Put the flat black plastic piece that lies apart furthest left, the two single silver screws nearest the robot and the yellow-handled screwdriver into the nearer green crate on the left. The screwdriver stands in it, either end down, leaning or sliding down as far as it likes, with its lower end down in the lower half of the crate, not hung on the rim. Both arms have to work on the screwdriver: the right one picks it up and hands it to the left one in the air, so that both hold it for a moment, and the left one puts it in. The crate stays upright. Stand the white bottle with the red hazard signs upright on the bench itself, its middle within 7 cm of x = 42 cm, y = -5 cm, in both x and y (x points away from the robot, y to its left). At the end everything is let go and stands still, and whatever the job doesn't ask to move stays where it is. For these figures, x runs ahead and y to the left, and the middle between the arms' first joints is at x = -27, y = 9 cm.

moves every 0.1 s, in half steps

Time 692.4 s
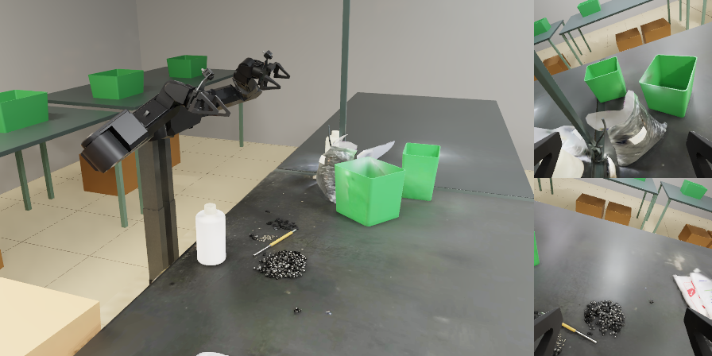C520 R466585619587535465473474407099e375598588 L519583764589532468458529414099e473597848

L497524485504500509500
L494548473509502521500
L488580441515508533500
L483600430516506542500
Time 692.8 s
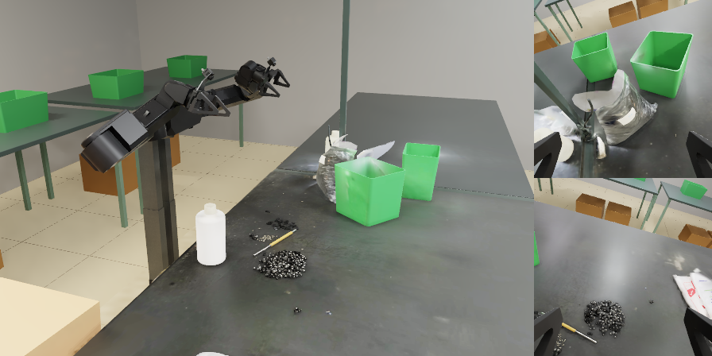C520 R466585619587535465473474407099e375598588 L518596759581551471454524414099e480595843

L482606421518510543500e565432432
L480596432522508538500
L484598434519506540500
L483604430519508545500
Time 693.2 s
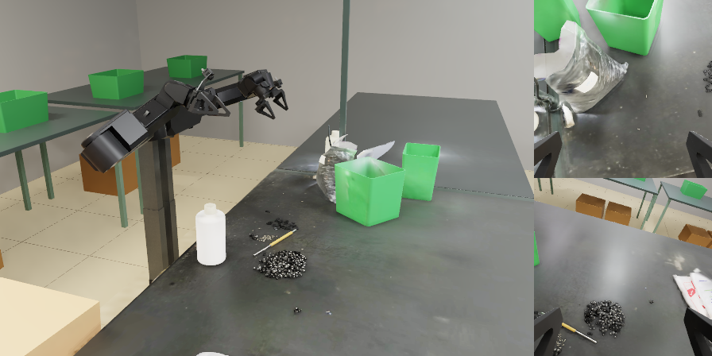C520 R466585619587535465473474407099e375598588 L513616745560576474443518420099e493586828

L488606434519504545500
L494604435517502544500e563506409
L494606435518502546500e557518411
L499596439517500541500
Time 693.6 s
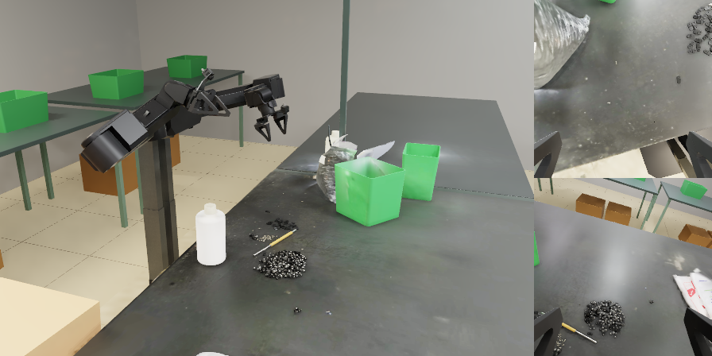C520 R466585619587535465473474407099e375598588 L510638732531594484437508423099e506589811

L497586444515500538500
L500570452511498531500
L504542469506498520500e514502460
L506528480505498511500e507486474
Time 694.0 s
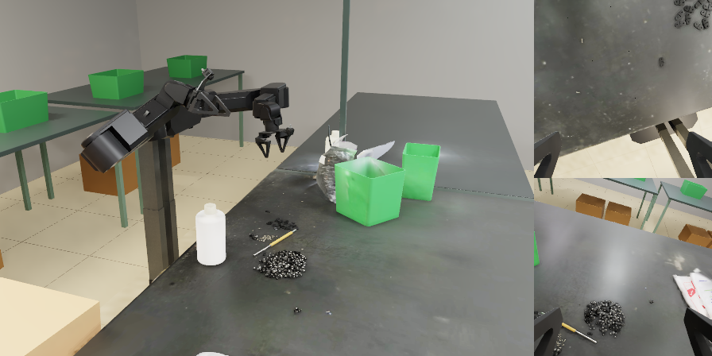C520 R466585619587535465473474407099e375598588 L507652724510599490435499424099e512595800

L515504493
L509498492
L507496496
L505496497
L507496496
L507496496
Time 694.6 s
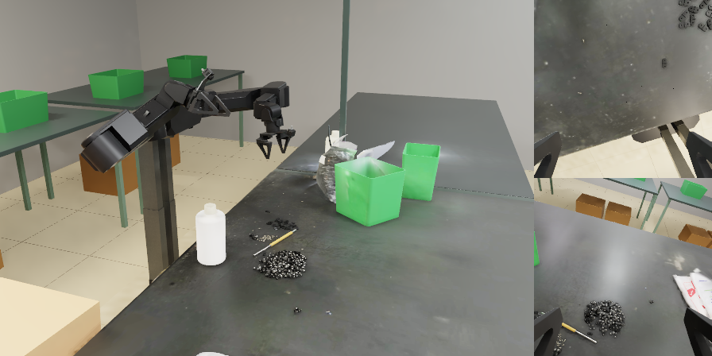C520 R466585619587535465473474407099e375598588 L508652723510599491436500423099e512594799

L505496497
hold
hold
hold
L496522486502498503490
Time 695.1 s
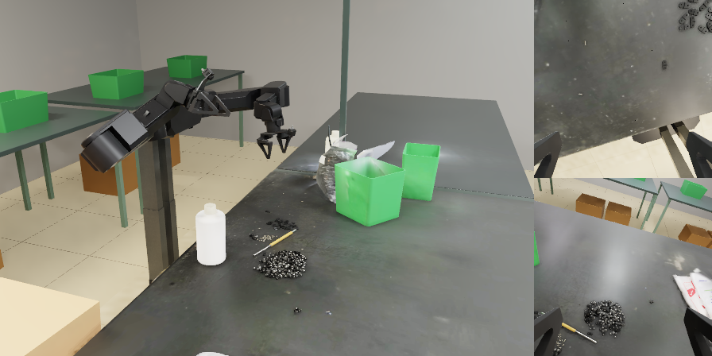C520 R466585619587535465473474407099e375598588 L509652723511599491436500423096e512595797

L490544473503496505490
L478578452505496508476
L473602444508496512482e525556410
L470608439509496513473e519564404
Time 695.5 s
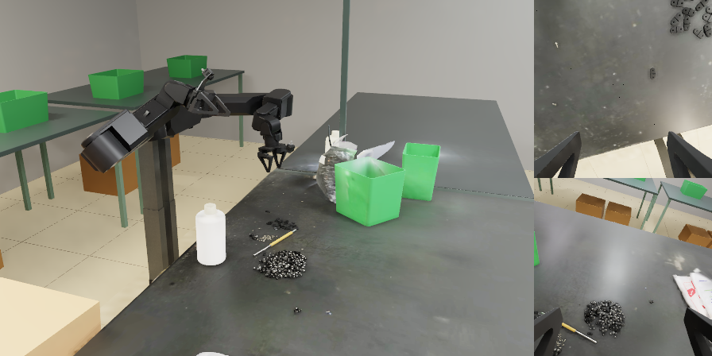C520 R466585619587535465473474407099e375598588 L505666713506600495438500421063e516603783

L477600439509494511482
L477606443508492512476
L479612449507492510486
L487600473507494507491
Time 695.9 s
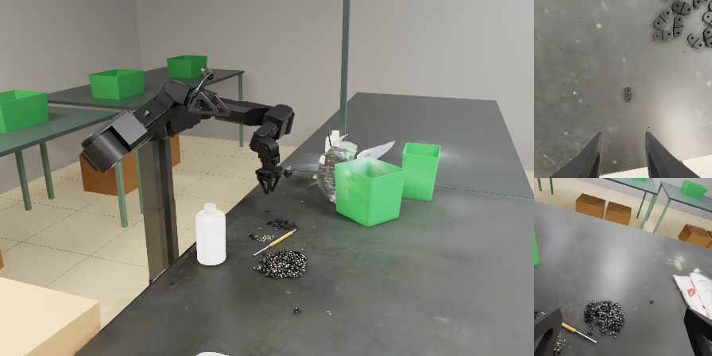C520 R466585619587535465473474407099e375598588 L501686701500600499441499419033e517617768

L495586492505496504500
L501556502
L499538506
L498520504
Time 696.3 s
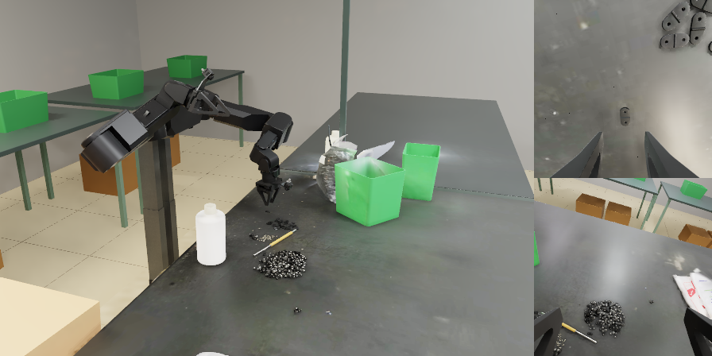C520 R466585619587535465473474407099e375598588 L501696700500600500442500418032e516625766

L498512504
L497508502
L497508502
L497506502
L495508503
L497506502
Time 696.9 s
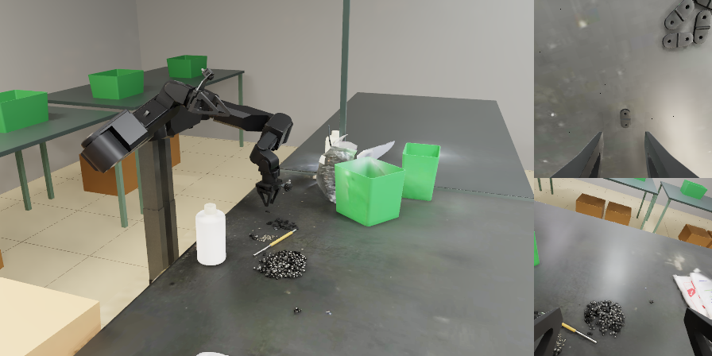C520 R466585619587535465473474407099e375598588 L501697701500600501443500418032e516626766

hold
hold
hold
L498512501
L497524502
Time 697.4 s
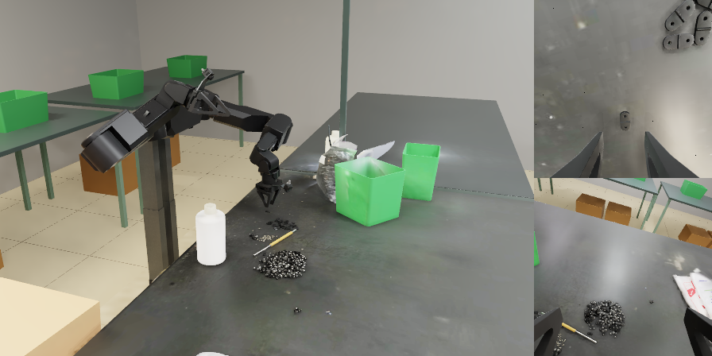C520 R466585619587535465473474407099e375598588 L501698701500600500443500418032e515627766

L493530504
L493528504
L498522501
L500518500
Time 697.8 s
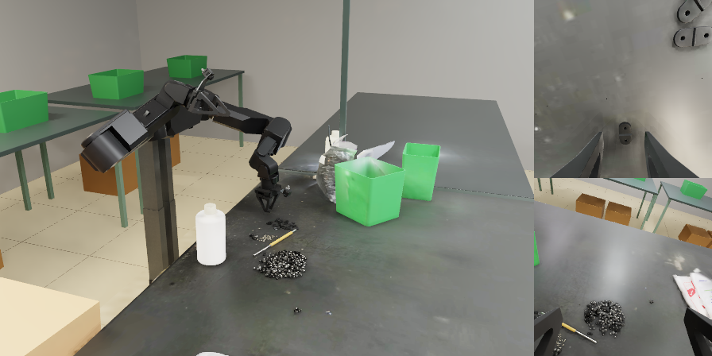C520 R466585619587535465473474407099e375598588 L500703701500600500443500418032e515630766

L500514500
L499510498
L497506499
L497504499
L497504499
L497506499
L497504499
L497504499
L497504499
L497504499
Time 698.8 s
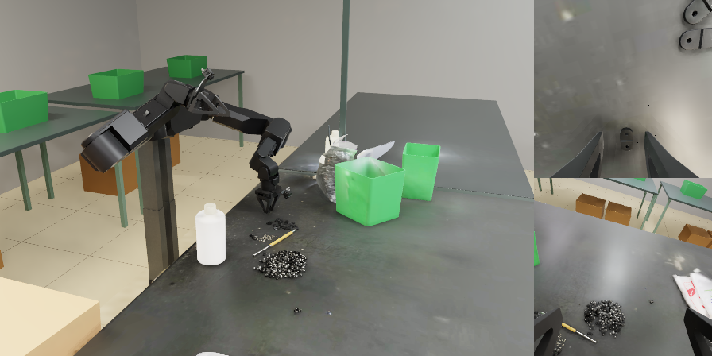C520 R466585619587535465473474407099e375598588 L500704701500600501443500418032e514631766

L497504499500500500468
L497504499500500500468
L498504501501498502484
L499508506
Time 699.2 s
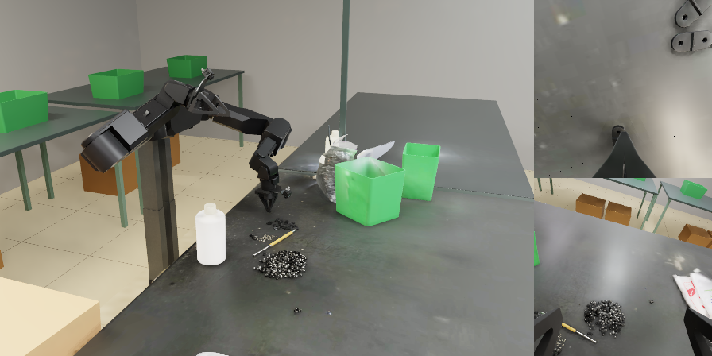C520 R466585619587535465473474407099e375598588 L500704700500600500443500418000e514631766

L498508504
L499508506
L498492504
L498478504
L501454502
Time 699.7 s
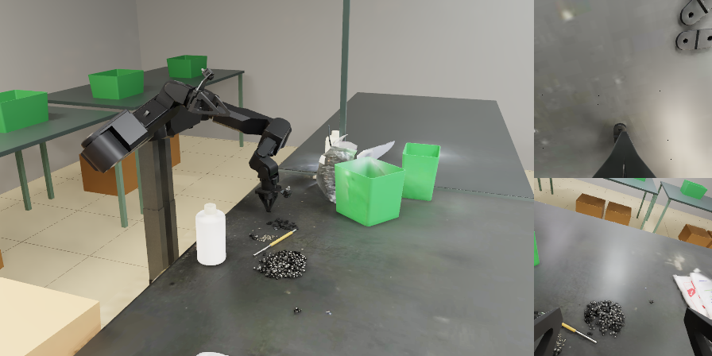C520 R466585619587535465473474407099e375598588 L500703701499600502444501417000e515630765

L501434497
L502436492495504496500
L497452492494504499500
L492472495
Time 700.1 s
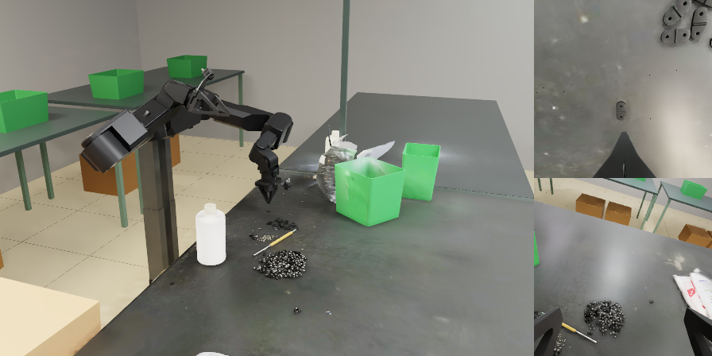C520 R466585619587535465473474407099e375598588 L500695701499600501443501418000e516625765

L497482495
L500484496
L500484496
L500484496
L500484496
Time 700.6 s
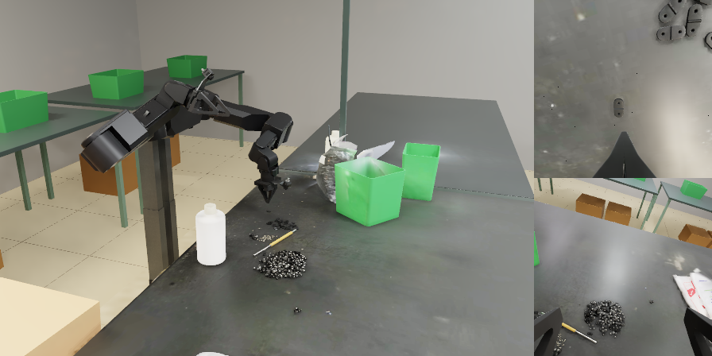C520 R466585619587535465473474407099e375598588 L499694700499600501443500418000e516624765

L501488497
L500494500
hold
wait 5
L502514503500500500532
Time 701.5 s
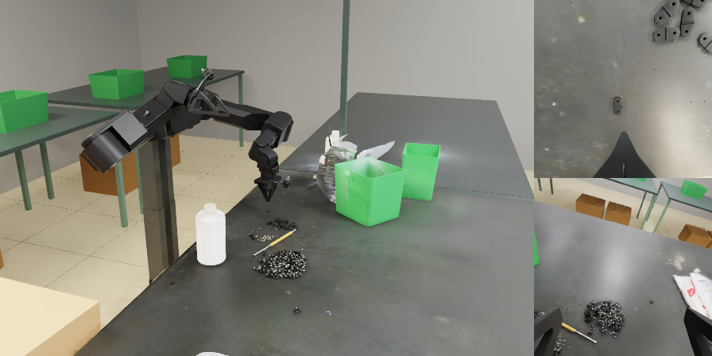C520 R466585619587535465473474407099e375598588 L500693700499600500442500418004e516624765

L503526505500500500532
L504536509502500499523
L500542512503498501505
L503542512
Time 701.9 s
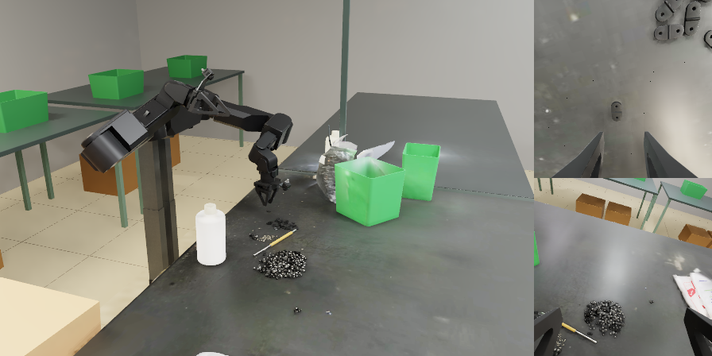C520 R466585619587535465473474407099e375598588 L499697701499600499441498419031e516626766

L507540510
L505536508
L504534507
L504530507
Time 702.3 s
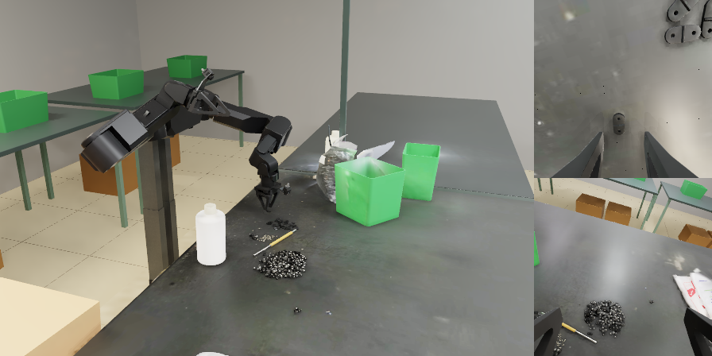C520 R466585619587535465473474407099e375598588 L500701701499600499442498419032e515629767

L503528508
L503524505
L502522506
L503518505
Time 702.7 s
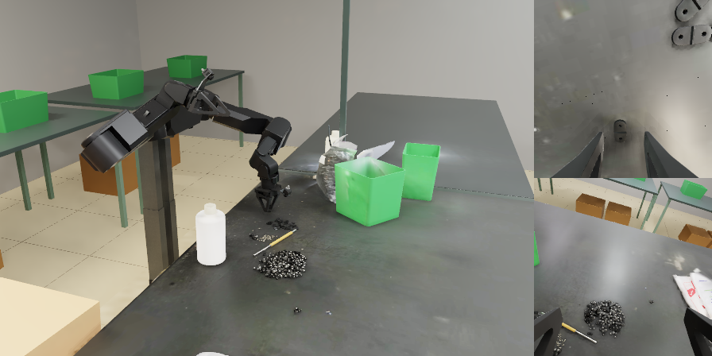C520 R466585619587535465473474407099e375598588 L500703701499600499442499418032e515631767

L502516506
L502514506
L502514506
L502514506
L502514506
L500510504
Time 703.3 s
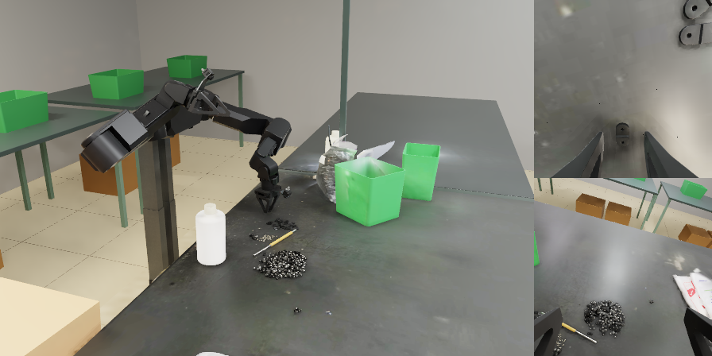C520 R466585619587535465473474407099e375598588 L500704702499600500442499418032e514631767

L501506502
L502504499
L503504501
L503504501500500500476
L503504501500500500476
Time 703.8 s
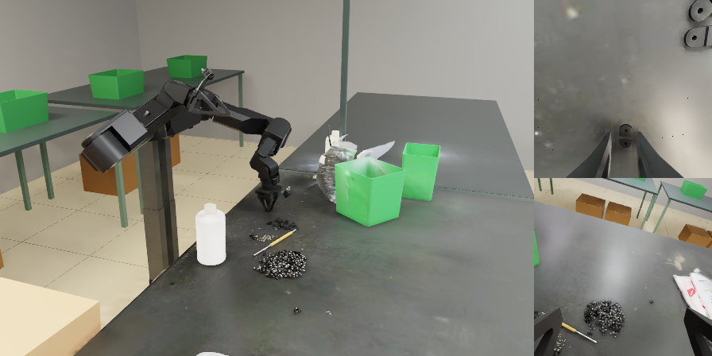C520 R466585619587535465473474407099e375598588 L500704702499600500443499418014e514631767

L497502499500502500488
L496500498
L496498498
L496498498
L496498498
L496498498
L496498498
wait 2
L500486500
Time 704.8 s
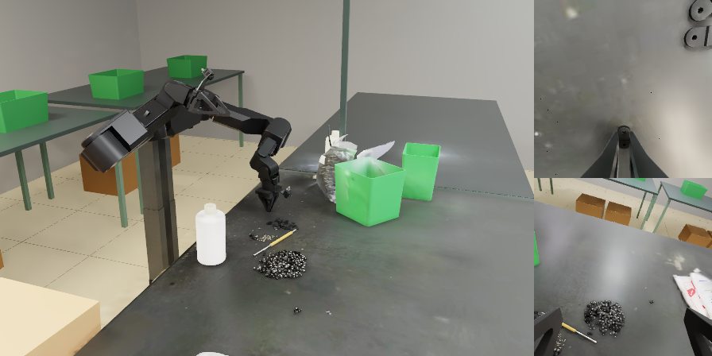C520 R466585619587535465473474407099e375598588 L500704702499600500443500418008e515631767

L500472500
L500448496
L500432493
L500444493
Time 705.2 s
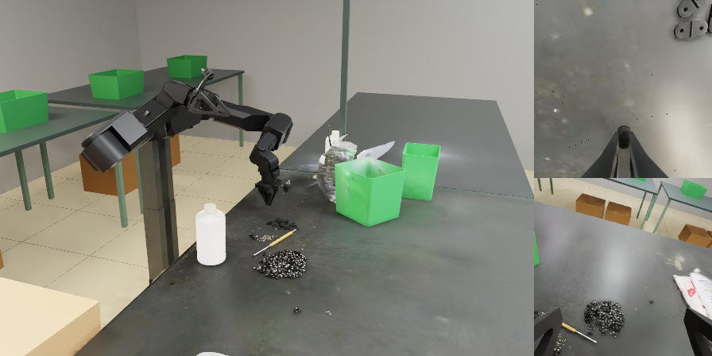C520 R466585619587535465473474407099e375598588 L500696703500600501442501418008e516626767

L500458493
L496478498
L501488497
L501490497
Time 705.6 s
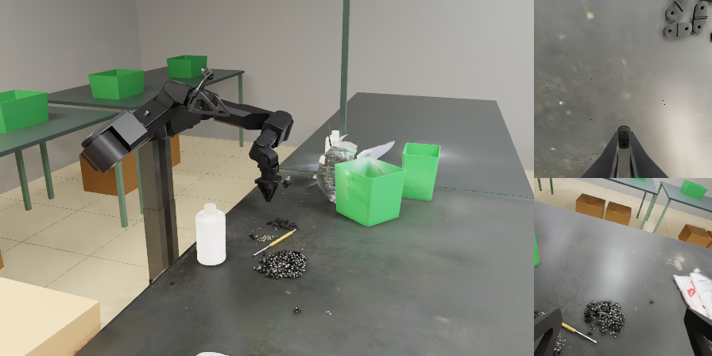C520 R466585619587535465473474407099e375598588 L500693702500600501442501419008e516623767

L501492497
L501492497
L502492496
L502494499
L502494499
hold
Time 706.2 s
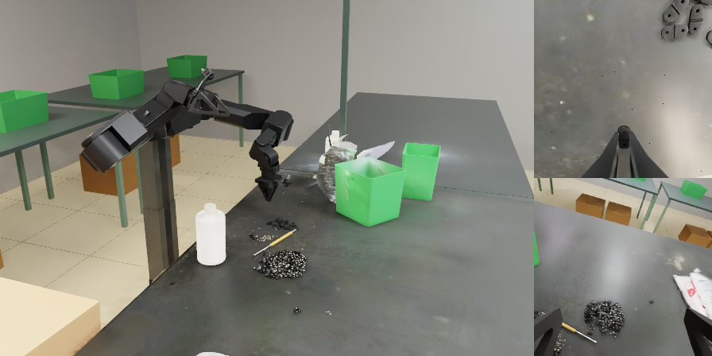C520 R466585619587535465473474407099e375598588 L500692702500600500442500419008e516622767

hold
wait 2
L510472501500502496500
L520446501498506489500
L545408499494510483500
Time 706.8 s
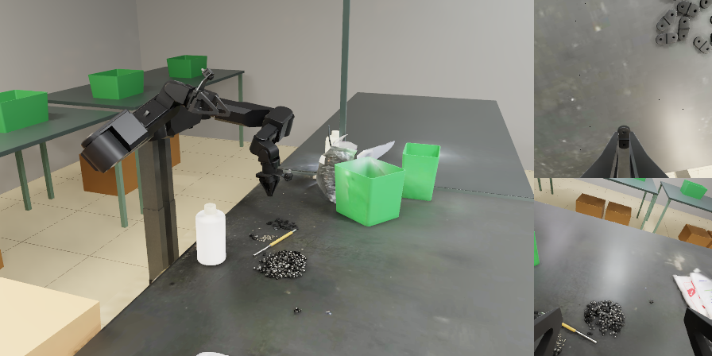C520 R466585619587535465473474407099e375598588 L503684701503600498440501420008e517616768

L557394504494512480500
L575392506493510478500
L583400506494510480500
L595414510495506482500
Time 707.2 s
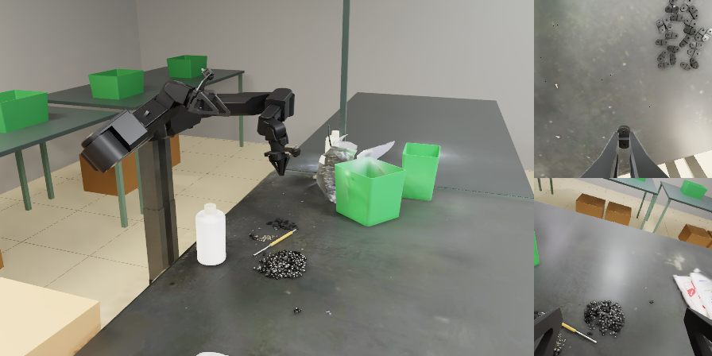C520 R466585619587535465473474407099e375598588 L515663701515598492431504428008e516597775

L611420509495502482500
L622430509494500483500
L631438508494498483500
L637448509494496487500e490466514
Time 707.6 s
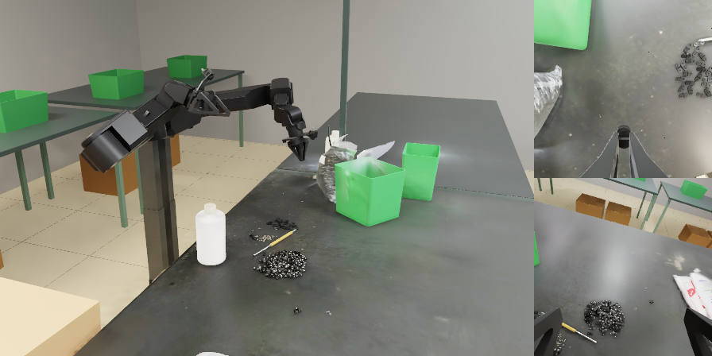C520 R466585619587535465473474407099e375598588 L536649701525596485426508433008e514588782

L641452509494496487500e492472503
L648458511494494487500
L650470510495496489500
L650478508493496490500
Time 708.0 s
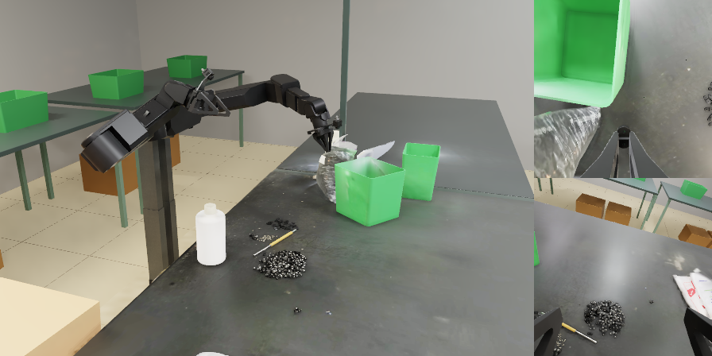C520 R466585619587535465473474407099e375598588 L563640702531593479424511436008e514585781

L650482503493494490500
L623496499496494493500
L604504502495492496500
L574508507498494497500
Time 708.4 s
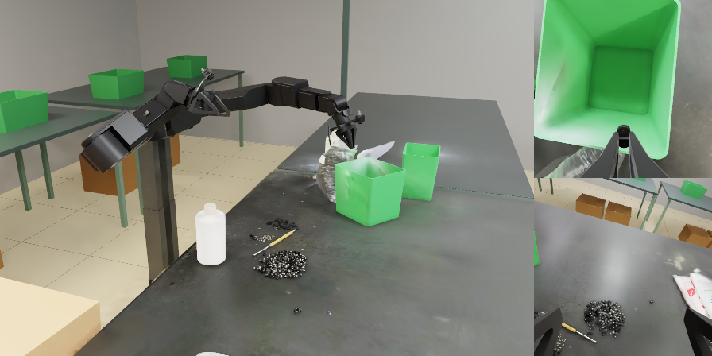C520 R466585619587535465473474407099e375598588 L583637700535590475424512436008e515586772

L554508510499492498500
L528508503
L513510501
L503512498
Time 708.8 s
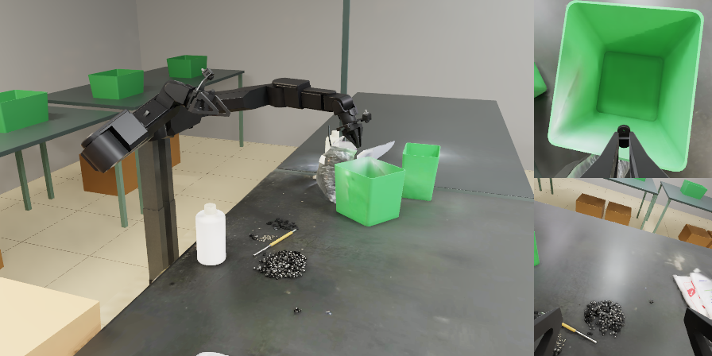C520 R466585619587535465473474407099e375598588 L588636702537590475425512434008e515587768

L502514499
L502512499
L501514497
L501510497
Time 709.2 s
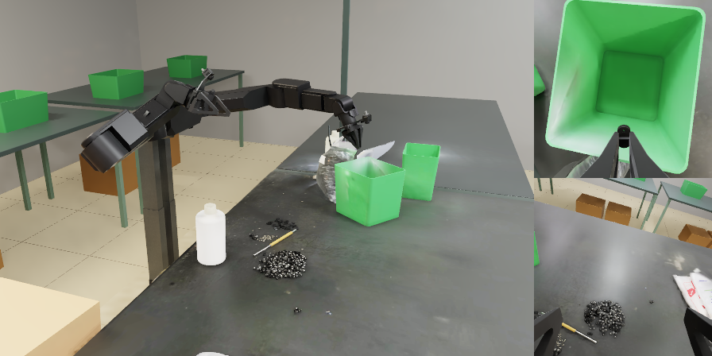C520 R466585619587535465473474407099e375598588 L588638701536590475425512434008e515587768

L501504497
hold
hold
hold
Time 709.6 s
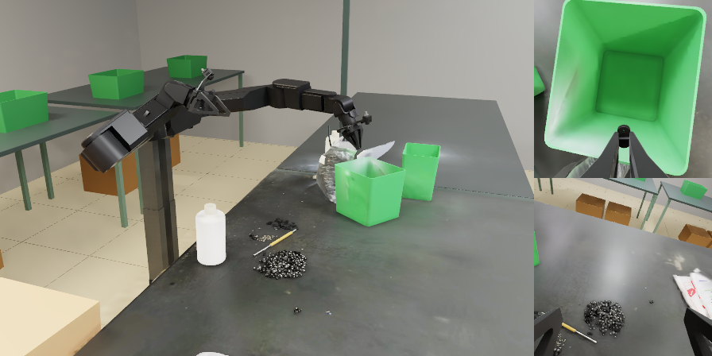C520 R466585619587535465473474407099e375598588 L589638701536590475426512434008e515588766

hold
L517524496503506498500
L531550492505510497500
L541594490507508496500
L546622494510506493500
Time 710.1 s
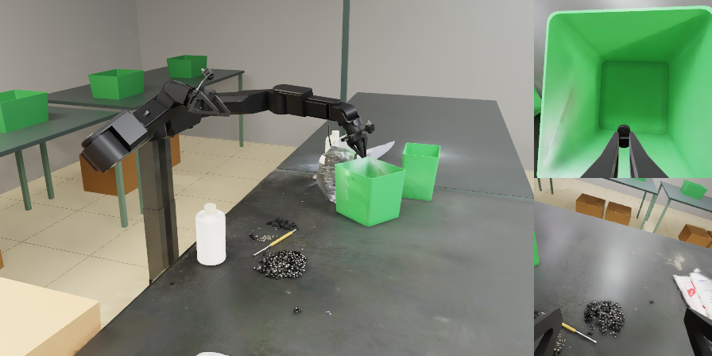C520 R466585619587535465473474407099e375598588 L594649697538589473420517443008e515594758

L538624504511496491500
L530610507508488487500
L511586502508492490500
L512574511508488490500
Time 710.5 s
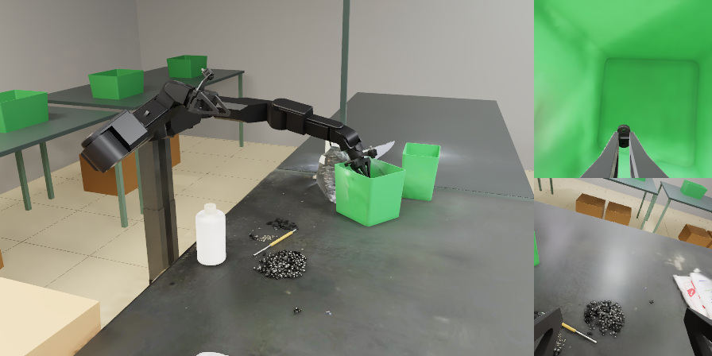C520 R466585619587535465473474407099e375598588 L599670697547586480425527439008e514606746

L503560501506492494500
L496552493505494497500
L500534496504494495500
L501522502503496498500
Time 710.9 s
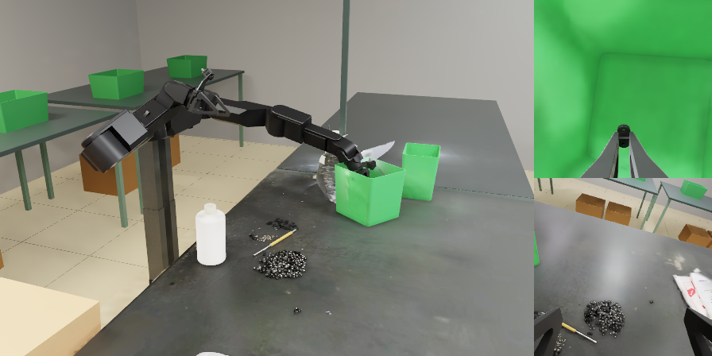C520 R466585619587535465473474407099e375598588 L599679695550585484429530437008e513612742

L503508508
L503502505e502502506
L500500504
L495502496494498502500
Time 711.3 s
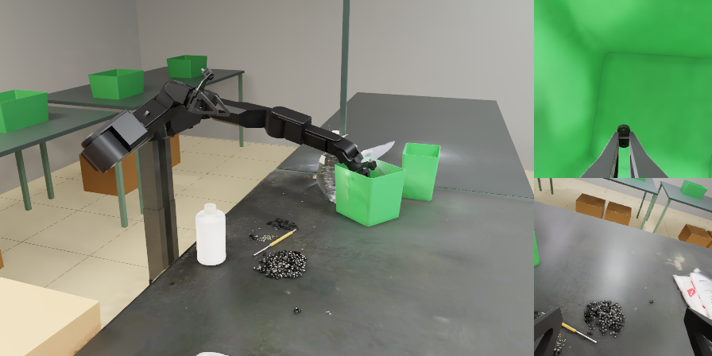C520 R466585619587535465473474407099e375598588 L600679696552584486430532436008e513613742

L497504499
L493504493e500498496
L500502504
L507496510
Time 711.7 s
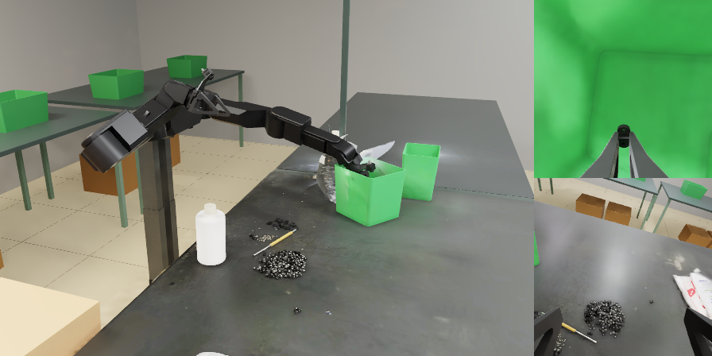C520 R466585619587535465473474407099e375598588 L599681695551585486429532438008e513613742

hold
hold
hold
hold
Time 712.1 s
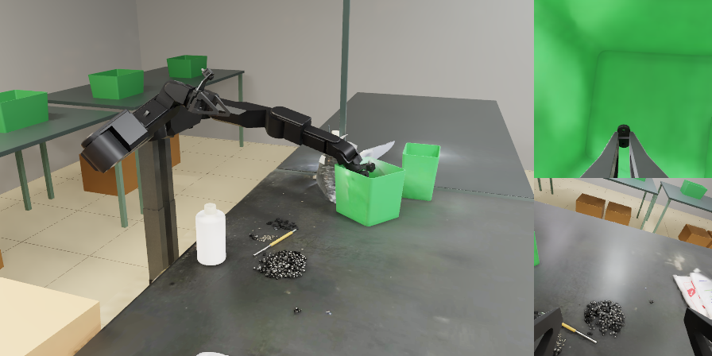C520 R466585619587535465473474407099e375598588 L598681695551585486429532437008e513613742

hold
hold
hold
hold
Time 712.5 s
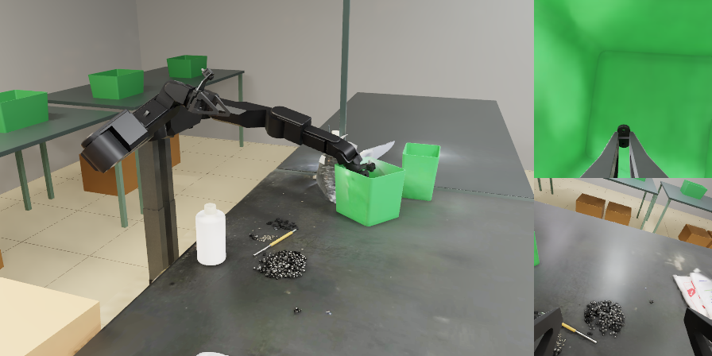C520 R466585619587535465473474407099e375598588 L599680695551585485429532437008e513613742

hold
hold
hold
hold
L499500498500500500515
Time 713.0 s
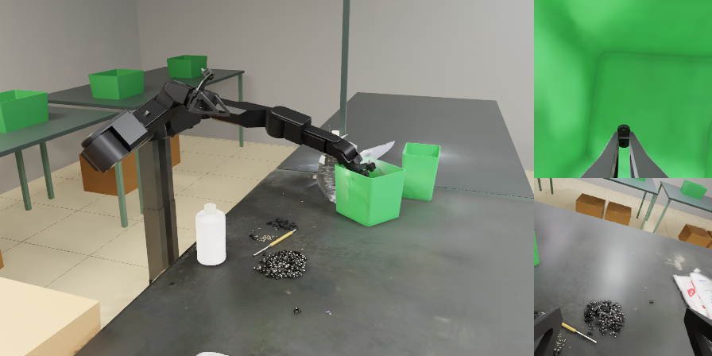C520 R466585619587535465473474407099e375598588 L599680695551585485429532437010e513613742

L499500498500500500515
L500500500500500500509
hold
hold
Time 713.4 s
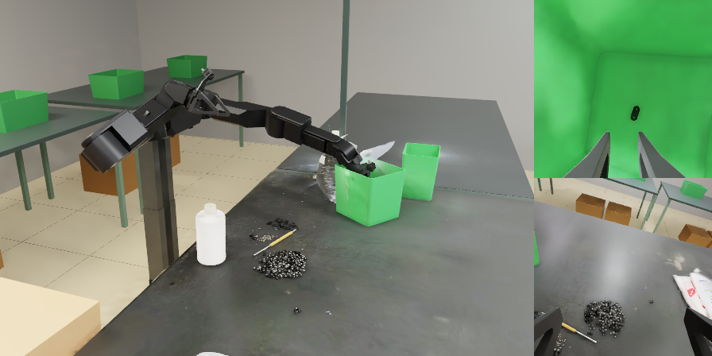C520 R466585619587535465473474407099e375598588 L599680695551585485429532437021e513613742

hold
L497482502499504506500
L495466503497508509500
L495436503494514513500
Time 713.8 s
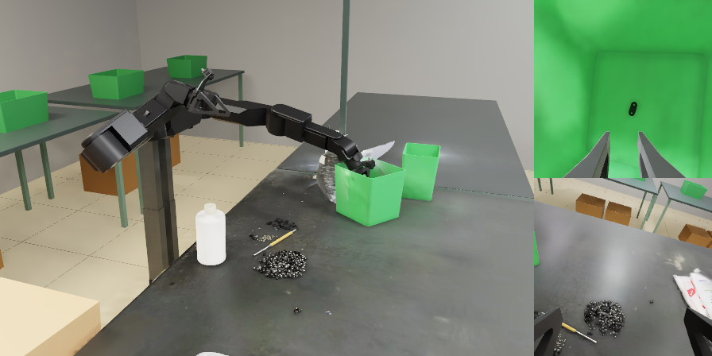C520 R466585619587535465473474407099e375598588 L597677695545588482424527441021e513610744

L487420501495518518500
L472402494494520520500
L459394496494522523500
L435398487496522524500
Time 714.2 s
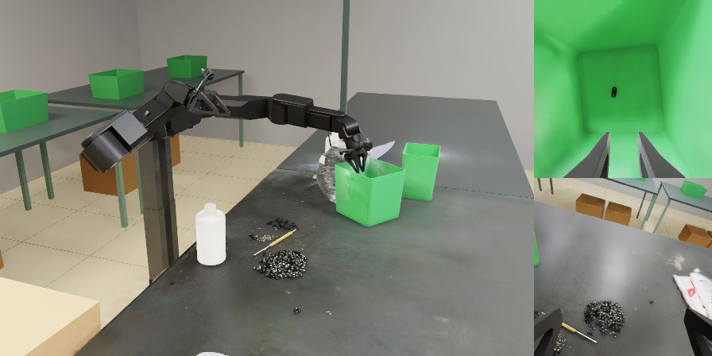C520 R466585619587535465473474407099e375598588 L589658695525593475412511453021e515599750

L408410469500526526500
L378436443502532522500
L371454441505526518500
L351474432506528517505
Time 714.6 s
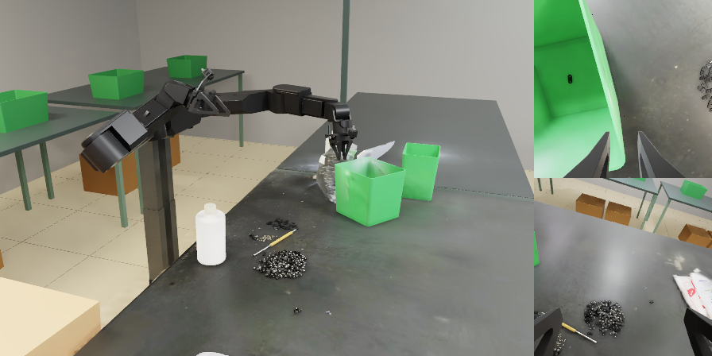C520 R466585619587535465473474407099e375598588 L567645688506597476406497465022e515591760

L355486434508524512505
L355504441508522509500
L358514442509518506500e491472482
L356528443510518505500e489470464
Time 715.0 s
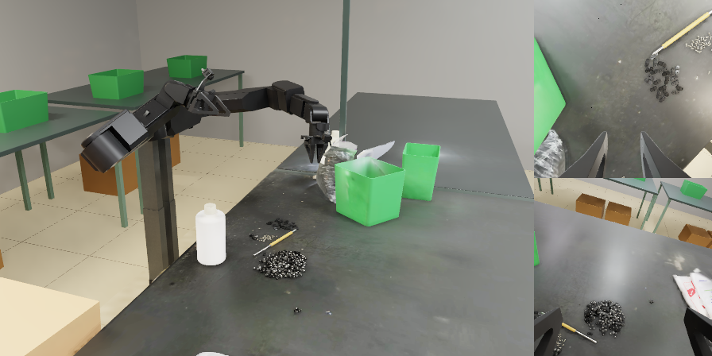C520 R466585619587535465473474407099e375598588 L542646679497598481404491472026e514588760

L368538450516516499500
L357556440512516504500
L357568440511516502500
L366586451513514501500e483514418
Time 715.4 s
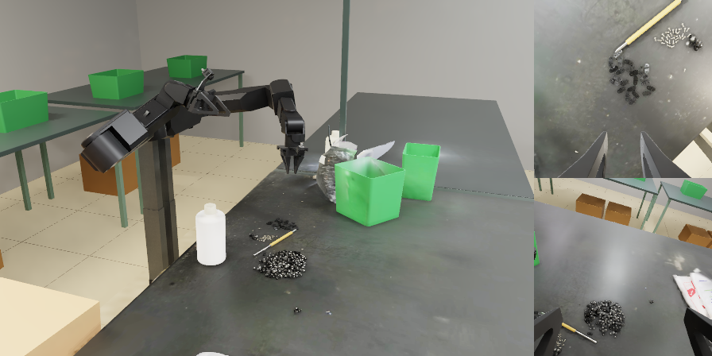C520 R466585619587535465473474407099e375598588 L518654668497599488403494476026e512587750

L372594454513514501500e480520410
L386600460513512499500
L391606461512510500500
L404622469512508500500
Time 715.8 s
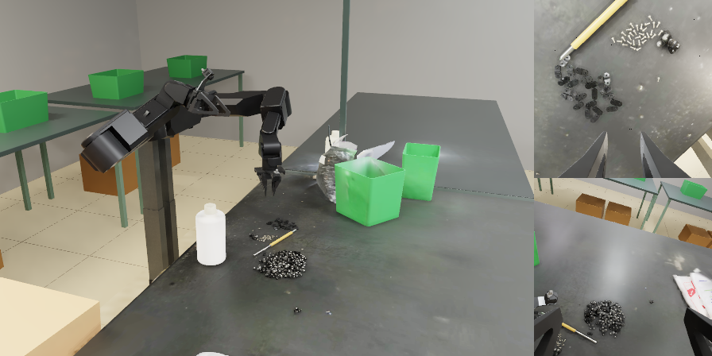C520 R466585619587535465473474407099e375598588 L498674660498600496402497479026e508594734

L411628469509508499500
L435612478507504500500
L459594481e481584460
L486560485502498496500e491564482
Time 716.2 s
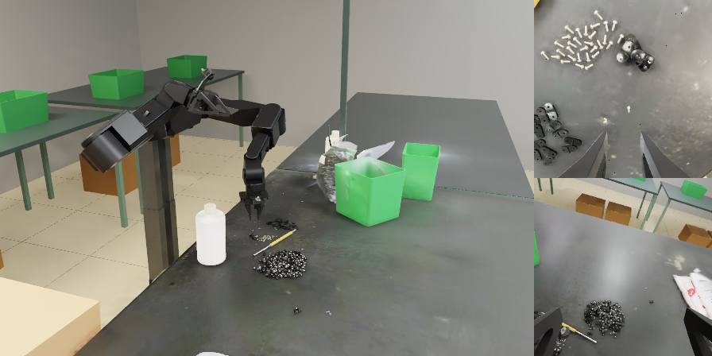C520 R466585619587535465473474407099e375598588 L486694657500600500401500484026e504607723

L486544490
L493518490
L502504492
L499500491
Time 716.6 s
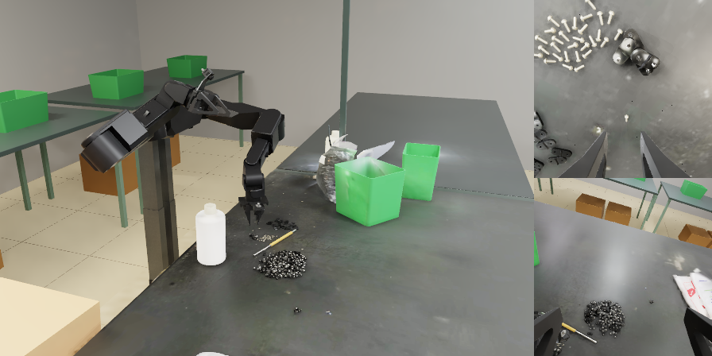C520 R466585619587535465473474407099e375598588 L486698657499600501402500482026e503612722

L499500491
L499502491
L499502491
L496500493
L494500494
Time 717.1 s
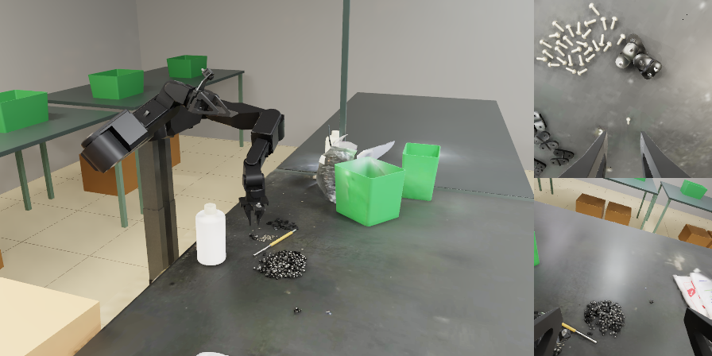C520 R466585619587535465473474407099e375598588 L486698657500600501402500482026e503612722

L496500498
hold
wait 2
L498512501
L498524504
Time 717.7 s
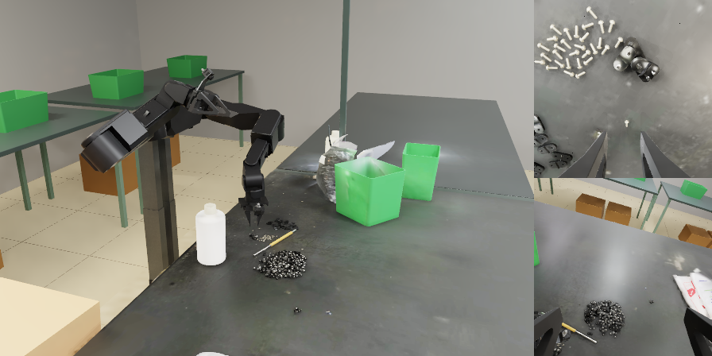C520 R466585619587535465473474407099e375598588 L486699656500600500402500482026e503613722

L494530506
L497528507
L499522506e502532506
L500520504e502532511
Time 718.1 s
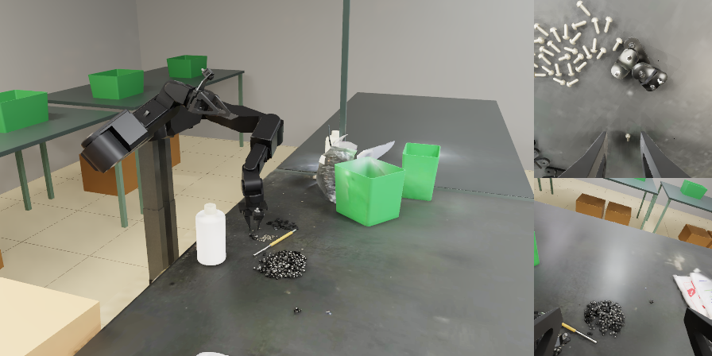C520 R466585619587535465473474407099e375598588 L485703656501600500401501483026e503617722

L492516503500498507500
L505508504
L500500500500500500500
L500500500500500500500
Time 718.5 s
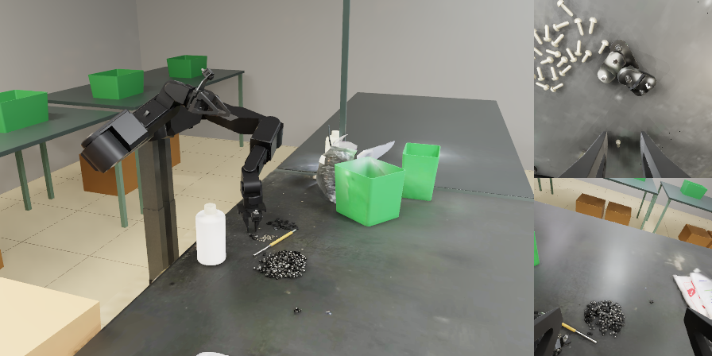C520 R466585619587535465473474407099e375598588 L484704656500600500401500483026e502620722

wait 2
L502502503
L502502503
L506498506
L509496506503498501500
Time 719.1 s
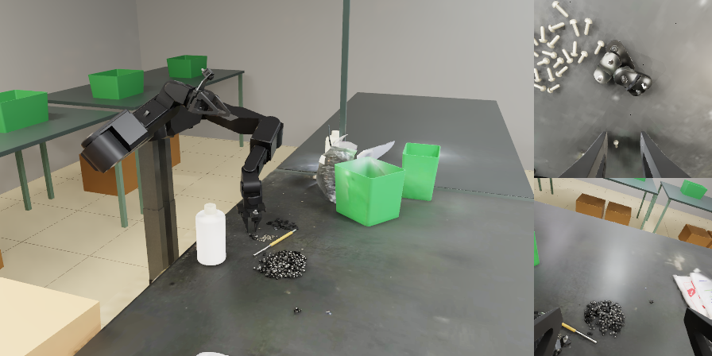C520 R466585619587535465473474407099e375598588 L484704656499600499401499483026e502620722

L509498506
L509500506
L508500505
L505502504e504514509
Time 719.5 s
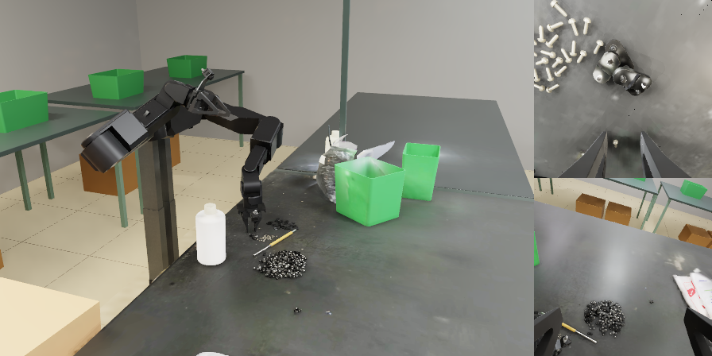C520 R466585619587535465473474407099e375598588 L484704656500600500401500484026e503620722

L505502504e504518509
L501506502
L502504503
L504504502
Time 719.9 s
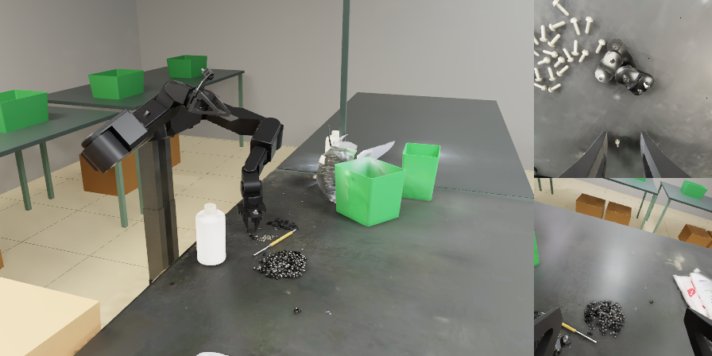C520 R466585619587535465473474407099e375598588 L484704656499600500401499484026e503621723

L504504502
L504502502
L505504504
L504504502
L504502502
L505502504
L504502502
L504502502
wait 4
L501500502500498500474
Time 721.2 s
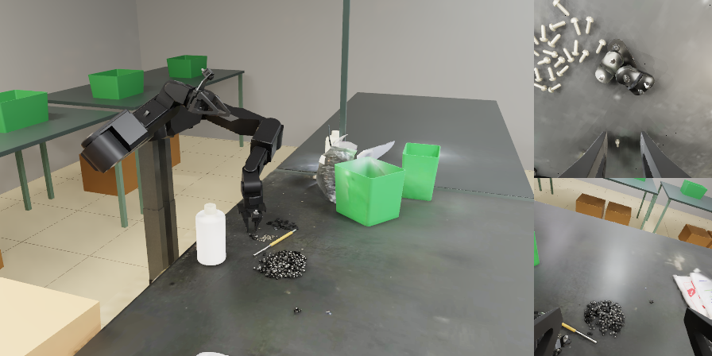C520 R466585619587535465473474407099e375598588 L485704656499600500401499483019e503621723

L501500502500498500474
L494496502500502500488
L493496500
L492496498
L493496500
L492482498
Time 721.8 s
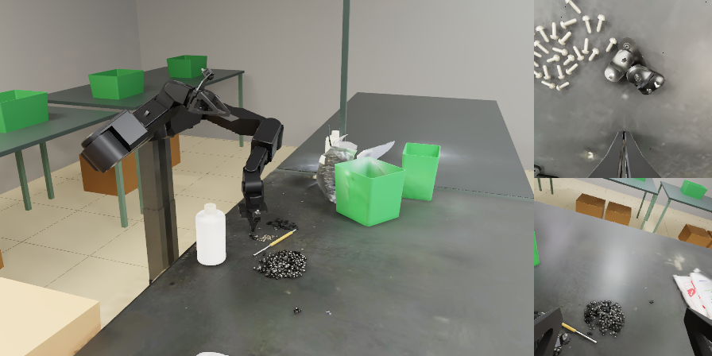C520 R466585619587535465473474407099e375598588 L485704656499600500402499482002e503621724

L492466498
L493446497
L491430494
L487438492496506500499
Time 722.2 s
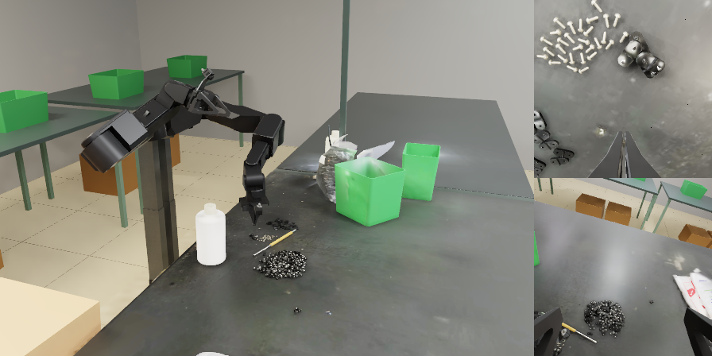C520 R466585619587535465473474407099e375598588 L487698657500600501402500481002e504617724

L484456494497506502499
L482476498
L486484497
L488486496
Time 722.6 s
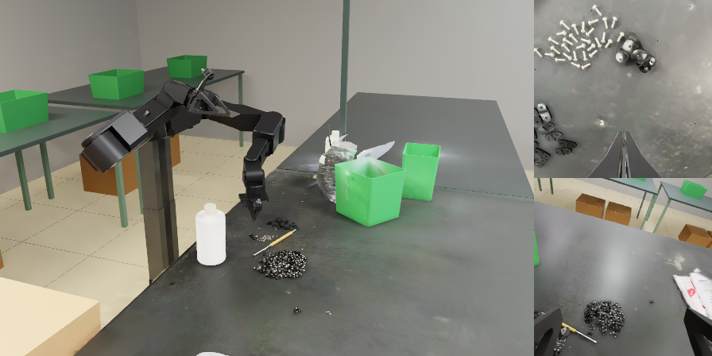C520 R466585619587535465473474407099e375598588 L486694657499600501402500481002e505615725

L488486496
L488486496
L488486496
L490490495
L492494498
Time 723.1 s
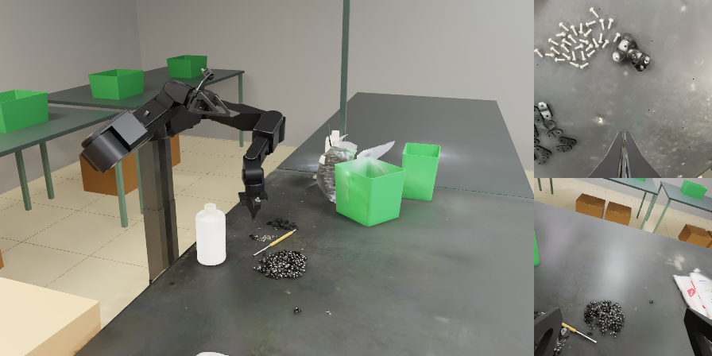C520 R466585619587535465473474407099e375598588 L486693657499600500402499483002e505614725

L492498498
L496498498
hold
hold
L512472504498496497499
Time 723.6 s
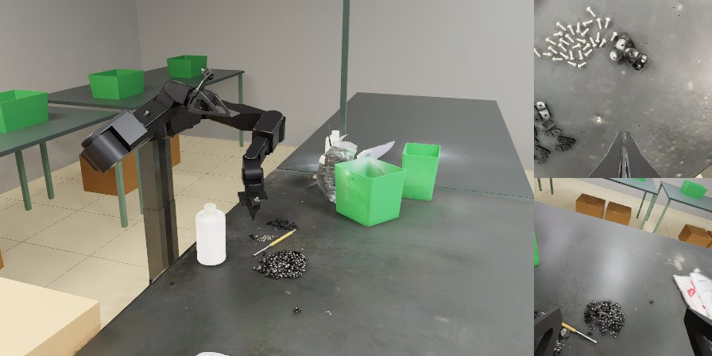C520 R466585619587535465473474407099e375598588 L485692657499600500402499482002e506613726

L525444510494494494499
L551408517488492493499
L574392530487488492499
L589394538486488493499
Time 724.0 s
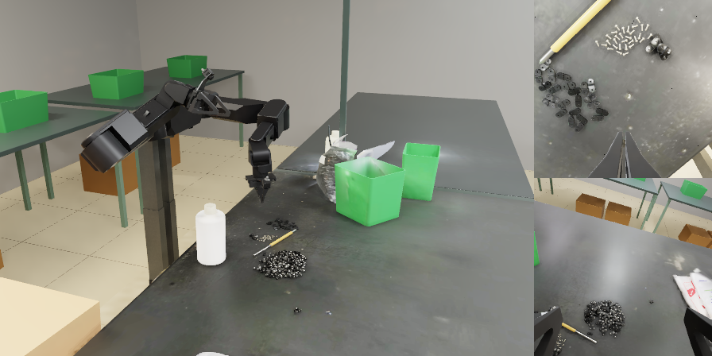C520 R466585619587535465473474407099e375598588 L496674660505600493403503476002e510602735

L589400538487490494499
L597416542490490495499e515432578
L602422544490492495499e510436574
L621428548490490492499
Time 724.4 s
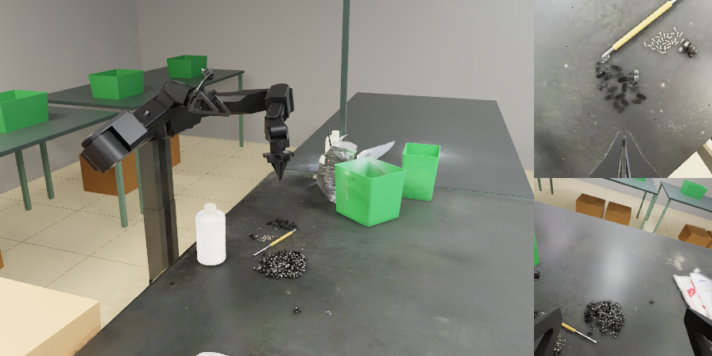C520 R466585619587535465473474407099e375598588 L513655668508599485404504473002e513589750

L631442551491484497499
L639454553492482498499
L640456550491486497499
L645462551490484495499e499484539
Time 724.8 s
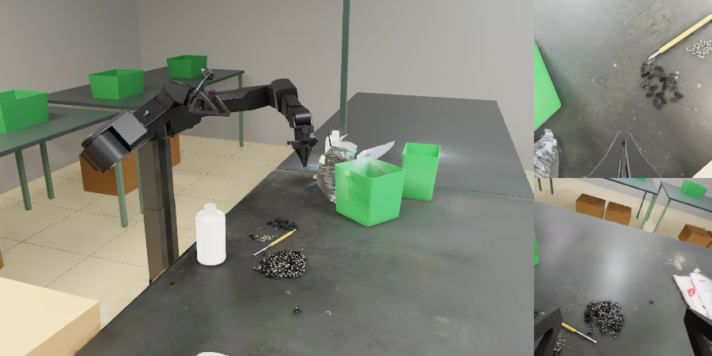C520 R466585619587535465473474407099e375598588 L537646676509597479405502469002e514586761

L650472558490482495499e500490526
L656490564495482492499
L656506564495480492499
L652530561496478491499
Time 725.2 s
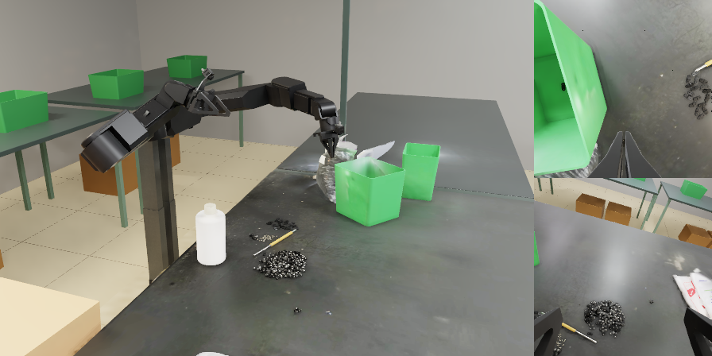C520 R466585619587535465473474407099e375598588 L564642685517595473407506463002e514586763

L647552562498476489499
L634580556501474487499
L619592540501474483499
L589602531504476483499
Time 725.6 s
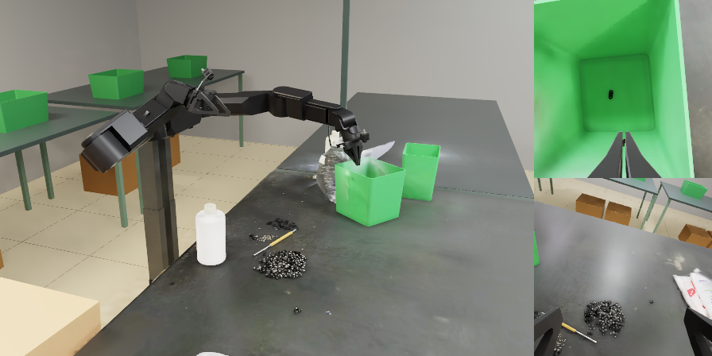C520 R466585619587535465473474407099e375598588 L589655693532591473414515450002e515596755

L570606531505474482499
L547598524507478481499
L529592515509482485499
L512576504508488490499
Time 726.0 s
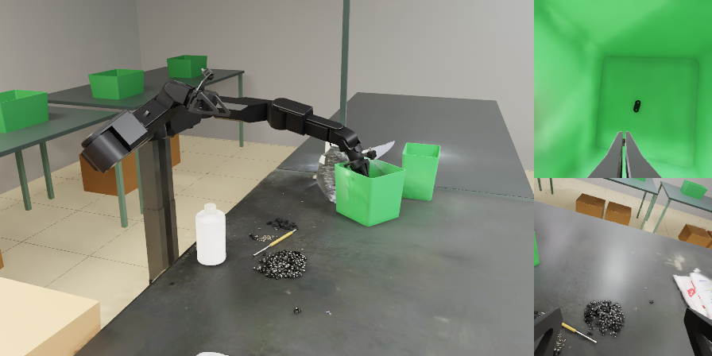C520 R466585619587535465473474407099e375598588 L598671696546587481425526439002e514606747

L504564500506490491499
L505544504505492492499
L503532508505496497499
L502522506
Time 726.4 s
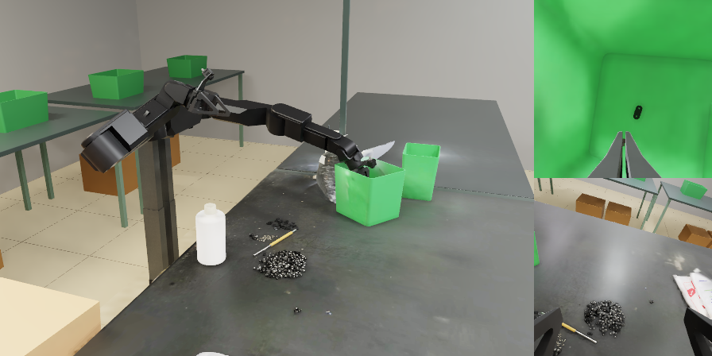C520 R466585619587535465473474407099e375598588 L599678696550585484429530436002e513611743

L500514504
L499512506
L501512509
L500512507
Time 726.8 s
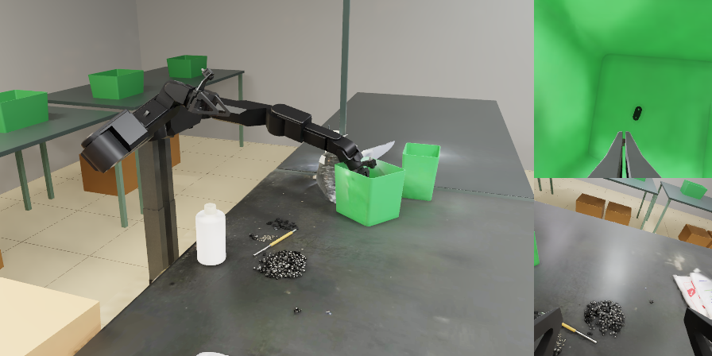C520 R466585619587535465473474407099e375598588 L599678695551585484429530436002e513611743

L501512509
L499512506
L499508503
hold
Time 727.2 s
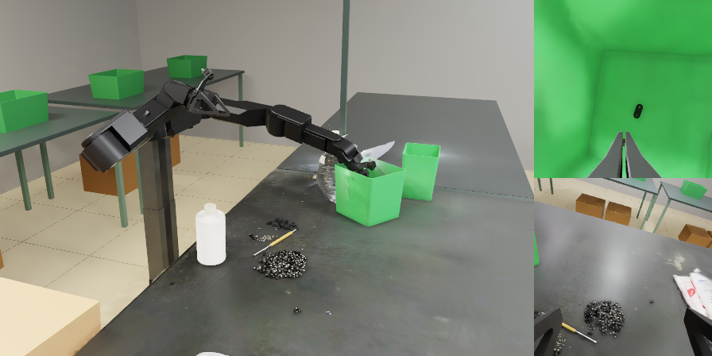C520 R466585619587535465473474407099e375598588 L599679696551585485429531437002e513612743

hold
hold
hold
hold
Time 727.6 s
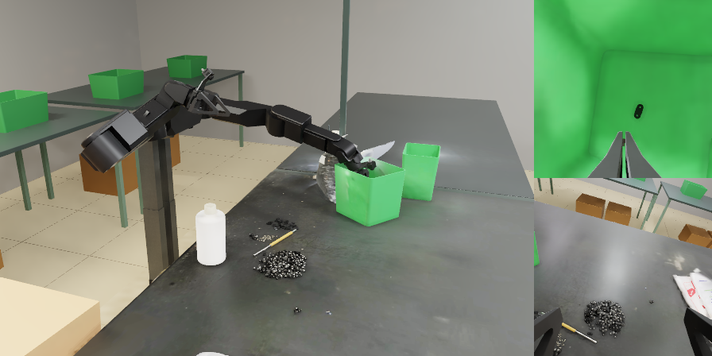C520 R466585619587535465473474407099e375598588 L599679696551585485429531437002e513612742

hold
hold
hold
L500500500500500500519
L500500500500500500519
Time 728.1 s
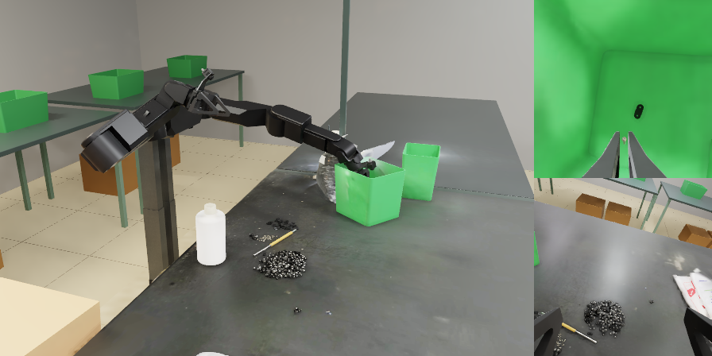C520 R466585619587535465473474407099e375598588 L599679696551585485429531437012e513612742

L500500500500500500514
hold
hold
hold
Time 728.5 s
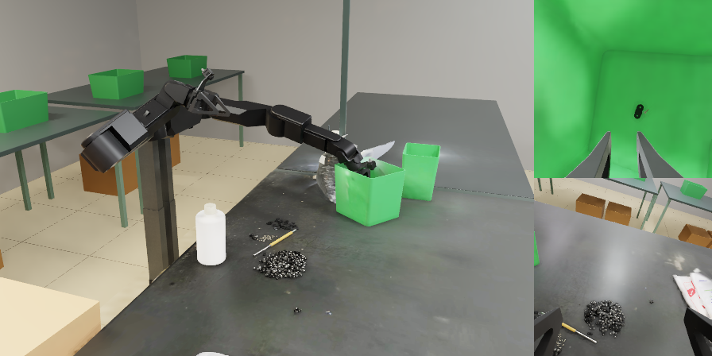C520 R466585619587535465473474407099e375598588 L599679696551585485429531437020e513612742

hold
L498484501502502503500
L497468502502506506500
L495438503502510511500
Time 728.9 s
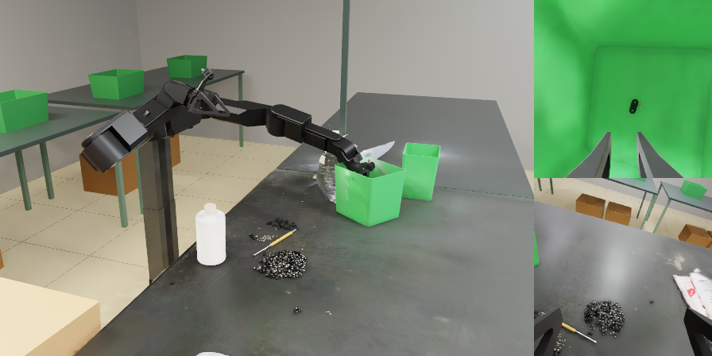C520 R466585619587535465473474407099e375598588 L596679696545588485425529441020e513610743

L495410508503514512500
L491388515503520512500
L482386531505522518500
L461390549509532521505
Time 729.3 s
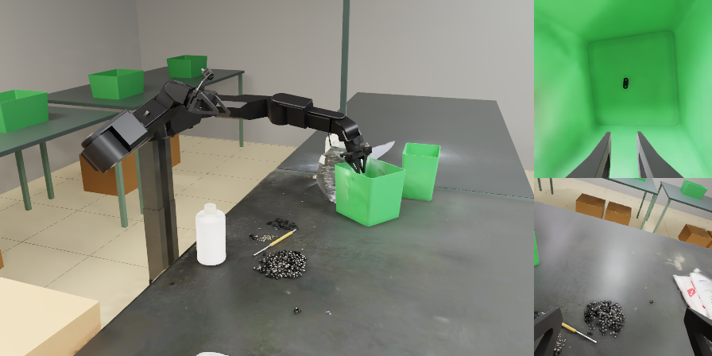C520 R466585619587535465473474407099e375598588 L592663698532594485414522455020e514600746

L439396549509542521505
L414420555509552521505
L403442560511552517500
L386474560513556516500
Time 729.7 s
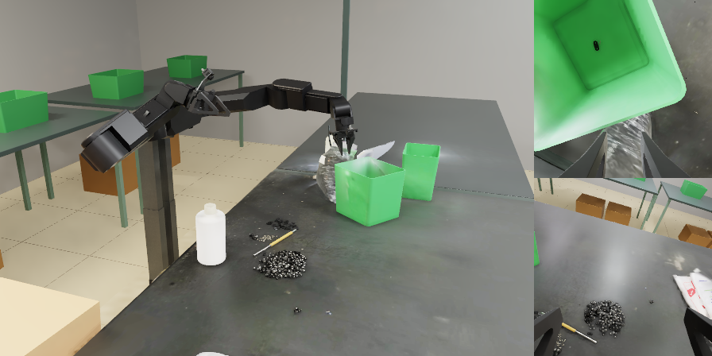C520 R466585619587535465473474407099e375598588 L575647713511599488401510491026e515588769

L379494557512558511500
L379516559511556510500
L381526563510554508500
L387544564509550506500e482492586
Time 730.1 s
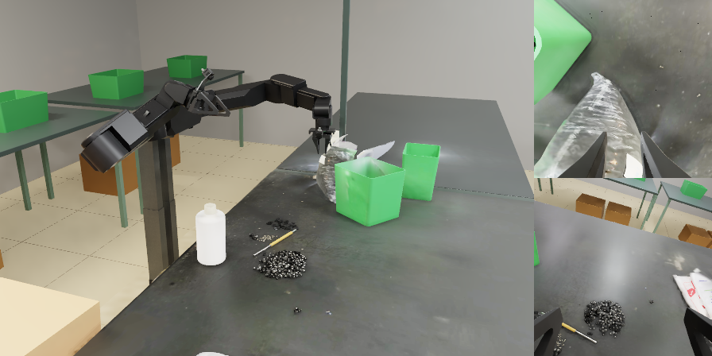C520 R466585619587535465473474407099e375598588 L553652726502600494404504528026e513586788

L390554562507548503500e482502579
L393564560508546502500
L394572554505544504500
L399592546503540508500
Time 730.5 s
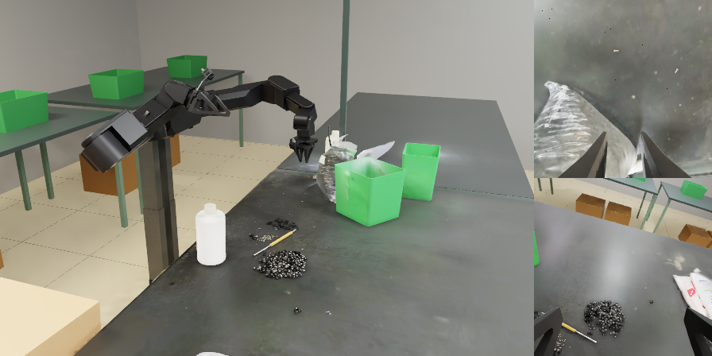C520 R466585619587535465473474407099e375598588 L536666738502600500417502556026e510591801

L406596542502538506500
L420600535499532506500
L427602531498528504500
L445590521498520504500
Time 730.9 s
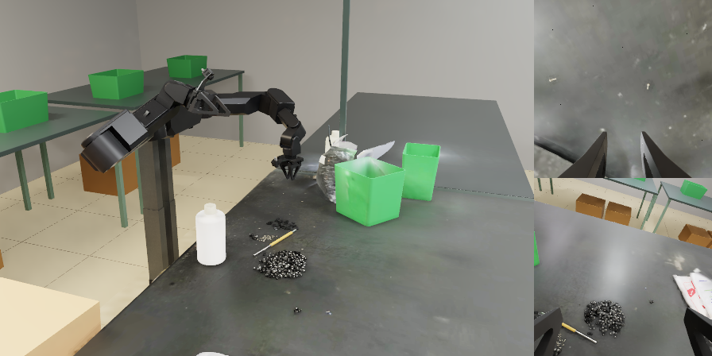C520 R466585619587535465473474407099e375598588 L523688746501600501431500573026e509606809

L457572514497514507500
L480542506497508502500
L487524501
L496506500
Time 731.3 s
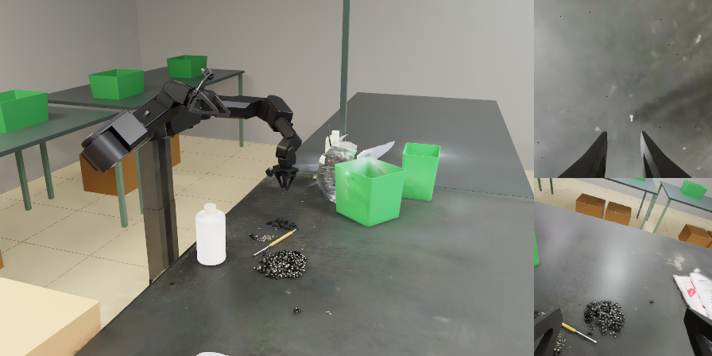C520 R466585619587535465473474407099e375598588 L519698748499600501436499576026e508614810

L496498500
L499492498
L499492498
L499492498
L500494500
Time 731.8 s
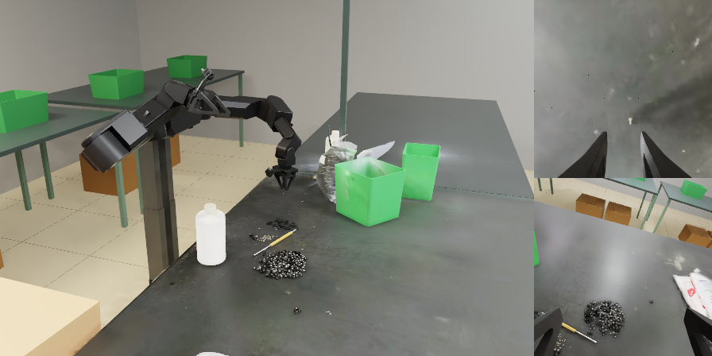C520 R466585619587535465473474407099e375598588 L518698748499600500436499577026e508614810

L500496500
hold
hold
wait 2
L498510504499502498500
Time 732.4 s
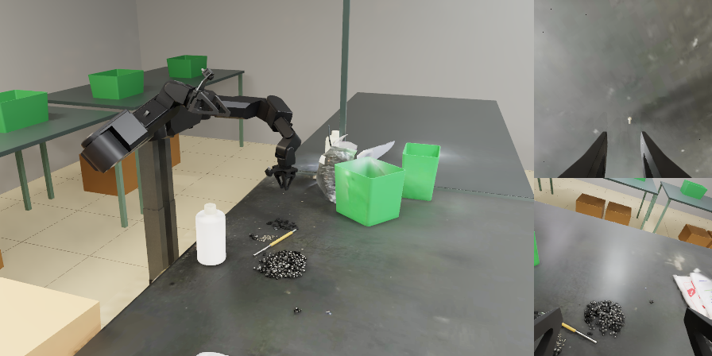C520 R466585619587535465473474407099e375598588 L518698748499600500436500577026e508614811

L496522505
L490528507
L490528507
L495518503
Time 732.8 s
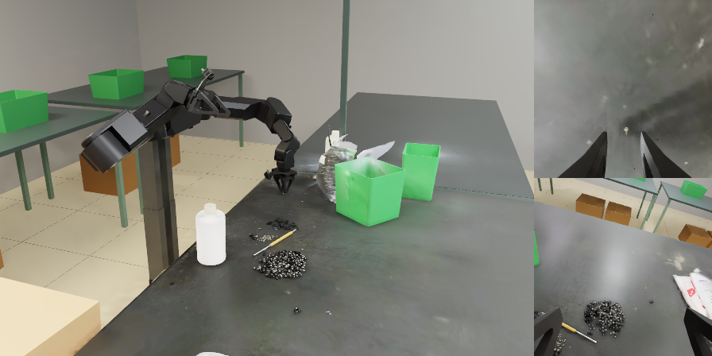C520 R466585619587535465473474407099e375598588 L518702748500600499436501577026e507617811

L498514501
L501512502
L500512500
L500510500
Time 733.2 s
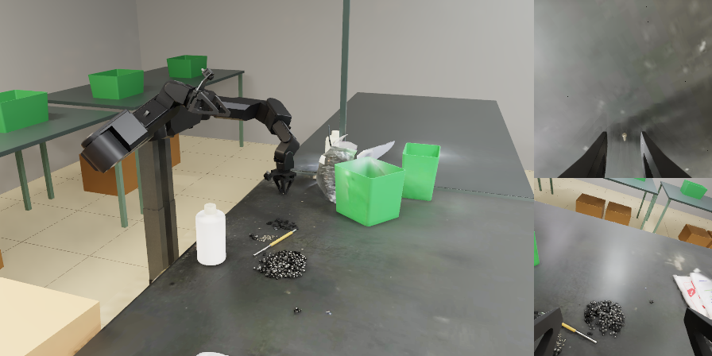C520 R466585619587535465473474407099e375598588 L517703749500600499437501577026e507618811

L500510500
L502508499
L502506499
L502506499
L503506501
L503506501
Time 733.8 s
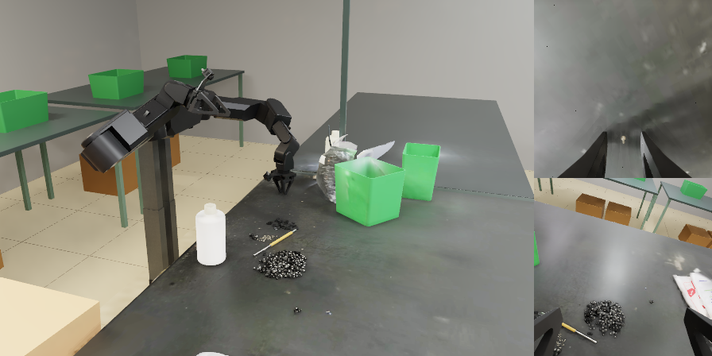C520 R466585619587535465473474407099e375598588 L517704749500600499437501577026e507618811

L503504501
hold
hold
L500502500
L498504501
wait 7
L498504501
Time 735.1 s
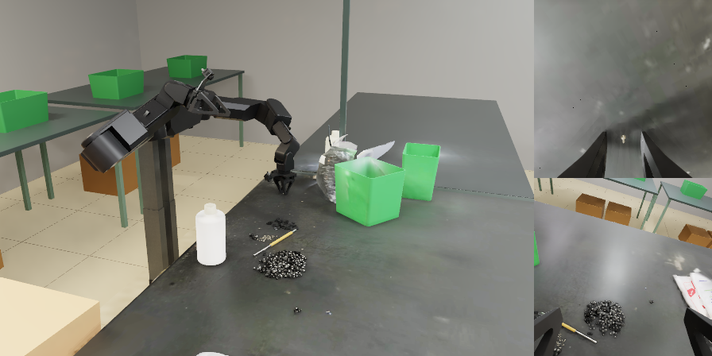C520 R466585619587535465473474407099e375598588 L518704749500600499436501577026e507618812

L498504501500502500474
L499504503500502500474
L503504498500498500488
L503500493
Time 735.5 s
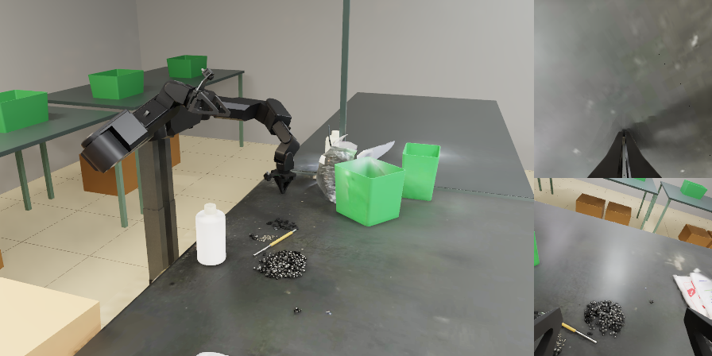C520 R466585619587535465473474407099e375598588 L517704750499600500437500577002e507618812

L501500494
L501500497
L500486496
L501470497
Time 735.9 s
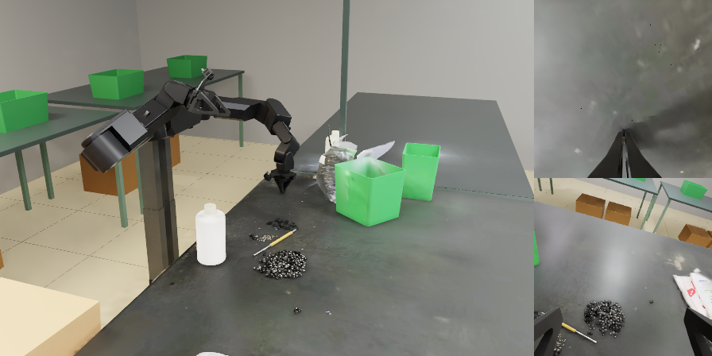C520 R466585619587535465473474407099e375598588 L517704750498600500435499576002e507617812

L503448498
L506430494
L502442496500504496499
L497464502
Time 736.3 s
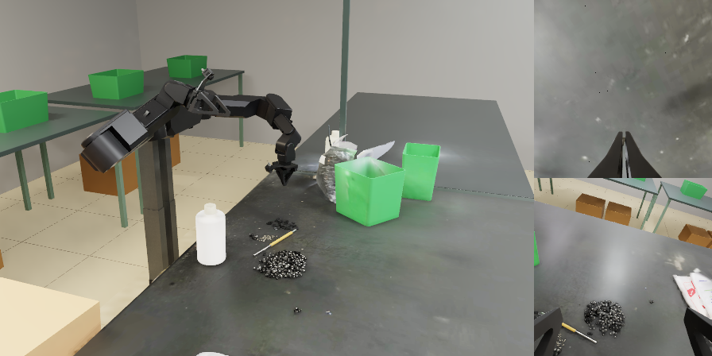C520 R466585619587535465473474407099e375598588 L518693748500600499435501576002e507612812

L492482503
L494490502
L497490499
L496492500
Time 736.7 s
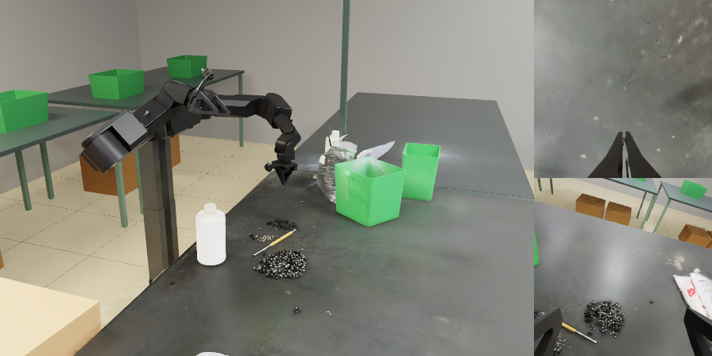C520 R466585619587535465473474407099e375598588 L518693748500600500436500577002e507611813

L496492500
L498494501
hold
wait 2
L508472495494488502499
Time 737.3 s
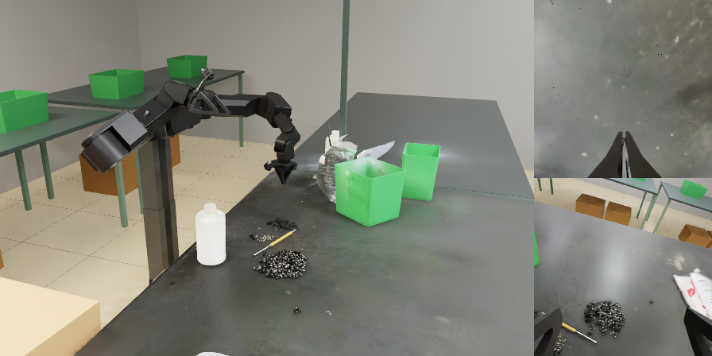C520 R466585619587535465473474407099e375598588 L517691748498600499435500576002e507609813

L518446488489474502499
L551412479488458496499
L561396470486448497499
L583398466487446494499
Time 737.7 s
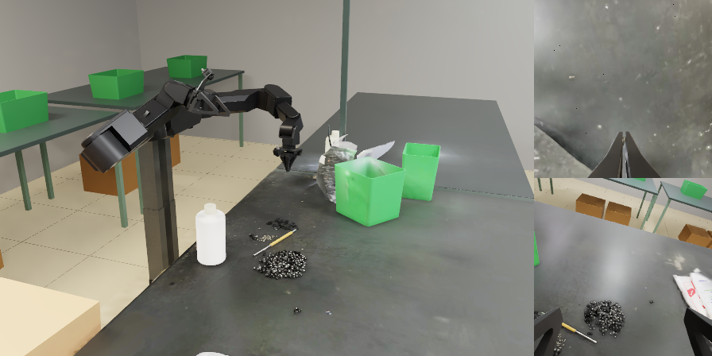C520 R466585619587535465473474407099e375598588 L524673742498599488415505552002e506600815

L589404464488446496499
L595418460490448495499
L601422449488450493499
L603430435487452494499
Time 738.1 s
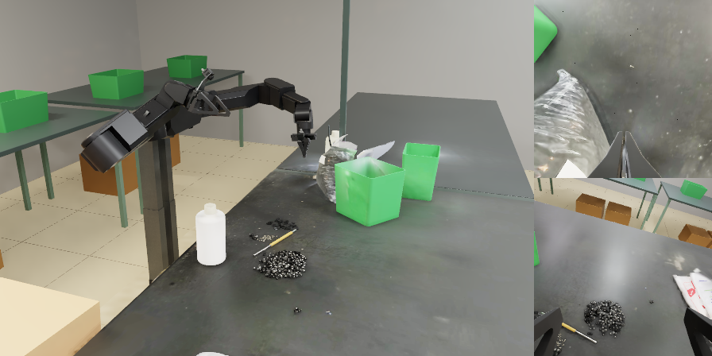C520 R466585619587535465473474407099e375598588 L541656734506598480402509515002e507593810

L610436434488454493499
L616446432488454493499
L619454430489454490499
L621474429489456490499
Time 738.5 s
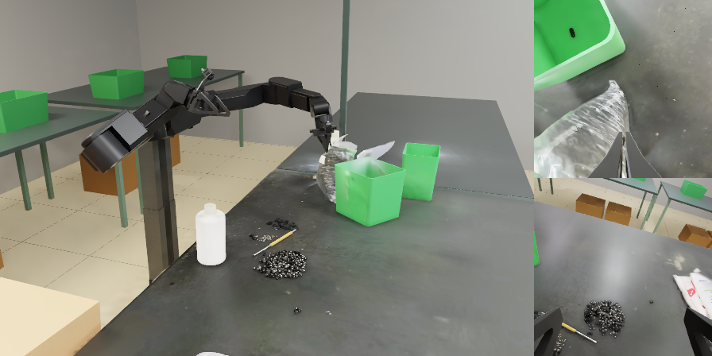C520 R466585619587535465473474407099e375598588 L563647721518596477402514483002e512590795

L620484427489458490499
L619510430492458491499
L616536432493460490499
L602572441495462489499
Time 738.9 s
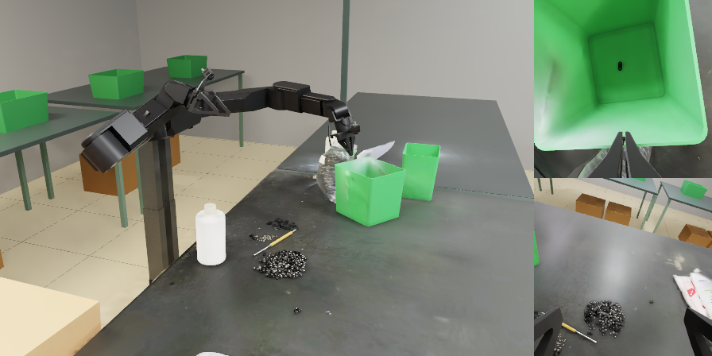C520 R466585619587535465473474407099e375598588 L585648705532592477412520457002e516593772

L592588447495464489499
L566598466498472489499
L549600480502474489499
L527592490502482492499
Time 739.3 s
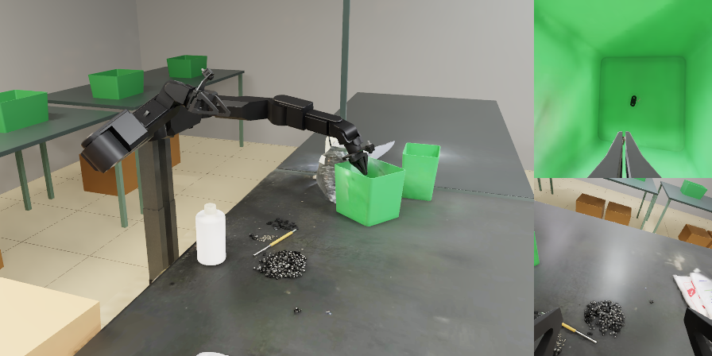C520 R466585619587535465473474407099e375598588 L597665696544588480422526443002e515603751

L524584504501484490499
L510570501502490492499
L502560499504492495499
L495542492
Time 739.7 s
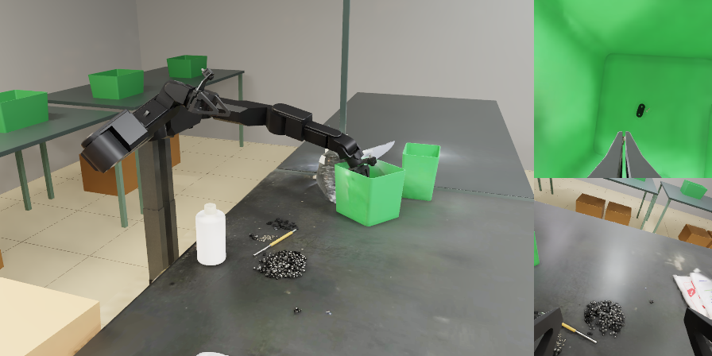C520 R466585619587535465473474407099e375598588 L599676696550585483428530438002e514611746

L496530493
L500518500
L500512504e499510498
L498512501
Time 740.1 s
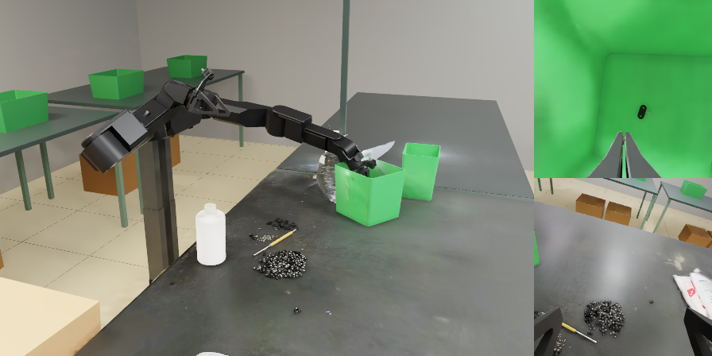C520 R466585619587535465473474407099e375598588 L600678696551584485428532438002e513612744

L494512494
L497514499
L496512498
L496510498
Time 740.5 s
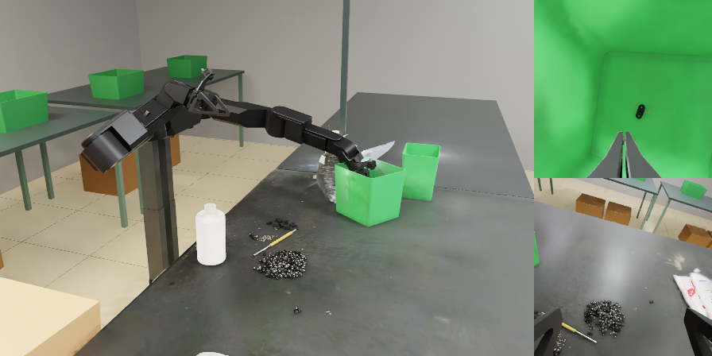C520 R466585619587535465473474407099e375598588 L599679697551585485429531437002e513613744

L496504493
L498500494
L497500495
hold
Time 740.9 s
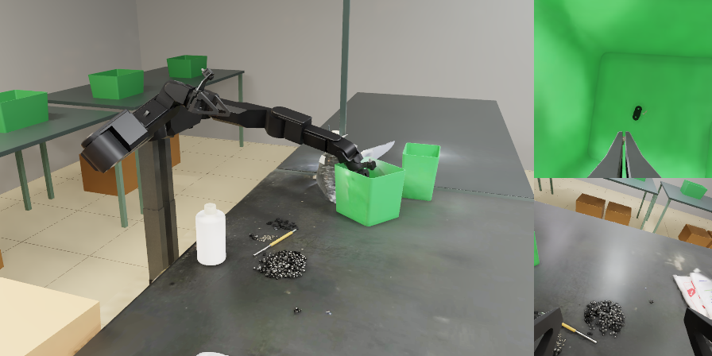C520 R466585619587535465473474407099e375598588 L599679696551585484429531437002e513613743

hold
hold
hold
hold
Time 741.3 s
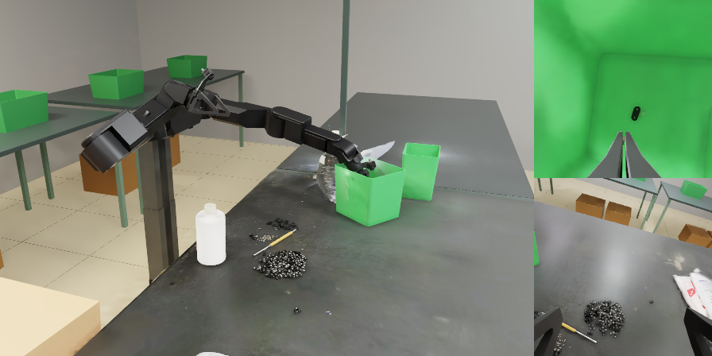C520 R466585619587535465473474407099e375598588 L599679695550585484428531438002e513613743

hold
hold
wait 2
L502500499499498498519
L502500499499498498519
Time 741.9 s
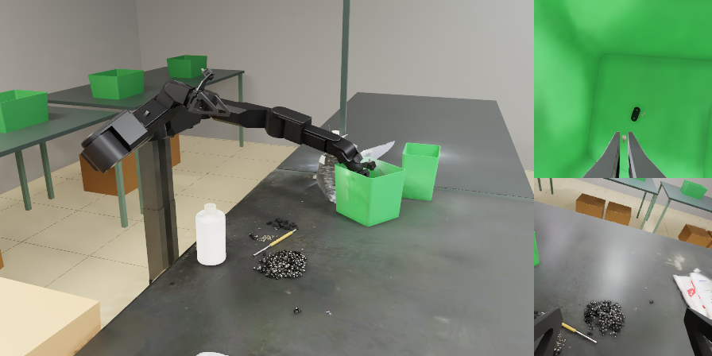C520 R466585619587535465473474407099e375598588 L599679695551585484429531437012e513613743

L499502498500500500514
hold
hold
L500500504
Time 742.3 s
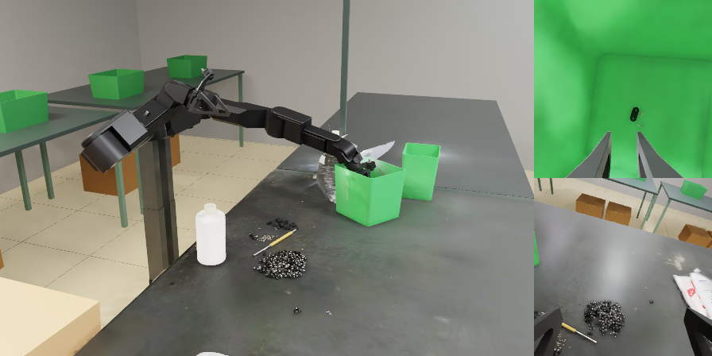C520 R466585619587535465473474407099e374598588 L599679695551585484429531437019e513613744

L502500503
R485524491505498508500 L500484500497504502500
R469546482511494517500 L503466505495504503500
R441572457516496525493 L502440511489506505500
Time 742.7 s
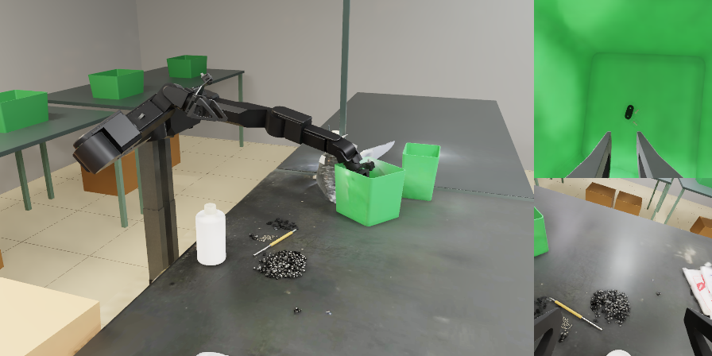C520 R462592619585544473482476404097e365599591 L597678694547586481426528439019e514612747

R427590450520496530493 L504412509484508505500
R422594434521500532490 L494390509481512503508
R426600438524498537494 L480386506479514504508
R428604437525500539491 L454382506476522504508
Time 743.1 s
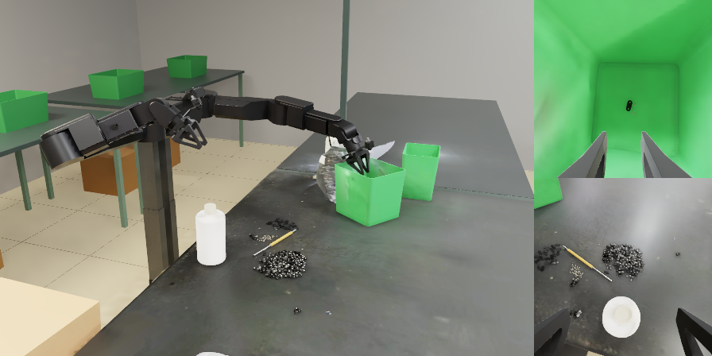C520 R448611612574567488496486401085e339599603 L595660697541585467420516442027e517603763

R432604439524498537494 L444376510473522503505
R451614443522500531493 L425376513472526501507
R472620449520502527500 L418380513473524496505
R502604470513502520500 L402392511473526496507
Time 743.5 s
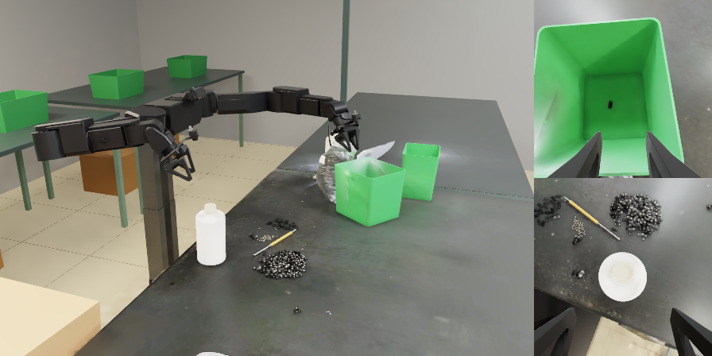C520 R440633604559581500501499400076e334595608 L582638702534577446413505452036e515597787

R527578483505504508500 L397398510475526495505
R533554500 L392406513477524494505
R522542505 L387406513474524493500e468502590
R509520496 L382410512474524493500e466506584
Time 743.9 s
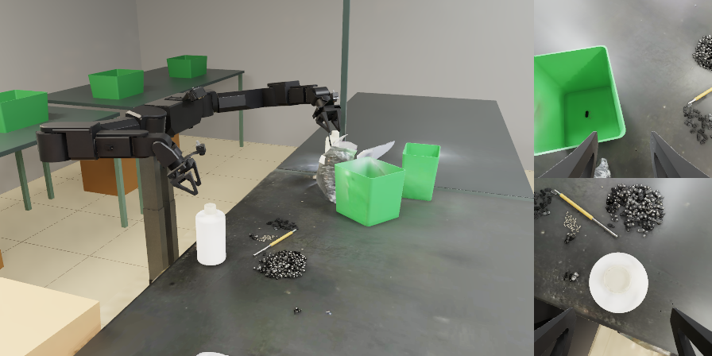C520 R445642603558582500501500400076e339594604 L562619706527565429406500465041e509595806

R503510498 L380416509474522493500
R503506498 L377432501476522492500
R503506498 L375432495476522492500
R503506498 L395440485478520493500
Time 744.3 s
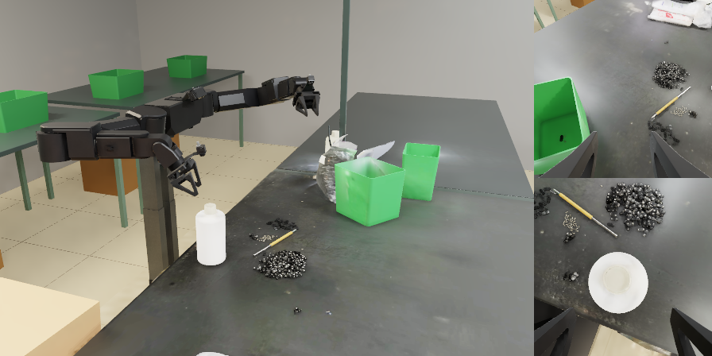C520 R445642603558582500500500400076e340594603 L540604706520549415403499477041e503596817

R502506499 L415454476484516494500
R502504499 L448470474491508497500
L466478477493506497500
L483486485
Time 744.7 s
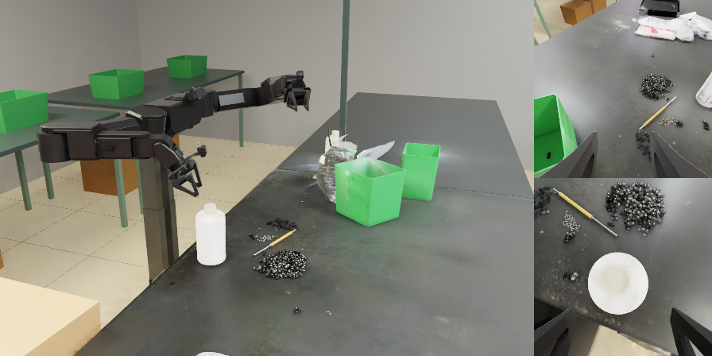C520 R445643603557582501501500400076e340594603 L533600703517543411402500481041e503596819

L489490490
L490494492
L491492494
L492494495
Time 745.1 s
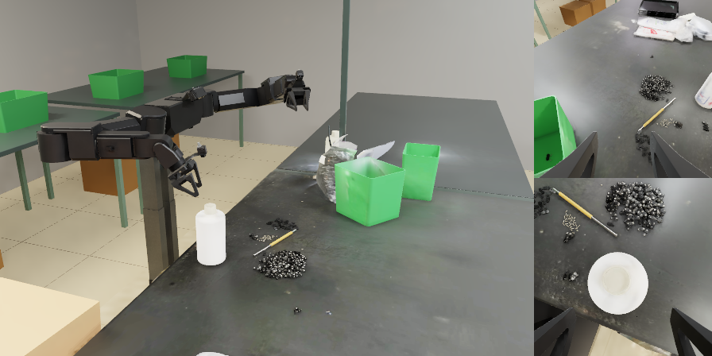C520 R445643603557582501501500400076e340594603 L532600702517542411402500481041e503596818

L492494495
L494496499
L497496499
hold
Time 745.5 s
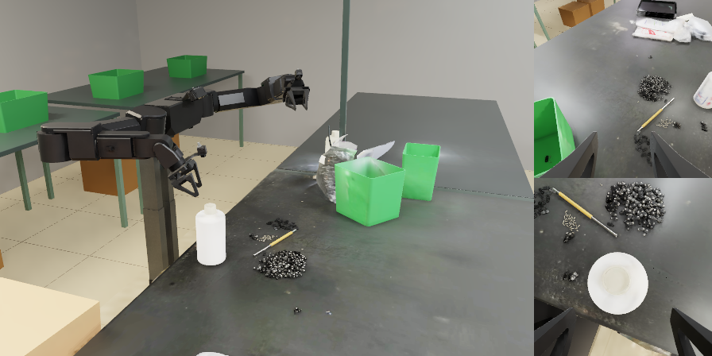C520 R445643603557582501501500400076e340594603 L531599702516542411402500482041e503596818

hold
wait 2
R508516502
R519532504
R529554512501498502491
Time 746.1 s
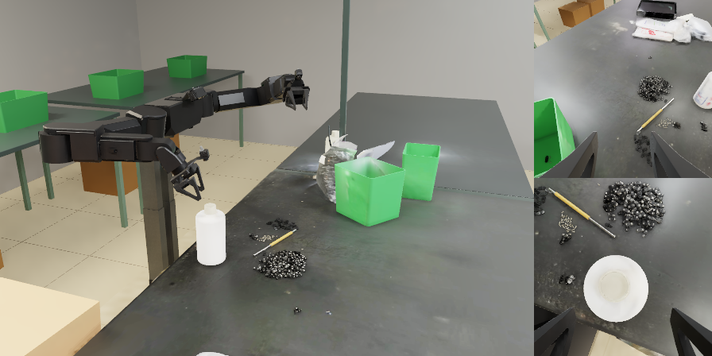C520 R448647603558581499500499400074e344594601 L531599702516542411402500482041e503596818

R536564515501498502491
R530558516504498502492
R525546513
R517530504
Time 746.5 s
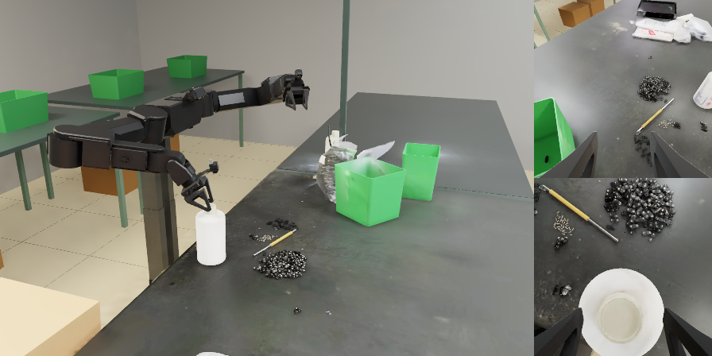C520 R454657605558582501500500400064e352595596 L531599702516542411402500482041e503596818

R510520505
R504508502
hold
R499500498500500500460
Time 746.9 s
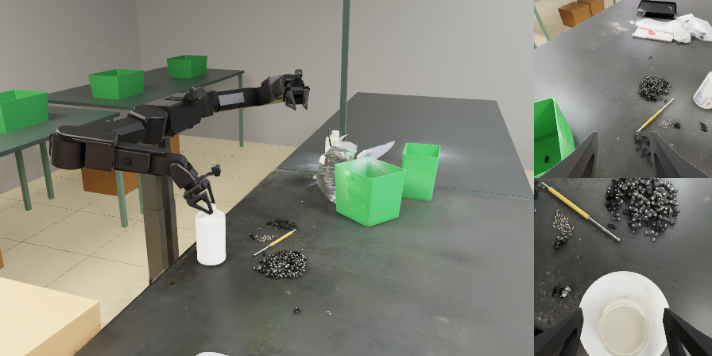C520 R455659605557582501500501400057e354596595 L531599702516542411402500482041e503596818

R499498498500500500460
R499498498500500500460
R500498500500500500464
R500498500500500500464
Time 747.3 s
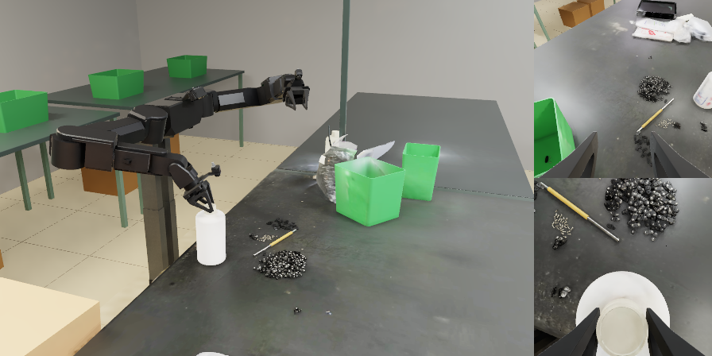C520 R455659605557582501500501400036e354596595 L531599702516542411402500482041e503596818

R500498500499500498464
R500486500
R500476500
R500448500
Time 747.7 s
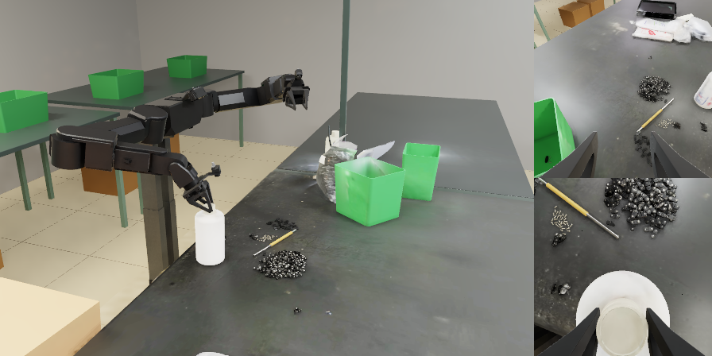C520 R454659605554584501500501400036e354596595 L531599702516542411402500482041e503596818

R504424500
R511410495496502491490
R508414495496502491490
R504438500497500492490
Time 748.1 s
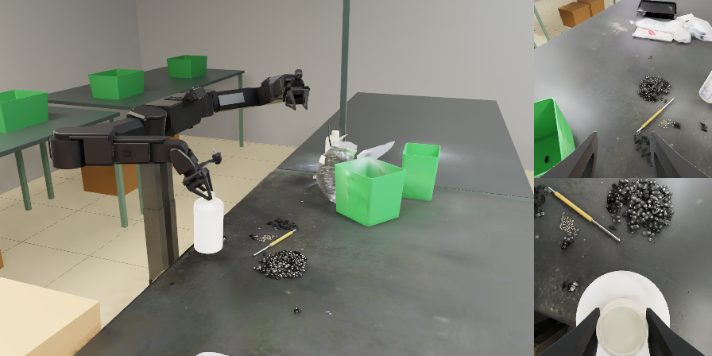C520 R455648605554584501500501400036e352596596 L531599702516542411402500482041e503596818

R504450500498500489490
R500468500497500492490
R501476497497502492490
R499478498498502494490
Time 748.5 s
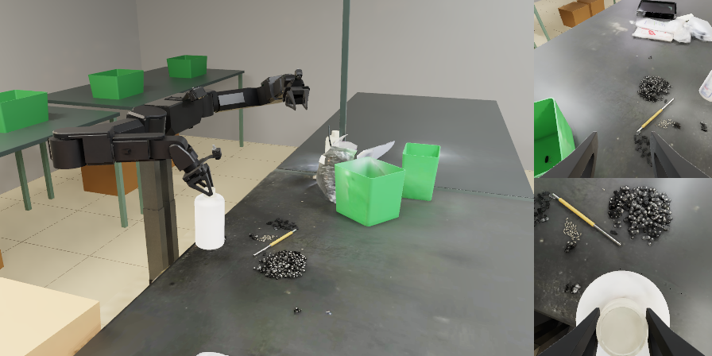C520 R455645605555584502500502400036e352596596 L531599702516542411402500482041e503596818

R499478498498500494490
R499478498497500495490
R501478497497502495490
R500484500
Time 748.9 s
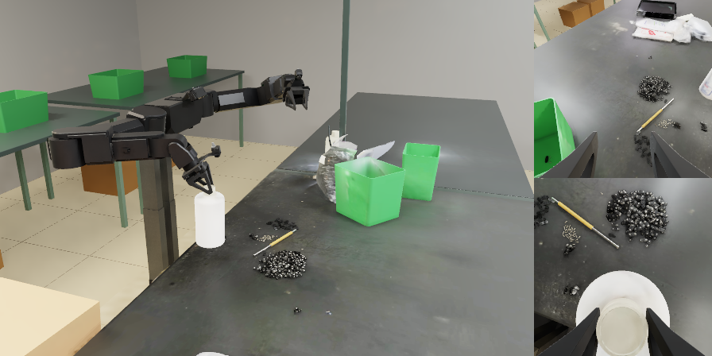C520 R455643605556583500500501400036e351596596 L531599702516542411402500482041e503596818

R499494503
hold
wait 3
R530500509
R559500517500498500490
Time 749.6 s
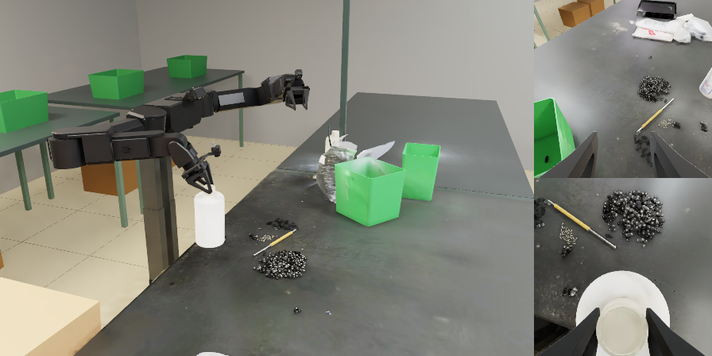C520 R457643605556583499497500400036e354597595 L531599702516542411402500482041e503596818

R609498539501490497490
R637498542501492497490
R646498539501494497490
R644498535499494498490
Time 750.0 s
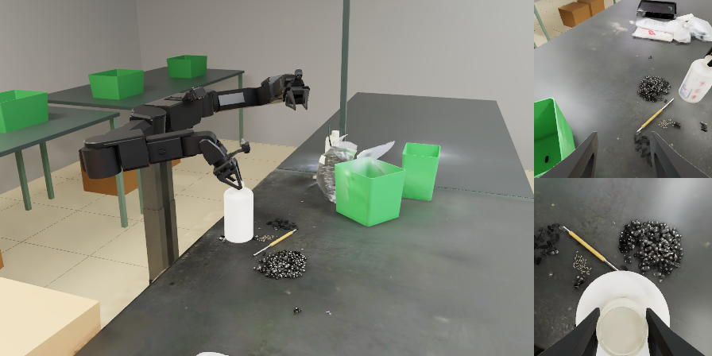C520 R481643613556583502503500400036e381601587 L531599702516542411402500482041e503596818

R642498532
R645500532502498499490
R645502532500496500490
R643504529
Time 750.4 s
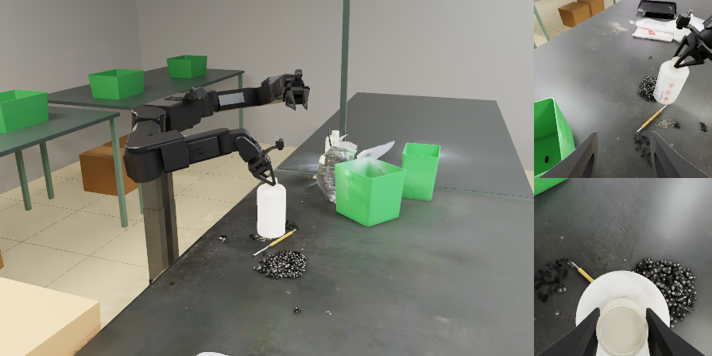C520 R508642621557582504506500400036e410603588 L531599702516542411402500482041e503596818

R644502528500500500490
R644502531
R646502530501500502490
R646502530
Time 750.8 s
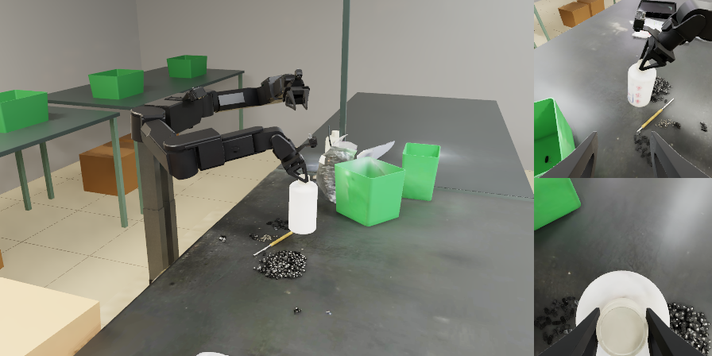C520 R535643629556582506509501400036e435604597 L531599702516542411402500482041e503596818

R643504526500502500490
R642510525
R605556515
R567598504498506501490
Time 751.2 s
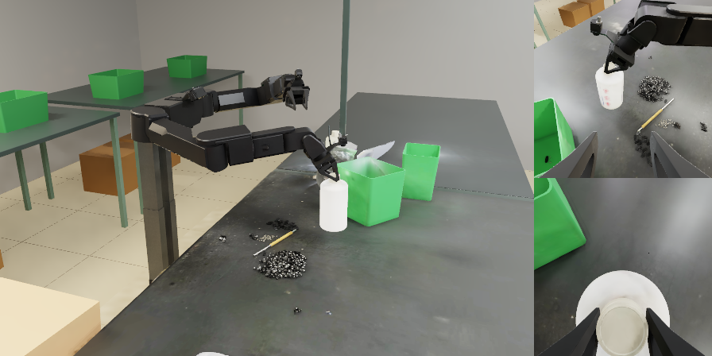C520 R559645635560580507511501401036e454605611 L531599702516542411402500482041e503596818

R523602495499504506490
R502588489498504508490
R500548504
R508512509
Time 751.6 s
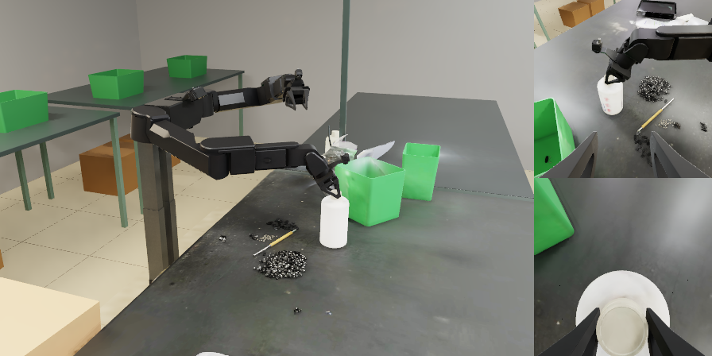C520 R559659633557582506509501400036e456611612 L531599702516542411402500482041e503596818

R507508507
R505508508
R505508508
R507508510
R505508508
R505508508
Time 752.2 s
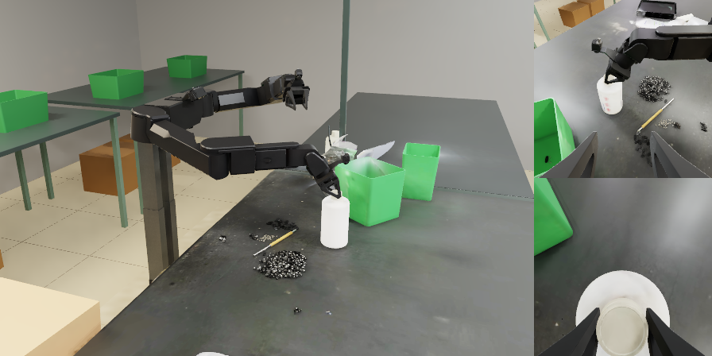C520 R560659633557582505509501400036e457611613 L531599702516542411402500482041e503596818

R505508511
R503508508
R500508504
R499506498
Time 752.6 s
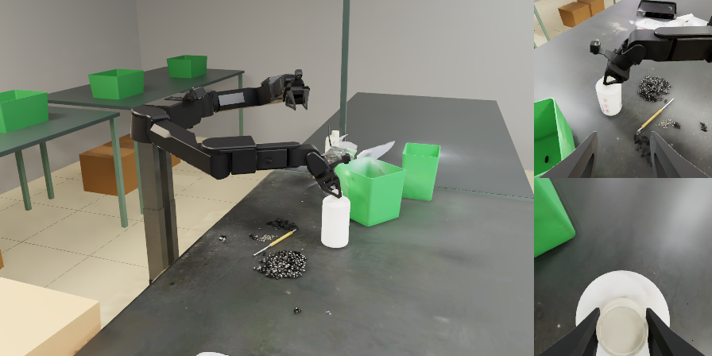C520 R560659634557582506509501400036e457611613 L531599702516542411402500482041e503596818

R499506498
hold
hold
R498502501501500502529
R498502501501500502529
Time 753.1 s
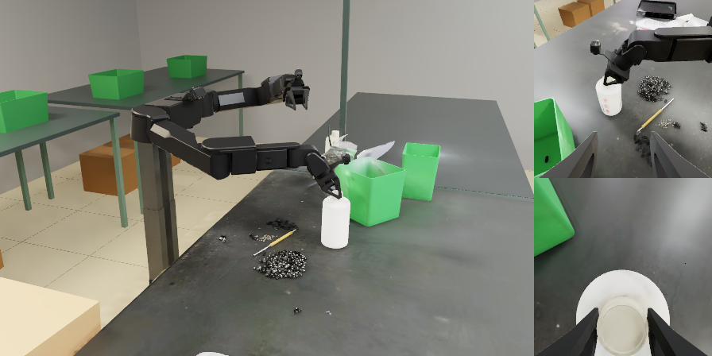C520 R560660634557582506509501400048e457611613 L531599702516542411402500482041e503596818

R500502500500500500525
R500502500500500500507
hold
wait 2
R483478499
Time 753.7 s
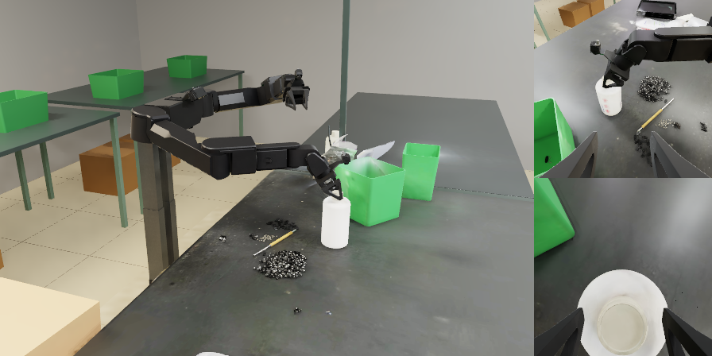C520 R560660634557582505508501400063e456611613 L531599702516542411402500482041e503596818

R467456497
R431448497495486508500
R402452485490476514500
R390500481487464520490
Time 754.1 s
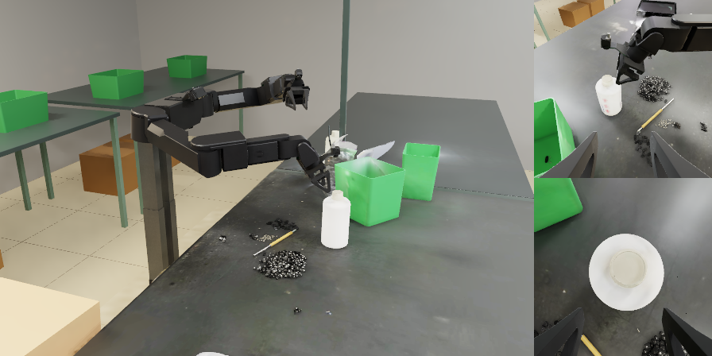C520 R549653633551586507517498401063e450607607 L531599702516542411402500482041e503596818

R390548488482454528490
R390574488481454534488
R391574487481456534494
R390576481483458533490
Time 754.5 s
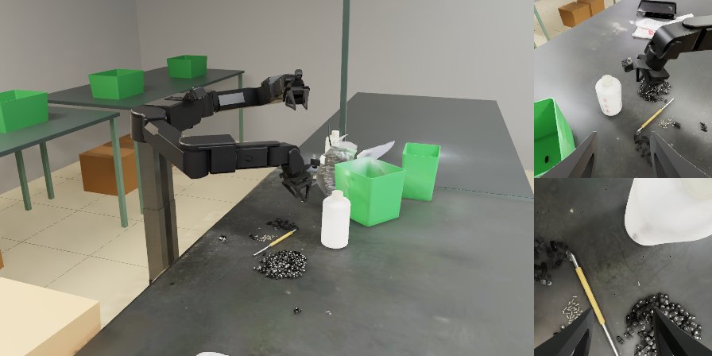C520 R526664632525596509555494417046e442606601 L531599702516542411402500482041e503596818

R388580482482456535493
R391592482484460534491
R400596486484462530495e492502495
R431594490490478521500e501506502
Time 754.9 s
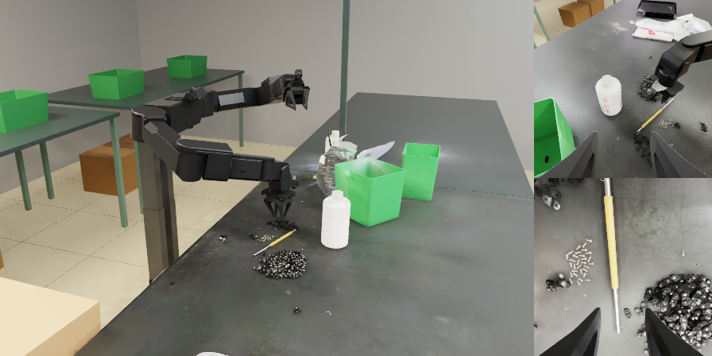C520 R508682631502600502577499437035e440608599 L531599702516542411402500482041e503596818

R462582489495492510500
R485552495
R485546495
R491528497
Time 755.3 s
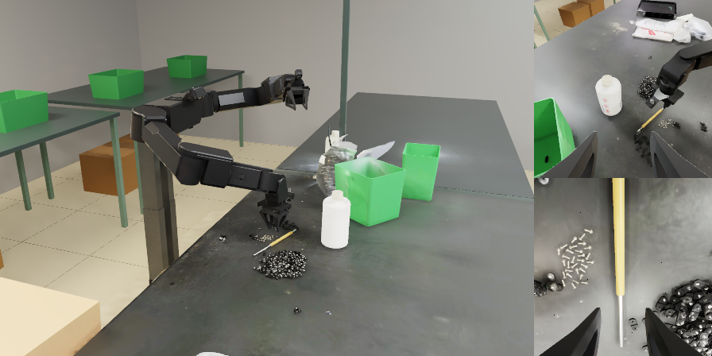C520 R505690630501600501579500438035e441610600 L531599702516542411402500482041e503596818

R494514499
R496508500
R496508500
R496508500
R496508500
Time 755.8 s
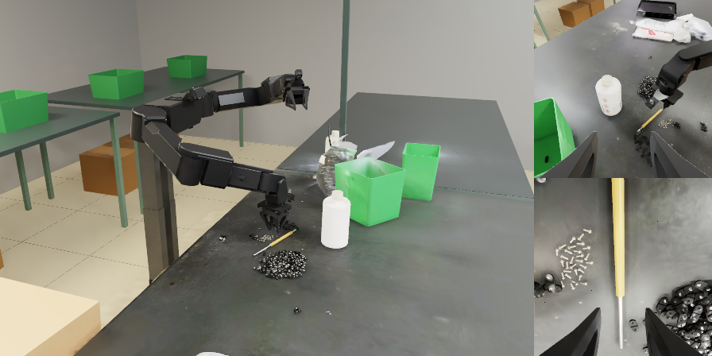C520 R505691630500600501579500438035e441611600 L531599702516542411402500482041e503596818

R496506500
R497504499
hold
hold
R498516501
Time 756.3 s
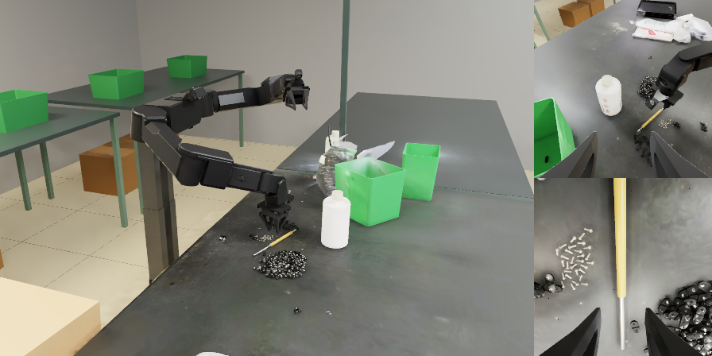C520 R505692630500600501579500438035e441611600 L531599702516542411402500482041e503596818

R499532503
R497542507
R499540506
R501530502
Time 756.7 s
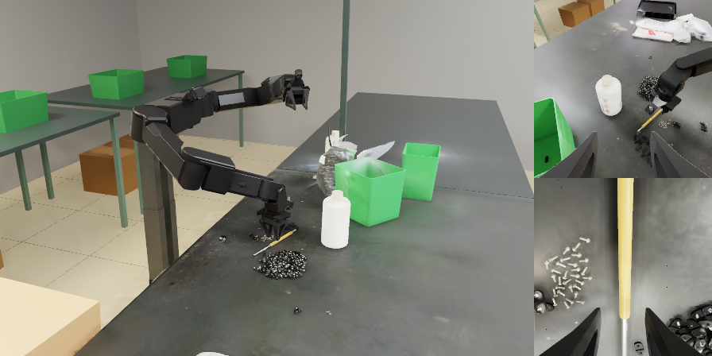C520 R504699631500600501579501439035e442615601 L531599702516542411402500482041e503596818

R502524499
R502518499
R500514500
R500510500
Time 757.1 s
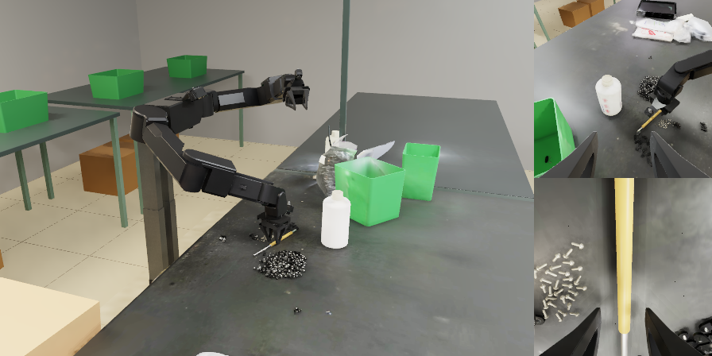C520 R504703631500600501579501439035e443617602 L531599702516542411402500482041e503596818

R500508500
R502504499
R500502500
R502500499500498500465
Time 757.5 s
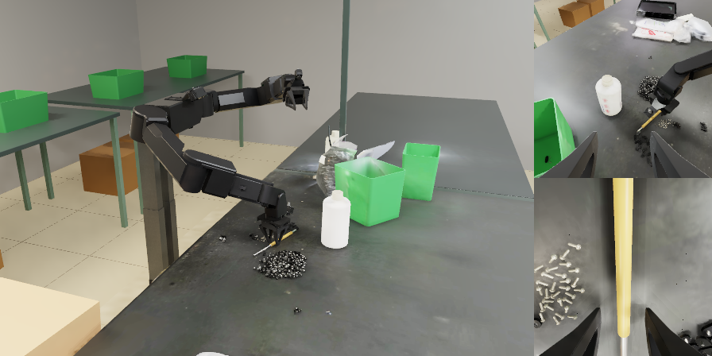C520 R504704630500600501579501439028e443617602 L531599702516542411402500482041e503596818

R500500500500498500465
R502500499499500498480
R501500502500500500490
R499500503500500500491
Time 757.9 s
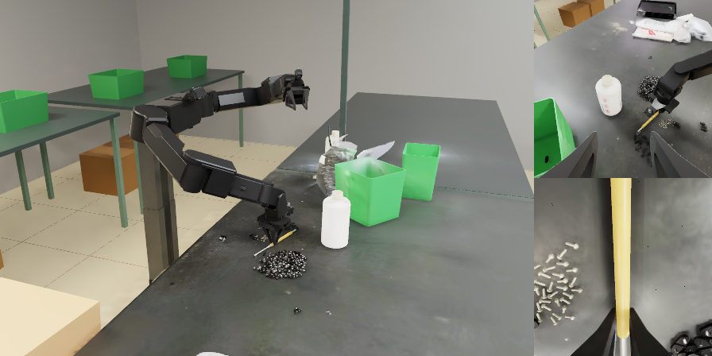C520 R505704630500600501579500439010e443617602 L531599702516542411402500482041e503596818

R499500503500500500491
R500486504
R501472502
R503446501
R503428501
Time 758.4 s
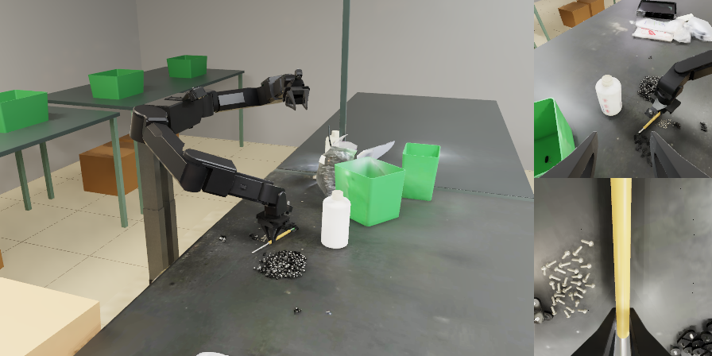C520 R503701632497600500580503439010e443616602 L531599702516542411402500482041e503596818

R510430493500500493491
R507446486500502493491
R500470488
R502478492
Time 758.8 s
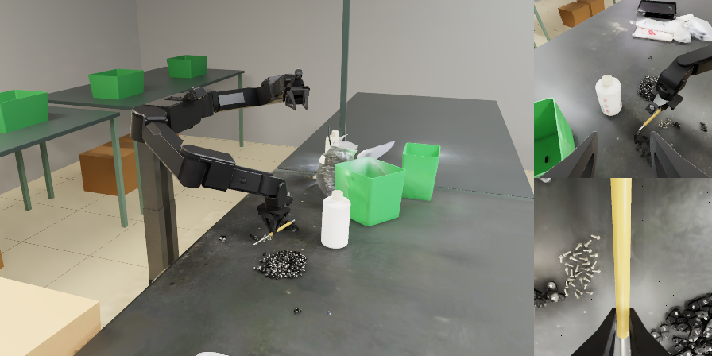C520 R504695632498600500580501440010e442613601 L531599702516542411402500482041e503596818

R503480491
R502480489
R503480491
R503486491
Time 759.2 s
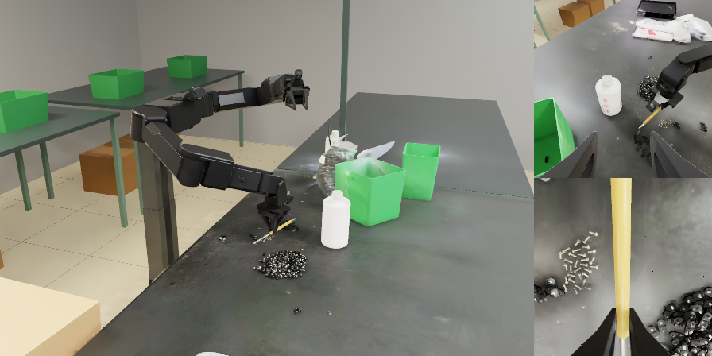C520 R504693631500600500579500439010e441612600 L531599702516542411402500482041e503596818

R502494496
hold
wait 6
R508472505511502491491
R515442509522504479491
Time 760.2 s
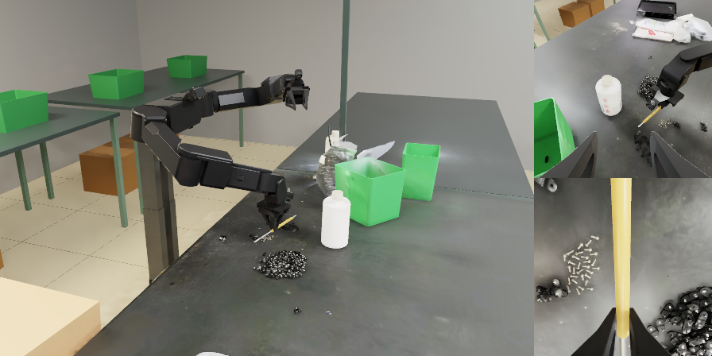C520 R505689632504600506579500438010e439611599 L531599702516542411402500482041e503596818

R526402511534506464491
R532382520544506457491
R529382541546506453491
R526392559548506452491
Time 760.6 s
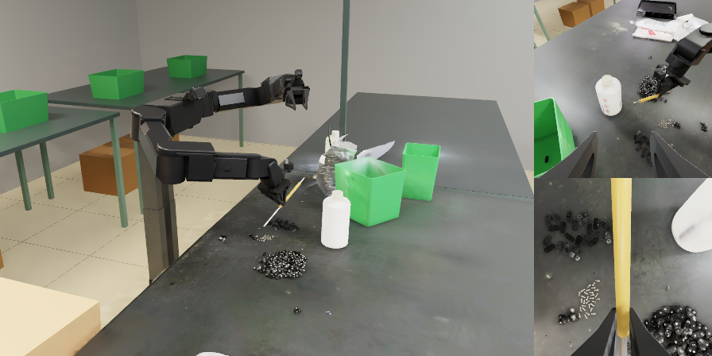C520 R513665637538586536574496433010e426607592 L531599702516542411402500482041e503596818

R516410587549502454491
R512424599547504455491
R502442610548502460491
R502436613548500457491
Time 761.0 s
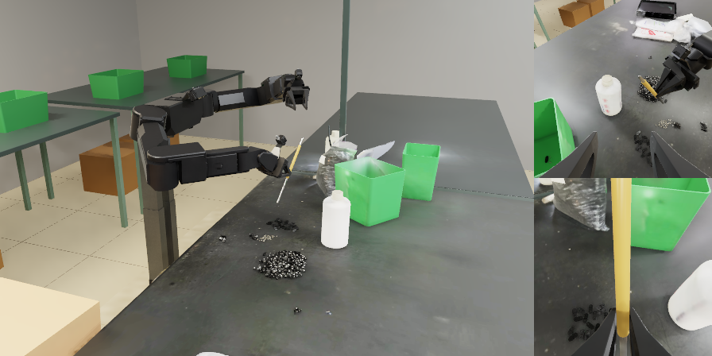C520 R519644655566548557567496426010e421612591 L531599702516542411402500482041e503596818

R508434612546500456491
R511436619547500458491
R527444633541496464491
R537454638534492471491
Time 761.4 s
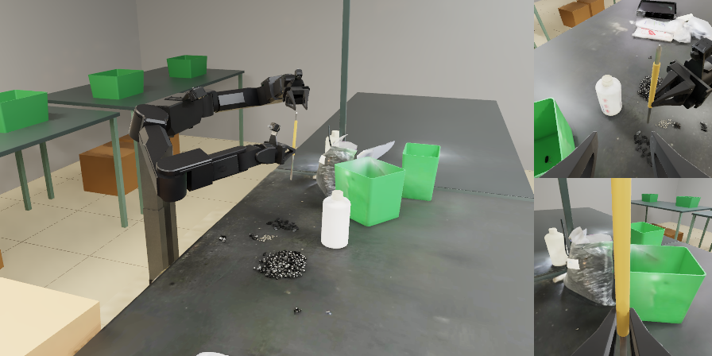C520 R525628674578507563563499422010e427622594 L531599702516542411402500482041e503596818

R551472608519494485491
R556494578506496498491
R553504537
R541504523
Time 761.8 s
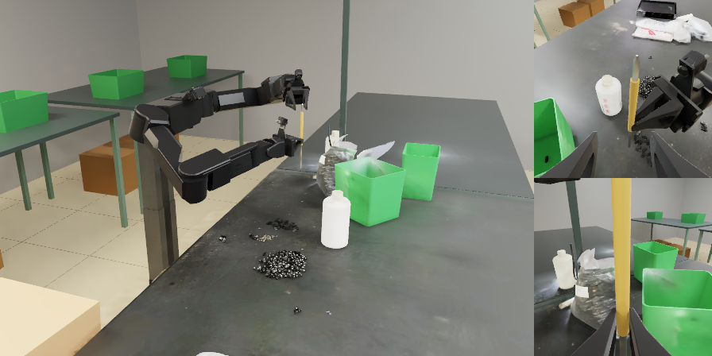C520 R532625688576500565565501424010e441626602 L531599702516542411402500482041e503596818

R523504514
R515506512
R508508509
R508508509
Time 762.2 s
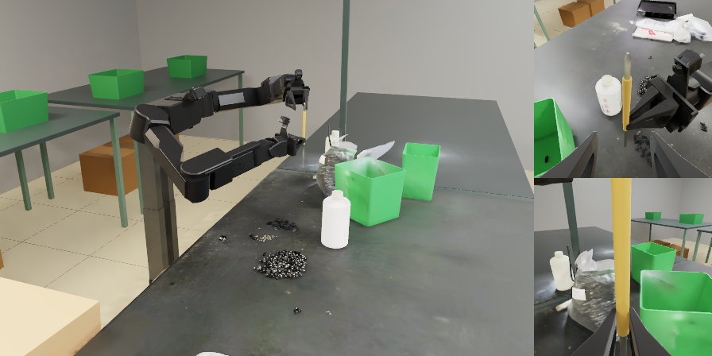C520 R534625688577500564564501424010e442626603 L531599702516542411402500482041e503596818

R507506510
R508506509
R505506508
R503504505
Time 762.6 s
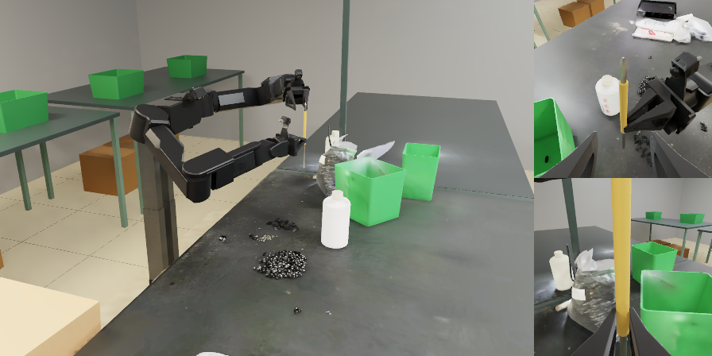C520 R534625689576500565565501424010e443626603 L531599702516542411402500482041e503596818

hold
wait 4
L502506484
L507512470
L507520445503502501496
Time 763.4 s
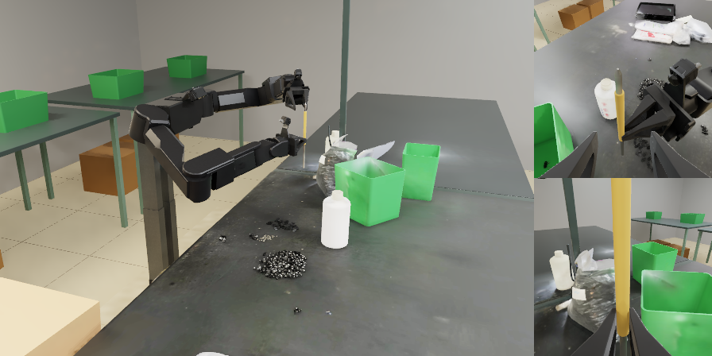C520 R535626690576500565565501424010e443627604 L531598698516541410402501483040e505596815

L517528434
L517530441502500503495
L516530454
L519522474
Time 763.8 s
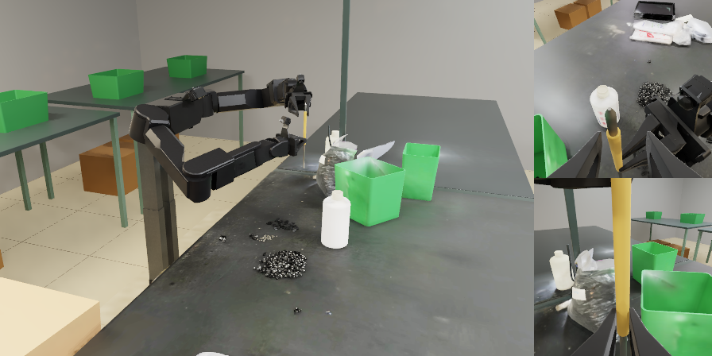C520 R535626690576500565565501424010e443627604 L533602687515542410401500484035e509596806

L515518483
L510512493
L508512497
L506510498501498502466
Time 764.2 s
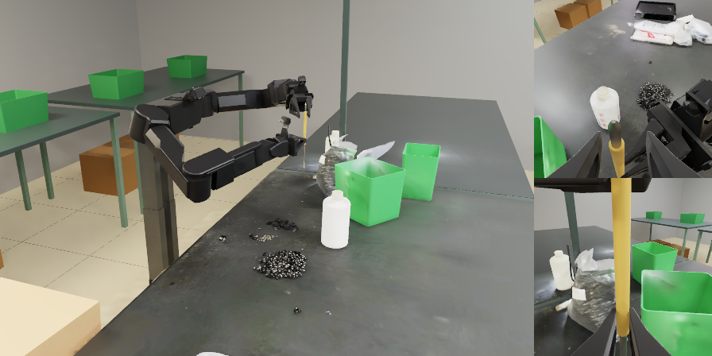C520 R535626690576500565565501424010e443627604 L533602686515542410401500483027e510596804

L507510500501498502466
L504512500501500502482
L501512497501502502491
L499510498503500501491
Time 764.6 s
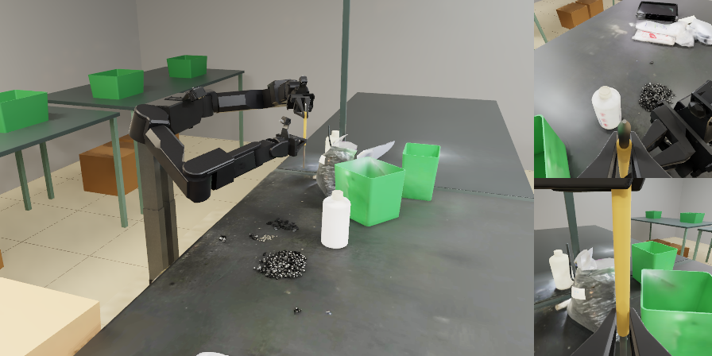C520 R535626690576500564564501424010e443627604 L535603686516542410402499482010e510596804

L499508498503500501491
L499504498
L499504498
L499504498
L499504498
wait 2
R500498500502500499531
R500498500502500499531
R500500500500500500524
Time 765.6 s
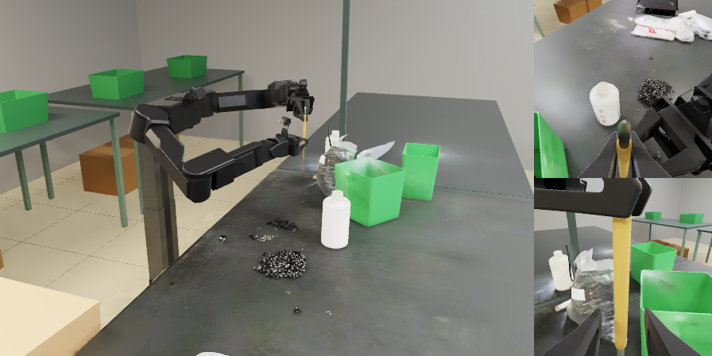C520 R535626689577500564564501423036e443627604 L534606685515544412401499483010e511596803

R500502500498500501506 L503486505
L504486507
L503486505
L502490503
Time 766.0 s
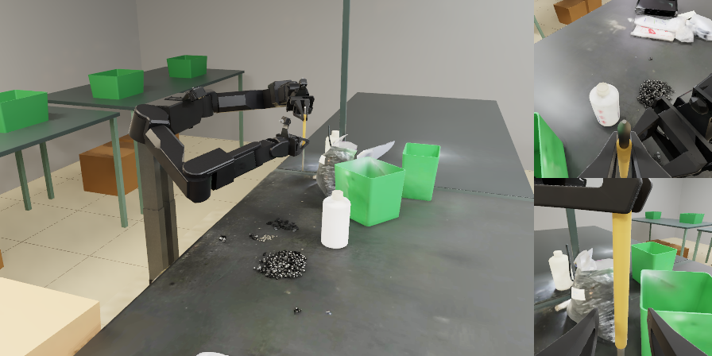C520 R535626689577500564564501423039e443627603 L534605685515544411401499483010e511596803

R486500490500500500506 L526478507500494500491
R474500479500500500506 L551460512502488499491
R455502460500500500513 L598438520503476498491
R443500442500502500511 L628428524505470497491
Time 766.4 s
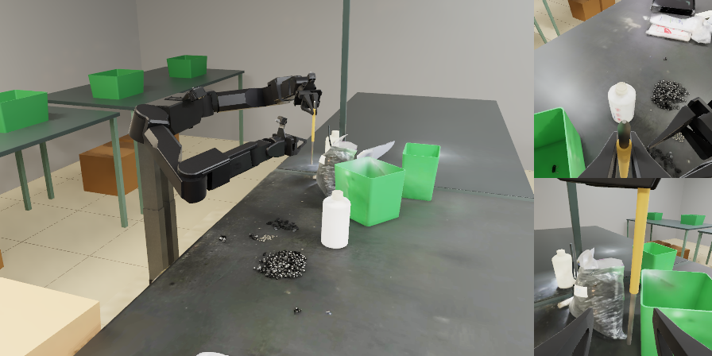C520 R530625686576500565565500424050e438626600 L546598688524546415404501473010e511593801

R438506440501502502515 L642448517508468497491
R435508447501500502511 L650476515512466500491
R446504457500500500511 L647524507514466503491
R456504462498502501507 L643552500514468503491
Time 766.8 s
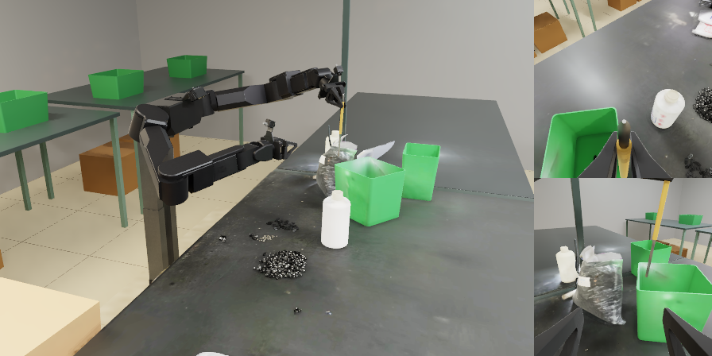C520 R520625676576500565565499424065e426624594 L573596690541552425411505455010e513587790

R468504476501502502506 L623584492513472506491
R474504481 L611604488510472505491
R484506489 L587632484510478508491
R491504489 L573642481508482509491
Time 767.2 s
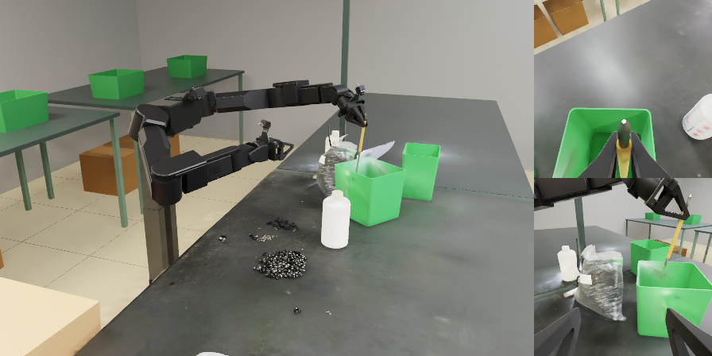C520 R517625674576499564564500424069e422624592 L592615685550557435419506442010e516592775

R495504492 L558636479504484507491
R495504492 L548630478502486506491
R495504492 L534612483503490505491
R495504492 L530594490503490505491
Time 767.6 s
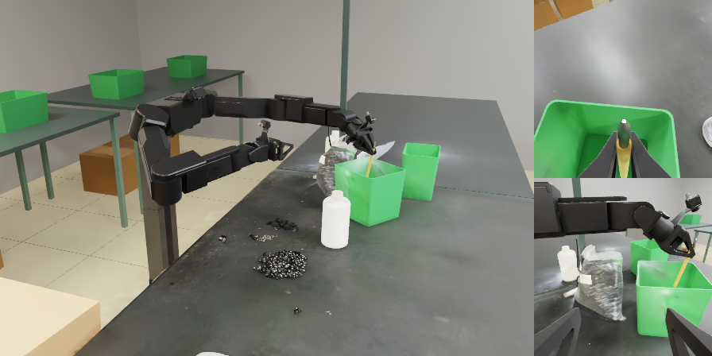C520 R517625674577499564564500423069e422624592 L599639680552559438422503437010e517602761

R494504494 L523574492502492503491
R495502496 L521566496501492502491
L517556496501494502491e493528459
L512550500501494502491
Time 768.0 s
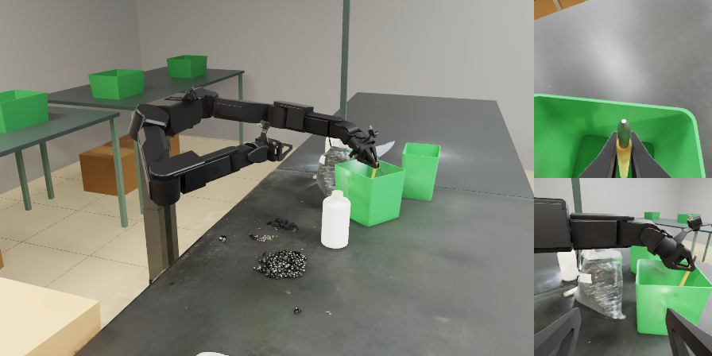C520 R516625673577500564564500423069e421624592 L602650677554559440424504435010e515607752

L508534497496494505491
L506520501
L507508503
L504502502
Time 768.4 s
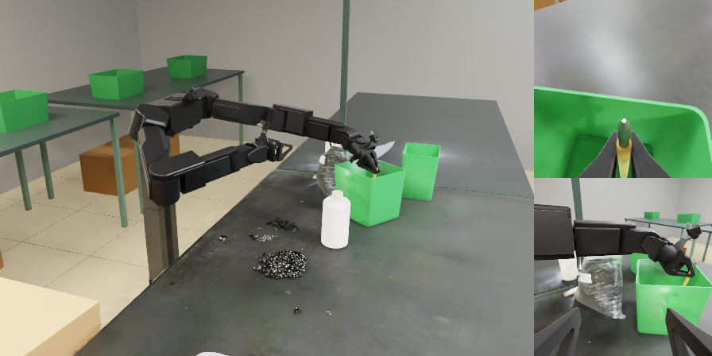C520 R516625673577500564564500423069e421624592 L603654677554560440424502434010e515610748

L504502502
L502502503
hold
hold
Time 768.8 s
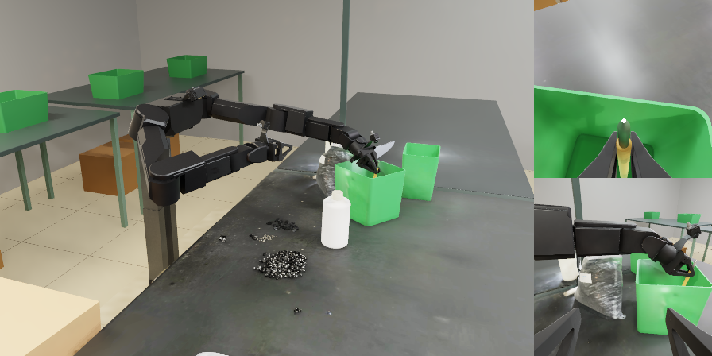C520 R516625673577500564564500423069e421624592 L603654677554560441425502434010e514609748

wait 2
L500500500500500500527
L499500498500500500527
L500500500500498500521
hold
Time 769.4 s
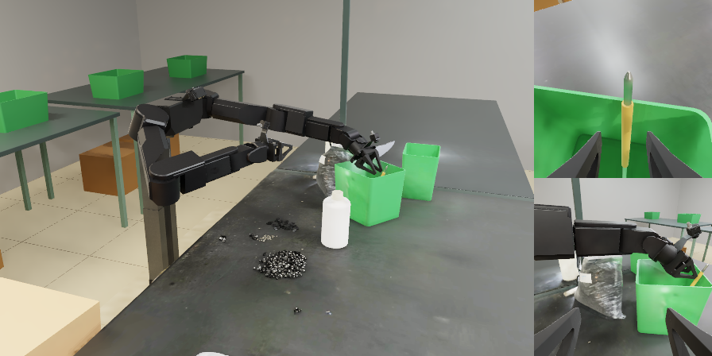C520 R516625673577500564564500423069e421624592 L603654677555559441425503433035e515609748

L496498493
hold
L502500503
L494488513501500502507
L483474518501500502507
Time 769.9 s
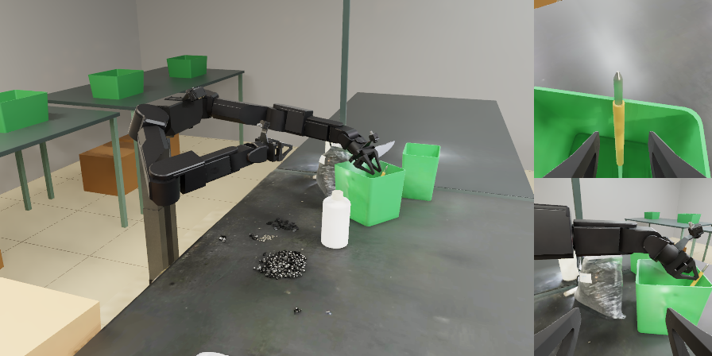C520 R516625673577500564564500423069e421624592 L602653677554561442425503433040e515609751

L470452534503504505515
L461440542507506507512
L451412539510508508513
L441398534514508515508
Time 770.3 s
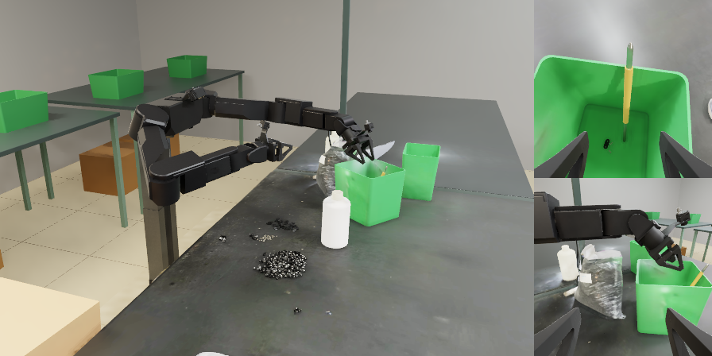C520 R516625673577500564564500423069e421624592 L594644688547572448425501434057e517605768

L447402529514508515500
L459418529513508513500
L476448525511504510500
L488466522506500506500
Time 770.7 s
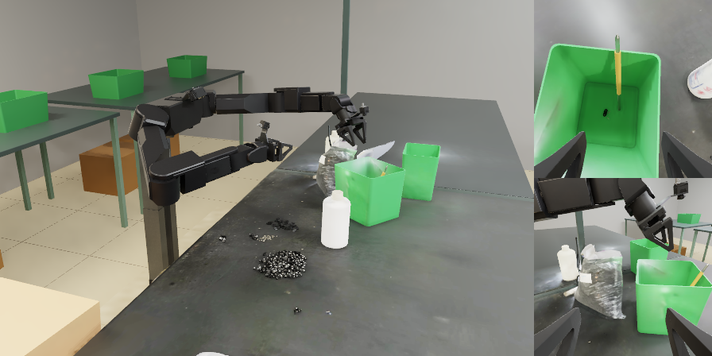C520 R516625673577500564564500423069e421624592 L587631693537581454422500437059e516596774

L495484510
L498492504
L499494503
L499494503
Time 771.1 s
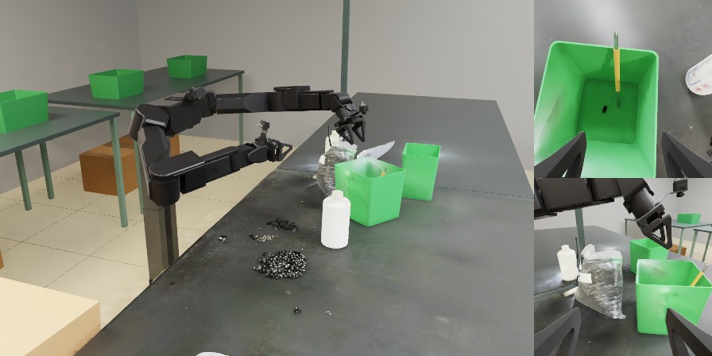C520 R516625673577500564564500423069e421624592 L586630694537581454422500437059e516595774

L503494505
L502494503
L503494505
L502496503
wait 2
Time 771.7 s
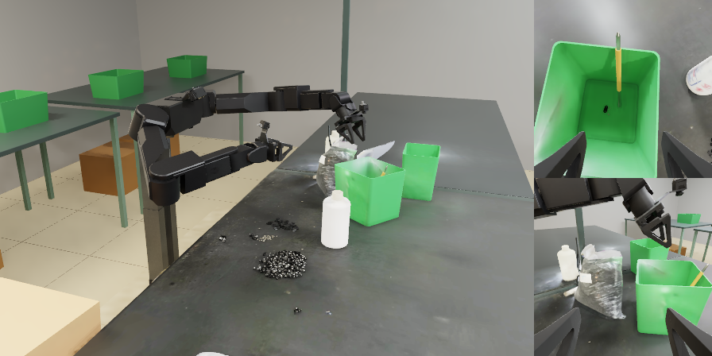C520 R516625673577500564564500423069e421624592 L586629694537581454422500437059e516595775

hold
hold
hold
hold
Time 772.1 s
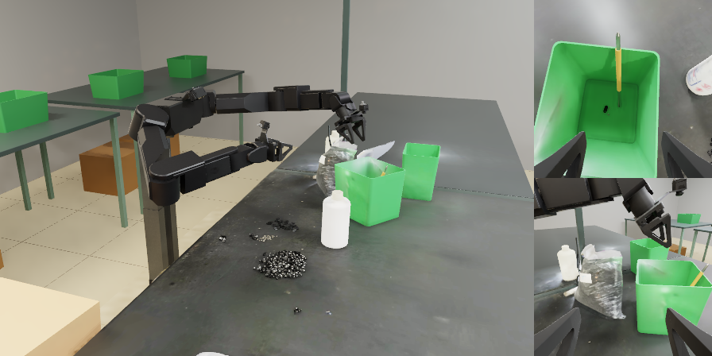C520 R516625673577500564564500423069e421624592 L586629694537581454422500437059e516595775

hold
hold
hold
hold
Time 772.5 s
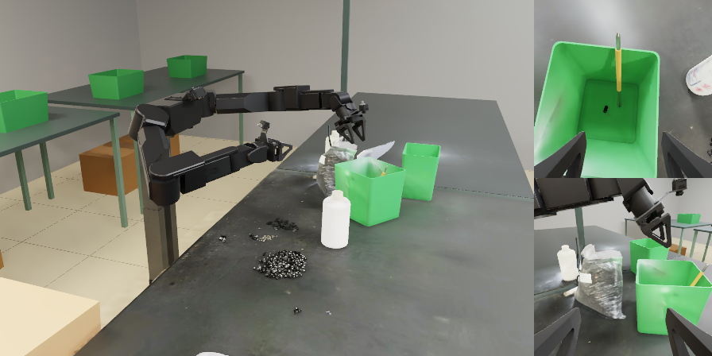C520 R516625673577500564564500423069e421624592 L586629694537581454422500437059e516595775

hold
hold
hold
hold
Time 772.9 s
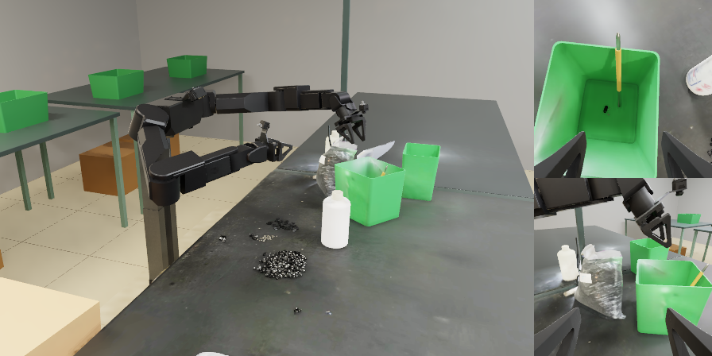C520 R516625673577500564564500423069e421624592 L586629694537581454422500437059e516595775

done
